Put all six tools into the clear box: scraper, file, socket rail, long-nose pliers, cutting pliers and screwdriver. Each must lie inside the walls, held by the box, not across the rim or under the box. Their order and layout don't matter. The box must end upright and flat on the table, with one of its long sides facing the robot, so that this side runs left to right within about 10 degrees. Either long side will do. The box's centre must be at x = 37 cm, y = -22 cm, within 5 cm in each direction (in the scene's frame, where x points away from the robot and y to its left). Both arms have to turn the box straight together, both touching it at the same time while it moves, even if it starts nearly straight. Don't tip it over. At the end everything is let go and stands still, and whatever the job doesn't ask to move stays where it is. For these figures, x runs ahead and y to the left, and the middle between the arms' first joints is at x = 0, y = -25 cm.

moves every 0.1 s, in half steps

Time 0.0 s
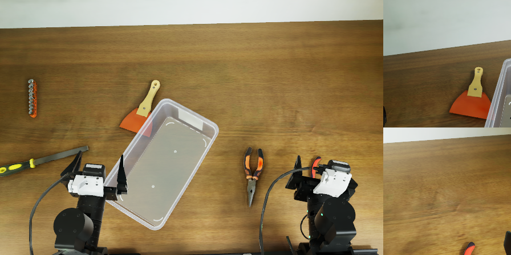C568 R576685304518532593598499481094 L447677306506510599599511493093

R491504503494500501500 L486506502490508500500
R483510505489500502500 L469512505478516500500
R476514508483500503500 L465514504469528503500
R478502510483506505500 L483496505471546503500
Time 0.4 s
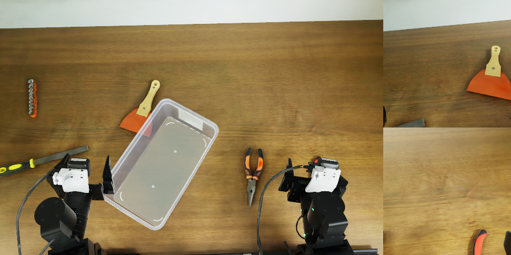C568 R571691304514543589599497486094 L437684307503528596600507495093

R478490512484508507500 L493486505475558506500
R479482515486510508500 L491484507476560510500
R479482517488512508500 L484478509483560515500
R478484519488512508500 L471472515488558522500
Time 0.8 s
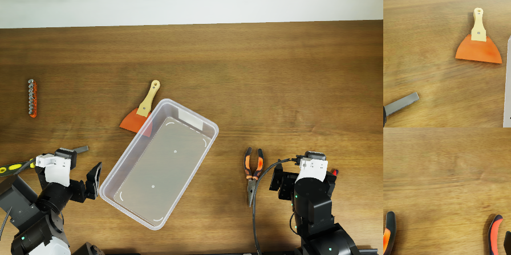C568 R566694305513556582599496487094 L432688306525551582596496473093

R477486518486510508500 L458474517491554529500
R477486518486510508500 L448478519492550533500
R475488518486508510500 L440486520492548535500
R472488520486508510500 L431492521491546537500
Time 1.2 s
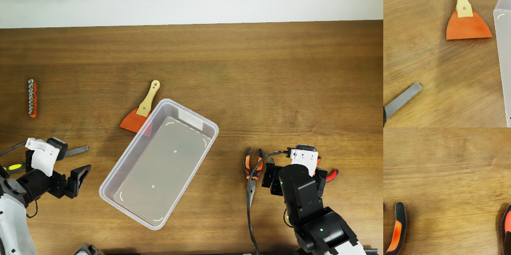C568 R562696306513567573599496486094 L426689307541565565587493452093

R470490519484506509500 L426502518487542538500
R466490520484504509500 L424508515483540540500
R466492520484502511500 L423512513481538539500
R464492520484502511500 L423514511479538539500
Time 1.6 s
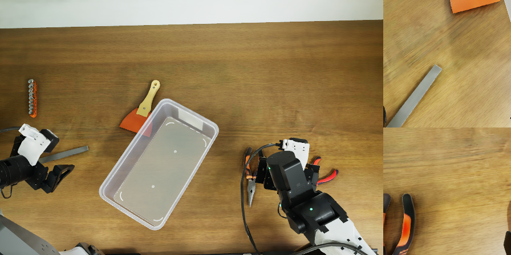C568 R558699308513577562599495485094 L416691309542578547577497436093

R462492518482500511500 L423518509477538539500
R462494518482500511500 L421518509477538539500
R462492520483500513500 L419522508477538539500
R462494520482500511500 L417524508477538539500
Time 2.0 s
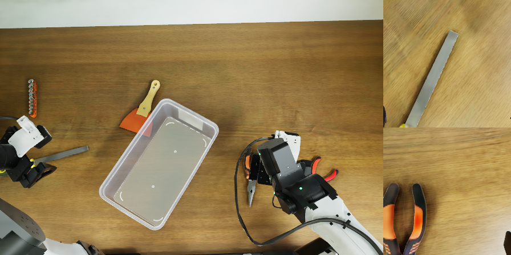C568 R554701308511586550599495485094 L405694310535589528564499423093

R462494520482500511500 L418526506477538541500
R462494520482500511500 L420526506477538541500
R464494518482500511500 L426524505477536541500
R468494519482500511500 L435522503477534537500
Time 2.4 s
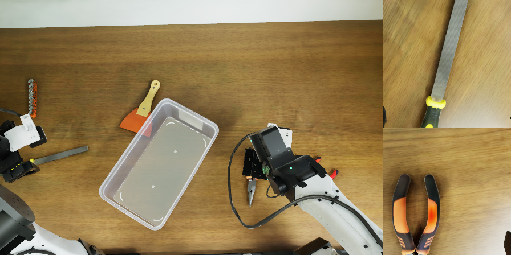C568 R550703309509592538599496486094 L394699311521597512550500413093

R475492518488500510500 L449516501483526529500
R477492516490500508500 L455512500485522528500
R481492515491502507500 L459510503489520527500
R483492517491502507500 L462510506490520525500
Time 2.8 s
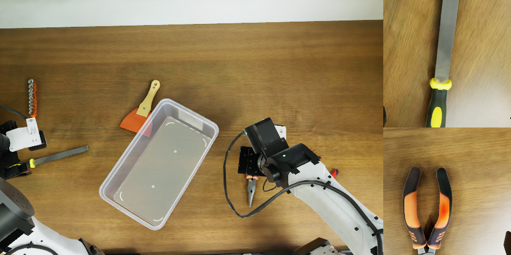C568 R547704309507595529599497488094 L389701310509600502540498408093

R485492518495502507500 L464510508492518521500
R489490516499504506500 L472506507494512513500
R491490517497504504500 L474504508496512513500
R493490517497504504500 L474506510495514517500
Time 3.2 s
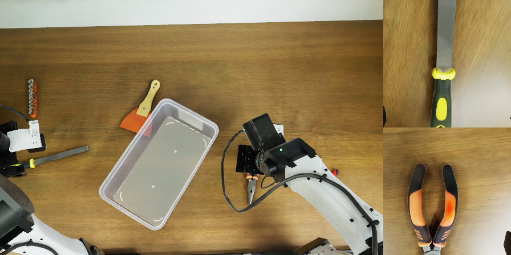C568 R546704309505597525599498488094 L386702310502600498534498406093

R491490519495502503500 L474508510495516519500
R491490517497502506500 L477510506493514517500
R493490517 L484510499494510511500
R495490515 L490510496495506505500
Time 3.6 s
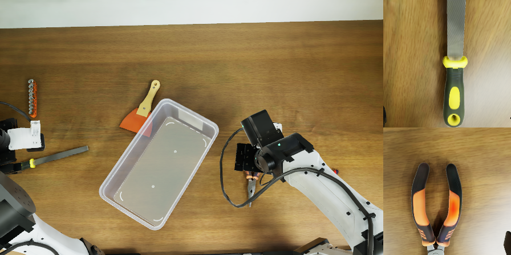C568 R545704310504597522599499488094 L383702312494600498528500404093

R497488516 L496510497496504501500
R497488516 L498510498
R497488516 L498510498
R497488516 L498510498
R497488516 L498510498
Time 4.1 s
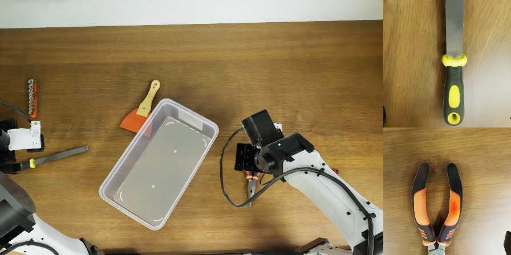C568 R545704310504597522599499488094 L382702312494600497528499404093

R497488516 L498510498
R498492514 L500510498
R501496508 L500508498
L500504500
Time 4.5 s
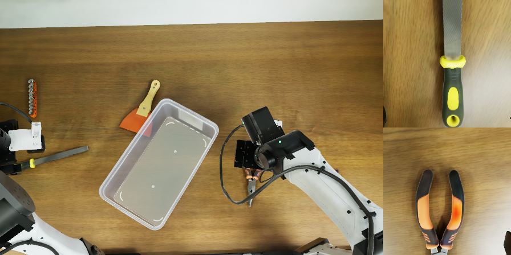C568 R545703311503597523599500487094 L382703311494600496527498404093

hold
hold
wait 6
L493528495500496500469
L488556488500494500469
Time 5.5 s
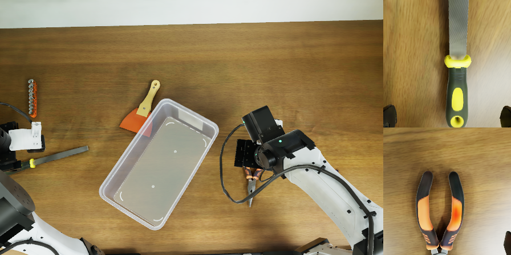C568 R545703312503597524599500487094 L381706313493600498527500404071

L495556481496494497485
L496552475494492497500
L490542478498492500500
L491538482498492500500
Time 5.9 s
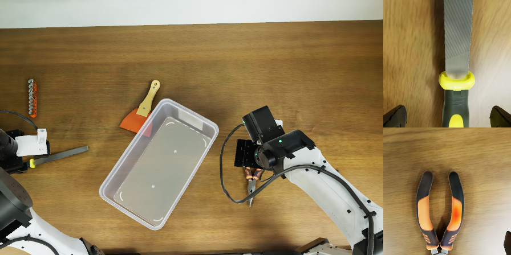C568 R545703312503597524599500487094 L381714311493600497528499404063

L495534481496494497500
L496526487
L496524487
L496516489498496498460
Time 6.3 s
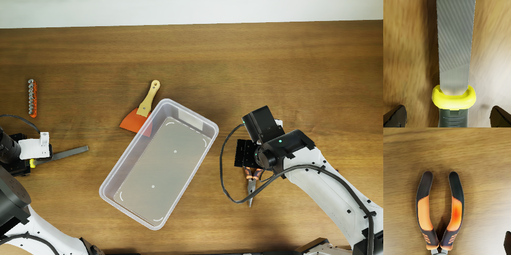C568 R545703312503597524599500487094 L381719310493600496529498404053

L498510487498496498460
L498504489500496498460
L498504489500496500476
L498504489500496498479
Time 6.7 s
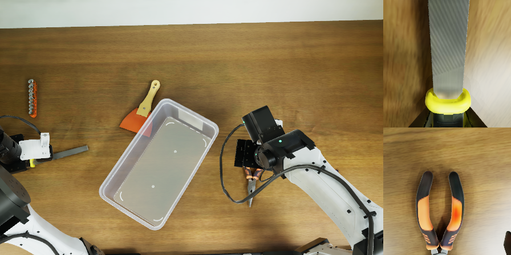C568 R545703312503597524599500487094 L381719310493600496529498404022

L498504489500496498479
L498504489500496498479
L490468496504496503490
L485432504507496505490
L501394506513488508490
L512360514520480514490
L538346517526474517490
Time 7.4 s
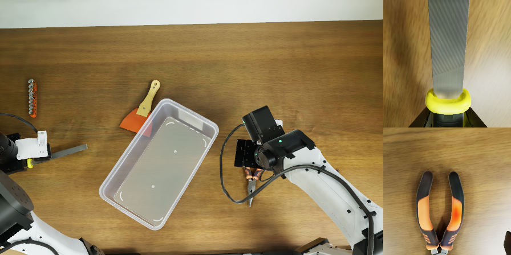C568 R545703312503597524599500487094 L384709308494600495533497406022

L560352519526472517490
L583372511524464514490
L593388502524456512490
L590416493523456510490
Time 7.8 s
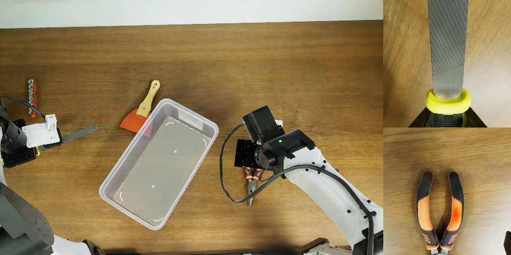C568 R545703312503597524599500487094 L399691310488599504543509410022

L586438487519456509490
L578452483515458509490
L549466486511466506490
L549468486511468506490
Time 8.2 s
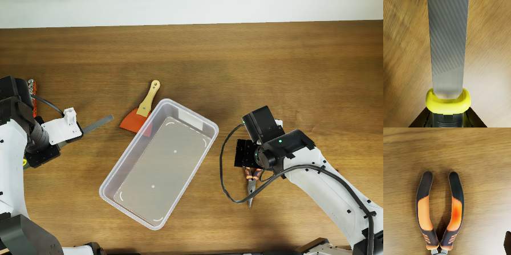C568 R545703312503597524599500487094 L411686309484599506554514417022

L558472484511470506490
L576468483513470508490
L551470487513474506490
L549474486513470506490
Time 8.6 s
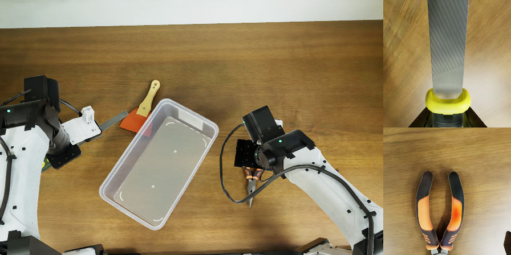C568 R545703312503597524599500487094 L423683308482598507560517422022

L556480483511470508490
L574480481513470508490
L547480486513474506490
L545480486515470507490
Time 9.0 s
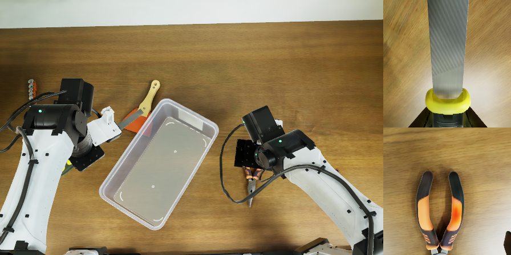C568 R545703312503597524599500487094 L435683307478597508565520427022

L553482485513468508490
L572484484515468509490
L544484489515470505490
L542484493515468507490
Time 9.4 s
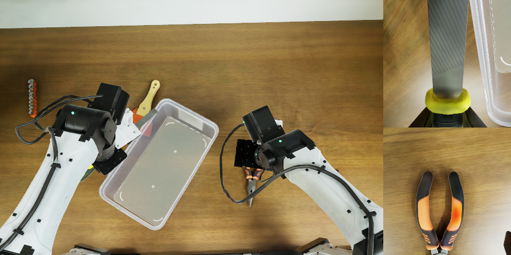C568 R545703312503597524599500487094 L446683305475596508570524433022

L548484492513468508490
L558486496513470506490
L550482505517470505490
L537478507517472505490
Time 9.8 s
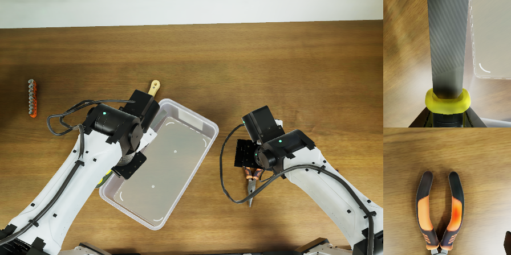C568 R545703312503597524599500487094 L455684302470595507575527439022

L531478507515476505490
L525478508514478502490
L521480510514482502490
L517480509514484502490
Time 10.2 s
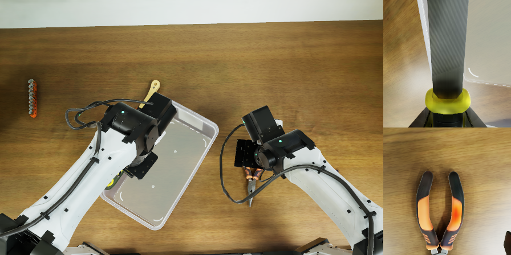C568 R545703312503597524599500487094 L461683302468595507578530445022

L515480509512486502490
L513480508512488502490
L513480508512488502490
L511480508510490502490
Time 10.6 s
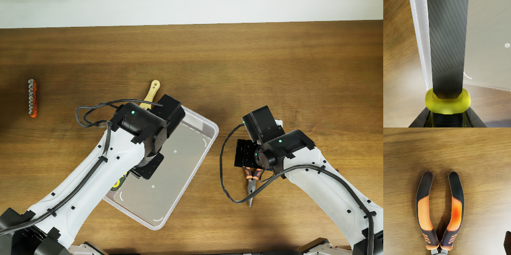C568 R545703312503597524599500487094 L463683302467594506580531448022

L507480509510492502490
L500480510510494502490
L498480510510494502490
L496480510510496502490
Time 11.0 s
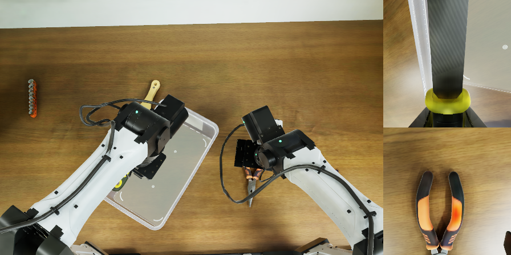C568 R545703312503597524599500487094 L464683302467594507580532450022

L498480510508496501490
L498480510508496501490
L498480510508496499490
L497482508508496499490
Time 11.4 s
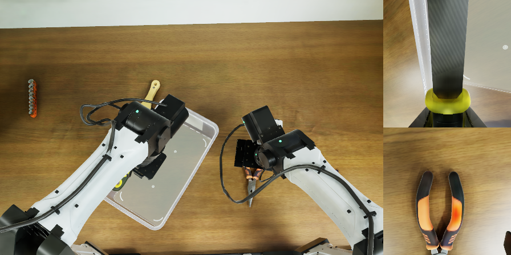C568 R545703312503597524599500487094 L464683302467594506580532450022

L497482508508496499490
L497482508508496499490
L497482508508496499490
L497482508508496499490
L499482508508498501490
L499484506508498501490
L497488504
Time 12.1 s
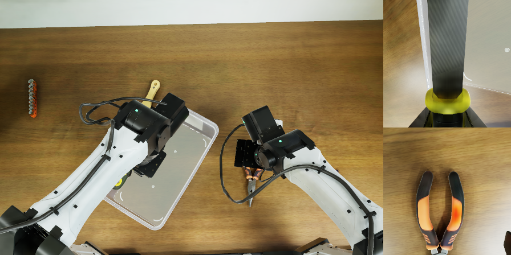C568 R545703312503597524599500487094 L464682303466594508581533452022

L498492502
L498492502
L500492500
L500492500
L500492500
L500492500
L498492500
L500492500
L500492502
L500492502
L500494500
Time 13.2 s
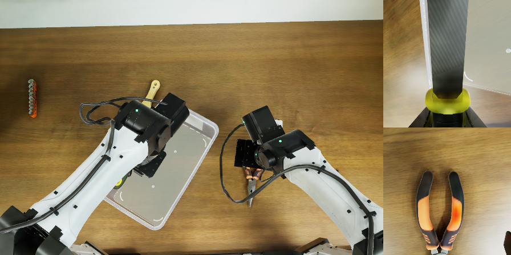C568 R545703312503597524599500487094 L464682303466593509581534452022

L498494500
L498494500
R499518494498500498500 L502524500500500498490
R498536487 L504554499498500498490
R498540486 L501558494
R503554472495500493500 L496572485491500503490
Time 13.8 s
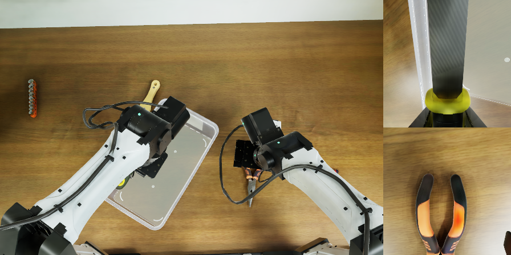C568 R544706312503597525599501487094 L465687304467594511581534453022

R501560470495500491500 L498584487492500501490
R502562468495500491500 L495592485491500503490
R507554471495502491500 L493598481489500504490
R508544475497502491500 L491600480489500504490
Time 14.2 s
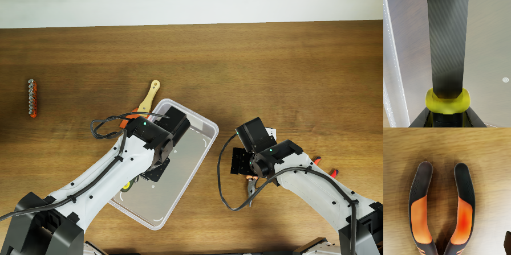C568 R543713310504597524599499488094 L465699304468594512582534453022

R508536479499502492500 L490596478489500504490
R507532481499502494500 L490586476489502504490
R507530483497502493500 L490576478489502504490
R507530483497502493500 L489562480489502504490
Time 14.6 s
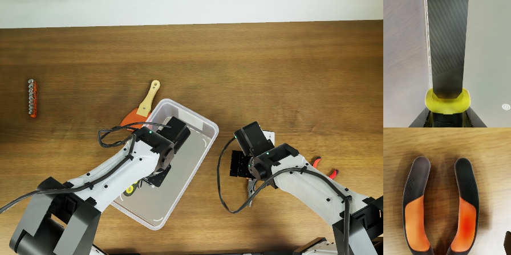C568 R543716309505597524599498487094 L465711304468594511582534453022

R507530483497502493500 L489552480489502504490
R509530483 L491544480489502502490
R509530483 L491542482491502503490
R509524483499500496460 L491536480489502502518
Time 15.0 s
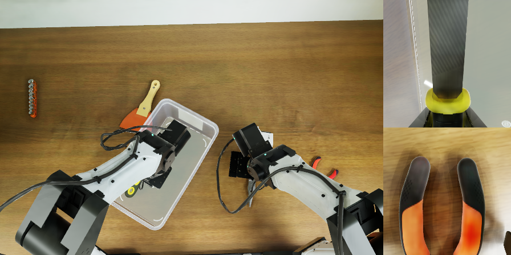C568 R543719310505597524599498487083 L465715304468594511582534453023

R509522481497500495460 L489528480489502504518
R512520478495500493460 L491522480489502502515
R512520478495500493460 L491522480491502503500
R512520478495500493460 L491522480491502503500
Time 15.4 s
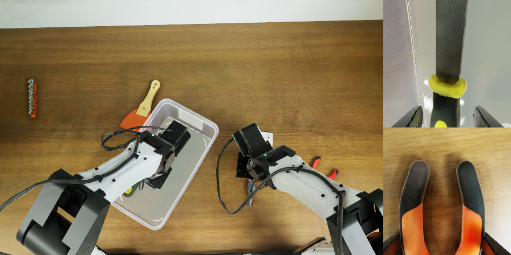C568 R543719310504597525599499487055 L465716304468594511582534453039

R512520476495500493460 L491522480491502503500
R512520476495500493460 L491522480491502503500
R506482489501500496490 L495484493496502501500
R500444500504500499490 L501444506502502498500
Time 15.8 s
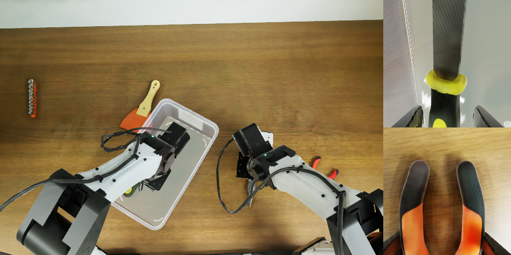C568 R543718308505597523599498487055 L464716302466594508581534452039

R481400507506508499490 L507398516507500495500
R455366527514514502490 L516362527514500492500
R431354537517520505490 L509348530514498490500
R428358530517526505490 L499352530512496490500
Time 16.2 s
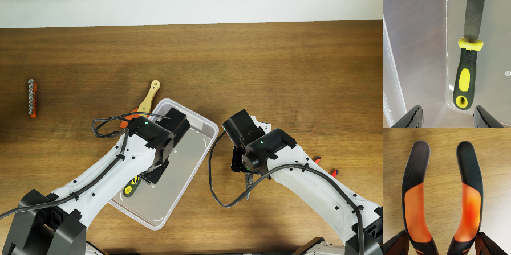C568 R537699309507597521599496484034 L464695303466594509581534452039

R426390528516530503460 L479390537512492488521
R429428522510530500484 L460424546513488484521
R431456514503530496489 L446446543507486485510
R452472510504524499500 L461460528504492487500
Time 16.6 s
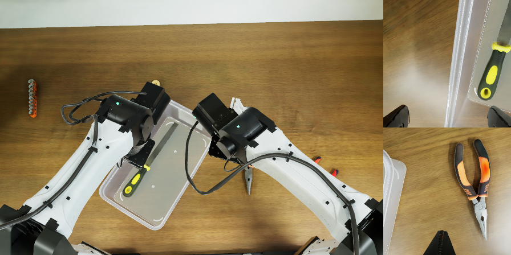C568 R524686313509597523596497473000 L457684310469594511586533461059

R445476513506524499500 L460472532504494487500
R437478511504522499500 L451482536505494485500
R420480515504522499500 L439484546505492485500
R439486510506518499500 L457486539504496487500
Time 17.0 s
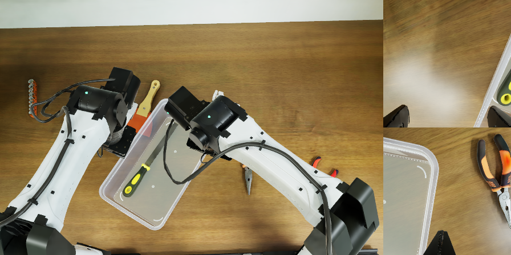C568 R513682315511597522594498465000 L447682315472596510590529468059

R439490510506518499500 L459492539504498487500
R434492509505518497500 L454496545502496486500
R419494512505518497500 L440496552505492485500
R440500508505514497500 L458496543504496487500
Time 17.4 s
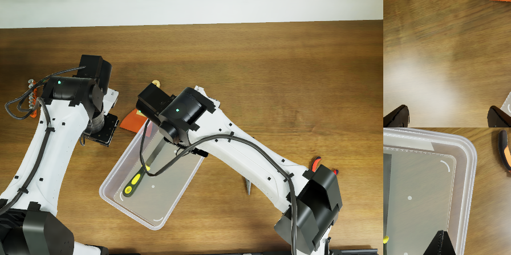C568 R501681316512597521591497459000 L438682321476596510593526474059

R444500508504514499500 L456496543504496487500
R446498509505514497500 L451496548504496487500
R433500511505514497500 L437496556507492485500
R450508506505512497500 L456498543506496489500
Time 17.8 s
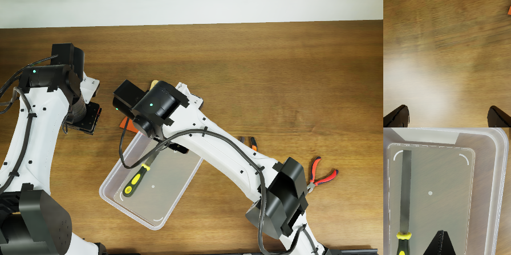C568 R491680318514597520589497454000 L428682328479597510595523480059

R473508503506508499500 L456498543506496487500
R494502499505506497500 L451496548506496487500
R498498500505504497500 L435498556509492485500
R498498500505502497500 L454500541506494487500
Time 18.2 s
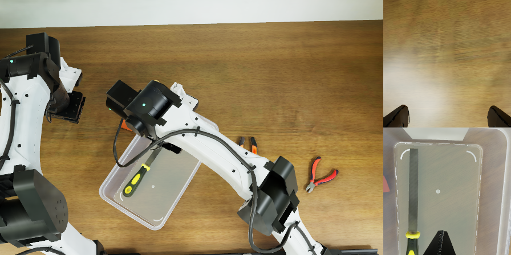C568 R489680318513597520588498452000 L419682334482598511597520486059

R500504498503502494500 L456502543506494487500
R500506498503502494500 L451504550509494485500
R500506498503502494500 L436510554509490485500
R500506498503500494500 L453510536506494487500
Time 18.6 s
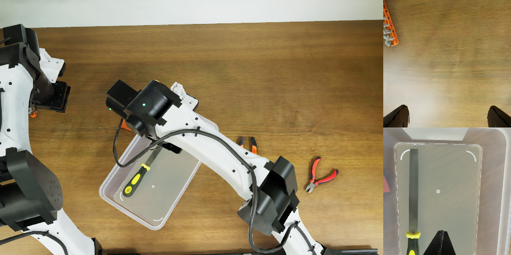C568 R489680318513597520587498451000 L409684341485598513598516492059

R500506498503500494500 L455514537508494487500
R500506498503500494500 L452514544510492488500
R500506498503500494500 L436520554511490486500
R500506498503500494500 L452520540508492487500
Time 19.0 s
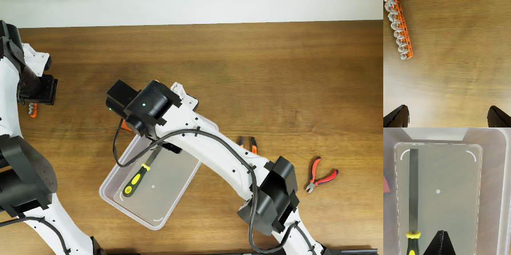C568 R489680318514597520587498451000 L400687347488598515599513499059

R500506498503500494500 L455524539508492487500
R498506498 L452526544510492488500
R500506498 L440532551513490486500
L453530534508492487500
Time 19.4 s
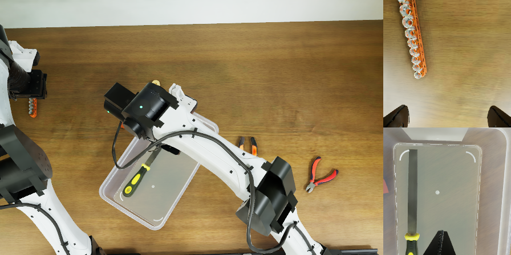C568 R489681318515597521587497451000 L392692353490598517599509505059

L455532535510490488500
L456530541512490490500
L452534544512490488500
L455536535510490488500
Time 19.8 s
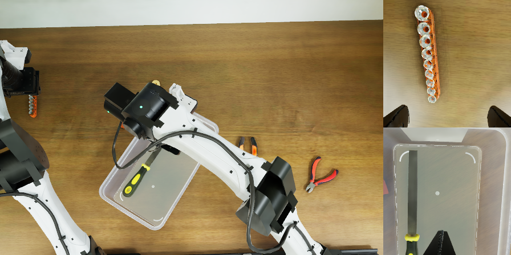C568 R489681318515596522587497451000 L384697359492598520599507509059

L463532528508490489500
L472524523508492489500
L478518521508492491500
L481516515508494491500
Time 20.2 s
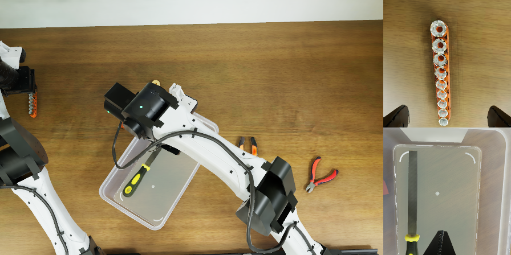C568 R489681318516596522587497451000 L380701362492597522599505513059

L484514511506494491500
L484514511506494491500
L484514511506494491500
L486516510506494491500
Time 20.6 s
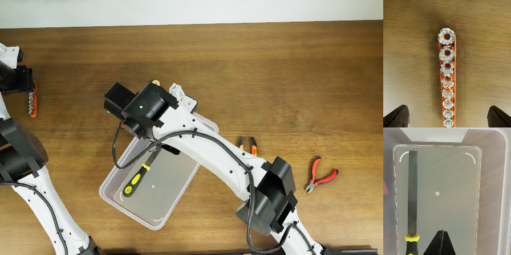C568 R489681318516596522587497451000 L377703364493597523599504515059

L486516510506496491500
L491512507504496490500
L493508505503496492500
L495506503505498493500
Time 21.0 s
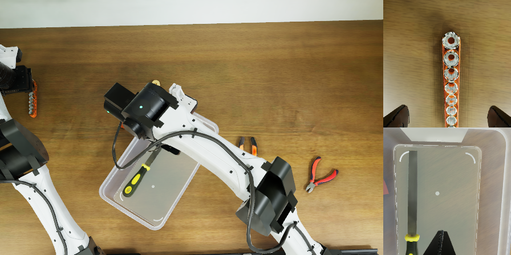C568 R489681318516596522587497451000 L376704365493597523599503516059

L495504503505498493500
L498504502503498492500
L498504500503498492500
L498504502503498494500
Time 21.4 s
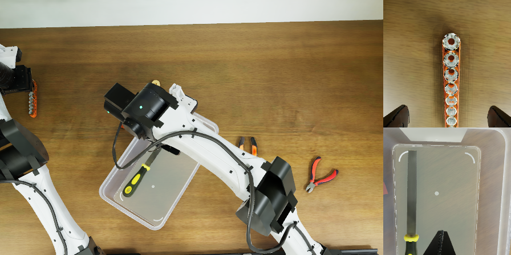C568 R489681318516596521587497451000 L376704365494597523599503516059

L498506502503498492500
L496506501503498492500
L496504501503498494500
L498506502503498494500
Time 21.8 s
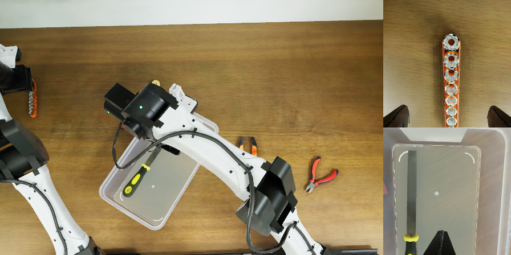C568 R489681318516596521587497451000 L376704365494597524599503516059

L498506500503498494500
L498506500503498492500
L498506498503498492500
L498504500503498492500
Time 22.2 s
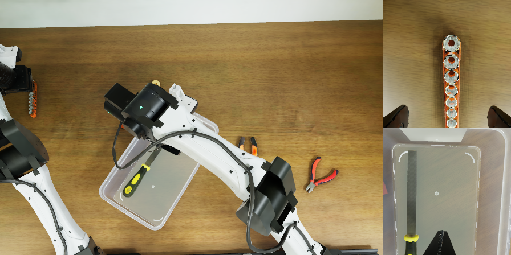C568 R489681318516596521587497451000 L376704365494597524599503516059

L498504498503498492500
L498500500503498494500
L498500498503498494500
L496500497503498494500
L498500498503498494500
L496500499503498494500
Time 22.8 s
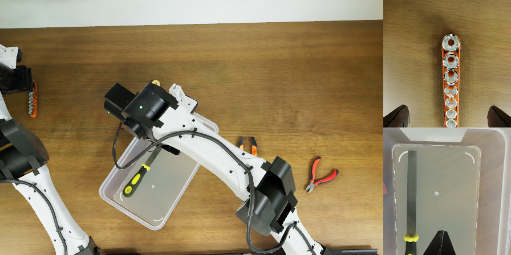C568 R489681318516596521587497451000 L376705365494597523599502516059

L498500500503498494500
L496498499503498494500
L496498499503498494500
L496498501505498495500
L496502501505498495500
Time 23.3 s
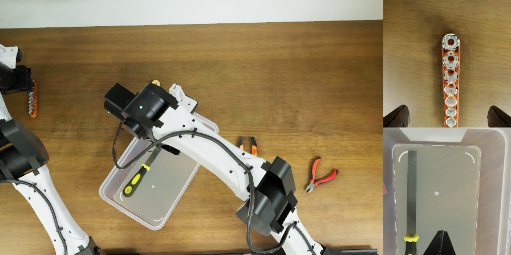C568 R489681318516596521587497451000 L376704365494597524599503516059

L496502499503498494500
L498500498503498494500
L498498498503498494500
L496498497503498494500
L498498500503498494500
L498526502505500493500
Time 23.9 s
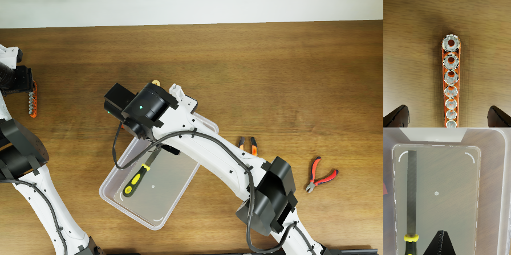C568 R489681318516596521587497451000 L376706366494597524599503516059

L499554504506500491500
L503558496502502488500
L503530496506502491500
L498512502509502493500
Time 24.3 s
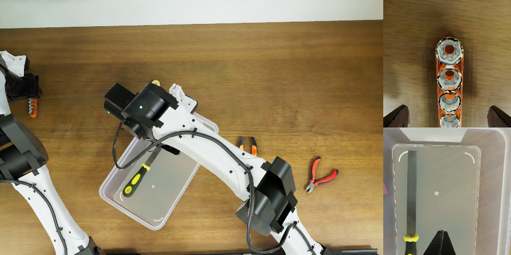C568 R489681318516596521587497451000 L376717366496597523599500516059

L501508496505502493500
L498494502509502495500
L498500502507502495500
L500500498505500495460
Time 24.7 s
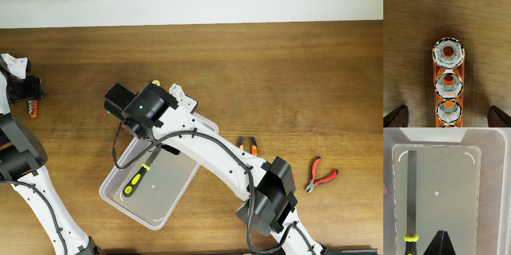C568 R489681318516596521587497451000 L376719366497597525599499516049

L501500496503500494460
L501500492501500494461
L499500492501500496480
L497500491501500496483
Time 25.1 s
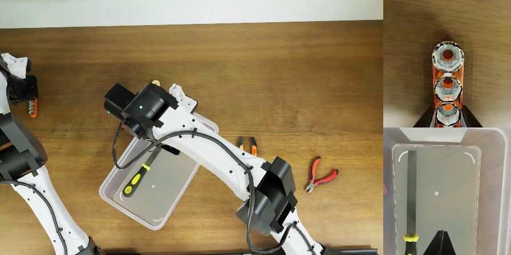C568 R489681318516596521587497451000 L377719367497597526599499515018

L497500491501500496483
L497500491501500496483
R526498501500494500540 L504472487
R555500501500488502540 L511442482499502496490
R558488504501486504540 L513432484
R569470512505484507540 L521412485506504499490
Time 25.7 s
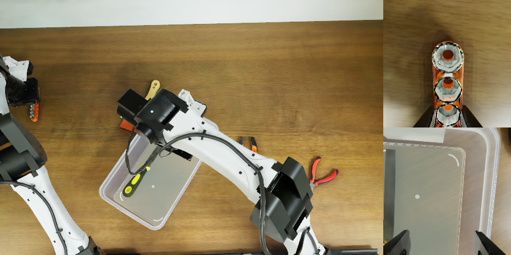C568 R497684316518596520589493455059 L379718362501598520599496516018

R571470514505480509540 L531396487511506504490
R577478511503478507524 L544380481513510504490
R557482510501482504509 L534392494515508505490
R556484508501480506500 L540402493515510505490
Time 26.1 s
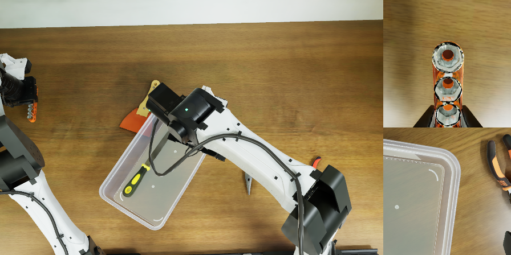C568 R508682317515596522592494462093 L384707357501598521599496514018

R557488508501478506500 L550414482511510504490
R574486507499476506500 L559412474510510502490
R553482509501480506500 L544416489511508504490
R552484507501480508500 L545416488513508504490
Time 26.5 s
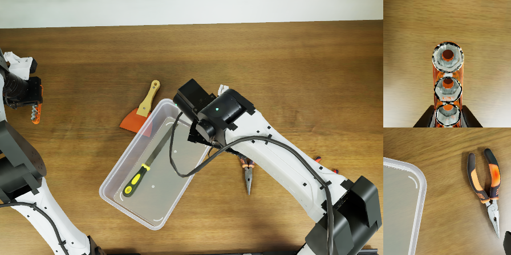C568 R519682318513597522595495470093 L392699353502598521599496510018

R556490508501478508500 L552424472510510502490
R572492506501478506500 L563424464508512501490
R550488507501480506500 L549430478510510504490
R546498506501476506500 L553432477511510504490
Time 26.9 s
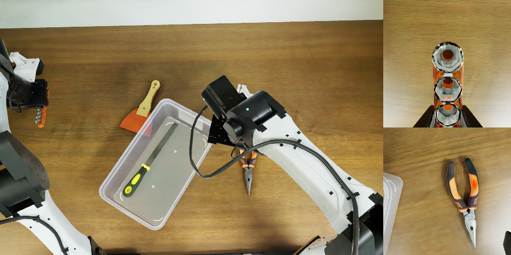C568 R530682318510597523597495477093 L400693347502598521600496506018

R548512506501474508500 L558440468510510504490
R562520505501472506500 L568440461508510501490
R542508503501476506500 L549444476511508504490
R520524503501476506500 L551448474512508502490
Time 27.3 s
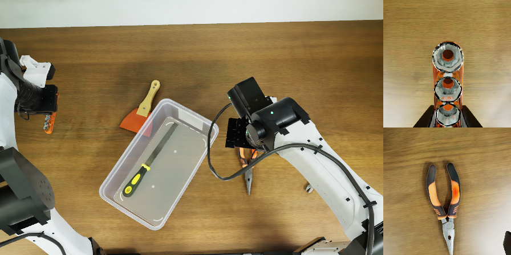C568 R539686318507597523599496486093 L409688341503598521600497500018

R505546505503476509500 L557458465508508501490
R508564501499476506500 L568458459508508501490
R508544499499482506500 L553460473510506502490
R502536502501488506500 L552462472510504502490
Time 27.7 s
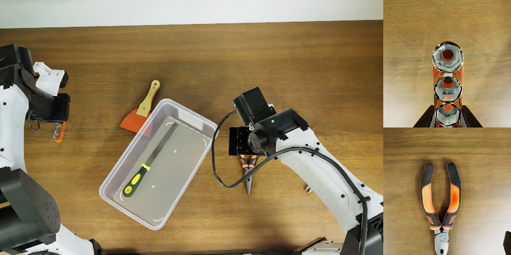C568 R540696318504597522600497496093 L419685334504598521600497495018

R497538508503492507500 L557470465510504502490
R499546506501496506500 L568472457508504501490
R499536504 L554470471510504502490
R500522502 L552472472510502502490
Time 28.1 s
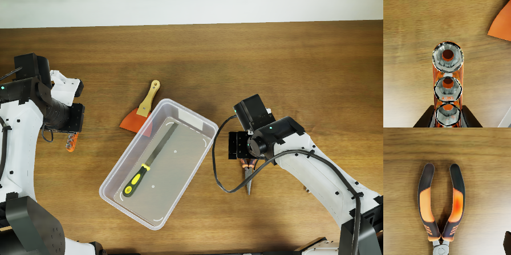C568 R540702318503597524600498498093 L428684327504598522600498490018

R499510506 L557480465508504501490
R497504508 L568482457506504501490
R497504508 L552478472508502499490
R497504508 L550478472508502499490
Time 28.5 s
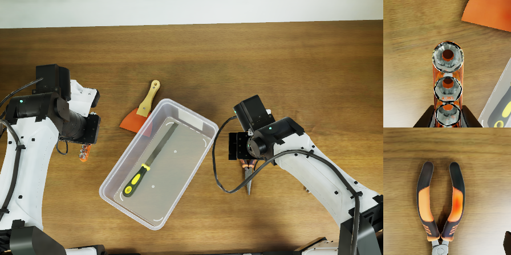C568 R540702318503597523600498498093 L438683321505597522599498486018

R499504508 L555484463506502499490
R497504508 L569484453506504499490
R499504504 L550482468506500499490
R497504504 L548484468506500499490
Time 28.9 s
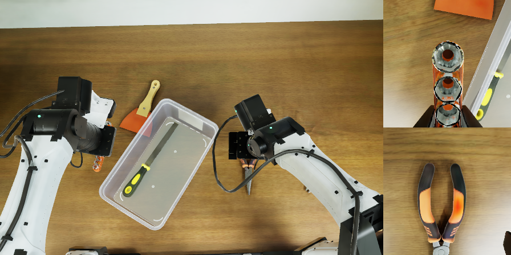C568 R540702318502597523600498498093 L447682314505597523598499482018

R499504504 L554488461504500501490
R499502506 L567488451504502501490
R499504504 L549486464
R499502504 L545488465504498499490
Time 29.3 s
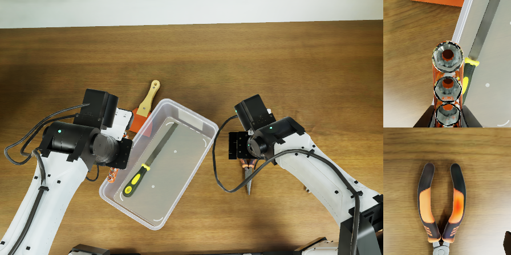C568 R540702318502597523600498498093 L457682307506597523597500477018

R499502504 L549490462502498498490
R497502506 L556490457502500498490
R499502506 L547488466504498499490
R499502506 L535490472504496499490
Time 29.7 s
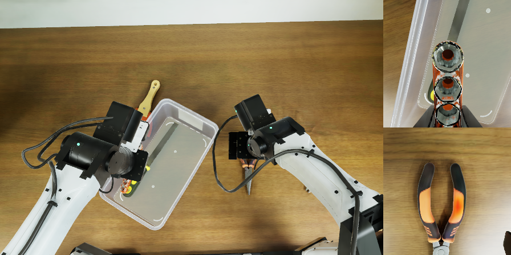C568 R540703318502597523600498498093 L466682301506597522596500474018

R499502506 L528490477504496499490
R499502506 L524490480
R497502506 L519490483
R497502504 L515492486
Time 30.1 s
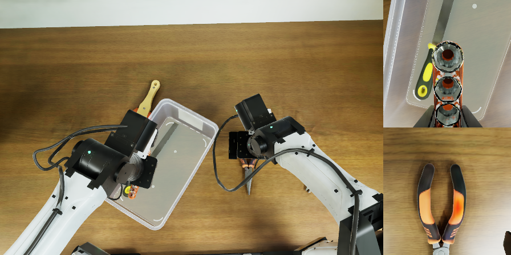C568 R540703318501597523600499498093 L471682298507597523596500473018

L512492488504496501490
L510490488
L510490488
L510490490504498499490
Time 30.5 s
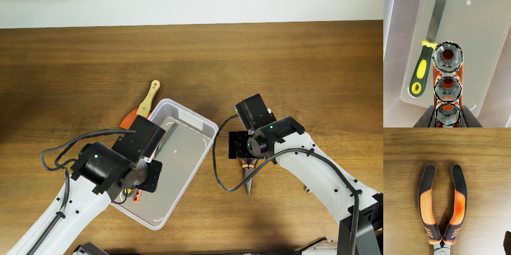C568 R540703319501597523600499498093 L473682296506597523596500473018

L505490493
L501490496
L498490498
L500490498
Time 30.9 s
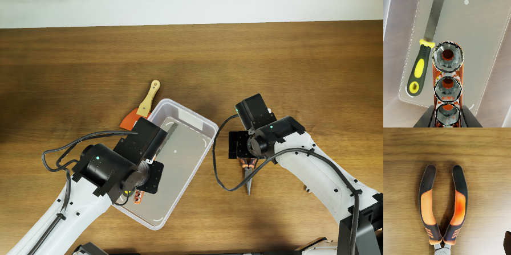C568 R540703319501597523600500498093 L473682295506597523596500473018

L500490498
L498490498
L498490500
L498490500
L498490498
L498490498
L498490500
L498490500
L498490498
L498490498
L498492500
L498492500
L498490500
L498490500
L498490500
L500490500
L500490500
L500492500
L500492500
L500492500
L500492500
R499528496500500498500 L502520500
R499558492499500496500 L504548503505500497490
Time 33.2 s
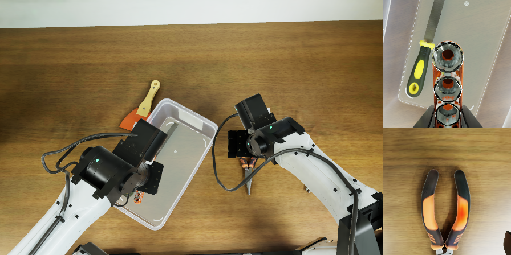C568 R540705320500597525600501498093 L474683296507597525596500474018

R503568482495500493500 L502556502
R504564478493502491500 L498566498
R500554486497502491500 L500572500498500502490
R500550488497502491500 L500576498
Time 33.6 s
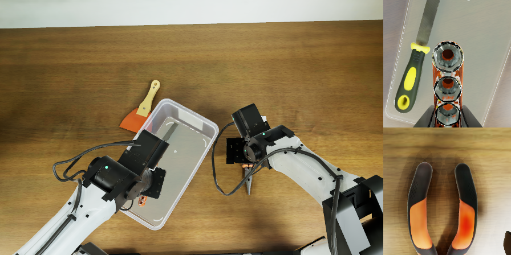C568 R540715318502597523600499498093 L474695296508596526596500474018

R502540486497502493500 L498582498495500503490
R502528488499502494500 L497588495493500505490
R501520492 L495588493493500505490
R501524492 L495578493493500505490
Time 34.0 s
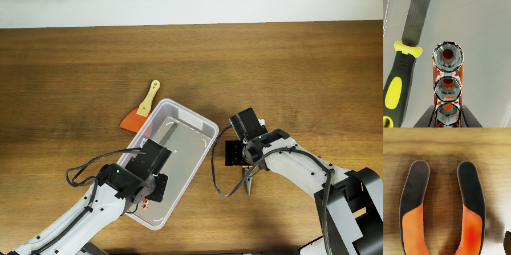C568 R540719318502597524600499498093 L474708296507597525597500474018

R504532489497502495500 L495568495
R507532483495502493500 L497552495
R508530477491500492500 L495540495
R511530473490500490500 L496532497
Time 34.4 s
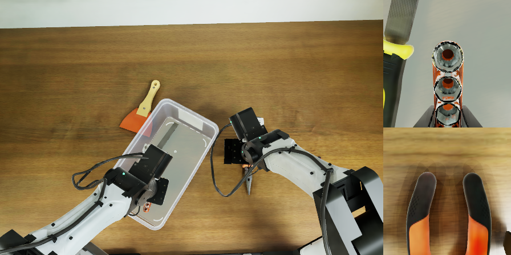C568 R539719320501597526600500497093 L474716295506597524597500474018

R511530473490500490500 L498532500
R511530473490500490460 L498524498498500502518
R511530473490500490460 L496516497498500502518
R515530472490502490460 L498510500498500502515
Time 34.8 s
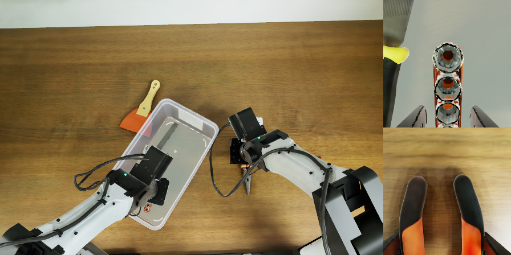C568 R538719320500596527600501498055 L474718295506597524597500474034

R515528470488500488460 L496510497
R515528470488500488460 L496510497
R517528471490502488460 L498510498
R511494482493502491490 L505474507502500498500
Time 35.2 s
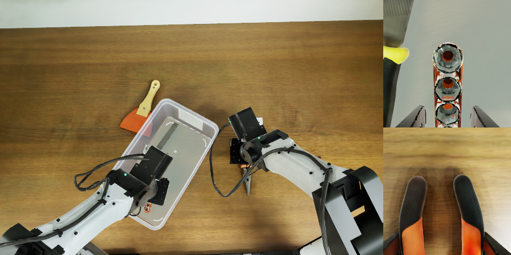C568 R538719320500596527600501498055 L474718295506597524597500474035

R508462491497502493490 L511436516507500495500
R498418498501508494490 L511388528509500493500
R486380512508512499490 L513358543512500492500
R469346529518518503490 L504354549509502493500
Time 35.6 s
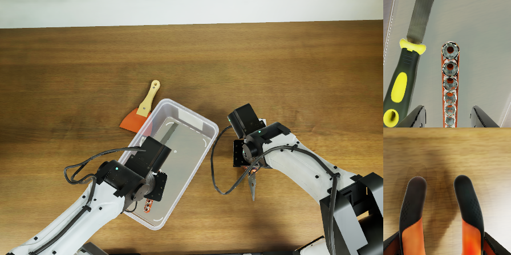C568 R540711316506598517600495495055 L473702296506597524597501475035

R461334536523522506490 L493360554505502497500
R455358527520526503490 L483394564503506496525
R452384520518528503490 L479426575501508496525
R449402513516528503490 L473456572494510497513
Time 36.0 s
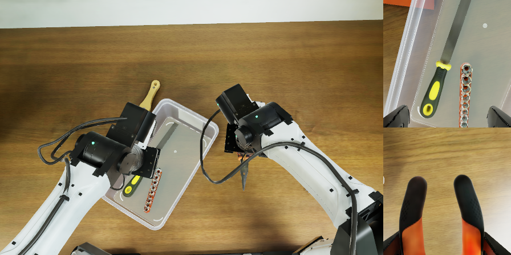C568 R533691318507598521599496486055 L468684306505596526597502477059

R465432512512524502490 L485476550494510497500
R456452511510524500490 L484484556497512495500
R444458506508524499490 L477492563494510497500
R426456505508524499490 L468494580494508497500
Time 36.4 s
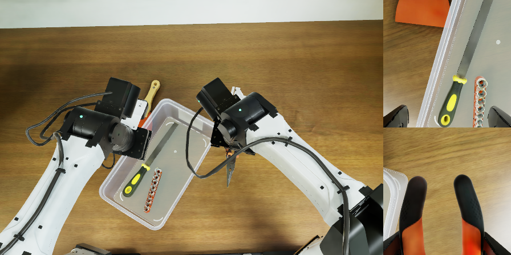C568 R525685318509597520597496477055 L463681316504597524597502476060

R444462506510520502490 L479498559496510497500
R442468508510522502490 L478498559497510495500
R438474505508522499490 L474498567497510495500
R420478504508522499490 L466500581497508495500
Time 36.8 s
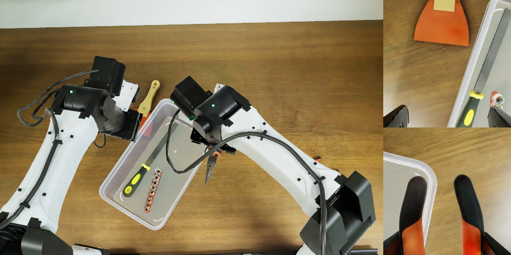C568 R514683318511597520595496469055 L458681326504597523597502475060

R438480503510518500490 L477504561497508495500
R443480502510520500490 L475504561497510495500
R441476502510520500490 L474500567497508495500
R430478504510520500490 L469502574497508495500
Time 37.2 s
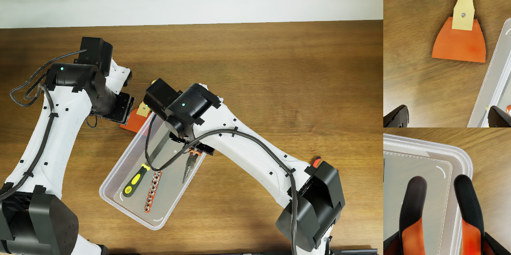C568 R504682318513597519592495462055 L452680336504598521597502474060

R439482502510518500490 L473506562497508495500
R451484504510516502490 L479506553497508495500
R463482504510514502490 L484506546497506495500
R467480502510512500490 L487506540499506496500
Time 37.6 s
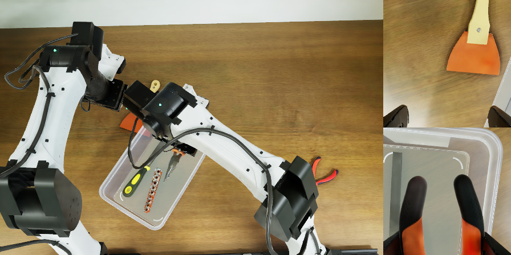C568 R496683318514597519590495456055 L448680343503598520596502472060

R471482501508510499490 L490508535499504494500
R476482500508508499490 L491508529497504493500
R480484501508506499490 L491508527497504493500
R482482501508506499490 L494510525497504493500
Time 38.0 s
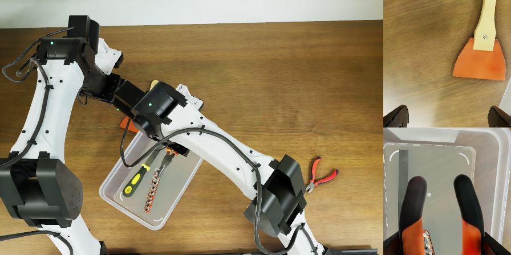C568 R492682318515597518588496453055 L446680347503598520596502472060

R480484499508504499490 L494510525497504493500
R480484499508504499490 L494510525499504494500
R486484500509504497490 L494510521499502494500
R492484501509502497490 L497510516499502494500
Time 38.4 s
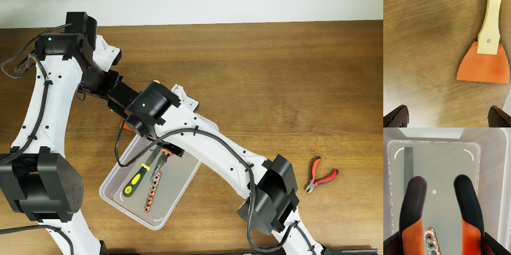C568 R490682318515597518587496451055 L445680349504598520596502471060

R496484501508502499490 L500510512499502494500
R498484500508502499490 L500510512497502493500
R498484500508500499490 L500510512497502493500
R498484500507500497490 L502510513497502493500
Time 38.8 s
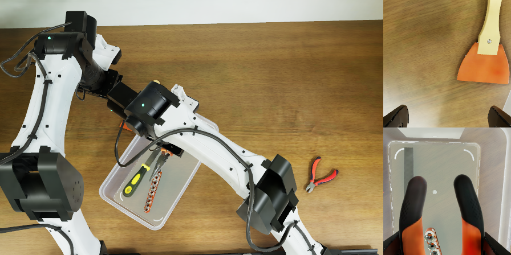C568 R490683318515597518587496451055 L445680349504598519596502471060

R500484498507500497490 L502512511499502494500
R496484499508500499490 L500512510499502494500
R498484500508500499490 L501512508499502494500
R498484498507500497490 L500512510499502494500
R500484498507500497490 L501512508499502494500
R498484500508500499490 L503512509499502494500
R498484500508500499490 L501512508499502494500
R498484498507500497490 L500512510499502494500
R500484498507500497490 L503512509499502494500
R498484500508500499490 L501512508499502494500
R498484500508500499490 L501512508499502494500
R498484498507500497490 L501512508499502494500
R500484498507500497490 L503512509497502493500
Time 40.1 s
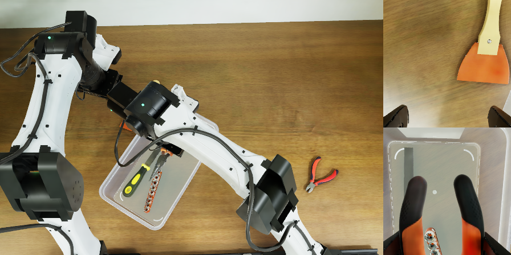C568 R490682318515597518587496451055 L445680349504598519596502471060

R498484500508500499490 L501512508499502494500
R498484500508500499490 L500512510
R498484498507500497490 L501510508
R500484498507500497490 L501510506
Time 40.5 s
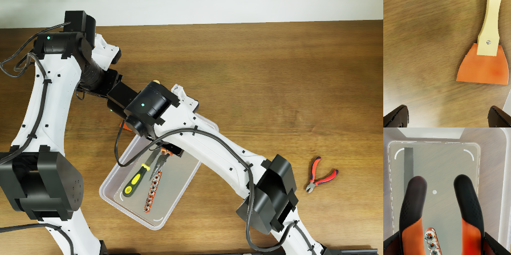C568 R490682318515597518587496451055 L445680349505598519596501471060

R498484500508500499490 L501510506
R498484500508500499490 L501510506
R498484498507500497490 L501510506
R500484498507500497490 L501510506
R498484500508500499490 L501508506
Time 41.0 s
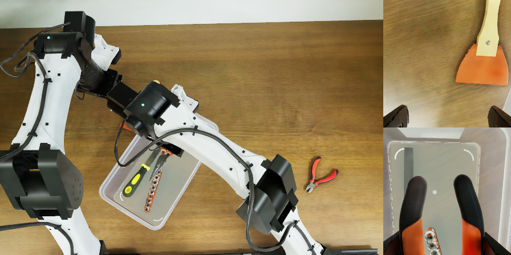C568 R490682318515597518587496451055 L445681349506598519596500471060

R498484500508500499490 L501502504
R498484498507500497490 L501500504
R500484498507500497490 L501498504
R498484500508500499490
R509510506504500490490
R522538512499502482490
R527544511498500479490
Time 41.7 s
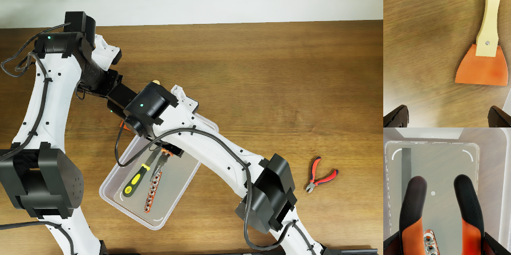C568 R490685318518597517587492451055 L445682350506598518596499471060

R525564510499500482490
R520570512506500491490 L499498504
R519570509507500493490
R522562502505500493490
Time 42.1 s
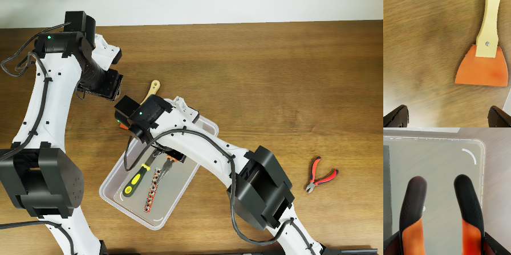C568 R492701319523596515586487451055 L445682350506598519596499471060

R518552503507500495490
R515550505507500495490
R515544505505498495490
R513542504503498492490
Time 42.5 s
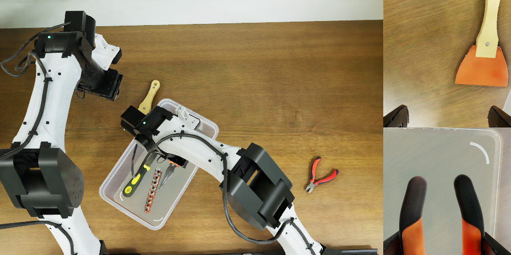C568 R493712318522596516586488451055 L445682350506598519596499471060

R513534504503500492490
R513530504503500492490
R514526502503500492490
R511522504503500492490
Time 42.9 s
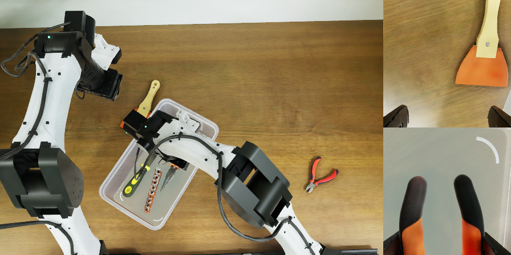C568 R493717318523596515586487451055 L445682350506598519596499471060

R511514504503500492518
R511508504503500492518
R511508504503500492516
R510510504
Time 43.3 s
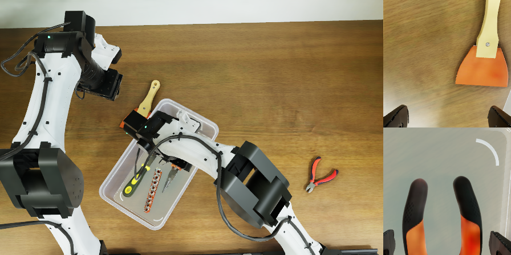C568 R493717319523596516586487451072 L445682350506598519596499471060

R510510502
R510510504
R503472509506500499500
R496434513510500504500
R493388515510500504500
R489346518513500508500
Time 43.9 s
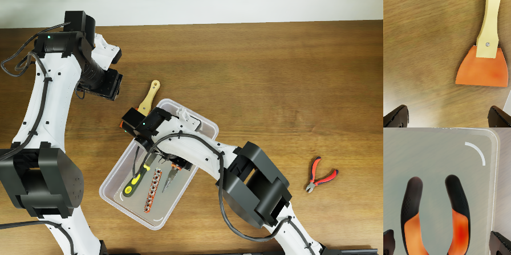C568 R494711318526596514586484451072 L445682350506598519596499471060

R492324521514502511500
R501320516514502511500
R529356509514504511519
R553396501514506511519
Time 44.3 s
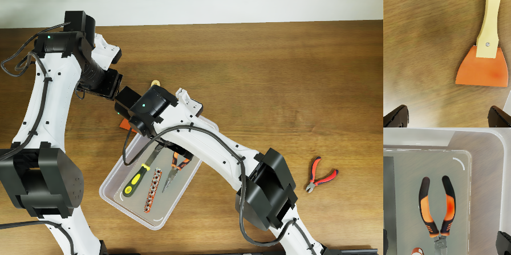C568 R495689319522596517585489449086 L445682350506598519596499471060

R574420493511506508509
R588446485508504503500
R590464483506504503500
R591476481
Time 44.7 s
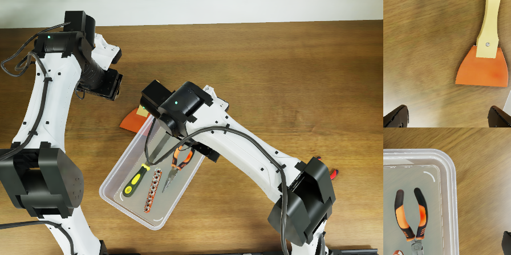C568 R509683317521596517583491446091 L445682350506598519596499471060

R565478487
R566478485504500501500
R572482482506500503500
R587482479
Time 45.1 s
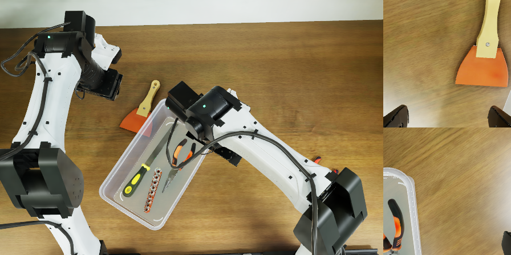C568 R521683315521596517582492444091 L445682350506598519596499471060

R566478485
R564480485504500503500
R570488482
R585490478502502502500
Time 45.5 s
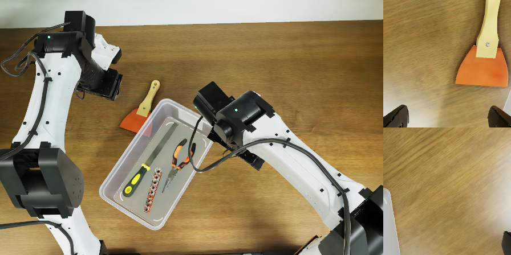C568 R532682313520597516581493442091 L445682350506598519596499471060

R562486482
R560490484
R566498481504498503500
R583500478502500500500
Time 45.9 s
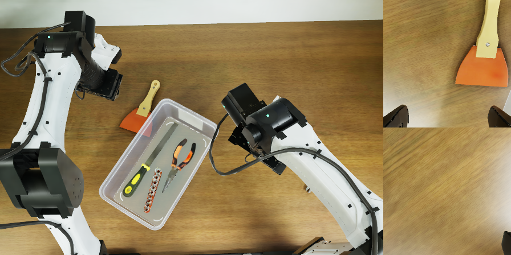C568 R544682310519597516580494440091 L445682350506598519596499471060

R560494482
R558502484504498501500
R564512481
R581518476502500502500
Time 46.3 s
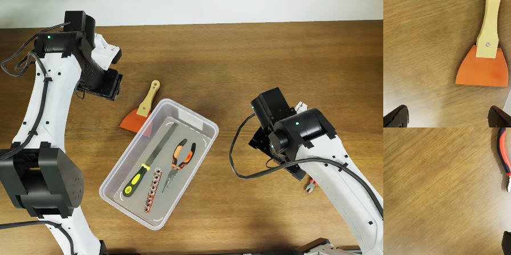C568 R555684308519597517578496437091 L445682350506598519596499471060

R558508482
R554514483
R556524481500496502500
R571532476
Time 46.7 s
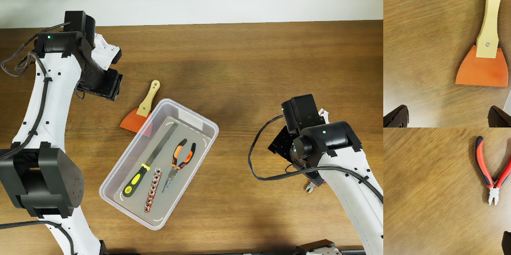C568 R566688306518597517576497435091 L445682350506598519596499471060

R550520480
R546524482500494500500
R547530484502494500500
R554536481500496500500
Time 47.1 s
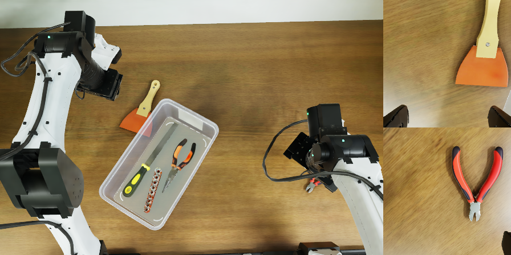C568 R576694304517597517575498434091 L445682350506598519596499471060

R544530481500494502500
R535524486500494502500
R526520488502494502500
R520516489502494500500
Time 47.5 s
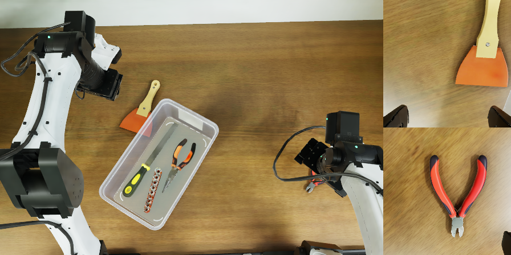C568 R583699302517597516574499433091 L445682350506598519596499471060

R516512491
R514508492
R511506494
R509508493
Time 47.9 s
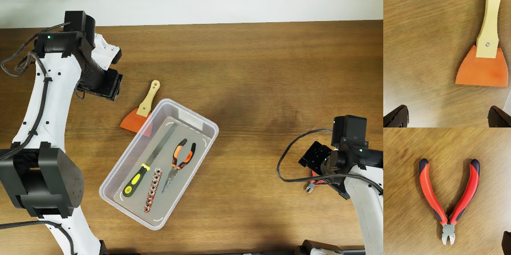C568 R585701301516597517575499434091 L445682350506598519596499471060

R509506493502498500500
R511508494
R507504495
R501502496
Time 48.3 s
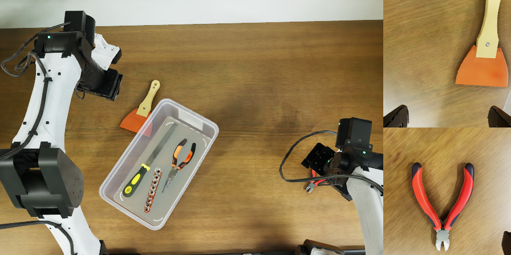C568 R587703301516597517575499434091 L445682350506598519596499471060

R496500497
R496500497
R496498497
R496498497
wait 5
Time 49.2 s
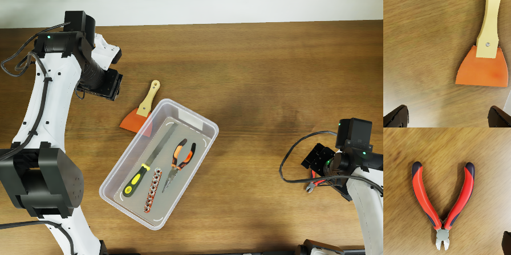C568 R587702301516597517575499434091 L445682350506598519596499471060

hold
hold
hold
hold
R495530495498500502500
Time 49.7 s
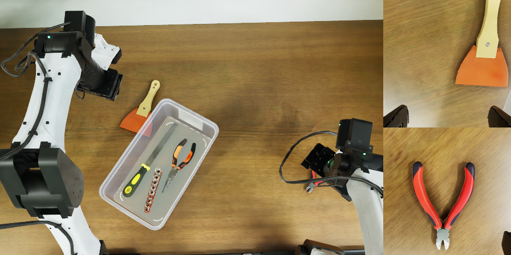C568 R587703301516597518575500434091 L445682350506598519596499471060

R489560492
R490566490495500503500
R486572489491500505500
R485572493493500503500
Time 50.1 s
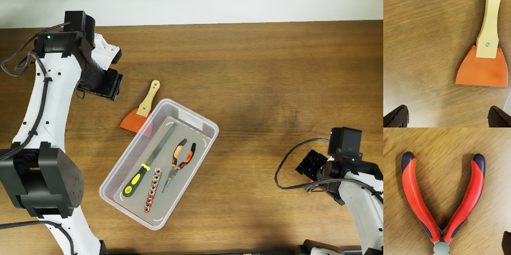C568 R586713300515597517576500435091 L445682350506598519596499471060

R487562492493502503500
R492546490493504503500
R496532497
R498530502
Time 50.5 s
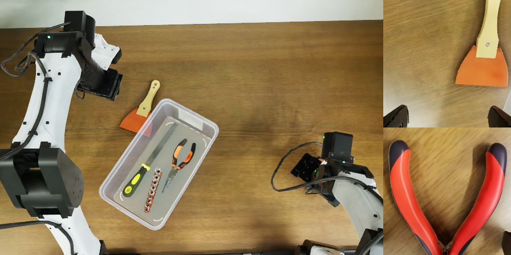C568 R585719300515597518576500435091 L445682350506598519596499471060

R495528493496502501460
R495528485491502503460
R492526476487502504460
R492524476487502504460
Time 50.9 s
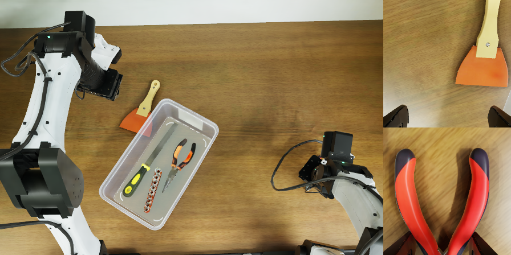C568 R586719302516597520576501435038 L445682350506598519596499471060

R492524476487502504460
R492524476487502504466
R492524476487502504466
R492524476487502504466
R494490489493502503490
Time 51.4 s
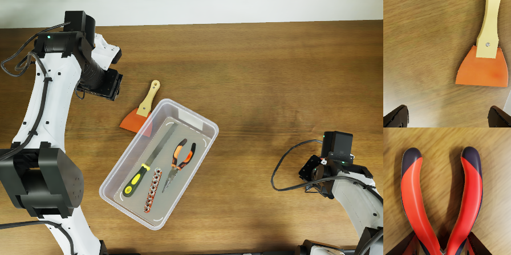C568 R585719302516597520576501435035 L445682350506598519596499471060

R498454502498502502490
R477416514502500500490
R459384539513496498490
R440372554517498497490
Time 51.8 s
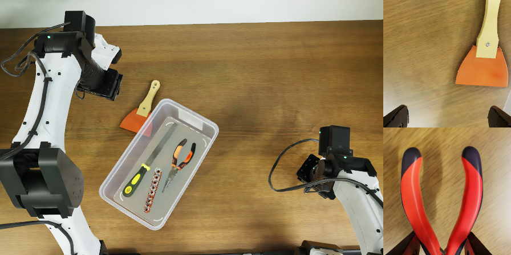C568 R579708299513598515579499439035 L445682350506598519596499471060

R429378548515502496490
R421388545513506496490
R416394542513508496490
R422414541511510496490
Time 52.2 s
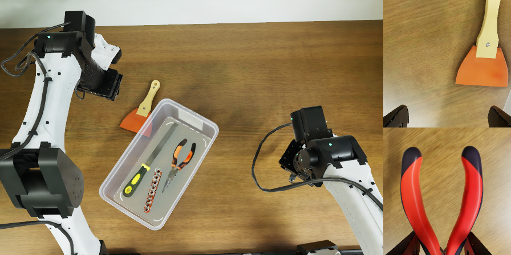C568 R564691303512598517583500444035 L445682350506598519596499471060

R428436538509510495490
R433448535507510495490
R456462529507512495490
R452468530509510495490
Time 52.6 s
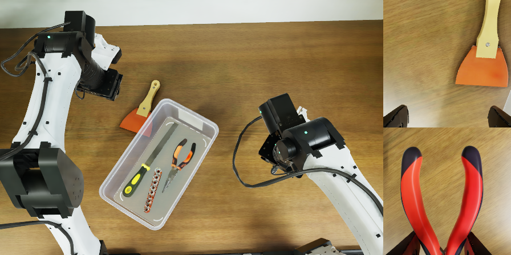C568 R553685306512598518583500445035 L445682350506598519596499471060

R444470531509508495490
R425466532507506497490
R450472528507508497490
R448478528509508497490
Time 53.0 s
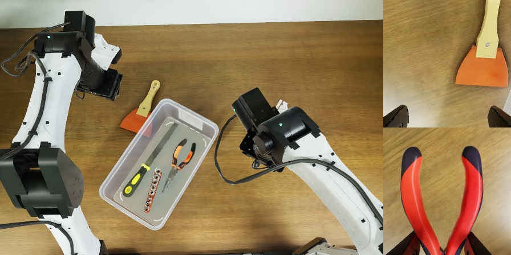C568 R542682309512598518584500446035 L445682350506598519596499471060

R440480528507506495490
R420480531507504495490
R444484529509506497490
R445486527509506497490
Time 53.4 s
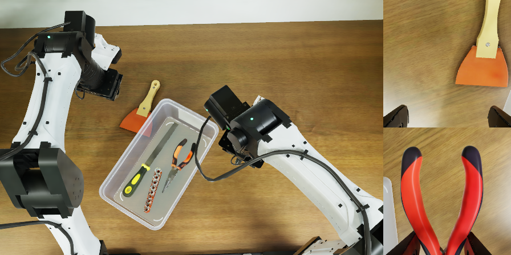C568 R531681311512598518585499447035 L445682350506598519596499471060

R436486529509506497490
R417488532507502497490
R443492525507504497490
R445492525507504497490
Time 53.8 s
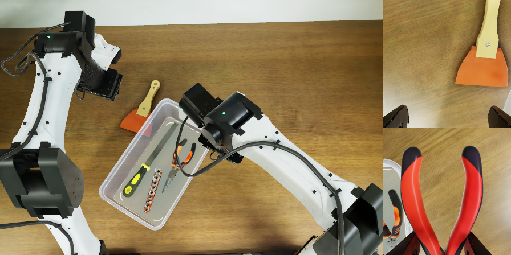C568 R520681313512598518586499448035 L445682350506598519596499471060

R434488527507504497490
R415490532509502497490
R439496526507504497490
R441496524507504497490
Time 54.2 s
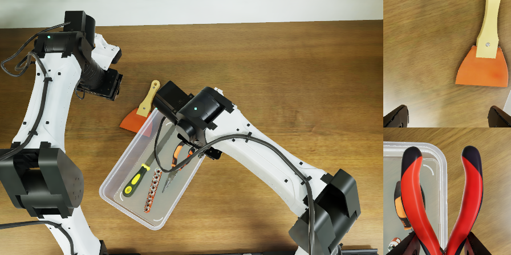C568 R509681315512598518586498449035 L445682350506598519596499471060

R439492526507504497490
R428494528509502497490
R437500524507502497490
R450500522507502497490
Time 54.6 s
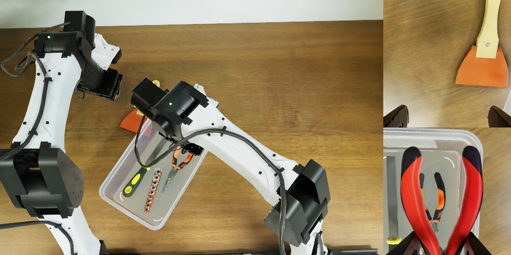C568 R499680317512598518587498451035 L445682350506598519596499471060

R460496521509502497490
R464496518509502497490
R471498517507502497490
R475500518507502497490
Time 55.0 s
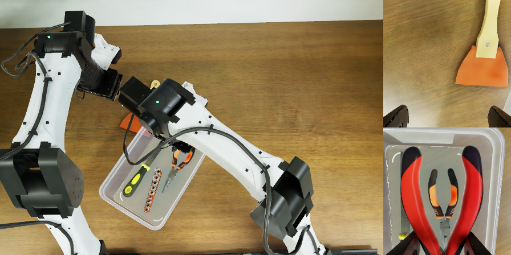C568 R494680318512598518587499451035 L445682350506598519596499471060

R477500516507502497490
R477500514507502497490
R477500514507502497490
R480502513507502497490
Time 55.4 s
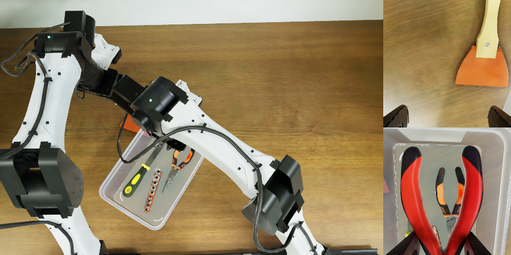C568 R491680319511598518588499452035 L445682350506598519596499471060

R486502512507504497490
R492502511507504497490
R496500511507504497490
R496502511507502495490
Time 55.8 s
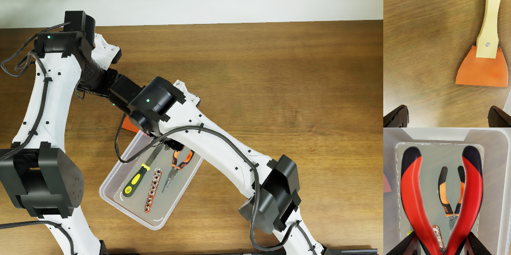C568 R490680319511598518587499451035 L445682350506598519596499471060

R496502511507502495490
R496502511507502497490
R496502511505502497490
R496502510505502495490
R496502511507502497490
R496502511507502497490
R498502510505502495490
R499502508505502495490
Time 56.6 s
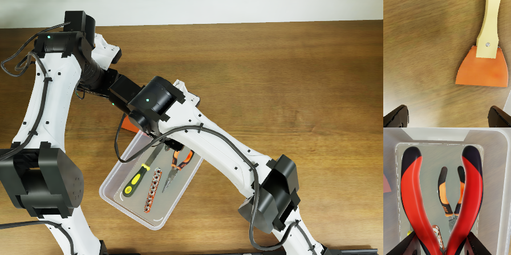C568 R490680319512598518587499451035 L445682350506598519596499471060

R496502511507502497490
R496504511507502497490
R496504510507502497490
R499504508505502495490
R499504508505502495490
R498504510505502495490
R496502511507502497490
R496502511507502497490
R496502510507502497490
R498504510505502495490
R498502510505502495490
R496502510507502497490
R496502511507502497490
R500532510509504495490
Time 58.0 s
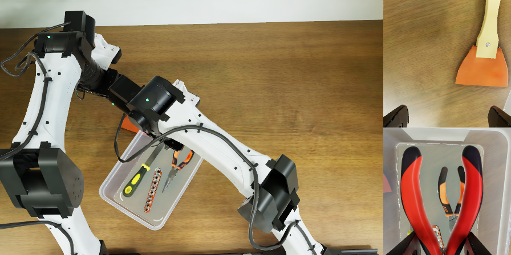C568 R489680319511598519587499451035 L445682350506598519596499471060

R504562511511504494490
R509558506510504492490
R512548502509504493490
R505542507514504500490
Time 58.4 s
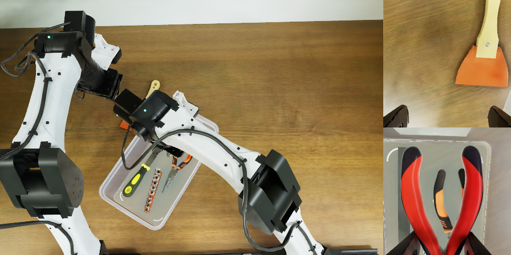C568 R490694320514597519587497451035 L445682350506598519596499471060

R507550507512502500490
R510556502509502497490
R510558504507502495490
R510554504505502495490
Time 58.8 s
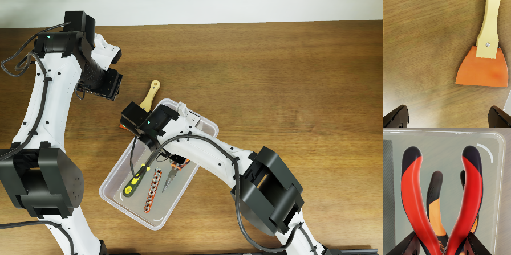C568 R491706319515597519587497451035 L445682350506598519596499471060

R507550505505502495490
R507552505503502492490
R507548505503502492490
R507546505503502492490
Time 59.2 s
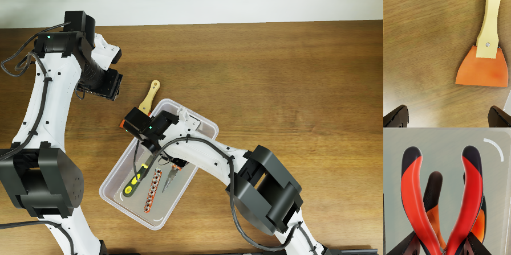C568 R491712319514597520587497451035 L445682350506598519596499471060

R507542505503502492490
R507540505503502492490
R507532505503502492525
R510530504504502490525
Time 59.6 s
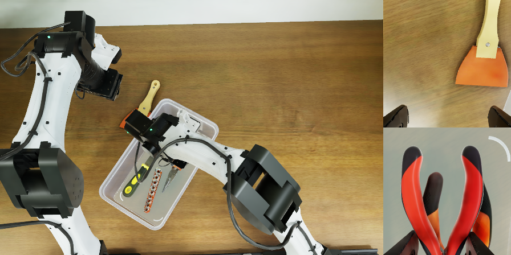C568 R490714319513597521587499451048 L445682350506598519596499471060

R510528504502502490521
R514528498500504490500
R514528500500504490500
R514528500500502490500
R510500504501504492500
R505470507503504494500
R498452512506502499500
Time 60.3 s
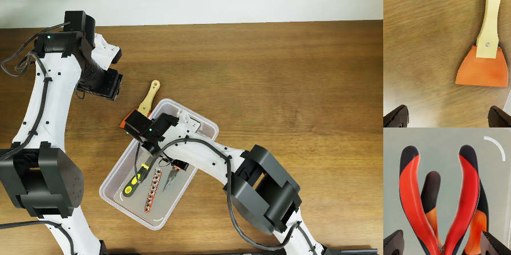C568 R491713319515597520587496451058 L445682350506598519596499471060

R490426521511502504500
R495406519511504506500
R497388520513502506500
R492404523515502509500
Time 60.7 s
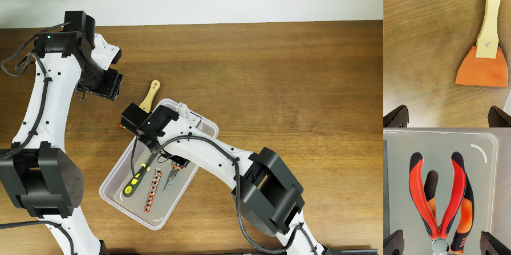C568 R492703318515597520587496451058 L445682350506598519596499471060

R508410522513504508500
R532416516510506504500
R546408516510506504500
R533418522511506506500
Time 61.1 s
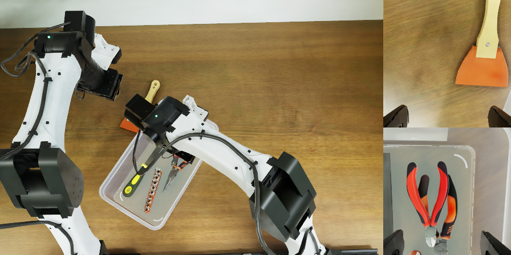C568 R496693318515597520586497449058 L445682350506598519596499471060

R543426522511506506500 L509510506498500500500
R558438518510506504500 L520520514496502499500
R577438513508506501500 L527528521
R566452507506504499500 L526524517
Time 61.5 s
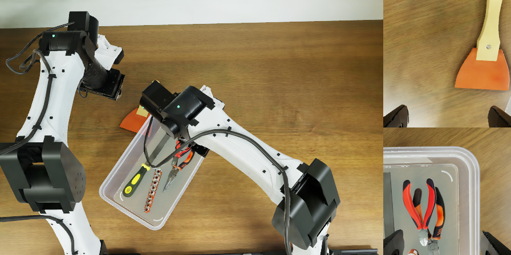C568 R504684320513597522585501447058 L446685352507598517595499470060

R566468503504502499517 L533524520498502500500
R577482501503502496517 L538526525496502499500
R593486502501504496508 L545536532
R568482508 L537530523496500499500
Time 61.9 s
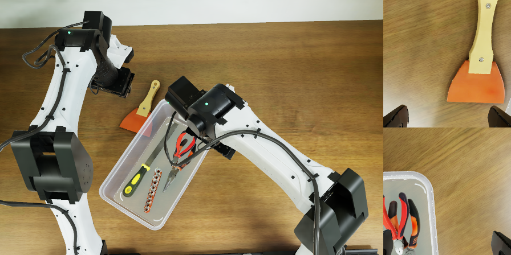C568 R517681319515597520583499445075 L451690355507599514595497469060

R564484507504502501500 L537528523496500497500
R570492504 L538524527496500497500
R587494503502504500500 L545532530
R566490505 L539530519494500497500
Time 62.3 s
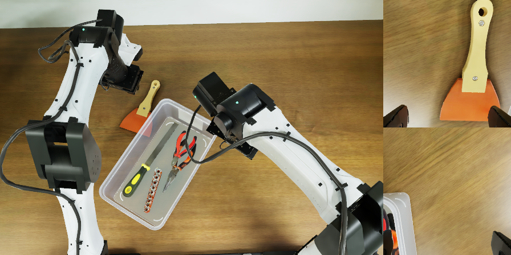C568 R529681318515597520582499442075 L456695360508599513595497468060

R564490505 L542530517492502497500
R570496504502500500500 L543528522492502497500
R587496503502502498500 L548532527492502497500
R564494503 L544530516492502497500
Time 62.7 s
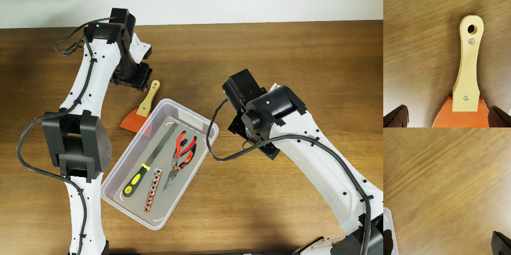C568 R541680318515597520580500441075 L461700364508599510594495467060

R564494503502500498500 L540524515493502495500
R571496502 L536518514493500495500
R587496503502502498500 L539520521493500495500
R564494503 L534520512494502497500
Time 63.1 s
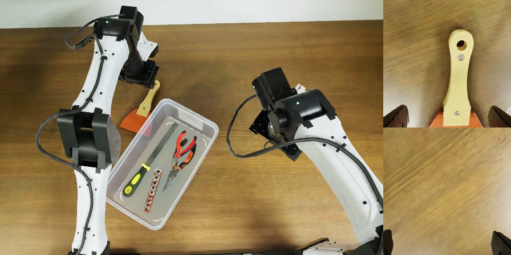C568 R553680318516597520579500438075 L465703367510599506594493467060

R562494503502498500500 L528516505
R569498502500498500500 L519506497
R585498501500500500500 L514498498
R562496503 L513498496
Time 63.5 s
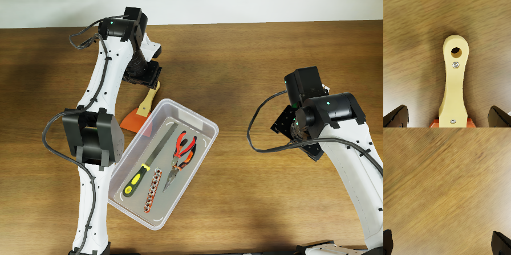C568 R565680317516597519577500436075 L466704368510599505594492467060

R562496503502498498500 L513498498
R569498502 L513502496
R586498499500500498500 L513502496
R563496501 L513502496
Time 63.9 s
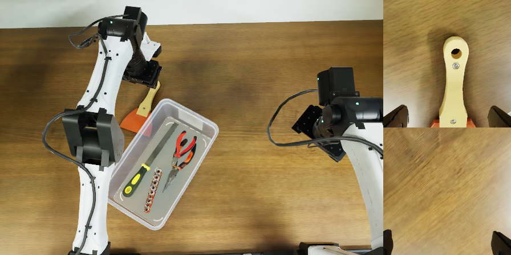C568 R577680317516597518576500435075 L466704368510599506594492466060

R563498501502496500500 L513502494
R569500502502498500500 L513502496
R585500501 L513504494
R561500500 L513504494
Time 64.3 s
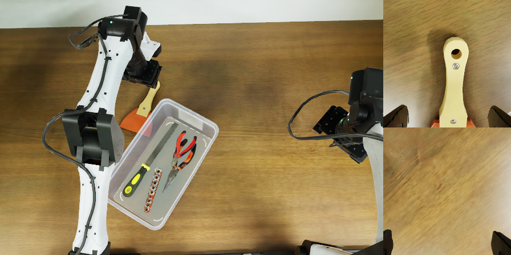C568 R589680316516597519574500433075 L466704368510599506594493466060

R562504503500496500500 L513504494
R570510506 L514504492
R586514505498500500500 L513504494
R564512507 L513504494
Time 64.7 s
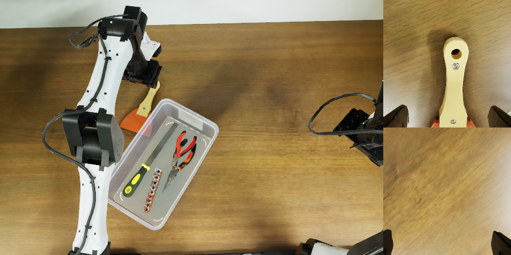C568 R600682315516597517573500432075 L466704368510599506594493467060

R563510511500498500500 L513504494
R573508515 L513504494
R589510514504500499500 L513504494
R569506514 L513506494
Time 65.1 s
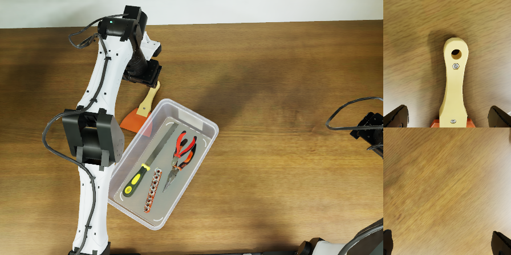C568 R611685314516597516572500431075 L466703368510599506594493467060

R568508516502498498500 L514506492
R576512517 L512506490
R591518514504502499500 L512506492
R569514510 L512506492
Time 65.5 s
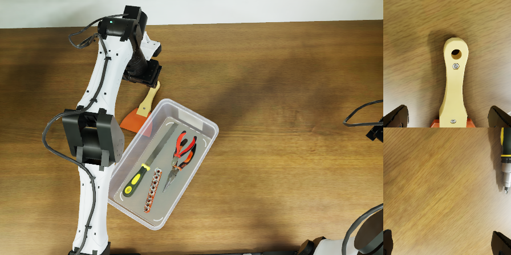C568 R622689314516598515571500429075 L466703368510599506594493467060

R569514512502500498500 L512506492
R576516515 L514506492
R591524514505502497500 L513506494
R570520508 L514506492
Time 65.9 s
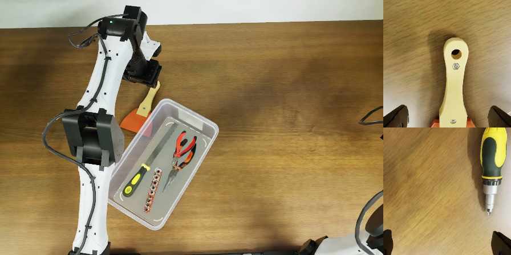C568 R632694314516598515570500428075 L466703368510599506594493467060

R569520510502502498500 L514506492
R577518513 L513506494
R585524513 L512506492
R574524507502502498500 L514506492
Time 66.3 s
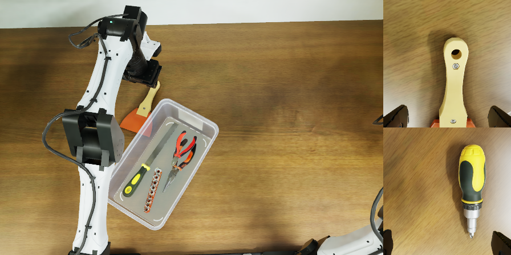C568 R643698314516598515569500427075 L466703368510599506594493467060

R561518509 L514506492
R555510512 L512506492
R551508513 L512506492
R545508512505502497500 L514506492
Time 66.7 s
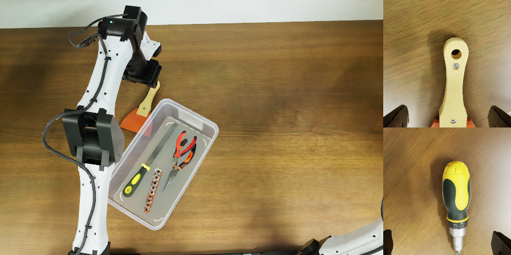C568 R649701314516598515569500427075 L466703368510599506594493467060

R539508511 L514506492
R535506508 L514506492
R537506509 L512506492
R537506509 L514506492
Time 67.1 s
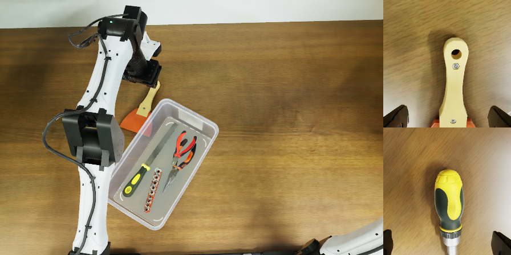C568 R652702314516598515568500427075 L466703368510599506594493467060

R537506509 L514506492
R531504509 L514506492
R525502510 L512506492
R521500510 L512506492
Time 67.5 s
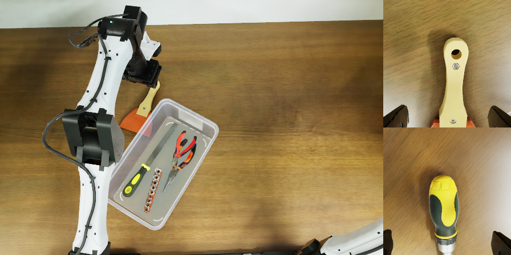C568 R653703314516598515568500427075 L466703368510599506594493467060

R521500510 L512506492
R521500510 L514506492
R521500510 L514506492
R521500510 L512506492
R521500510 L512506492
R515502507 L514506492
R508502503 L513506494
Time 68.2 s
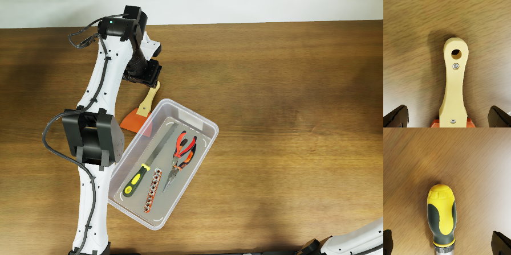C568 R655703315517597516568500427075 L466703368510599506594493467060

R504500501 L513506494
R504500501 L512506492
R504498501 L513506494
R504498503 L514506492
R504498503 L514506492
L512506492
L512506492
L514506492
L514506492
L512506492
L514506492
L512506492
L512506492
L512506492
L512506492
L513506494
L510510477490502488500
L507514463486504477500
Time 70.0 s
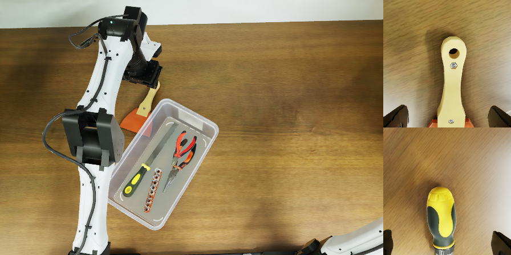C568 R656703315517597516568500427075 L467706367512599503594490467060

L505532450481506470500
L498522455488506465500
L501516474497504473500
L509520485503504482500
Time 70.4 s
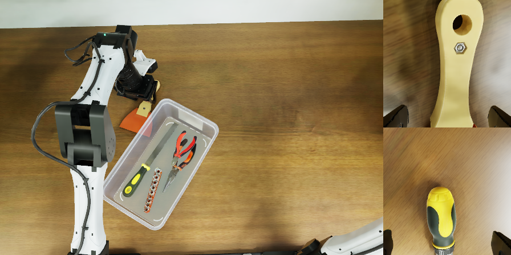C568 R656703315517597516568500427075 L465716361524597493592475469060

L516514493504506490500
L514510490503506494500
L512518490499504494500
L512526488499504496500
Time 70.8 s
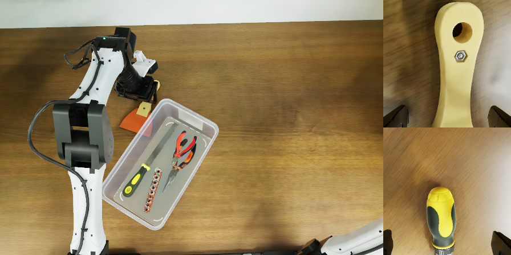C568 R656703315517597516568500427075 L465717361526596497591474467060

L511526486497504495460
L509526483494504497460
L510522479490504496460
L509518481492504497473
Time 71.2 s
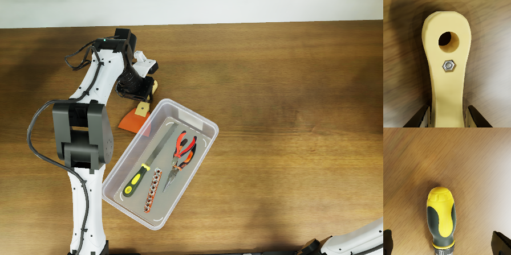C568 R656703315517597516568500427075 L466718362527596498591474467028

L509518483492504497473
L509518481492504499473
L508480489496504497490
L509442495500504498490
L496400511509504495490
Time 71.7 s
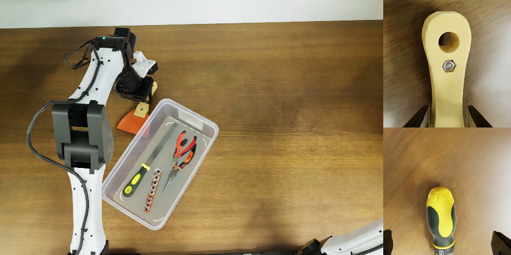C568 R656703315517597516568500427075 L465715360527596495591473467028

L484370532521502496490
L474354532525502494490
L469346527525502494490
L487348504527510495490
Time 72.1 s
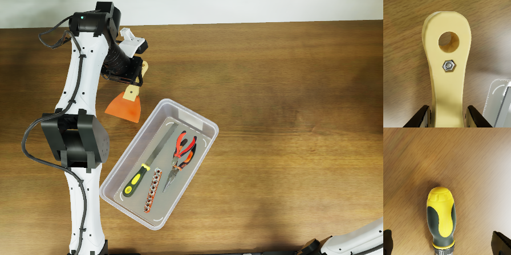C568 R656703315517597516568500427075 L461692364528596505590476465028

L506366487527516495490
L525414448509518495490
L536424431505516497490
L543432414498514498490
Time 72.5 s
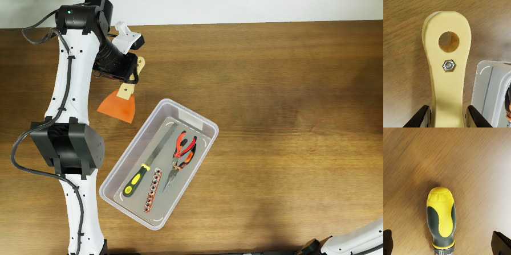C568 R656703315517597516568500427075 L461682357528596504588476460028

L540450436498512498490
L540466436498512498490
L537480425496512499490
L540476412498512500490
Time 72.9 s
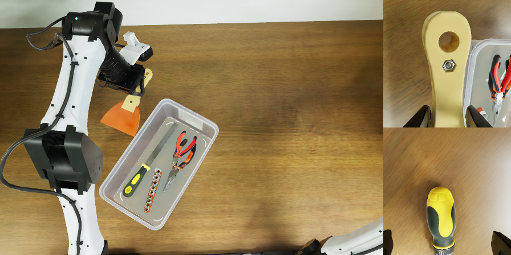C568 R656703315517597516568500427075 L466680347528596498586474456028

L534468433502510498490
L532468431504508499490
L533476427504508501490
L536482411500508500490
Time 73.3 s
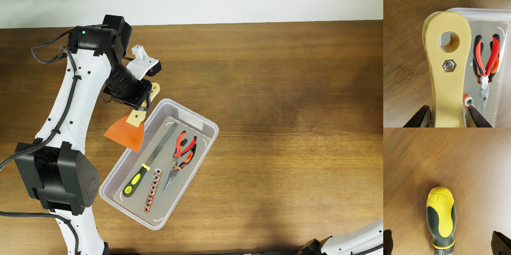C568 R656703315517597516568500427075 L471679336528596496584473452028

L530478432502506500490
L528478432502506500490
L529484426502506500490
L532486412502506502490
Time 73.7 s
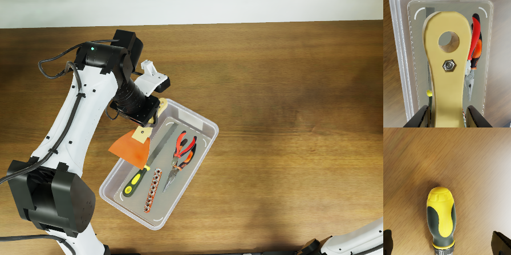C568 R656703315517597516568500427075 L476678325528596493581473449028

L526484433
L524484433502504500490
L524490431502504502490
L523492425500504502490
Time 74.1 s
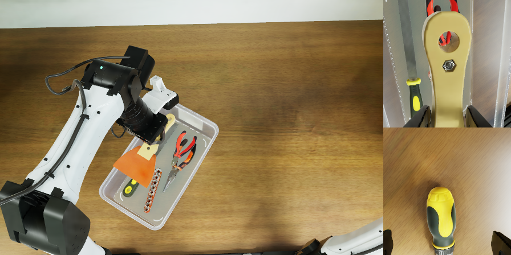C568 R656703315517597516568500427075 L480677314527596492580473446028

L524488433502504502490
L514490456
L510500465502502500490
L506508468
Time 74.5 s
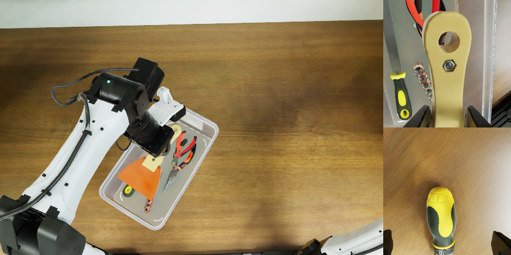C568 R656703315517597516568500427075 L483677308527596491579473444028

L506510467500504502490
L506506468
L506504475
L504504474
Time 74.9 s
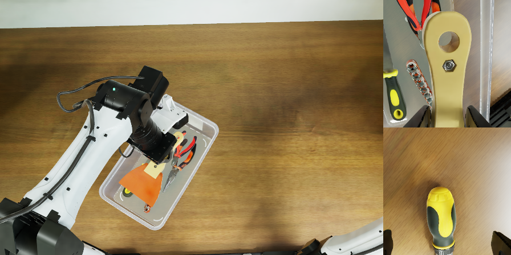C568 R656703315517597516568500427075 L484680305526596489578473443028

L504504474504502501490
L504504474502504502490
L502502478
L501498484
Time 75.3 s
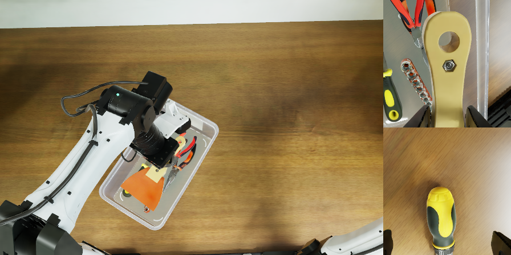C568 R656703315517597516568500427075 L485681303525596489577473442027

L498496487
L498496487
L498494487
L498494487
L498494489
L498494489
L498494489
L498494487
L498494487
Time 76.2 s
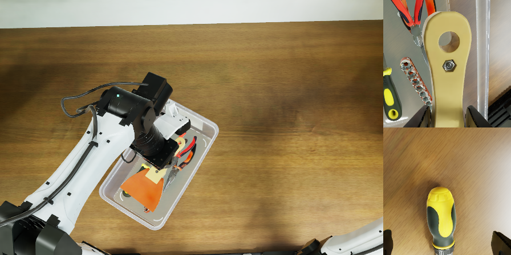C568 R656703315517597516568500427075 L485681302525596489577473442027

L499494492
L499498492
L499498492
L499498494
L499498494
L499498494
L499498494
L499498494
L499498494
L499496494
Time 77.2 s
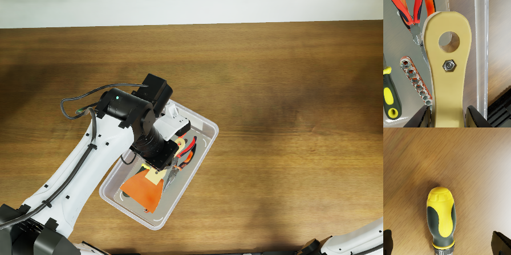C568 R656703315517597516568500427075 L485681301525596489577474442027

L501496496
hold
hold
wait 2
R489528494497498504500 L506526501498500500490
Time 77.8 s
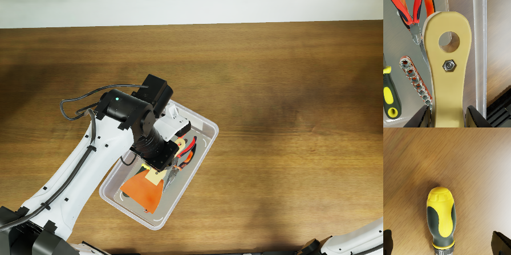C568 R656703315517597516568500427075 L485681301525596490577474442027

R480556486497494506500 L510552502496500501490
R473568481495492507500 L510556500491502503490
R464576475492492511500 L507570497489502502490
R469570478492490509500 L504586499491500503490
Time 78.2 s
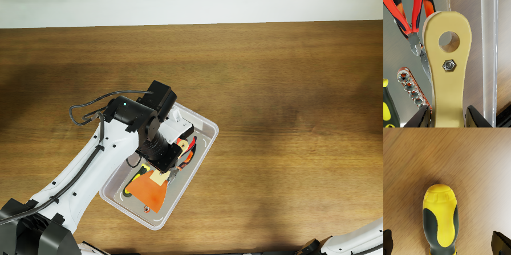C568 R654710314516597516570500428075 L487689303526596491576474441027

R469564480492490509500 L501590492489500502490
R473554481495492507500 L498592487489500504490
R478544486495496505500 L498592489491500503490
R484534489497498506500 L498586487491500503490
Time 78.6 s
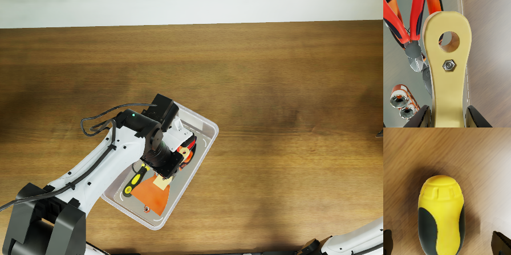C568 R653716313515598516571500430075 L487703302526596491576474441027

R484536489497498506500 L496576487489500504490
R484540489497498506500 L496564489491500503490
R482536487495498505500 L497554491491500503490
R482528487495498505500 L496544489491500503490
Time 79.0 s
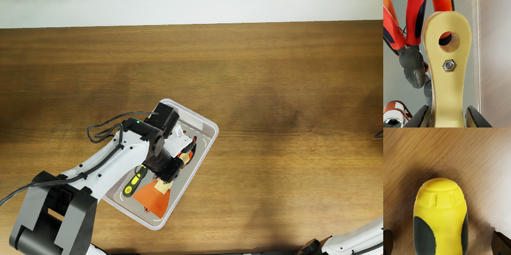C568 R653719313515598516572501430075 L487711302525596490577474441027

R484520489495498505500 L497540491491500503490
R484520489495498505500 L497538493493500503490
R484520489497498506460 L497532493493500503518
R484520489495498505460 L495528491491502503518
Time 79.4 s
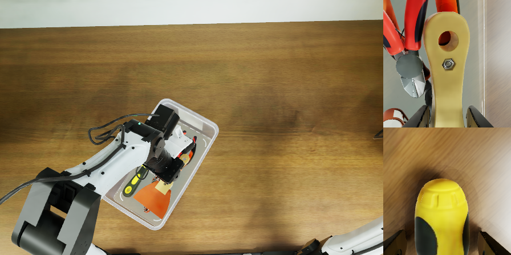C568 R652719313514598516572501430045 L487713302526596490577474442036

R484520487495498505460 L495528491491502503516
R484520485495498503465 L495520491493502503500
R484520485495498503469 L497518491493502503500
R484520485493498505469 L497518493494502501500
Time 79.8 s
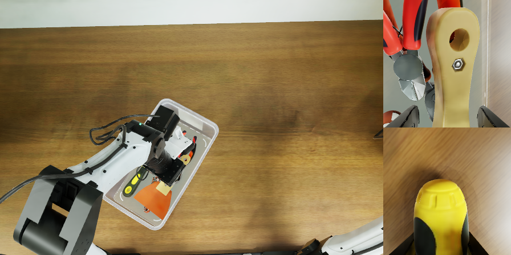C568 R652719313514598517572501430032 L487714301525596490577473442045

R484520485493498505469 L497516493494502501500
R493482491498498500490 L501480504500502500500
R502446498501498496490 L505442515504502499500
R477412502503502496490 L507422519511490498500
R459380511505504493490 L511410528519478495500
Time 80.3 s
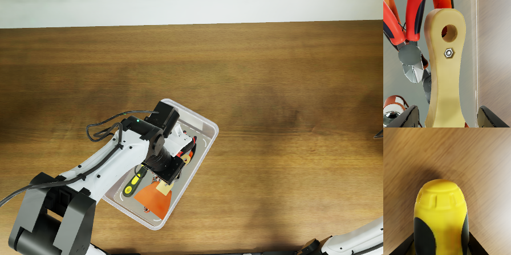C568 R649716311510599513571502430032 L487707302526596491578474443045

R446374521510504488490 L505428517514468498500
R438388528511504486490 L500444510510464502500
R428414520508506491490 L498454510508464503500
R439452502502506498490 L498464510506472503500
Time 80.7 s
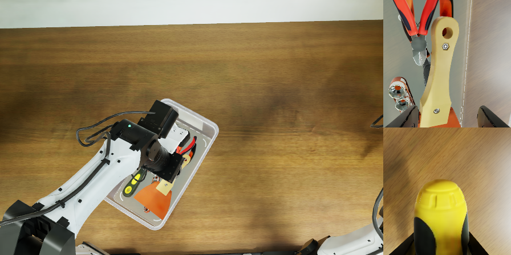C568 R640700316514597519571503430032 L487699302526597501586477455045

R436462495500508498490 L498462512508472501500
R430458496498508498490 L498456510508470501500
R413448497498506498490 L497448508508466503500
R437452501503506496490 L498458510508472501500
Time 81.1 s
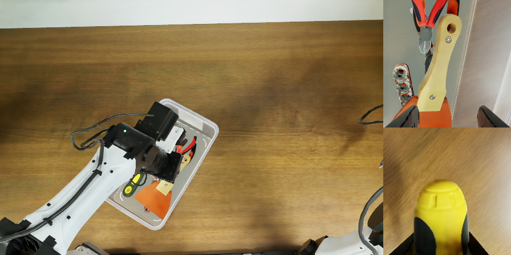C568 R630695317513598518570504429032 L486694301524597506592479466045

R438458497503508496490 L498464512508472503500
R430464494500508498490 L494468509508470503500
R414460493498508498490 L495466507510466504500
R434464495501508496490 L494470509508472503500
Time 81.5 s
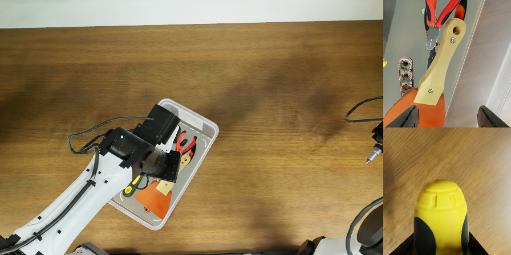C568 R619689318512598518569505428032 L486690300522597512596481478045

R436466493503510496490 L493474507508470503500
R431472490500510498490 L491476505507468505500
R414470491500510498490 L489470502507466505500
R436474493501508496490 L489476504505472505500
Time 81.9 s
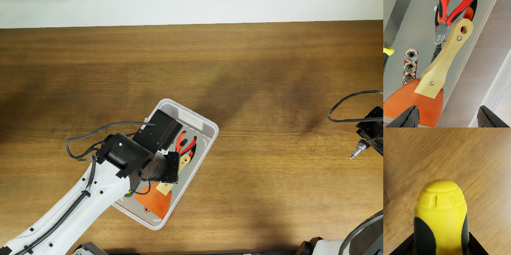C568 R607685319512598519568506427032 L485687299517597516598484491045

R437476491503510496490 L487478504507470505515
R431480490501512496490 L487476502509468506515
R415478489501510496490 L484472497509464506508
R437482489501510496490 L486478502507472505500
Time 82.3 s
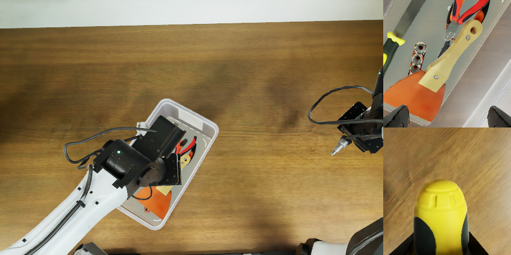C568 R595682320511598519567506426032 L483685297513597521599486505060

R441486488501512496490 L484482501507470505500
R435488489501512496490 L482482497507468505500
R421486490503512496490 L479480492509464508500
R441486490503512496490 L482484497507472505500
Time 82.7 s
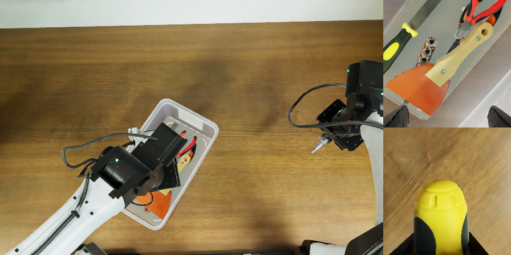C568 R583681321511598518566506425032 L481683295507597524598488518060

R445486488503514494490 L480488497507470507500
R439488491503512494490 L475490490507468507500
R424488495505512495490 L474490483507464509500
R446486497507512495490 L477492490505470507500
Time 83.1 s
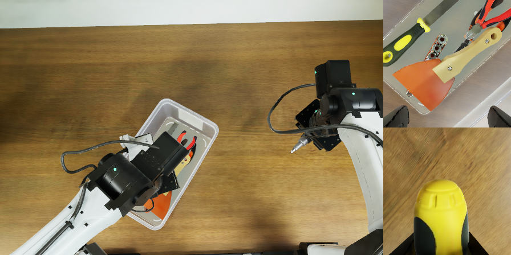C568 R571681321511598517564506424032 L479681292502596527595489530060

R447486499507514495490 L473498489505470509500
R441486500505512495490 L470500485505468509500
R426486505505512495490 L467500478504464511500
R448488505505512495490 L472502485505470509500
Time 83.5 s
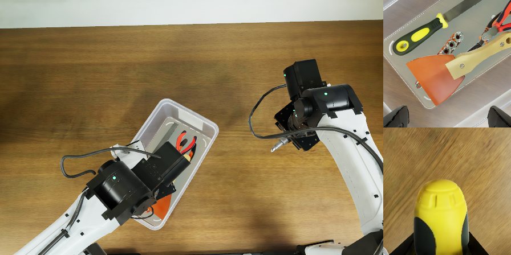C568 R560681321511598517562507422032 L476680289496596529590491543060

R448490505505512495490 L474504487505470509500
R442490506507512495490 L471506483504468511500
R423490509507510495490 L467504478504464513500
R446490505507510495490 L474504487504470511500
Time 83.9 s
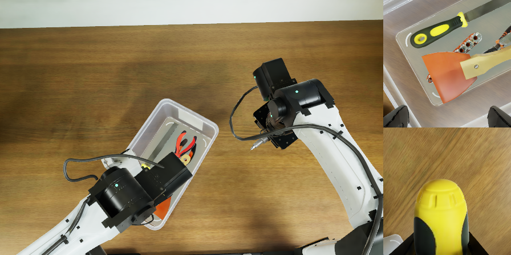C568 R548681322510598517561507421032 L473680285489595528583494555060

R448490505507512495490 L473502489505470509500
R442488506507512495490 L470502485502468511500
R425490509507510495490 L469502478502466511500
R446492507507510495490 L476502488505472509500
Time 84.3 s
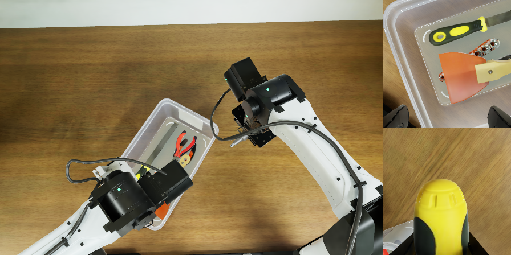C568 R536681323510598518559508419032 L469680282482595526575496566060

R448490505507510495490 L476502488505470509500
R442488506507510495490 L473502483502468511500
R423488509509510495490 L469504478502466513500
R444492506507508495490 L478504486502472511500
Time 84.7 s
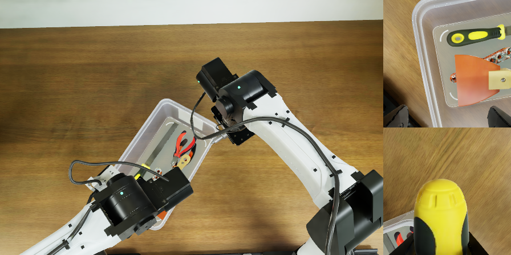C568 R525681324510598518557509418032 L466680278475594523565498576060

R446492505509510495490 L480504488502474511500
R440488506509510495490 L478502486502474511500
R425488509509508495490 L476504484502474513500
R444492506507508497490 L482504489502480511500
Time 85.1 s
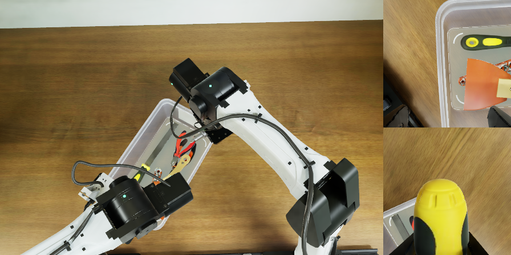C568 R513681325511598518554510417032 L464680275471594520555499583060

R446494507509508497490 L487504496501486508500
R442490506509508495490 L490502500501492508500
R432490506509506495490 L490502500501496508500
R440494504507506495490 L489502502499498508500
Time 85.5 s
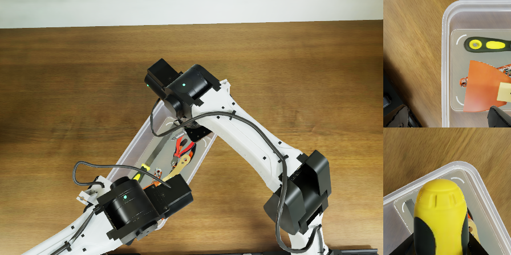C568 R502681326511598518552510415032 L463680275470593520551498586060

R455494504507506495490 L489504502499500508500
R466492506509506497490 L491502503499500508500
R471490505509504497490 L492502501499500508500
R478490500507504495490 L492502501499500508500
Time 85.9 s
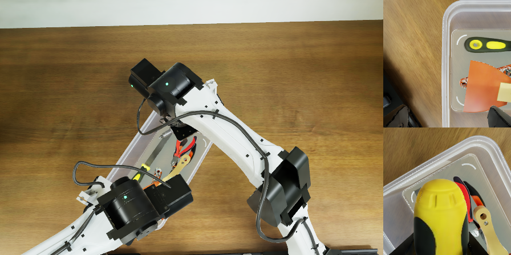C568 R496681327510598519550511414032 L463680275470593520551498586060

R482492501507502495490 L491502503499500508500
R484494501507502495490 L491502503499500508500
R486494500507502493490 L491502503499500508500
R486494500507502493490 L492502501499500508500
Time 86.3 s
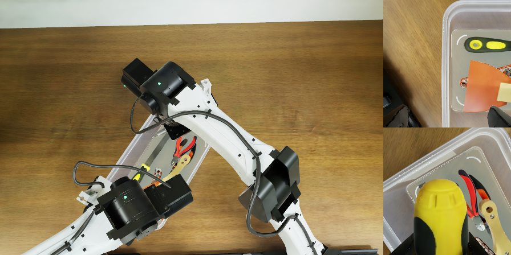C568 R492681327510598519549511414032 L463680275470593520551498586060

R484494499507500493490 L492502501499500508500
R492494501507500495490 L491502503499500508500
R498494500507500495490 L491502503499500508500
R502492498507500495490 L492502501499500508500
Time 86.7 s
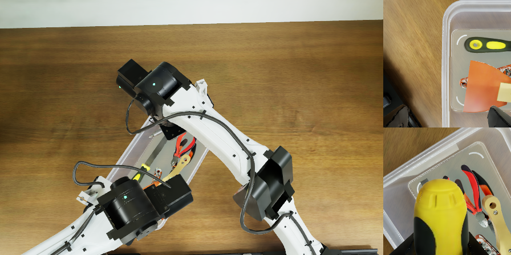C568 R491681327510598519549512413032 L463680275470593520551498586060

R502492498507500493490 L492502501499500508500
R504492499505500493490 L491502503499500508500
R502492500507500495490 L491502503499500508500
R502494498505498495490 L491502503499500508500
R504494499505498493490 L492502501499500508500
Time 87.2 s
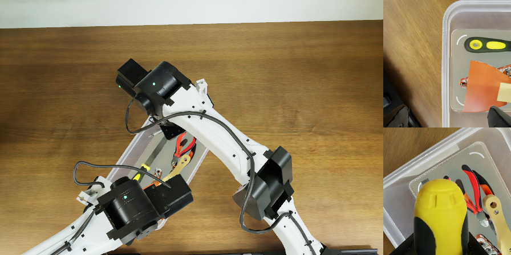C568 R491681327510598519548512413032 L463680275470593520551498586060

R505494497505498493490 L492502501499500508500
R502494498507498493490 L491502503499500508500
R502496498505498493490 L491502503499500508500
R505496497505498493490 L492502501499500508500
R502494498505498495490 L492502501499502508500
R503494496505498495490 L491502503499500508500
R503494496505498495490 L491502503499500508500
R505496497505498493490 L491502503499500508500
R505496497505498493490 L492502501499502508500
R505494497505498493490 L492502501499502508500
R505494497505498493490 L491502503499500508500
R502494498505498495490 L491502503499500508500
R502494498505498495490 L491502503499500508500
R503494496505498493490 L492502501499502508500
R503494496505498493490 L492502501499502508500
R502494498505498495490 L491502503499500508500
R502496498505498495490 L491502503499500508500
R503526496502496486490 L491502503499500508500
R503556494498494477490 L492502501499500508500
R505564493497494473490 L492502501499502508500
R506582491494494475490 L491502503499500508500
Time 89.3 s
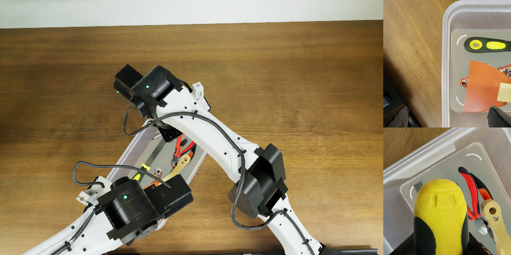C568 R490688327516597516550506414032 L463680275470593520551498586060

R509584493493496481490 L491502503499500508500
R511584494493496483490 L491502503499500508500
R511582494498496486490 L492502501499502508500
R512582492502494488490 L492502501499502508500
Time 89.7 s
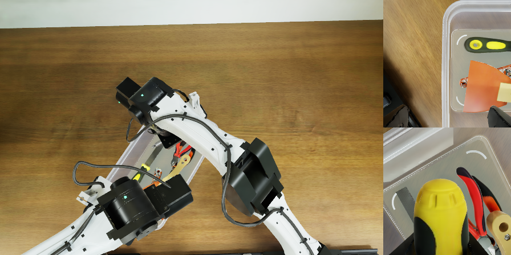C568 R490702327520597513550502414032 L463680275470593520551498586060

R514560490502494490490 L491502503499500508500
R516532491504496490490 L491502503499500508500
R511514496505496493490 L491502503499500508500
R511512496505496493490 L492502501499502508500
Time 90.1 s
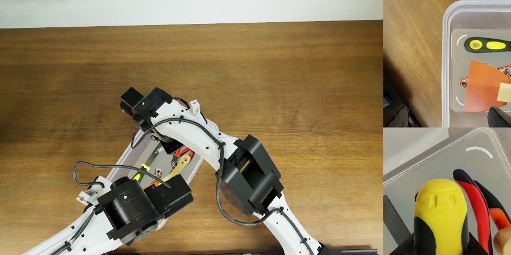C568 R491710326521597512550500414032 L463680275470593520551498586060

R511504496505496493518 L492502501499502508500
R511498496505496493518 L491502503499500508500
R509494497505496493516 L491502503499500508500
R509494495505496493500 L491502503499500508500
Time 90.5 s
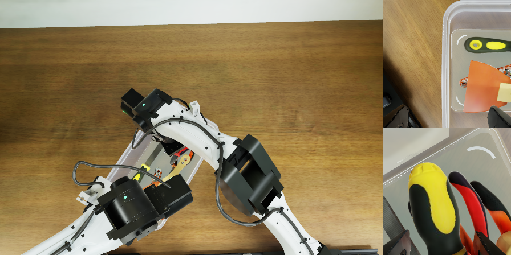C568 R491711327521597513550500414049 L463680275470593520551498586060

R509494495505496493500 L492502501499502508500
R509494495505496493500 L492502501499502508500
R506462499507494495500 L491502503499500508500
R504432501509492495500 L491502503499500508500
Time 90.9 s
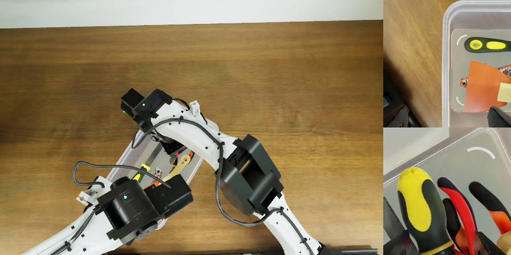C568 R491710326522597512551500414049 L463680275470593520551498586060

R499424504511476496500 L491502503499500508500
R496428510513462496500 L492502501499502508500
R499436504513450494500 L492502501499502508500
R499434504513444494500 L491502503499500508500
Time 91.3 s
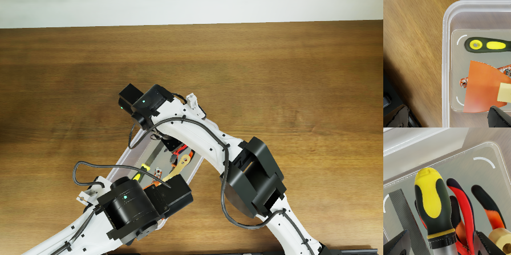C568 R490704328520596517563501422049 L463680275470593520551498586060

R504434499514440492500 L491502503499500508500
R509440497512438490500 L491502503499500508500
R511446498510438488500 L492502501499502508500
R511448498510438488500 L492502501499502508500
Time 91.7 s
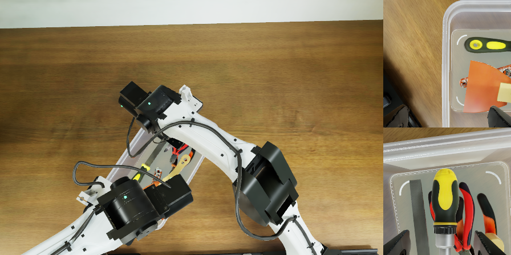C568 R490697329514596525582503442049 L463680275470593520551498586060

R511448498512438488500 L491502503499500508500
R513448498512440488500 L491502503499500508500
R514450498514440488500 L491502503499500508500
R516452501514440490500 L492502501499502508500
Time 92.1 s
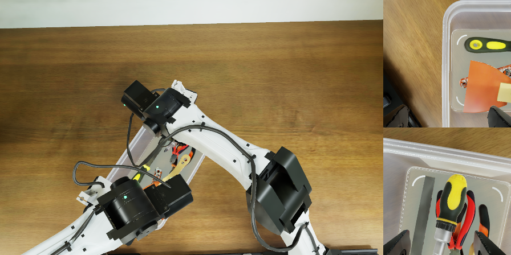C568 R490693330507594532595504468049 L463680275470593520551498586060

R518456499512440488500 L492502501499502508500
R518458499512440490500 L491502503499500508500
R522462502512442490500 L491502503499500508500
R524464502510442492500 L491502503499500508500
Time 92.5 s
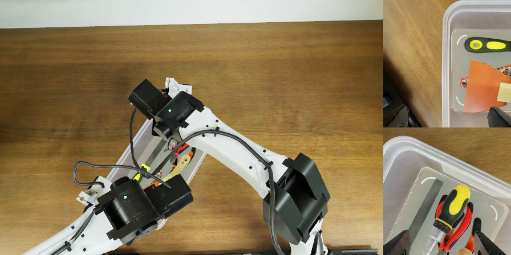C568 R491688331498593538600503496049 L463680275470593520551498586060

R522466502509440493500 L492502501499502508500
R518468501509440493500 L492502501499502508500
R518470499509440495512 L491502503499500508500
R517472497509440495512 L491502503499500508500
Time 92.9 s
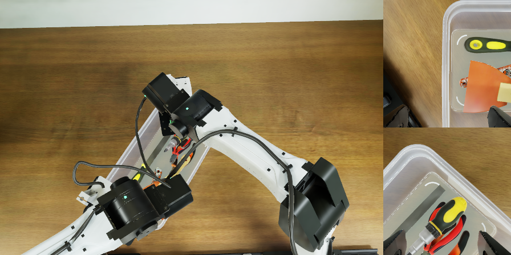C568 R493685333488591540597503523058 L463680275470593520551498586060

R519476497509440497505 L491502503499500508500
R517476497509438497500 L492502501499502508500
R517478497509438497500 L492502501499502508500
R515480496508438499500 L491502503499500508500
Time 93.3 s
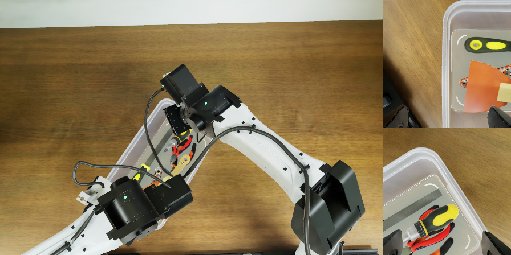C568 R495683336478590538588502548061 L463680275470593520551498586060

R513482496508438501500 L491502503499500508500
R513482496508438503500 L491502503499500508500
R506484489508454503500 L492502501499502508500
R504484489508456503500 L492502501499502508500
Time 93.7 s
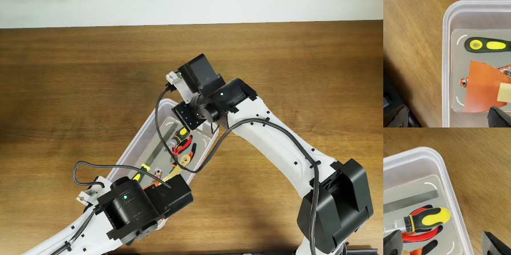C568 R497683338468589533573501568061 L463680275470593520551498586060

R504484489508456503500 L491502503499500508500
R507484493507460505500 L491502503499500508500
R511484496507458505500 L491502503499500508500
R507486493507456505500 L492502501499502508500
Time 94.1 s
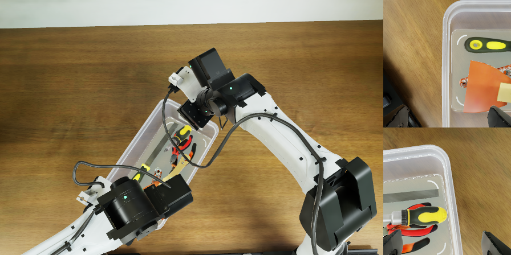C568 R499682340461587528560501580061 L463680275470593520551498586060

R503486492505466505500 L492502501499502508500
R498488487504476503500 L491502503499500508500
R494488487502486502500 L491502503499500508500
R496490489502490502500 L491502503499500508500
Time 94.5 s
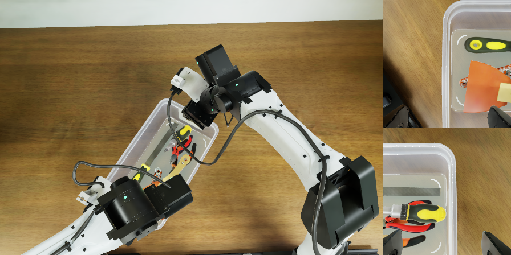C568 R499682339457587525552501586061 L463680275470593520551498586060

R497490491502494502500 L492502501499502508500
R497490493 L492502501499502508500
R499490494 L491502503499500508500
R499490494 L491502503499500508500
R499490494 L491502503499500508500
R499490494 L492502501499502508500
R499490494 L492502501499502508500
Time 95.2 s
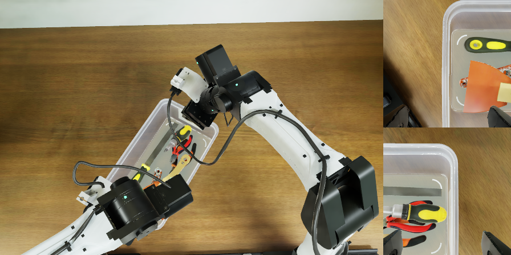C568 R499682339456586525550501586061 L463680275470593520551498586060

R499490494 L491502503499500508500
R499490494 L491502503499500508500
R501490496 L491502503499500508500
R501490496 L492502501499502508500
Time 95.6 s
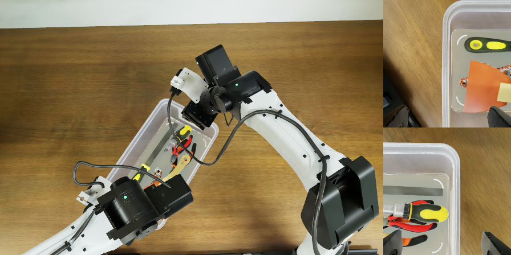C568 R499682339456586524550501587061 L463680275470593520551498586060

R500490498 L492502501499502508500
R500490498 L491502503499500508500
R500490498 L491502503499500508500
R500492498 L491502503499500508500
R500492498 L492502501499502508500
R500492498 L492502501499502508500
R500496498 L491502503499500508500
R500496498 L491502503499500508500
L491502503499500508500
L492502501499502508500
L491502503499502508500
R501522506500500498500 L484524507497500508500
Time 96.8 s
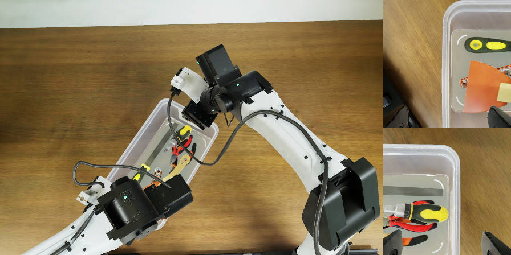C568 R499681339456586525550501587061 L463681275470593519551499586060

R501550516499500496500 L477544514496500510500
R501576518497502493500 L475560518494500509500
R508604514490502488500 L475564516494504509500
R511624506486502485500 L478564510492506509500
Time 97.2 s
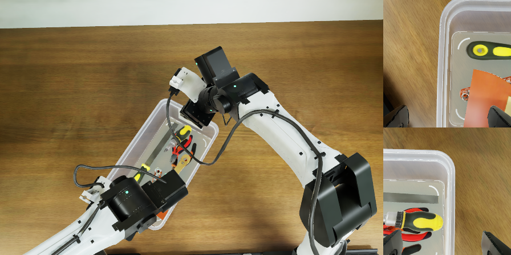C568 R498686341455585526549499587061 L461691277470594518549499587060

R512626502486504485500 L481562507492506511500
R514618500489504484500 L483558503492504511500
R514612498491504484500 L486556500492504511500
R515588496492504486460 L484538499492502511460
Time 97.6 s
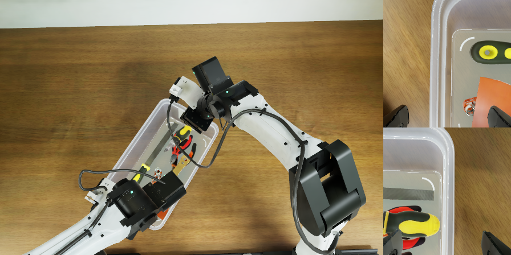C568 R498698342458587524550500587050 L460700278469594517550501586050

R513568494492504488460 L486520500494502509460
R511550496493502491461 L488508500495502507461
R509544497495502491480 L490506500495500507479
R507544495493502493495 L491506503497500506494
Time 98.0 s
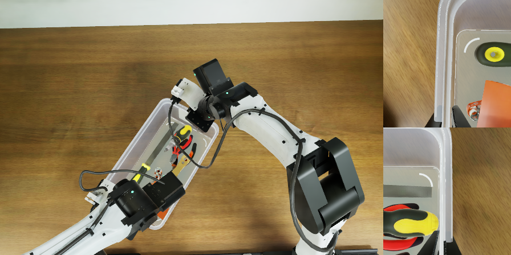C568 R499699342458588524551501586006 L460701277469594516550502587006

R507546495495500491500 L491506503497504508494
R507544495495500491500 L491506503495504507494
R515544496497504495496 L488506510499508504494
R523544498500508500496 L486506520502514500494
R539540497498516498496 L481504537500526500495
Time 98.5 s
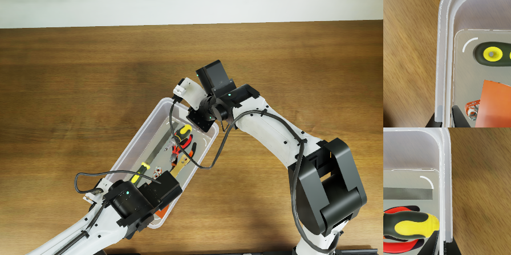C568 R499699343455586526554502584006 L459701279471594519551499586006

R556538495497524493496 L479504549497534506495
R564536493496530489496 L480504557495540507495
R567536489494532487496 L479504559494544509496
R565534489494534487496 L479504563494544509496
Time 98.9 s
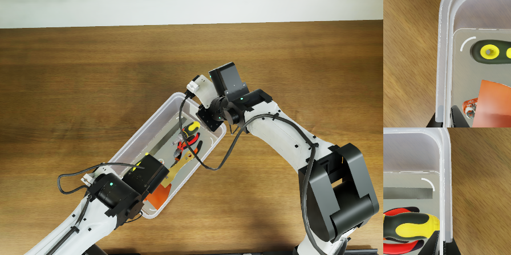C568 R507699344458585533566504575005 L457701288477594524564496577005

R565532487494536487496 L481504564494546511496
R564530485495536485496 L482504566494546511496
R564528485495538485496 L486502571494546511496
R563526487496538485496 L489500575496548511496
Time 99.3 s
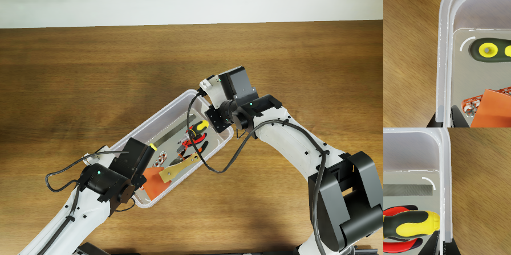C568 R514699344465585538578505562005 L455701297482594528577496564005

R562524484496538487496 L491500578496548511496
R558522484496538487496 L493500578496548511496
R554522483496538487496 L494502578496548511496
R550520480496538487496 L496504579496548511496
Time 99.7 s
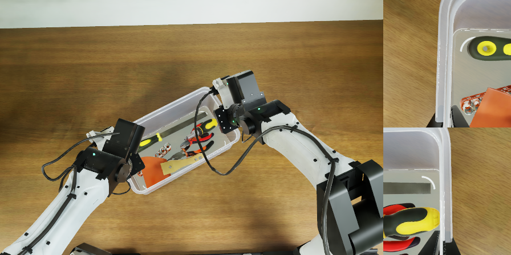C568 R522699343473586543589505546005 L455701308487594531587496549005

R548518480496538489496 L498504581496548511496
R545516477496540489496 L502504584496548510496
R543514477496540489496 L506504584496548510496
R541512477498540489496 L508504585496548510496
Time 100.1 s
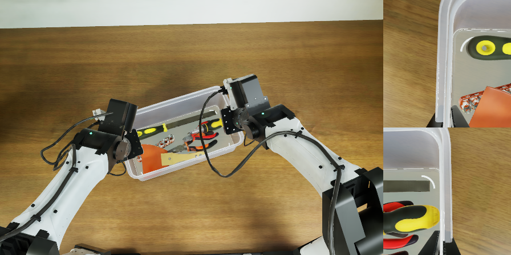C568 R527699342482587546596504529005 L455701319493594532595497532005

R539510476498540489496 L510504585498548510496
R535510476498540489496 L513504586498548510496
R530508477498540489496 L516504584501548508496
R524508478500534490496 L514504573501542508496
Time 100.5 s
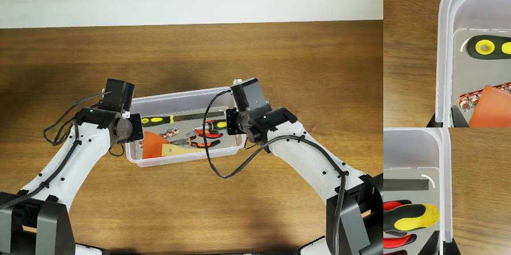C568 R532699339491588547599504511005 L457700331499595532599497514005

R518506481500528490496 L512506559501536508496
R513508486502518490496 L511506541501526508496
R510508490502512490496 L509506528501520508496
R508508491502508490531 L507506519501516508531
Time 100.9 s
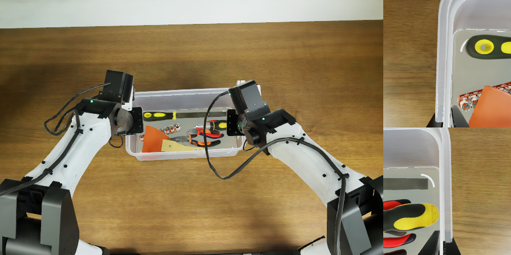C568 R533699338495588547600503504010 L458701335501595533600497506010

R508508491502506490531 L507506517501514508531
R507506493501506492520 L505504517501510506520
R511508494501506492500 L499504518501506504500
R509510493499506492500 L497504518
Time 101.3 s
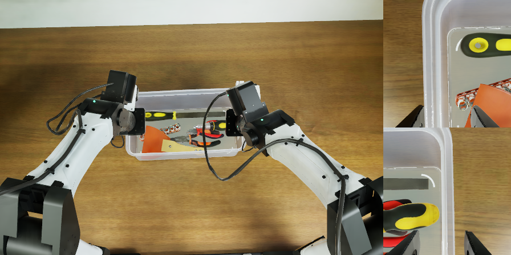C568 R533699338496588548600502503035 L459701335501594533600498501035

R509510493499504494500 L497504516
R506478503503506496500 L496472511
R502444514507506497500 L495440507504502503500
R514408511508506499500 L480410501506502503500
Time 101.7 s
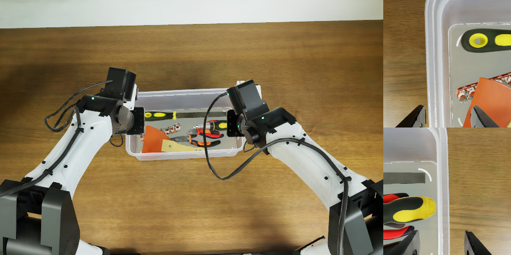C568 R533695337498589546600501503035 L459697333500595530600499501035

R530384503512504500500 L465390492510502502500
R551408485509504497500 L448404485510502502500
R567440479507504497500 L434430480508502499500
R566470473 L437456475
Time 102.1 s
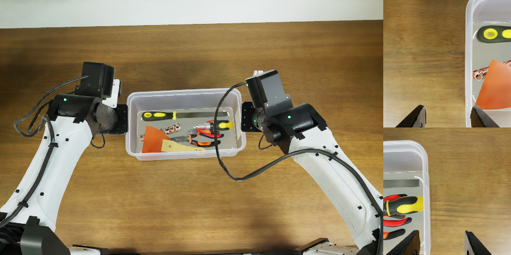C568 R541679334498586550600502500035 L450684329499594533600500503035

R567494465 L438474469502506500500
R566514457493498495500 L443486464500508500500
R562524458491496494500 L448498460498508500500
R549524466493496495500 L459504466496508499500
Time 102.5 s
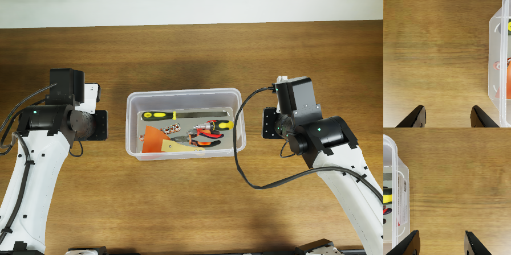C568 R552677329499586551600502499035 L440680324498594535600501503035

R537524472493496495500 L468506472496508499500
R531524475493496495500 L476506477496508497500
R528524479493498495500 L479506478496506497500
R526524480492498497500 L483504483496506497500
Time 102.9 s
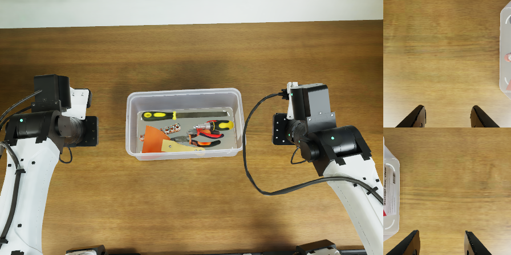C568 R556677325499586551600501501035 L436680321499594535600501502035

R523524482492498497500 L485504483496506497500
R521524483492500497500 L486506485496504497500
R519524483490500496500 L486506485
R519524483492500497500 L486506485
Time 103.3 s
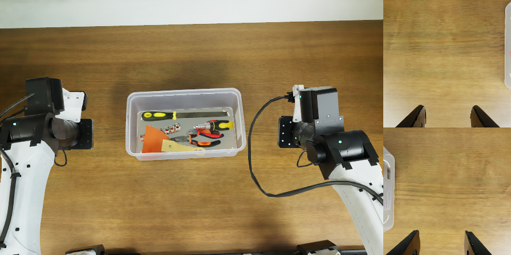C568 R559677324498586551600501501035 L434680319499594534600501501035

R517522487492500497500 L490506486
R512522490492500497500 L494506489
R507522493492500497500 L497506491
R505522493492500497500 L499506494
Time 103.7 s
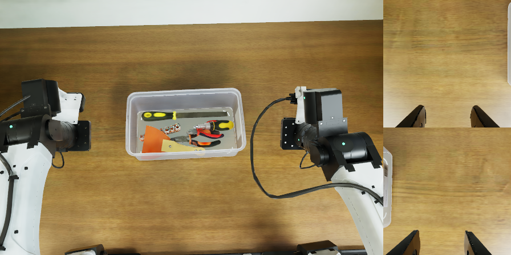C568 R560677323498586550600501502035 L433680319499594534600501501035

R505522493492502497500 L499506494
R507522495494502497500 L499506494
R507522495494502497500 L499506494
R507522495494502497500 L499506494
R507522495494502497500 L499506494
R507522495494502497500 L499504496
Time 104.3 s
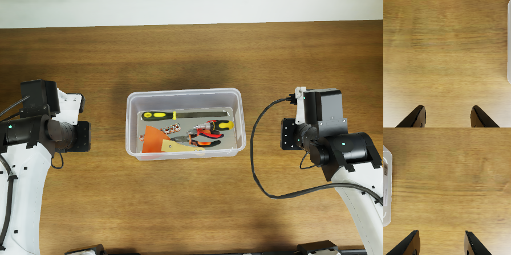C568 R560677323498587550600501502035 L433681318500594534600500500035

R507522495494502497500
R504516499
R504510501
R502506502
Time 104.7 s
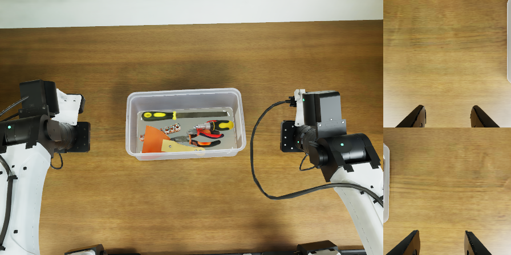C568 R560679322499587548600501502035 L433681318500594533600500500035

R502506502
R502506502
R502506502
R502506502
R502506502
R502506502
R502506502
R502504500
hold
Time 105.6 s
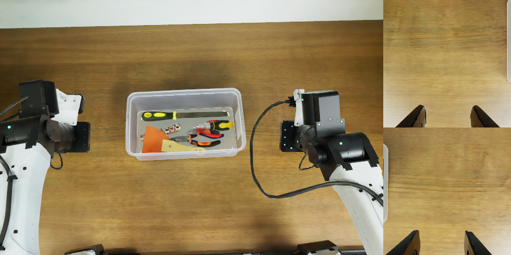C568 R560680322499588548600500502035 L433681318500594533600500500035

hold
hold
hold
hold
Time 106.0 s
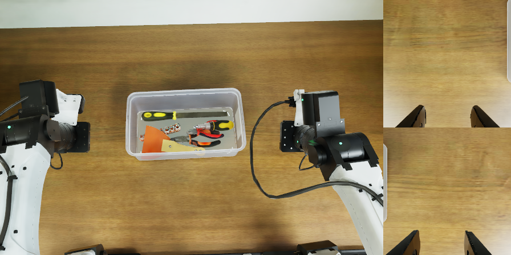C568 R560680322499588548600500502035 L433681318500594533600500500035

hold
hold
hold
hold
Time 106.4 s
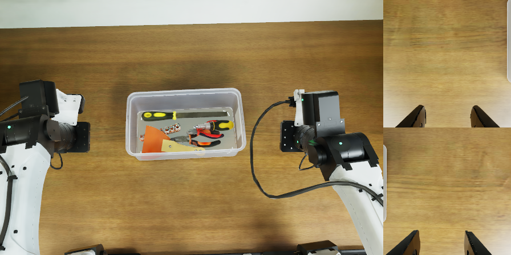C568 R561680322499588548600500501035 L433681318500594533600500500035

hold
hold
hold
hold
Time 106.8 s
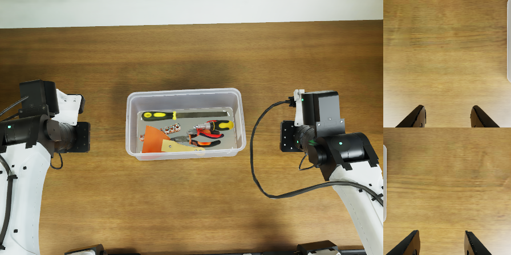C568 R561680322499588548600500501035 L433681318500594533600500500035

done
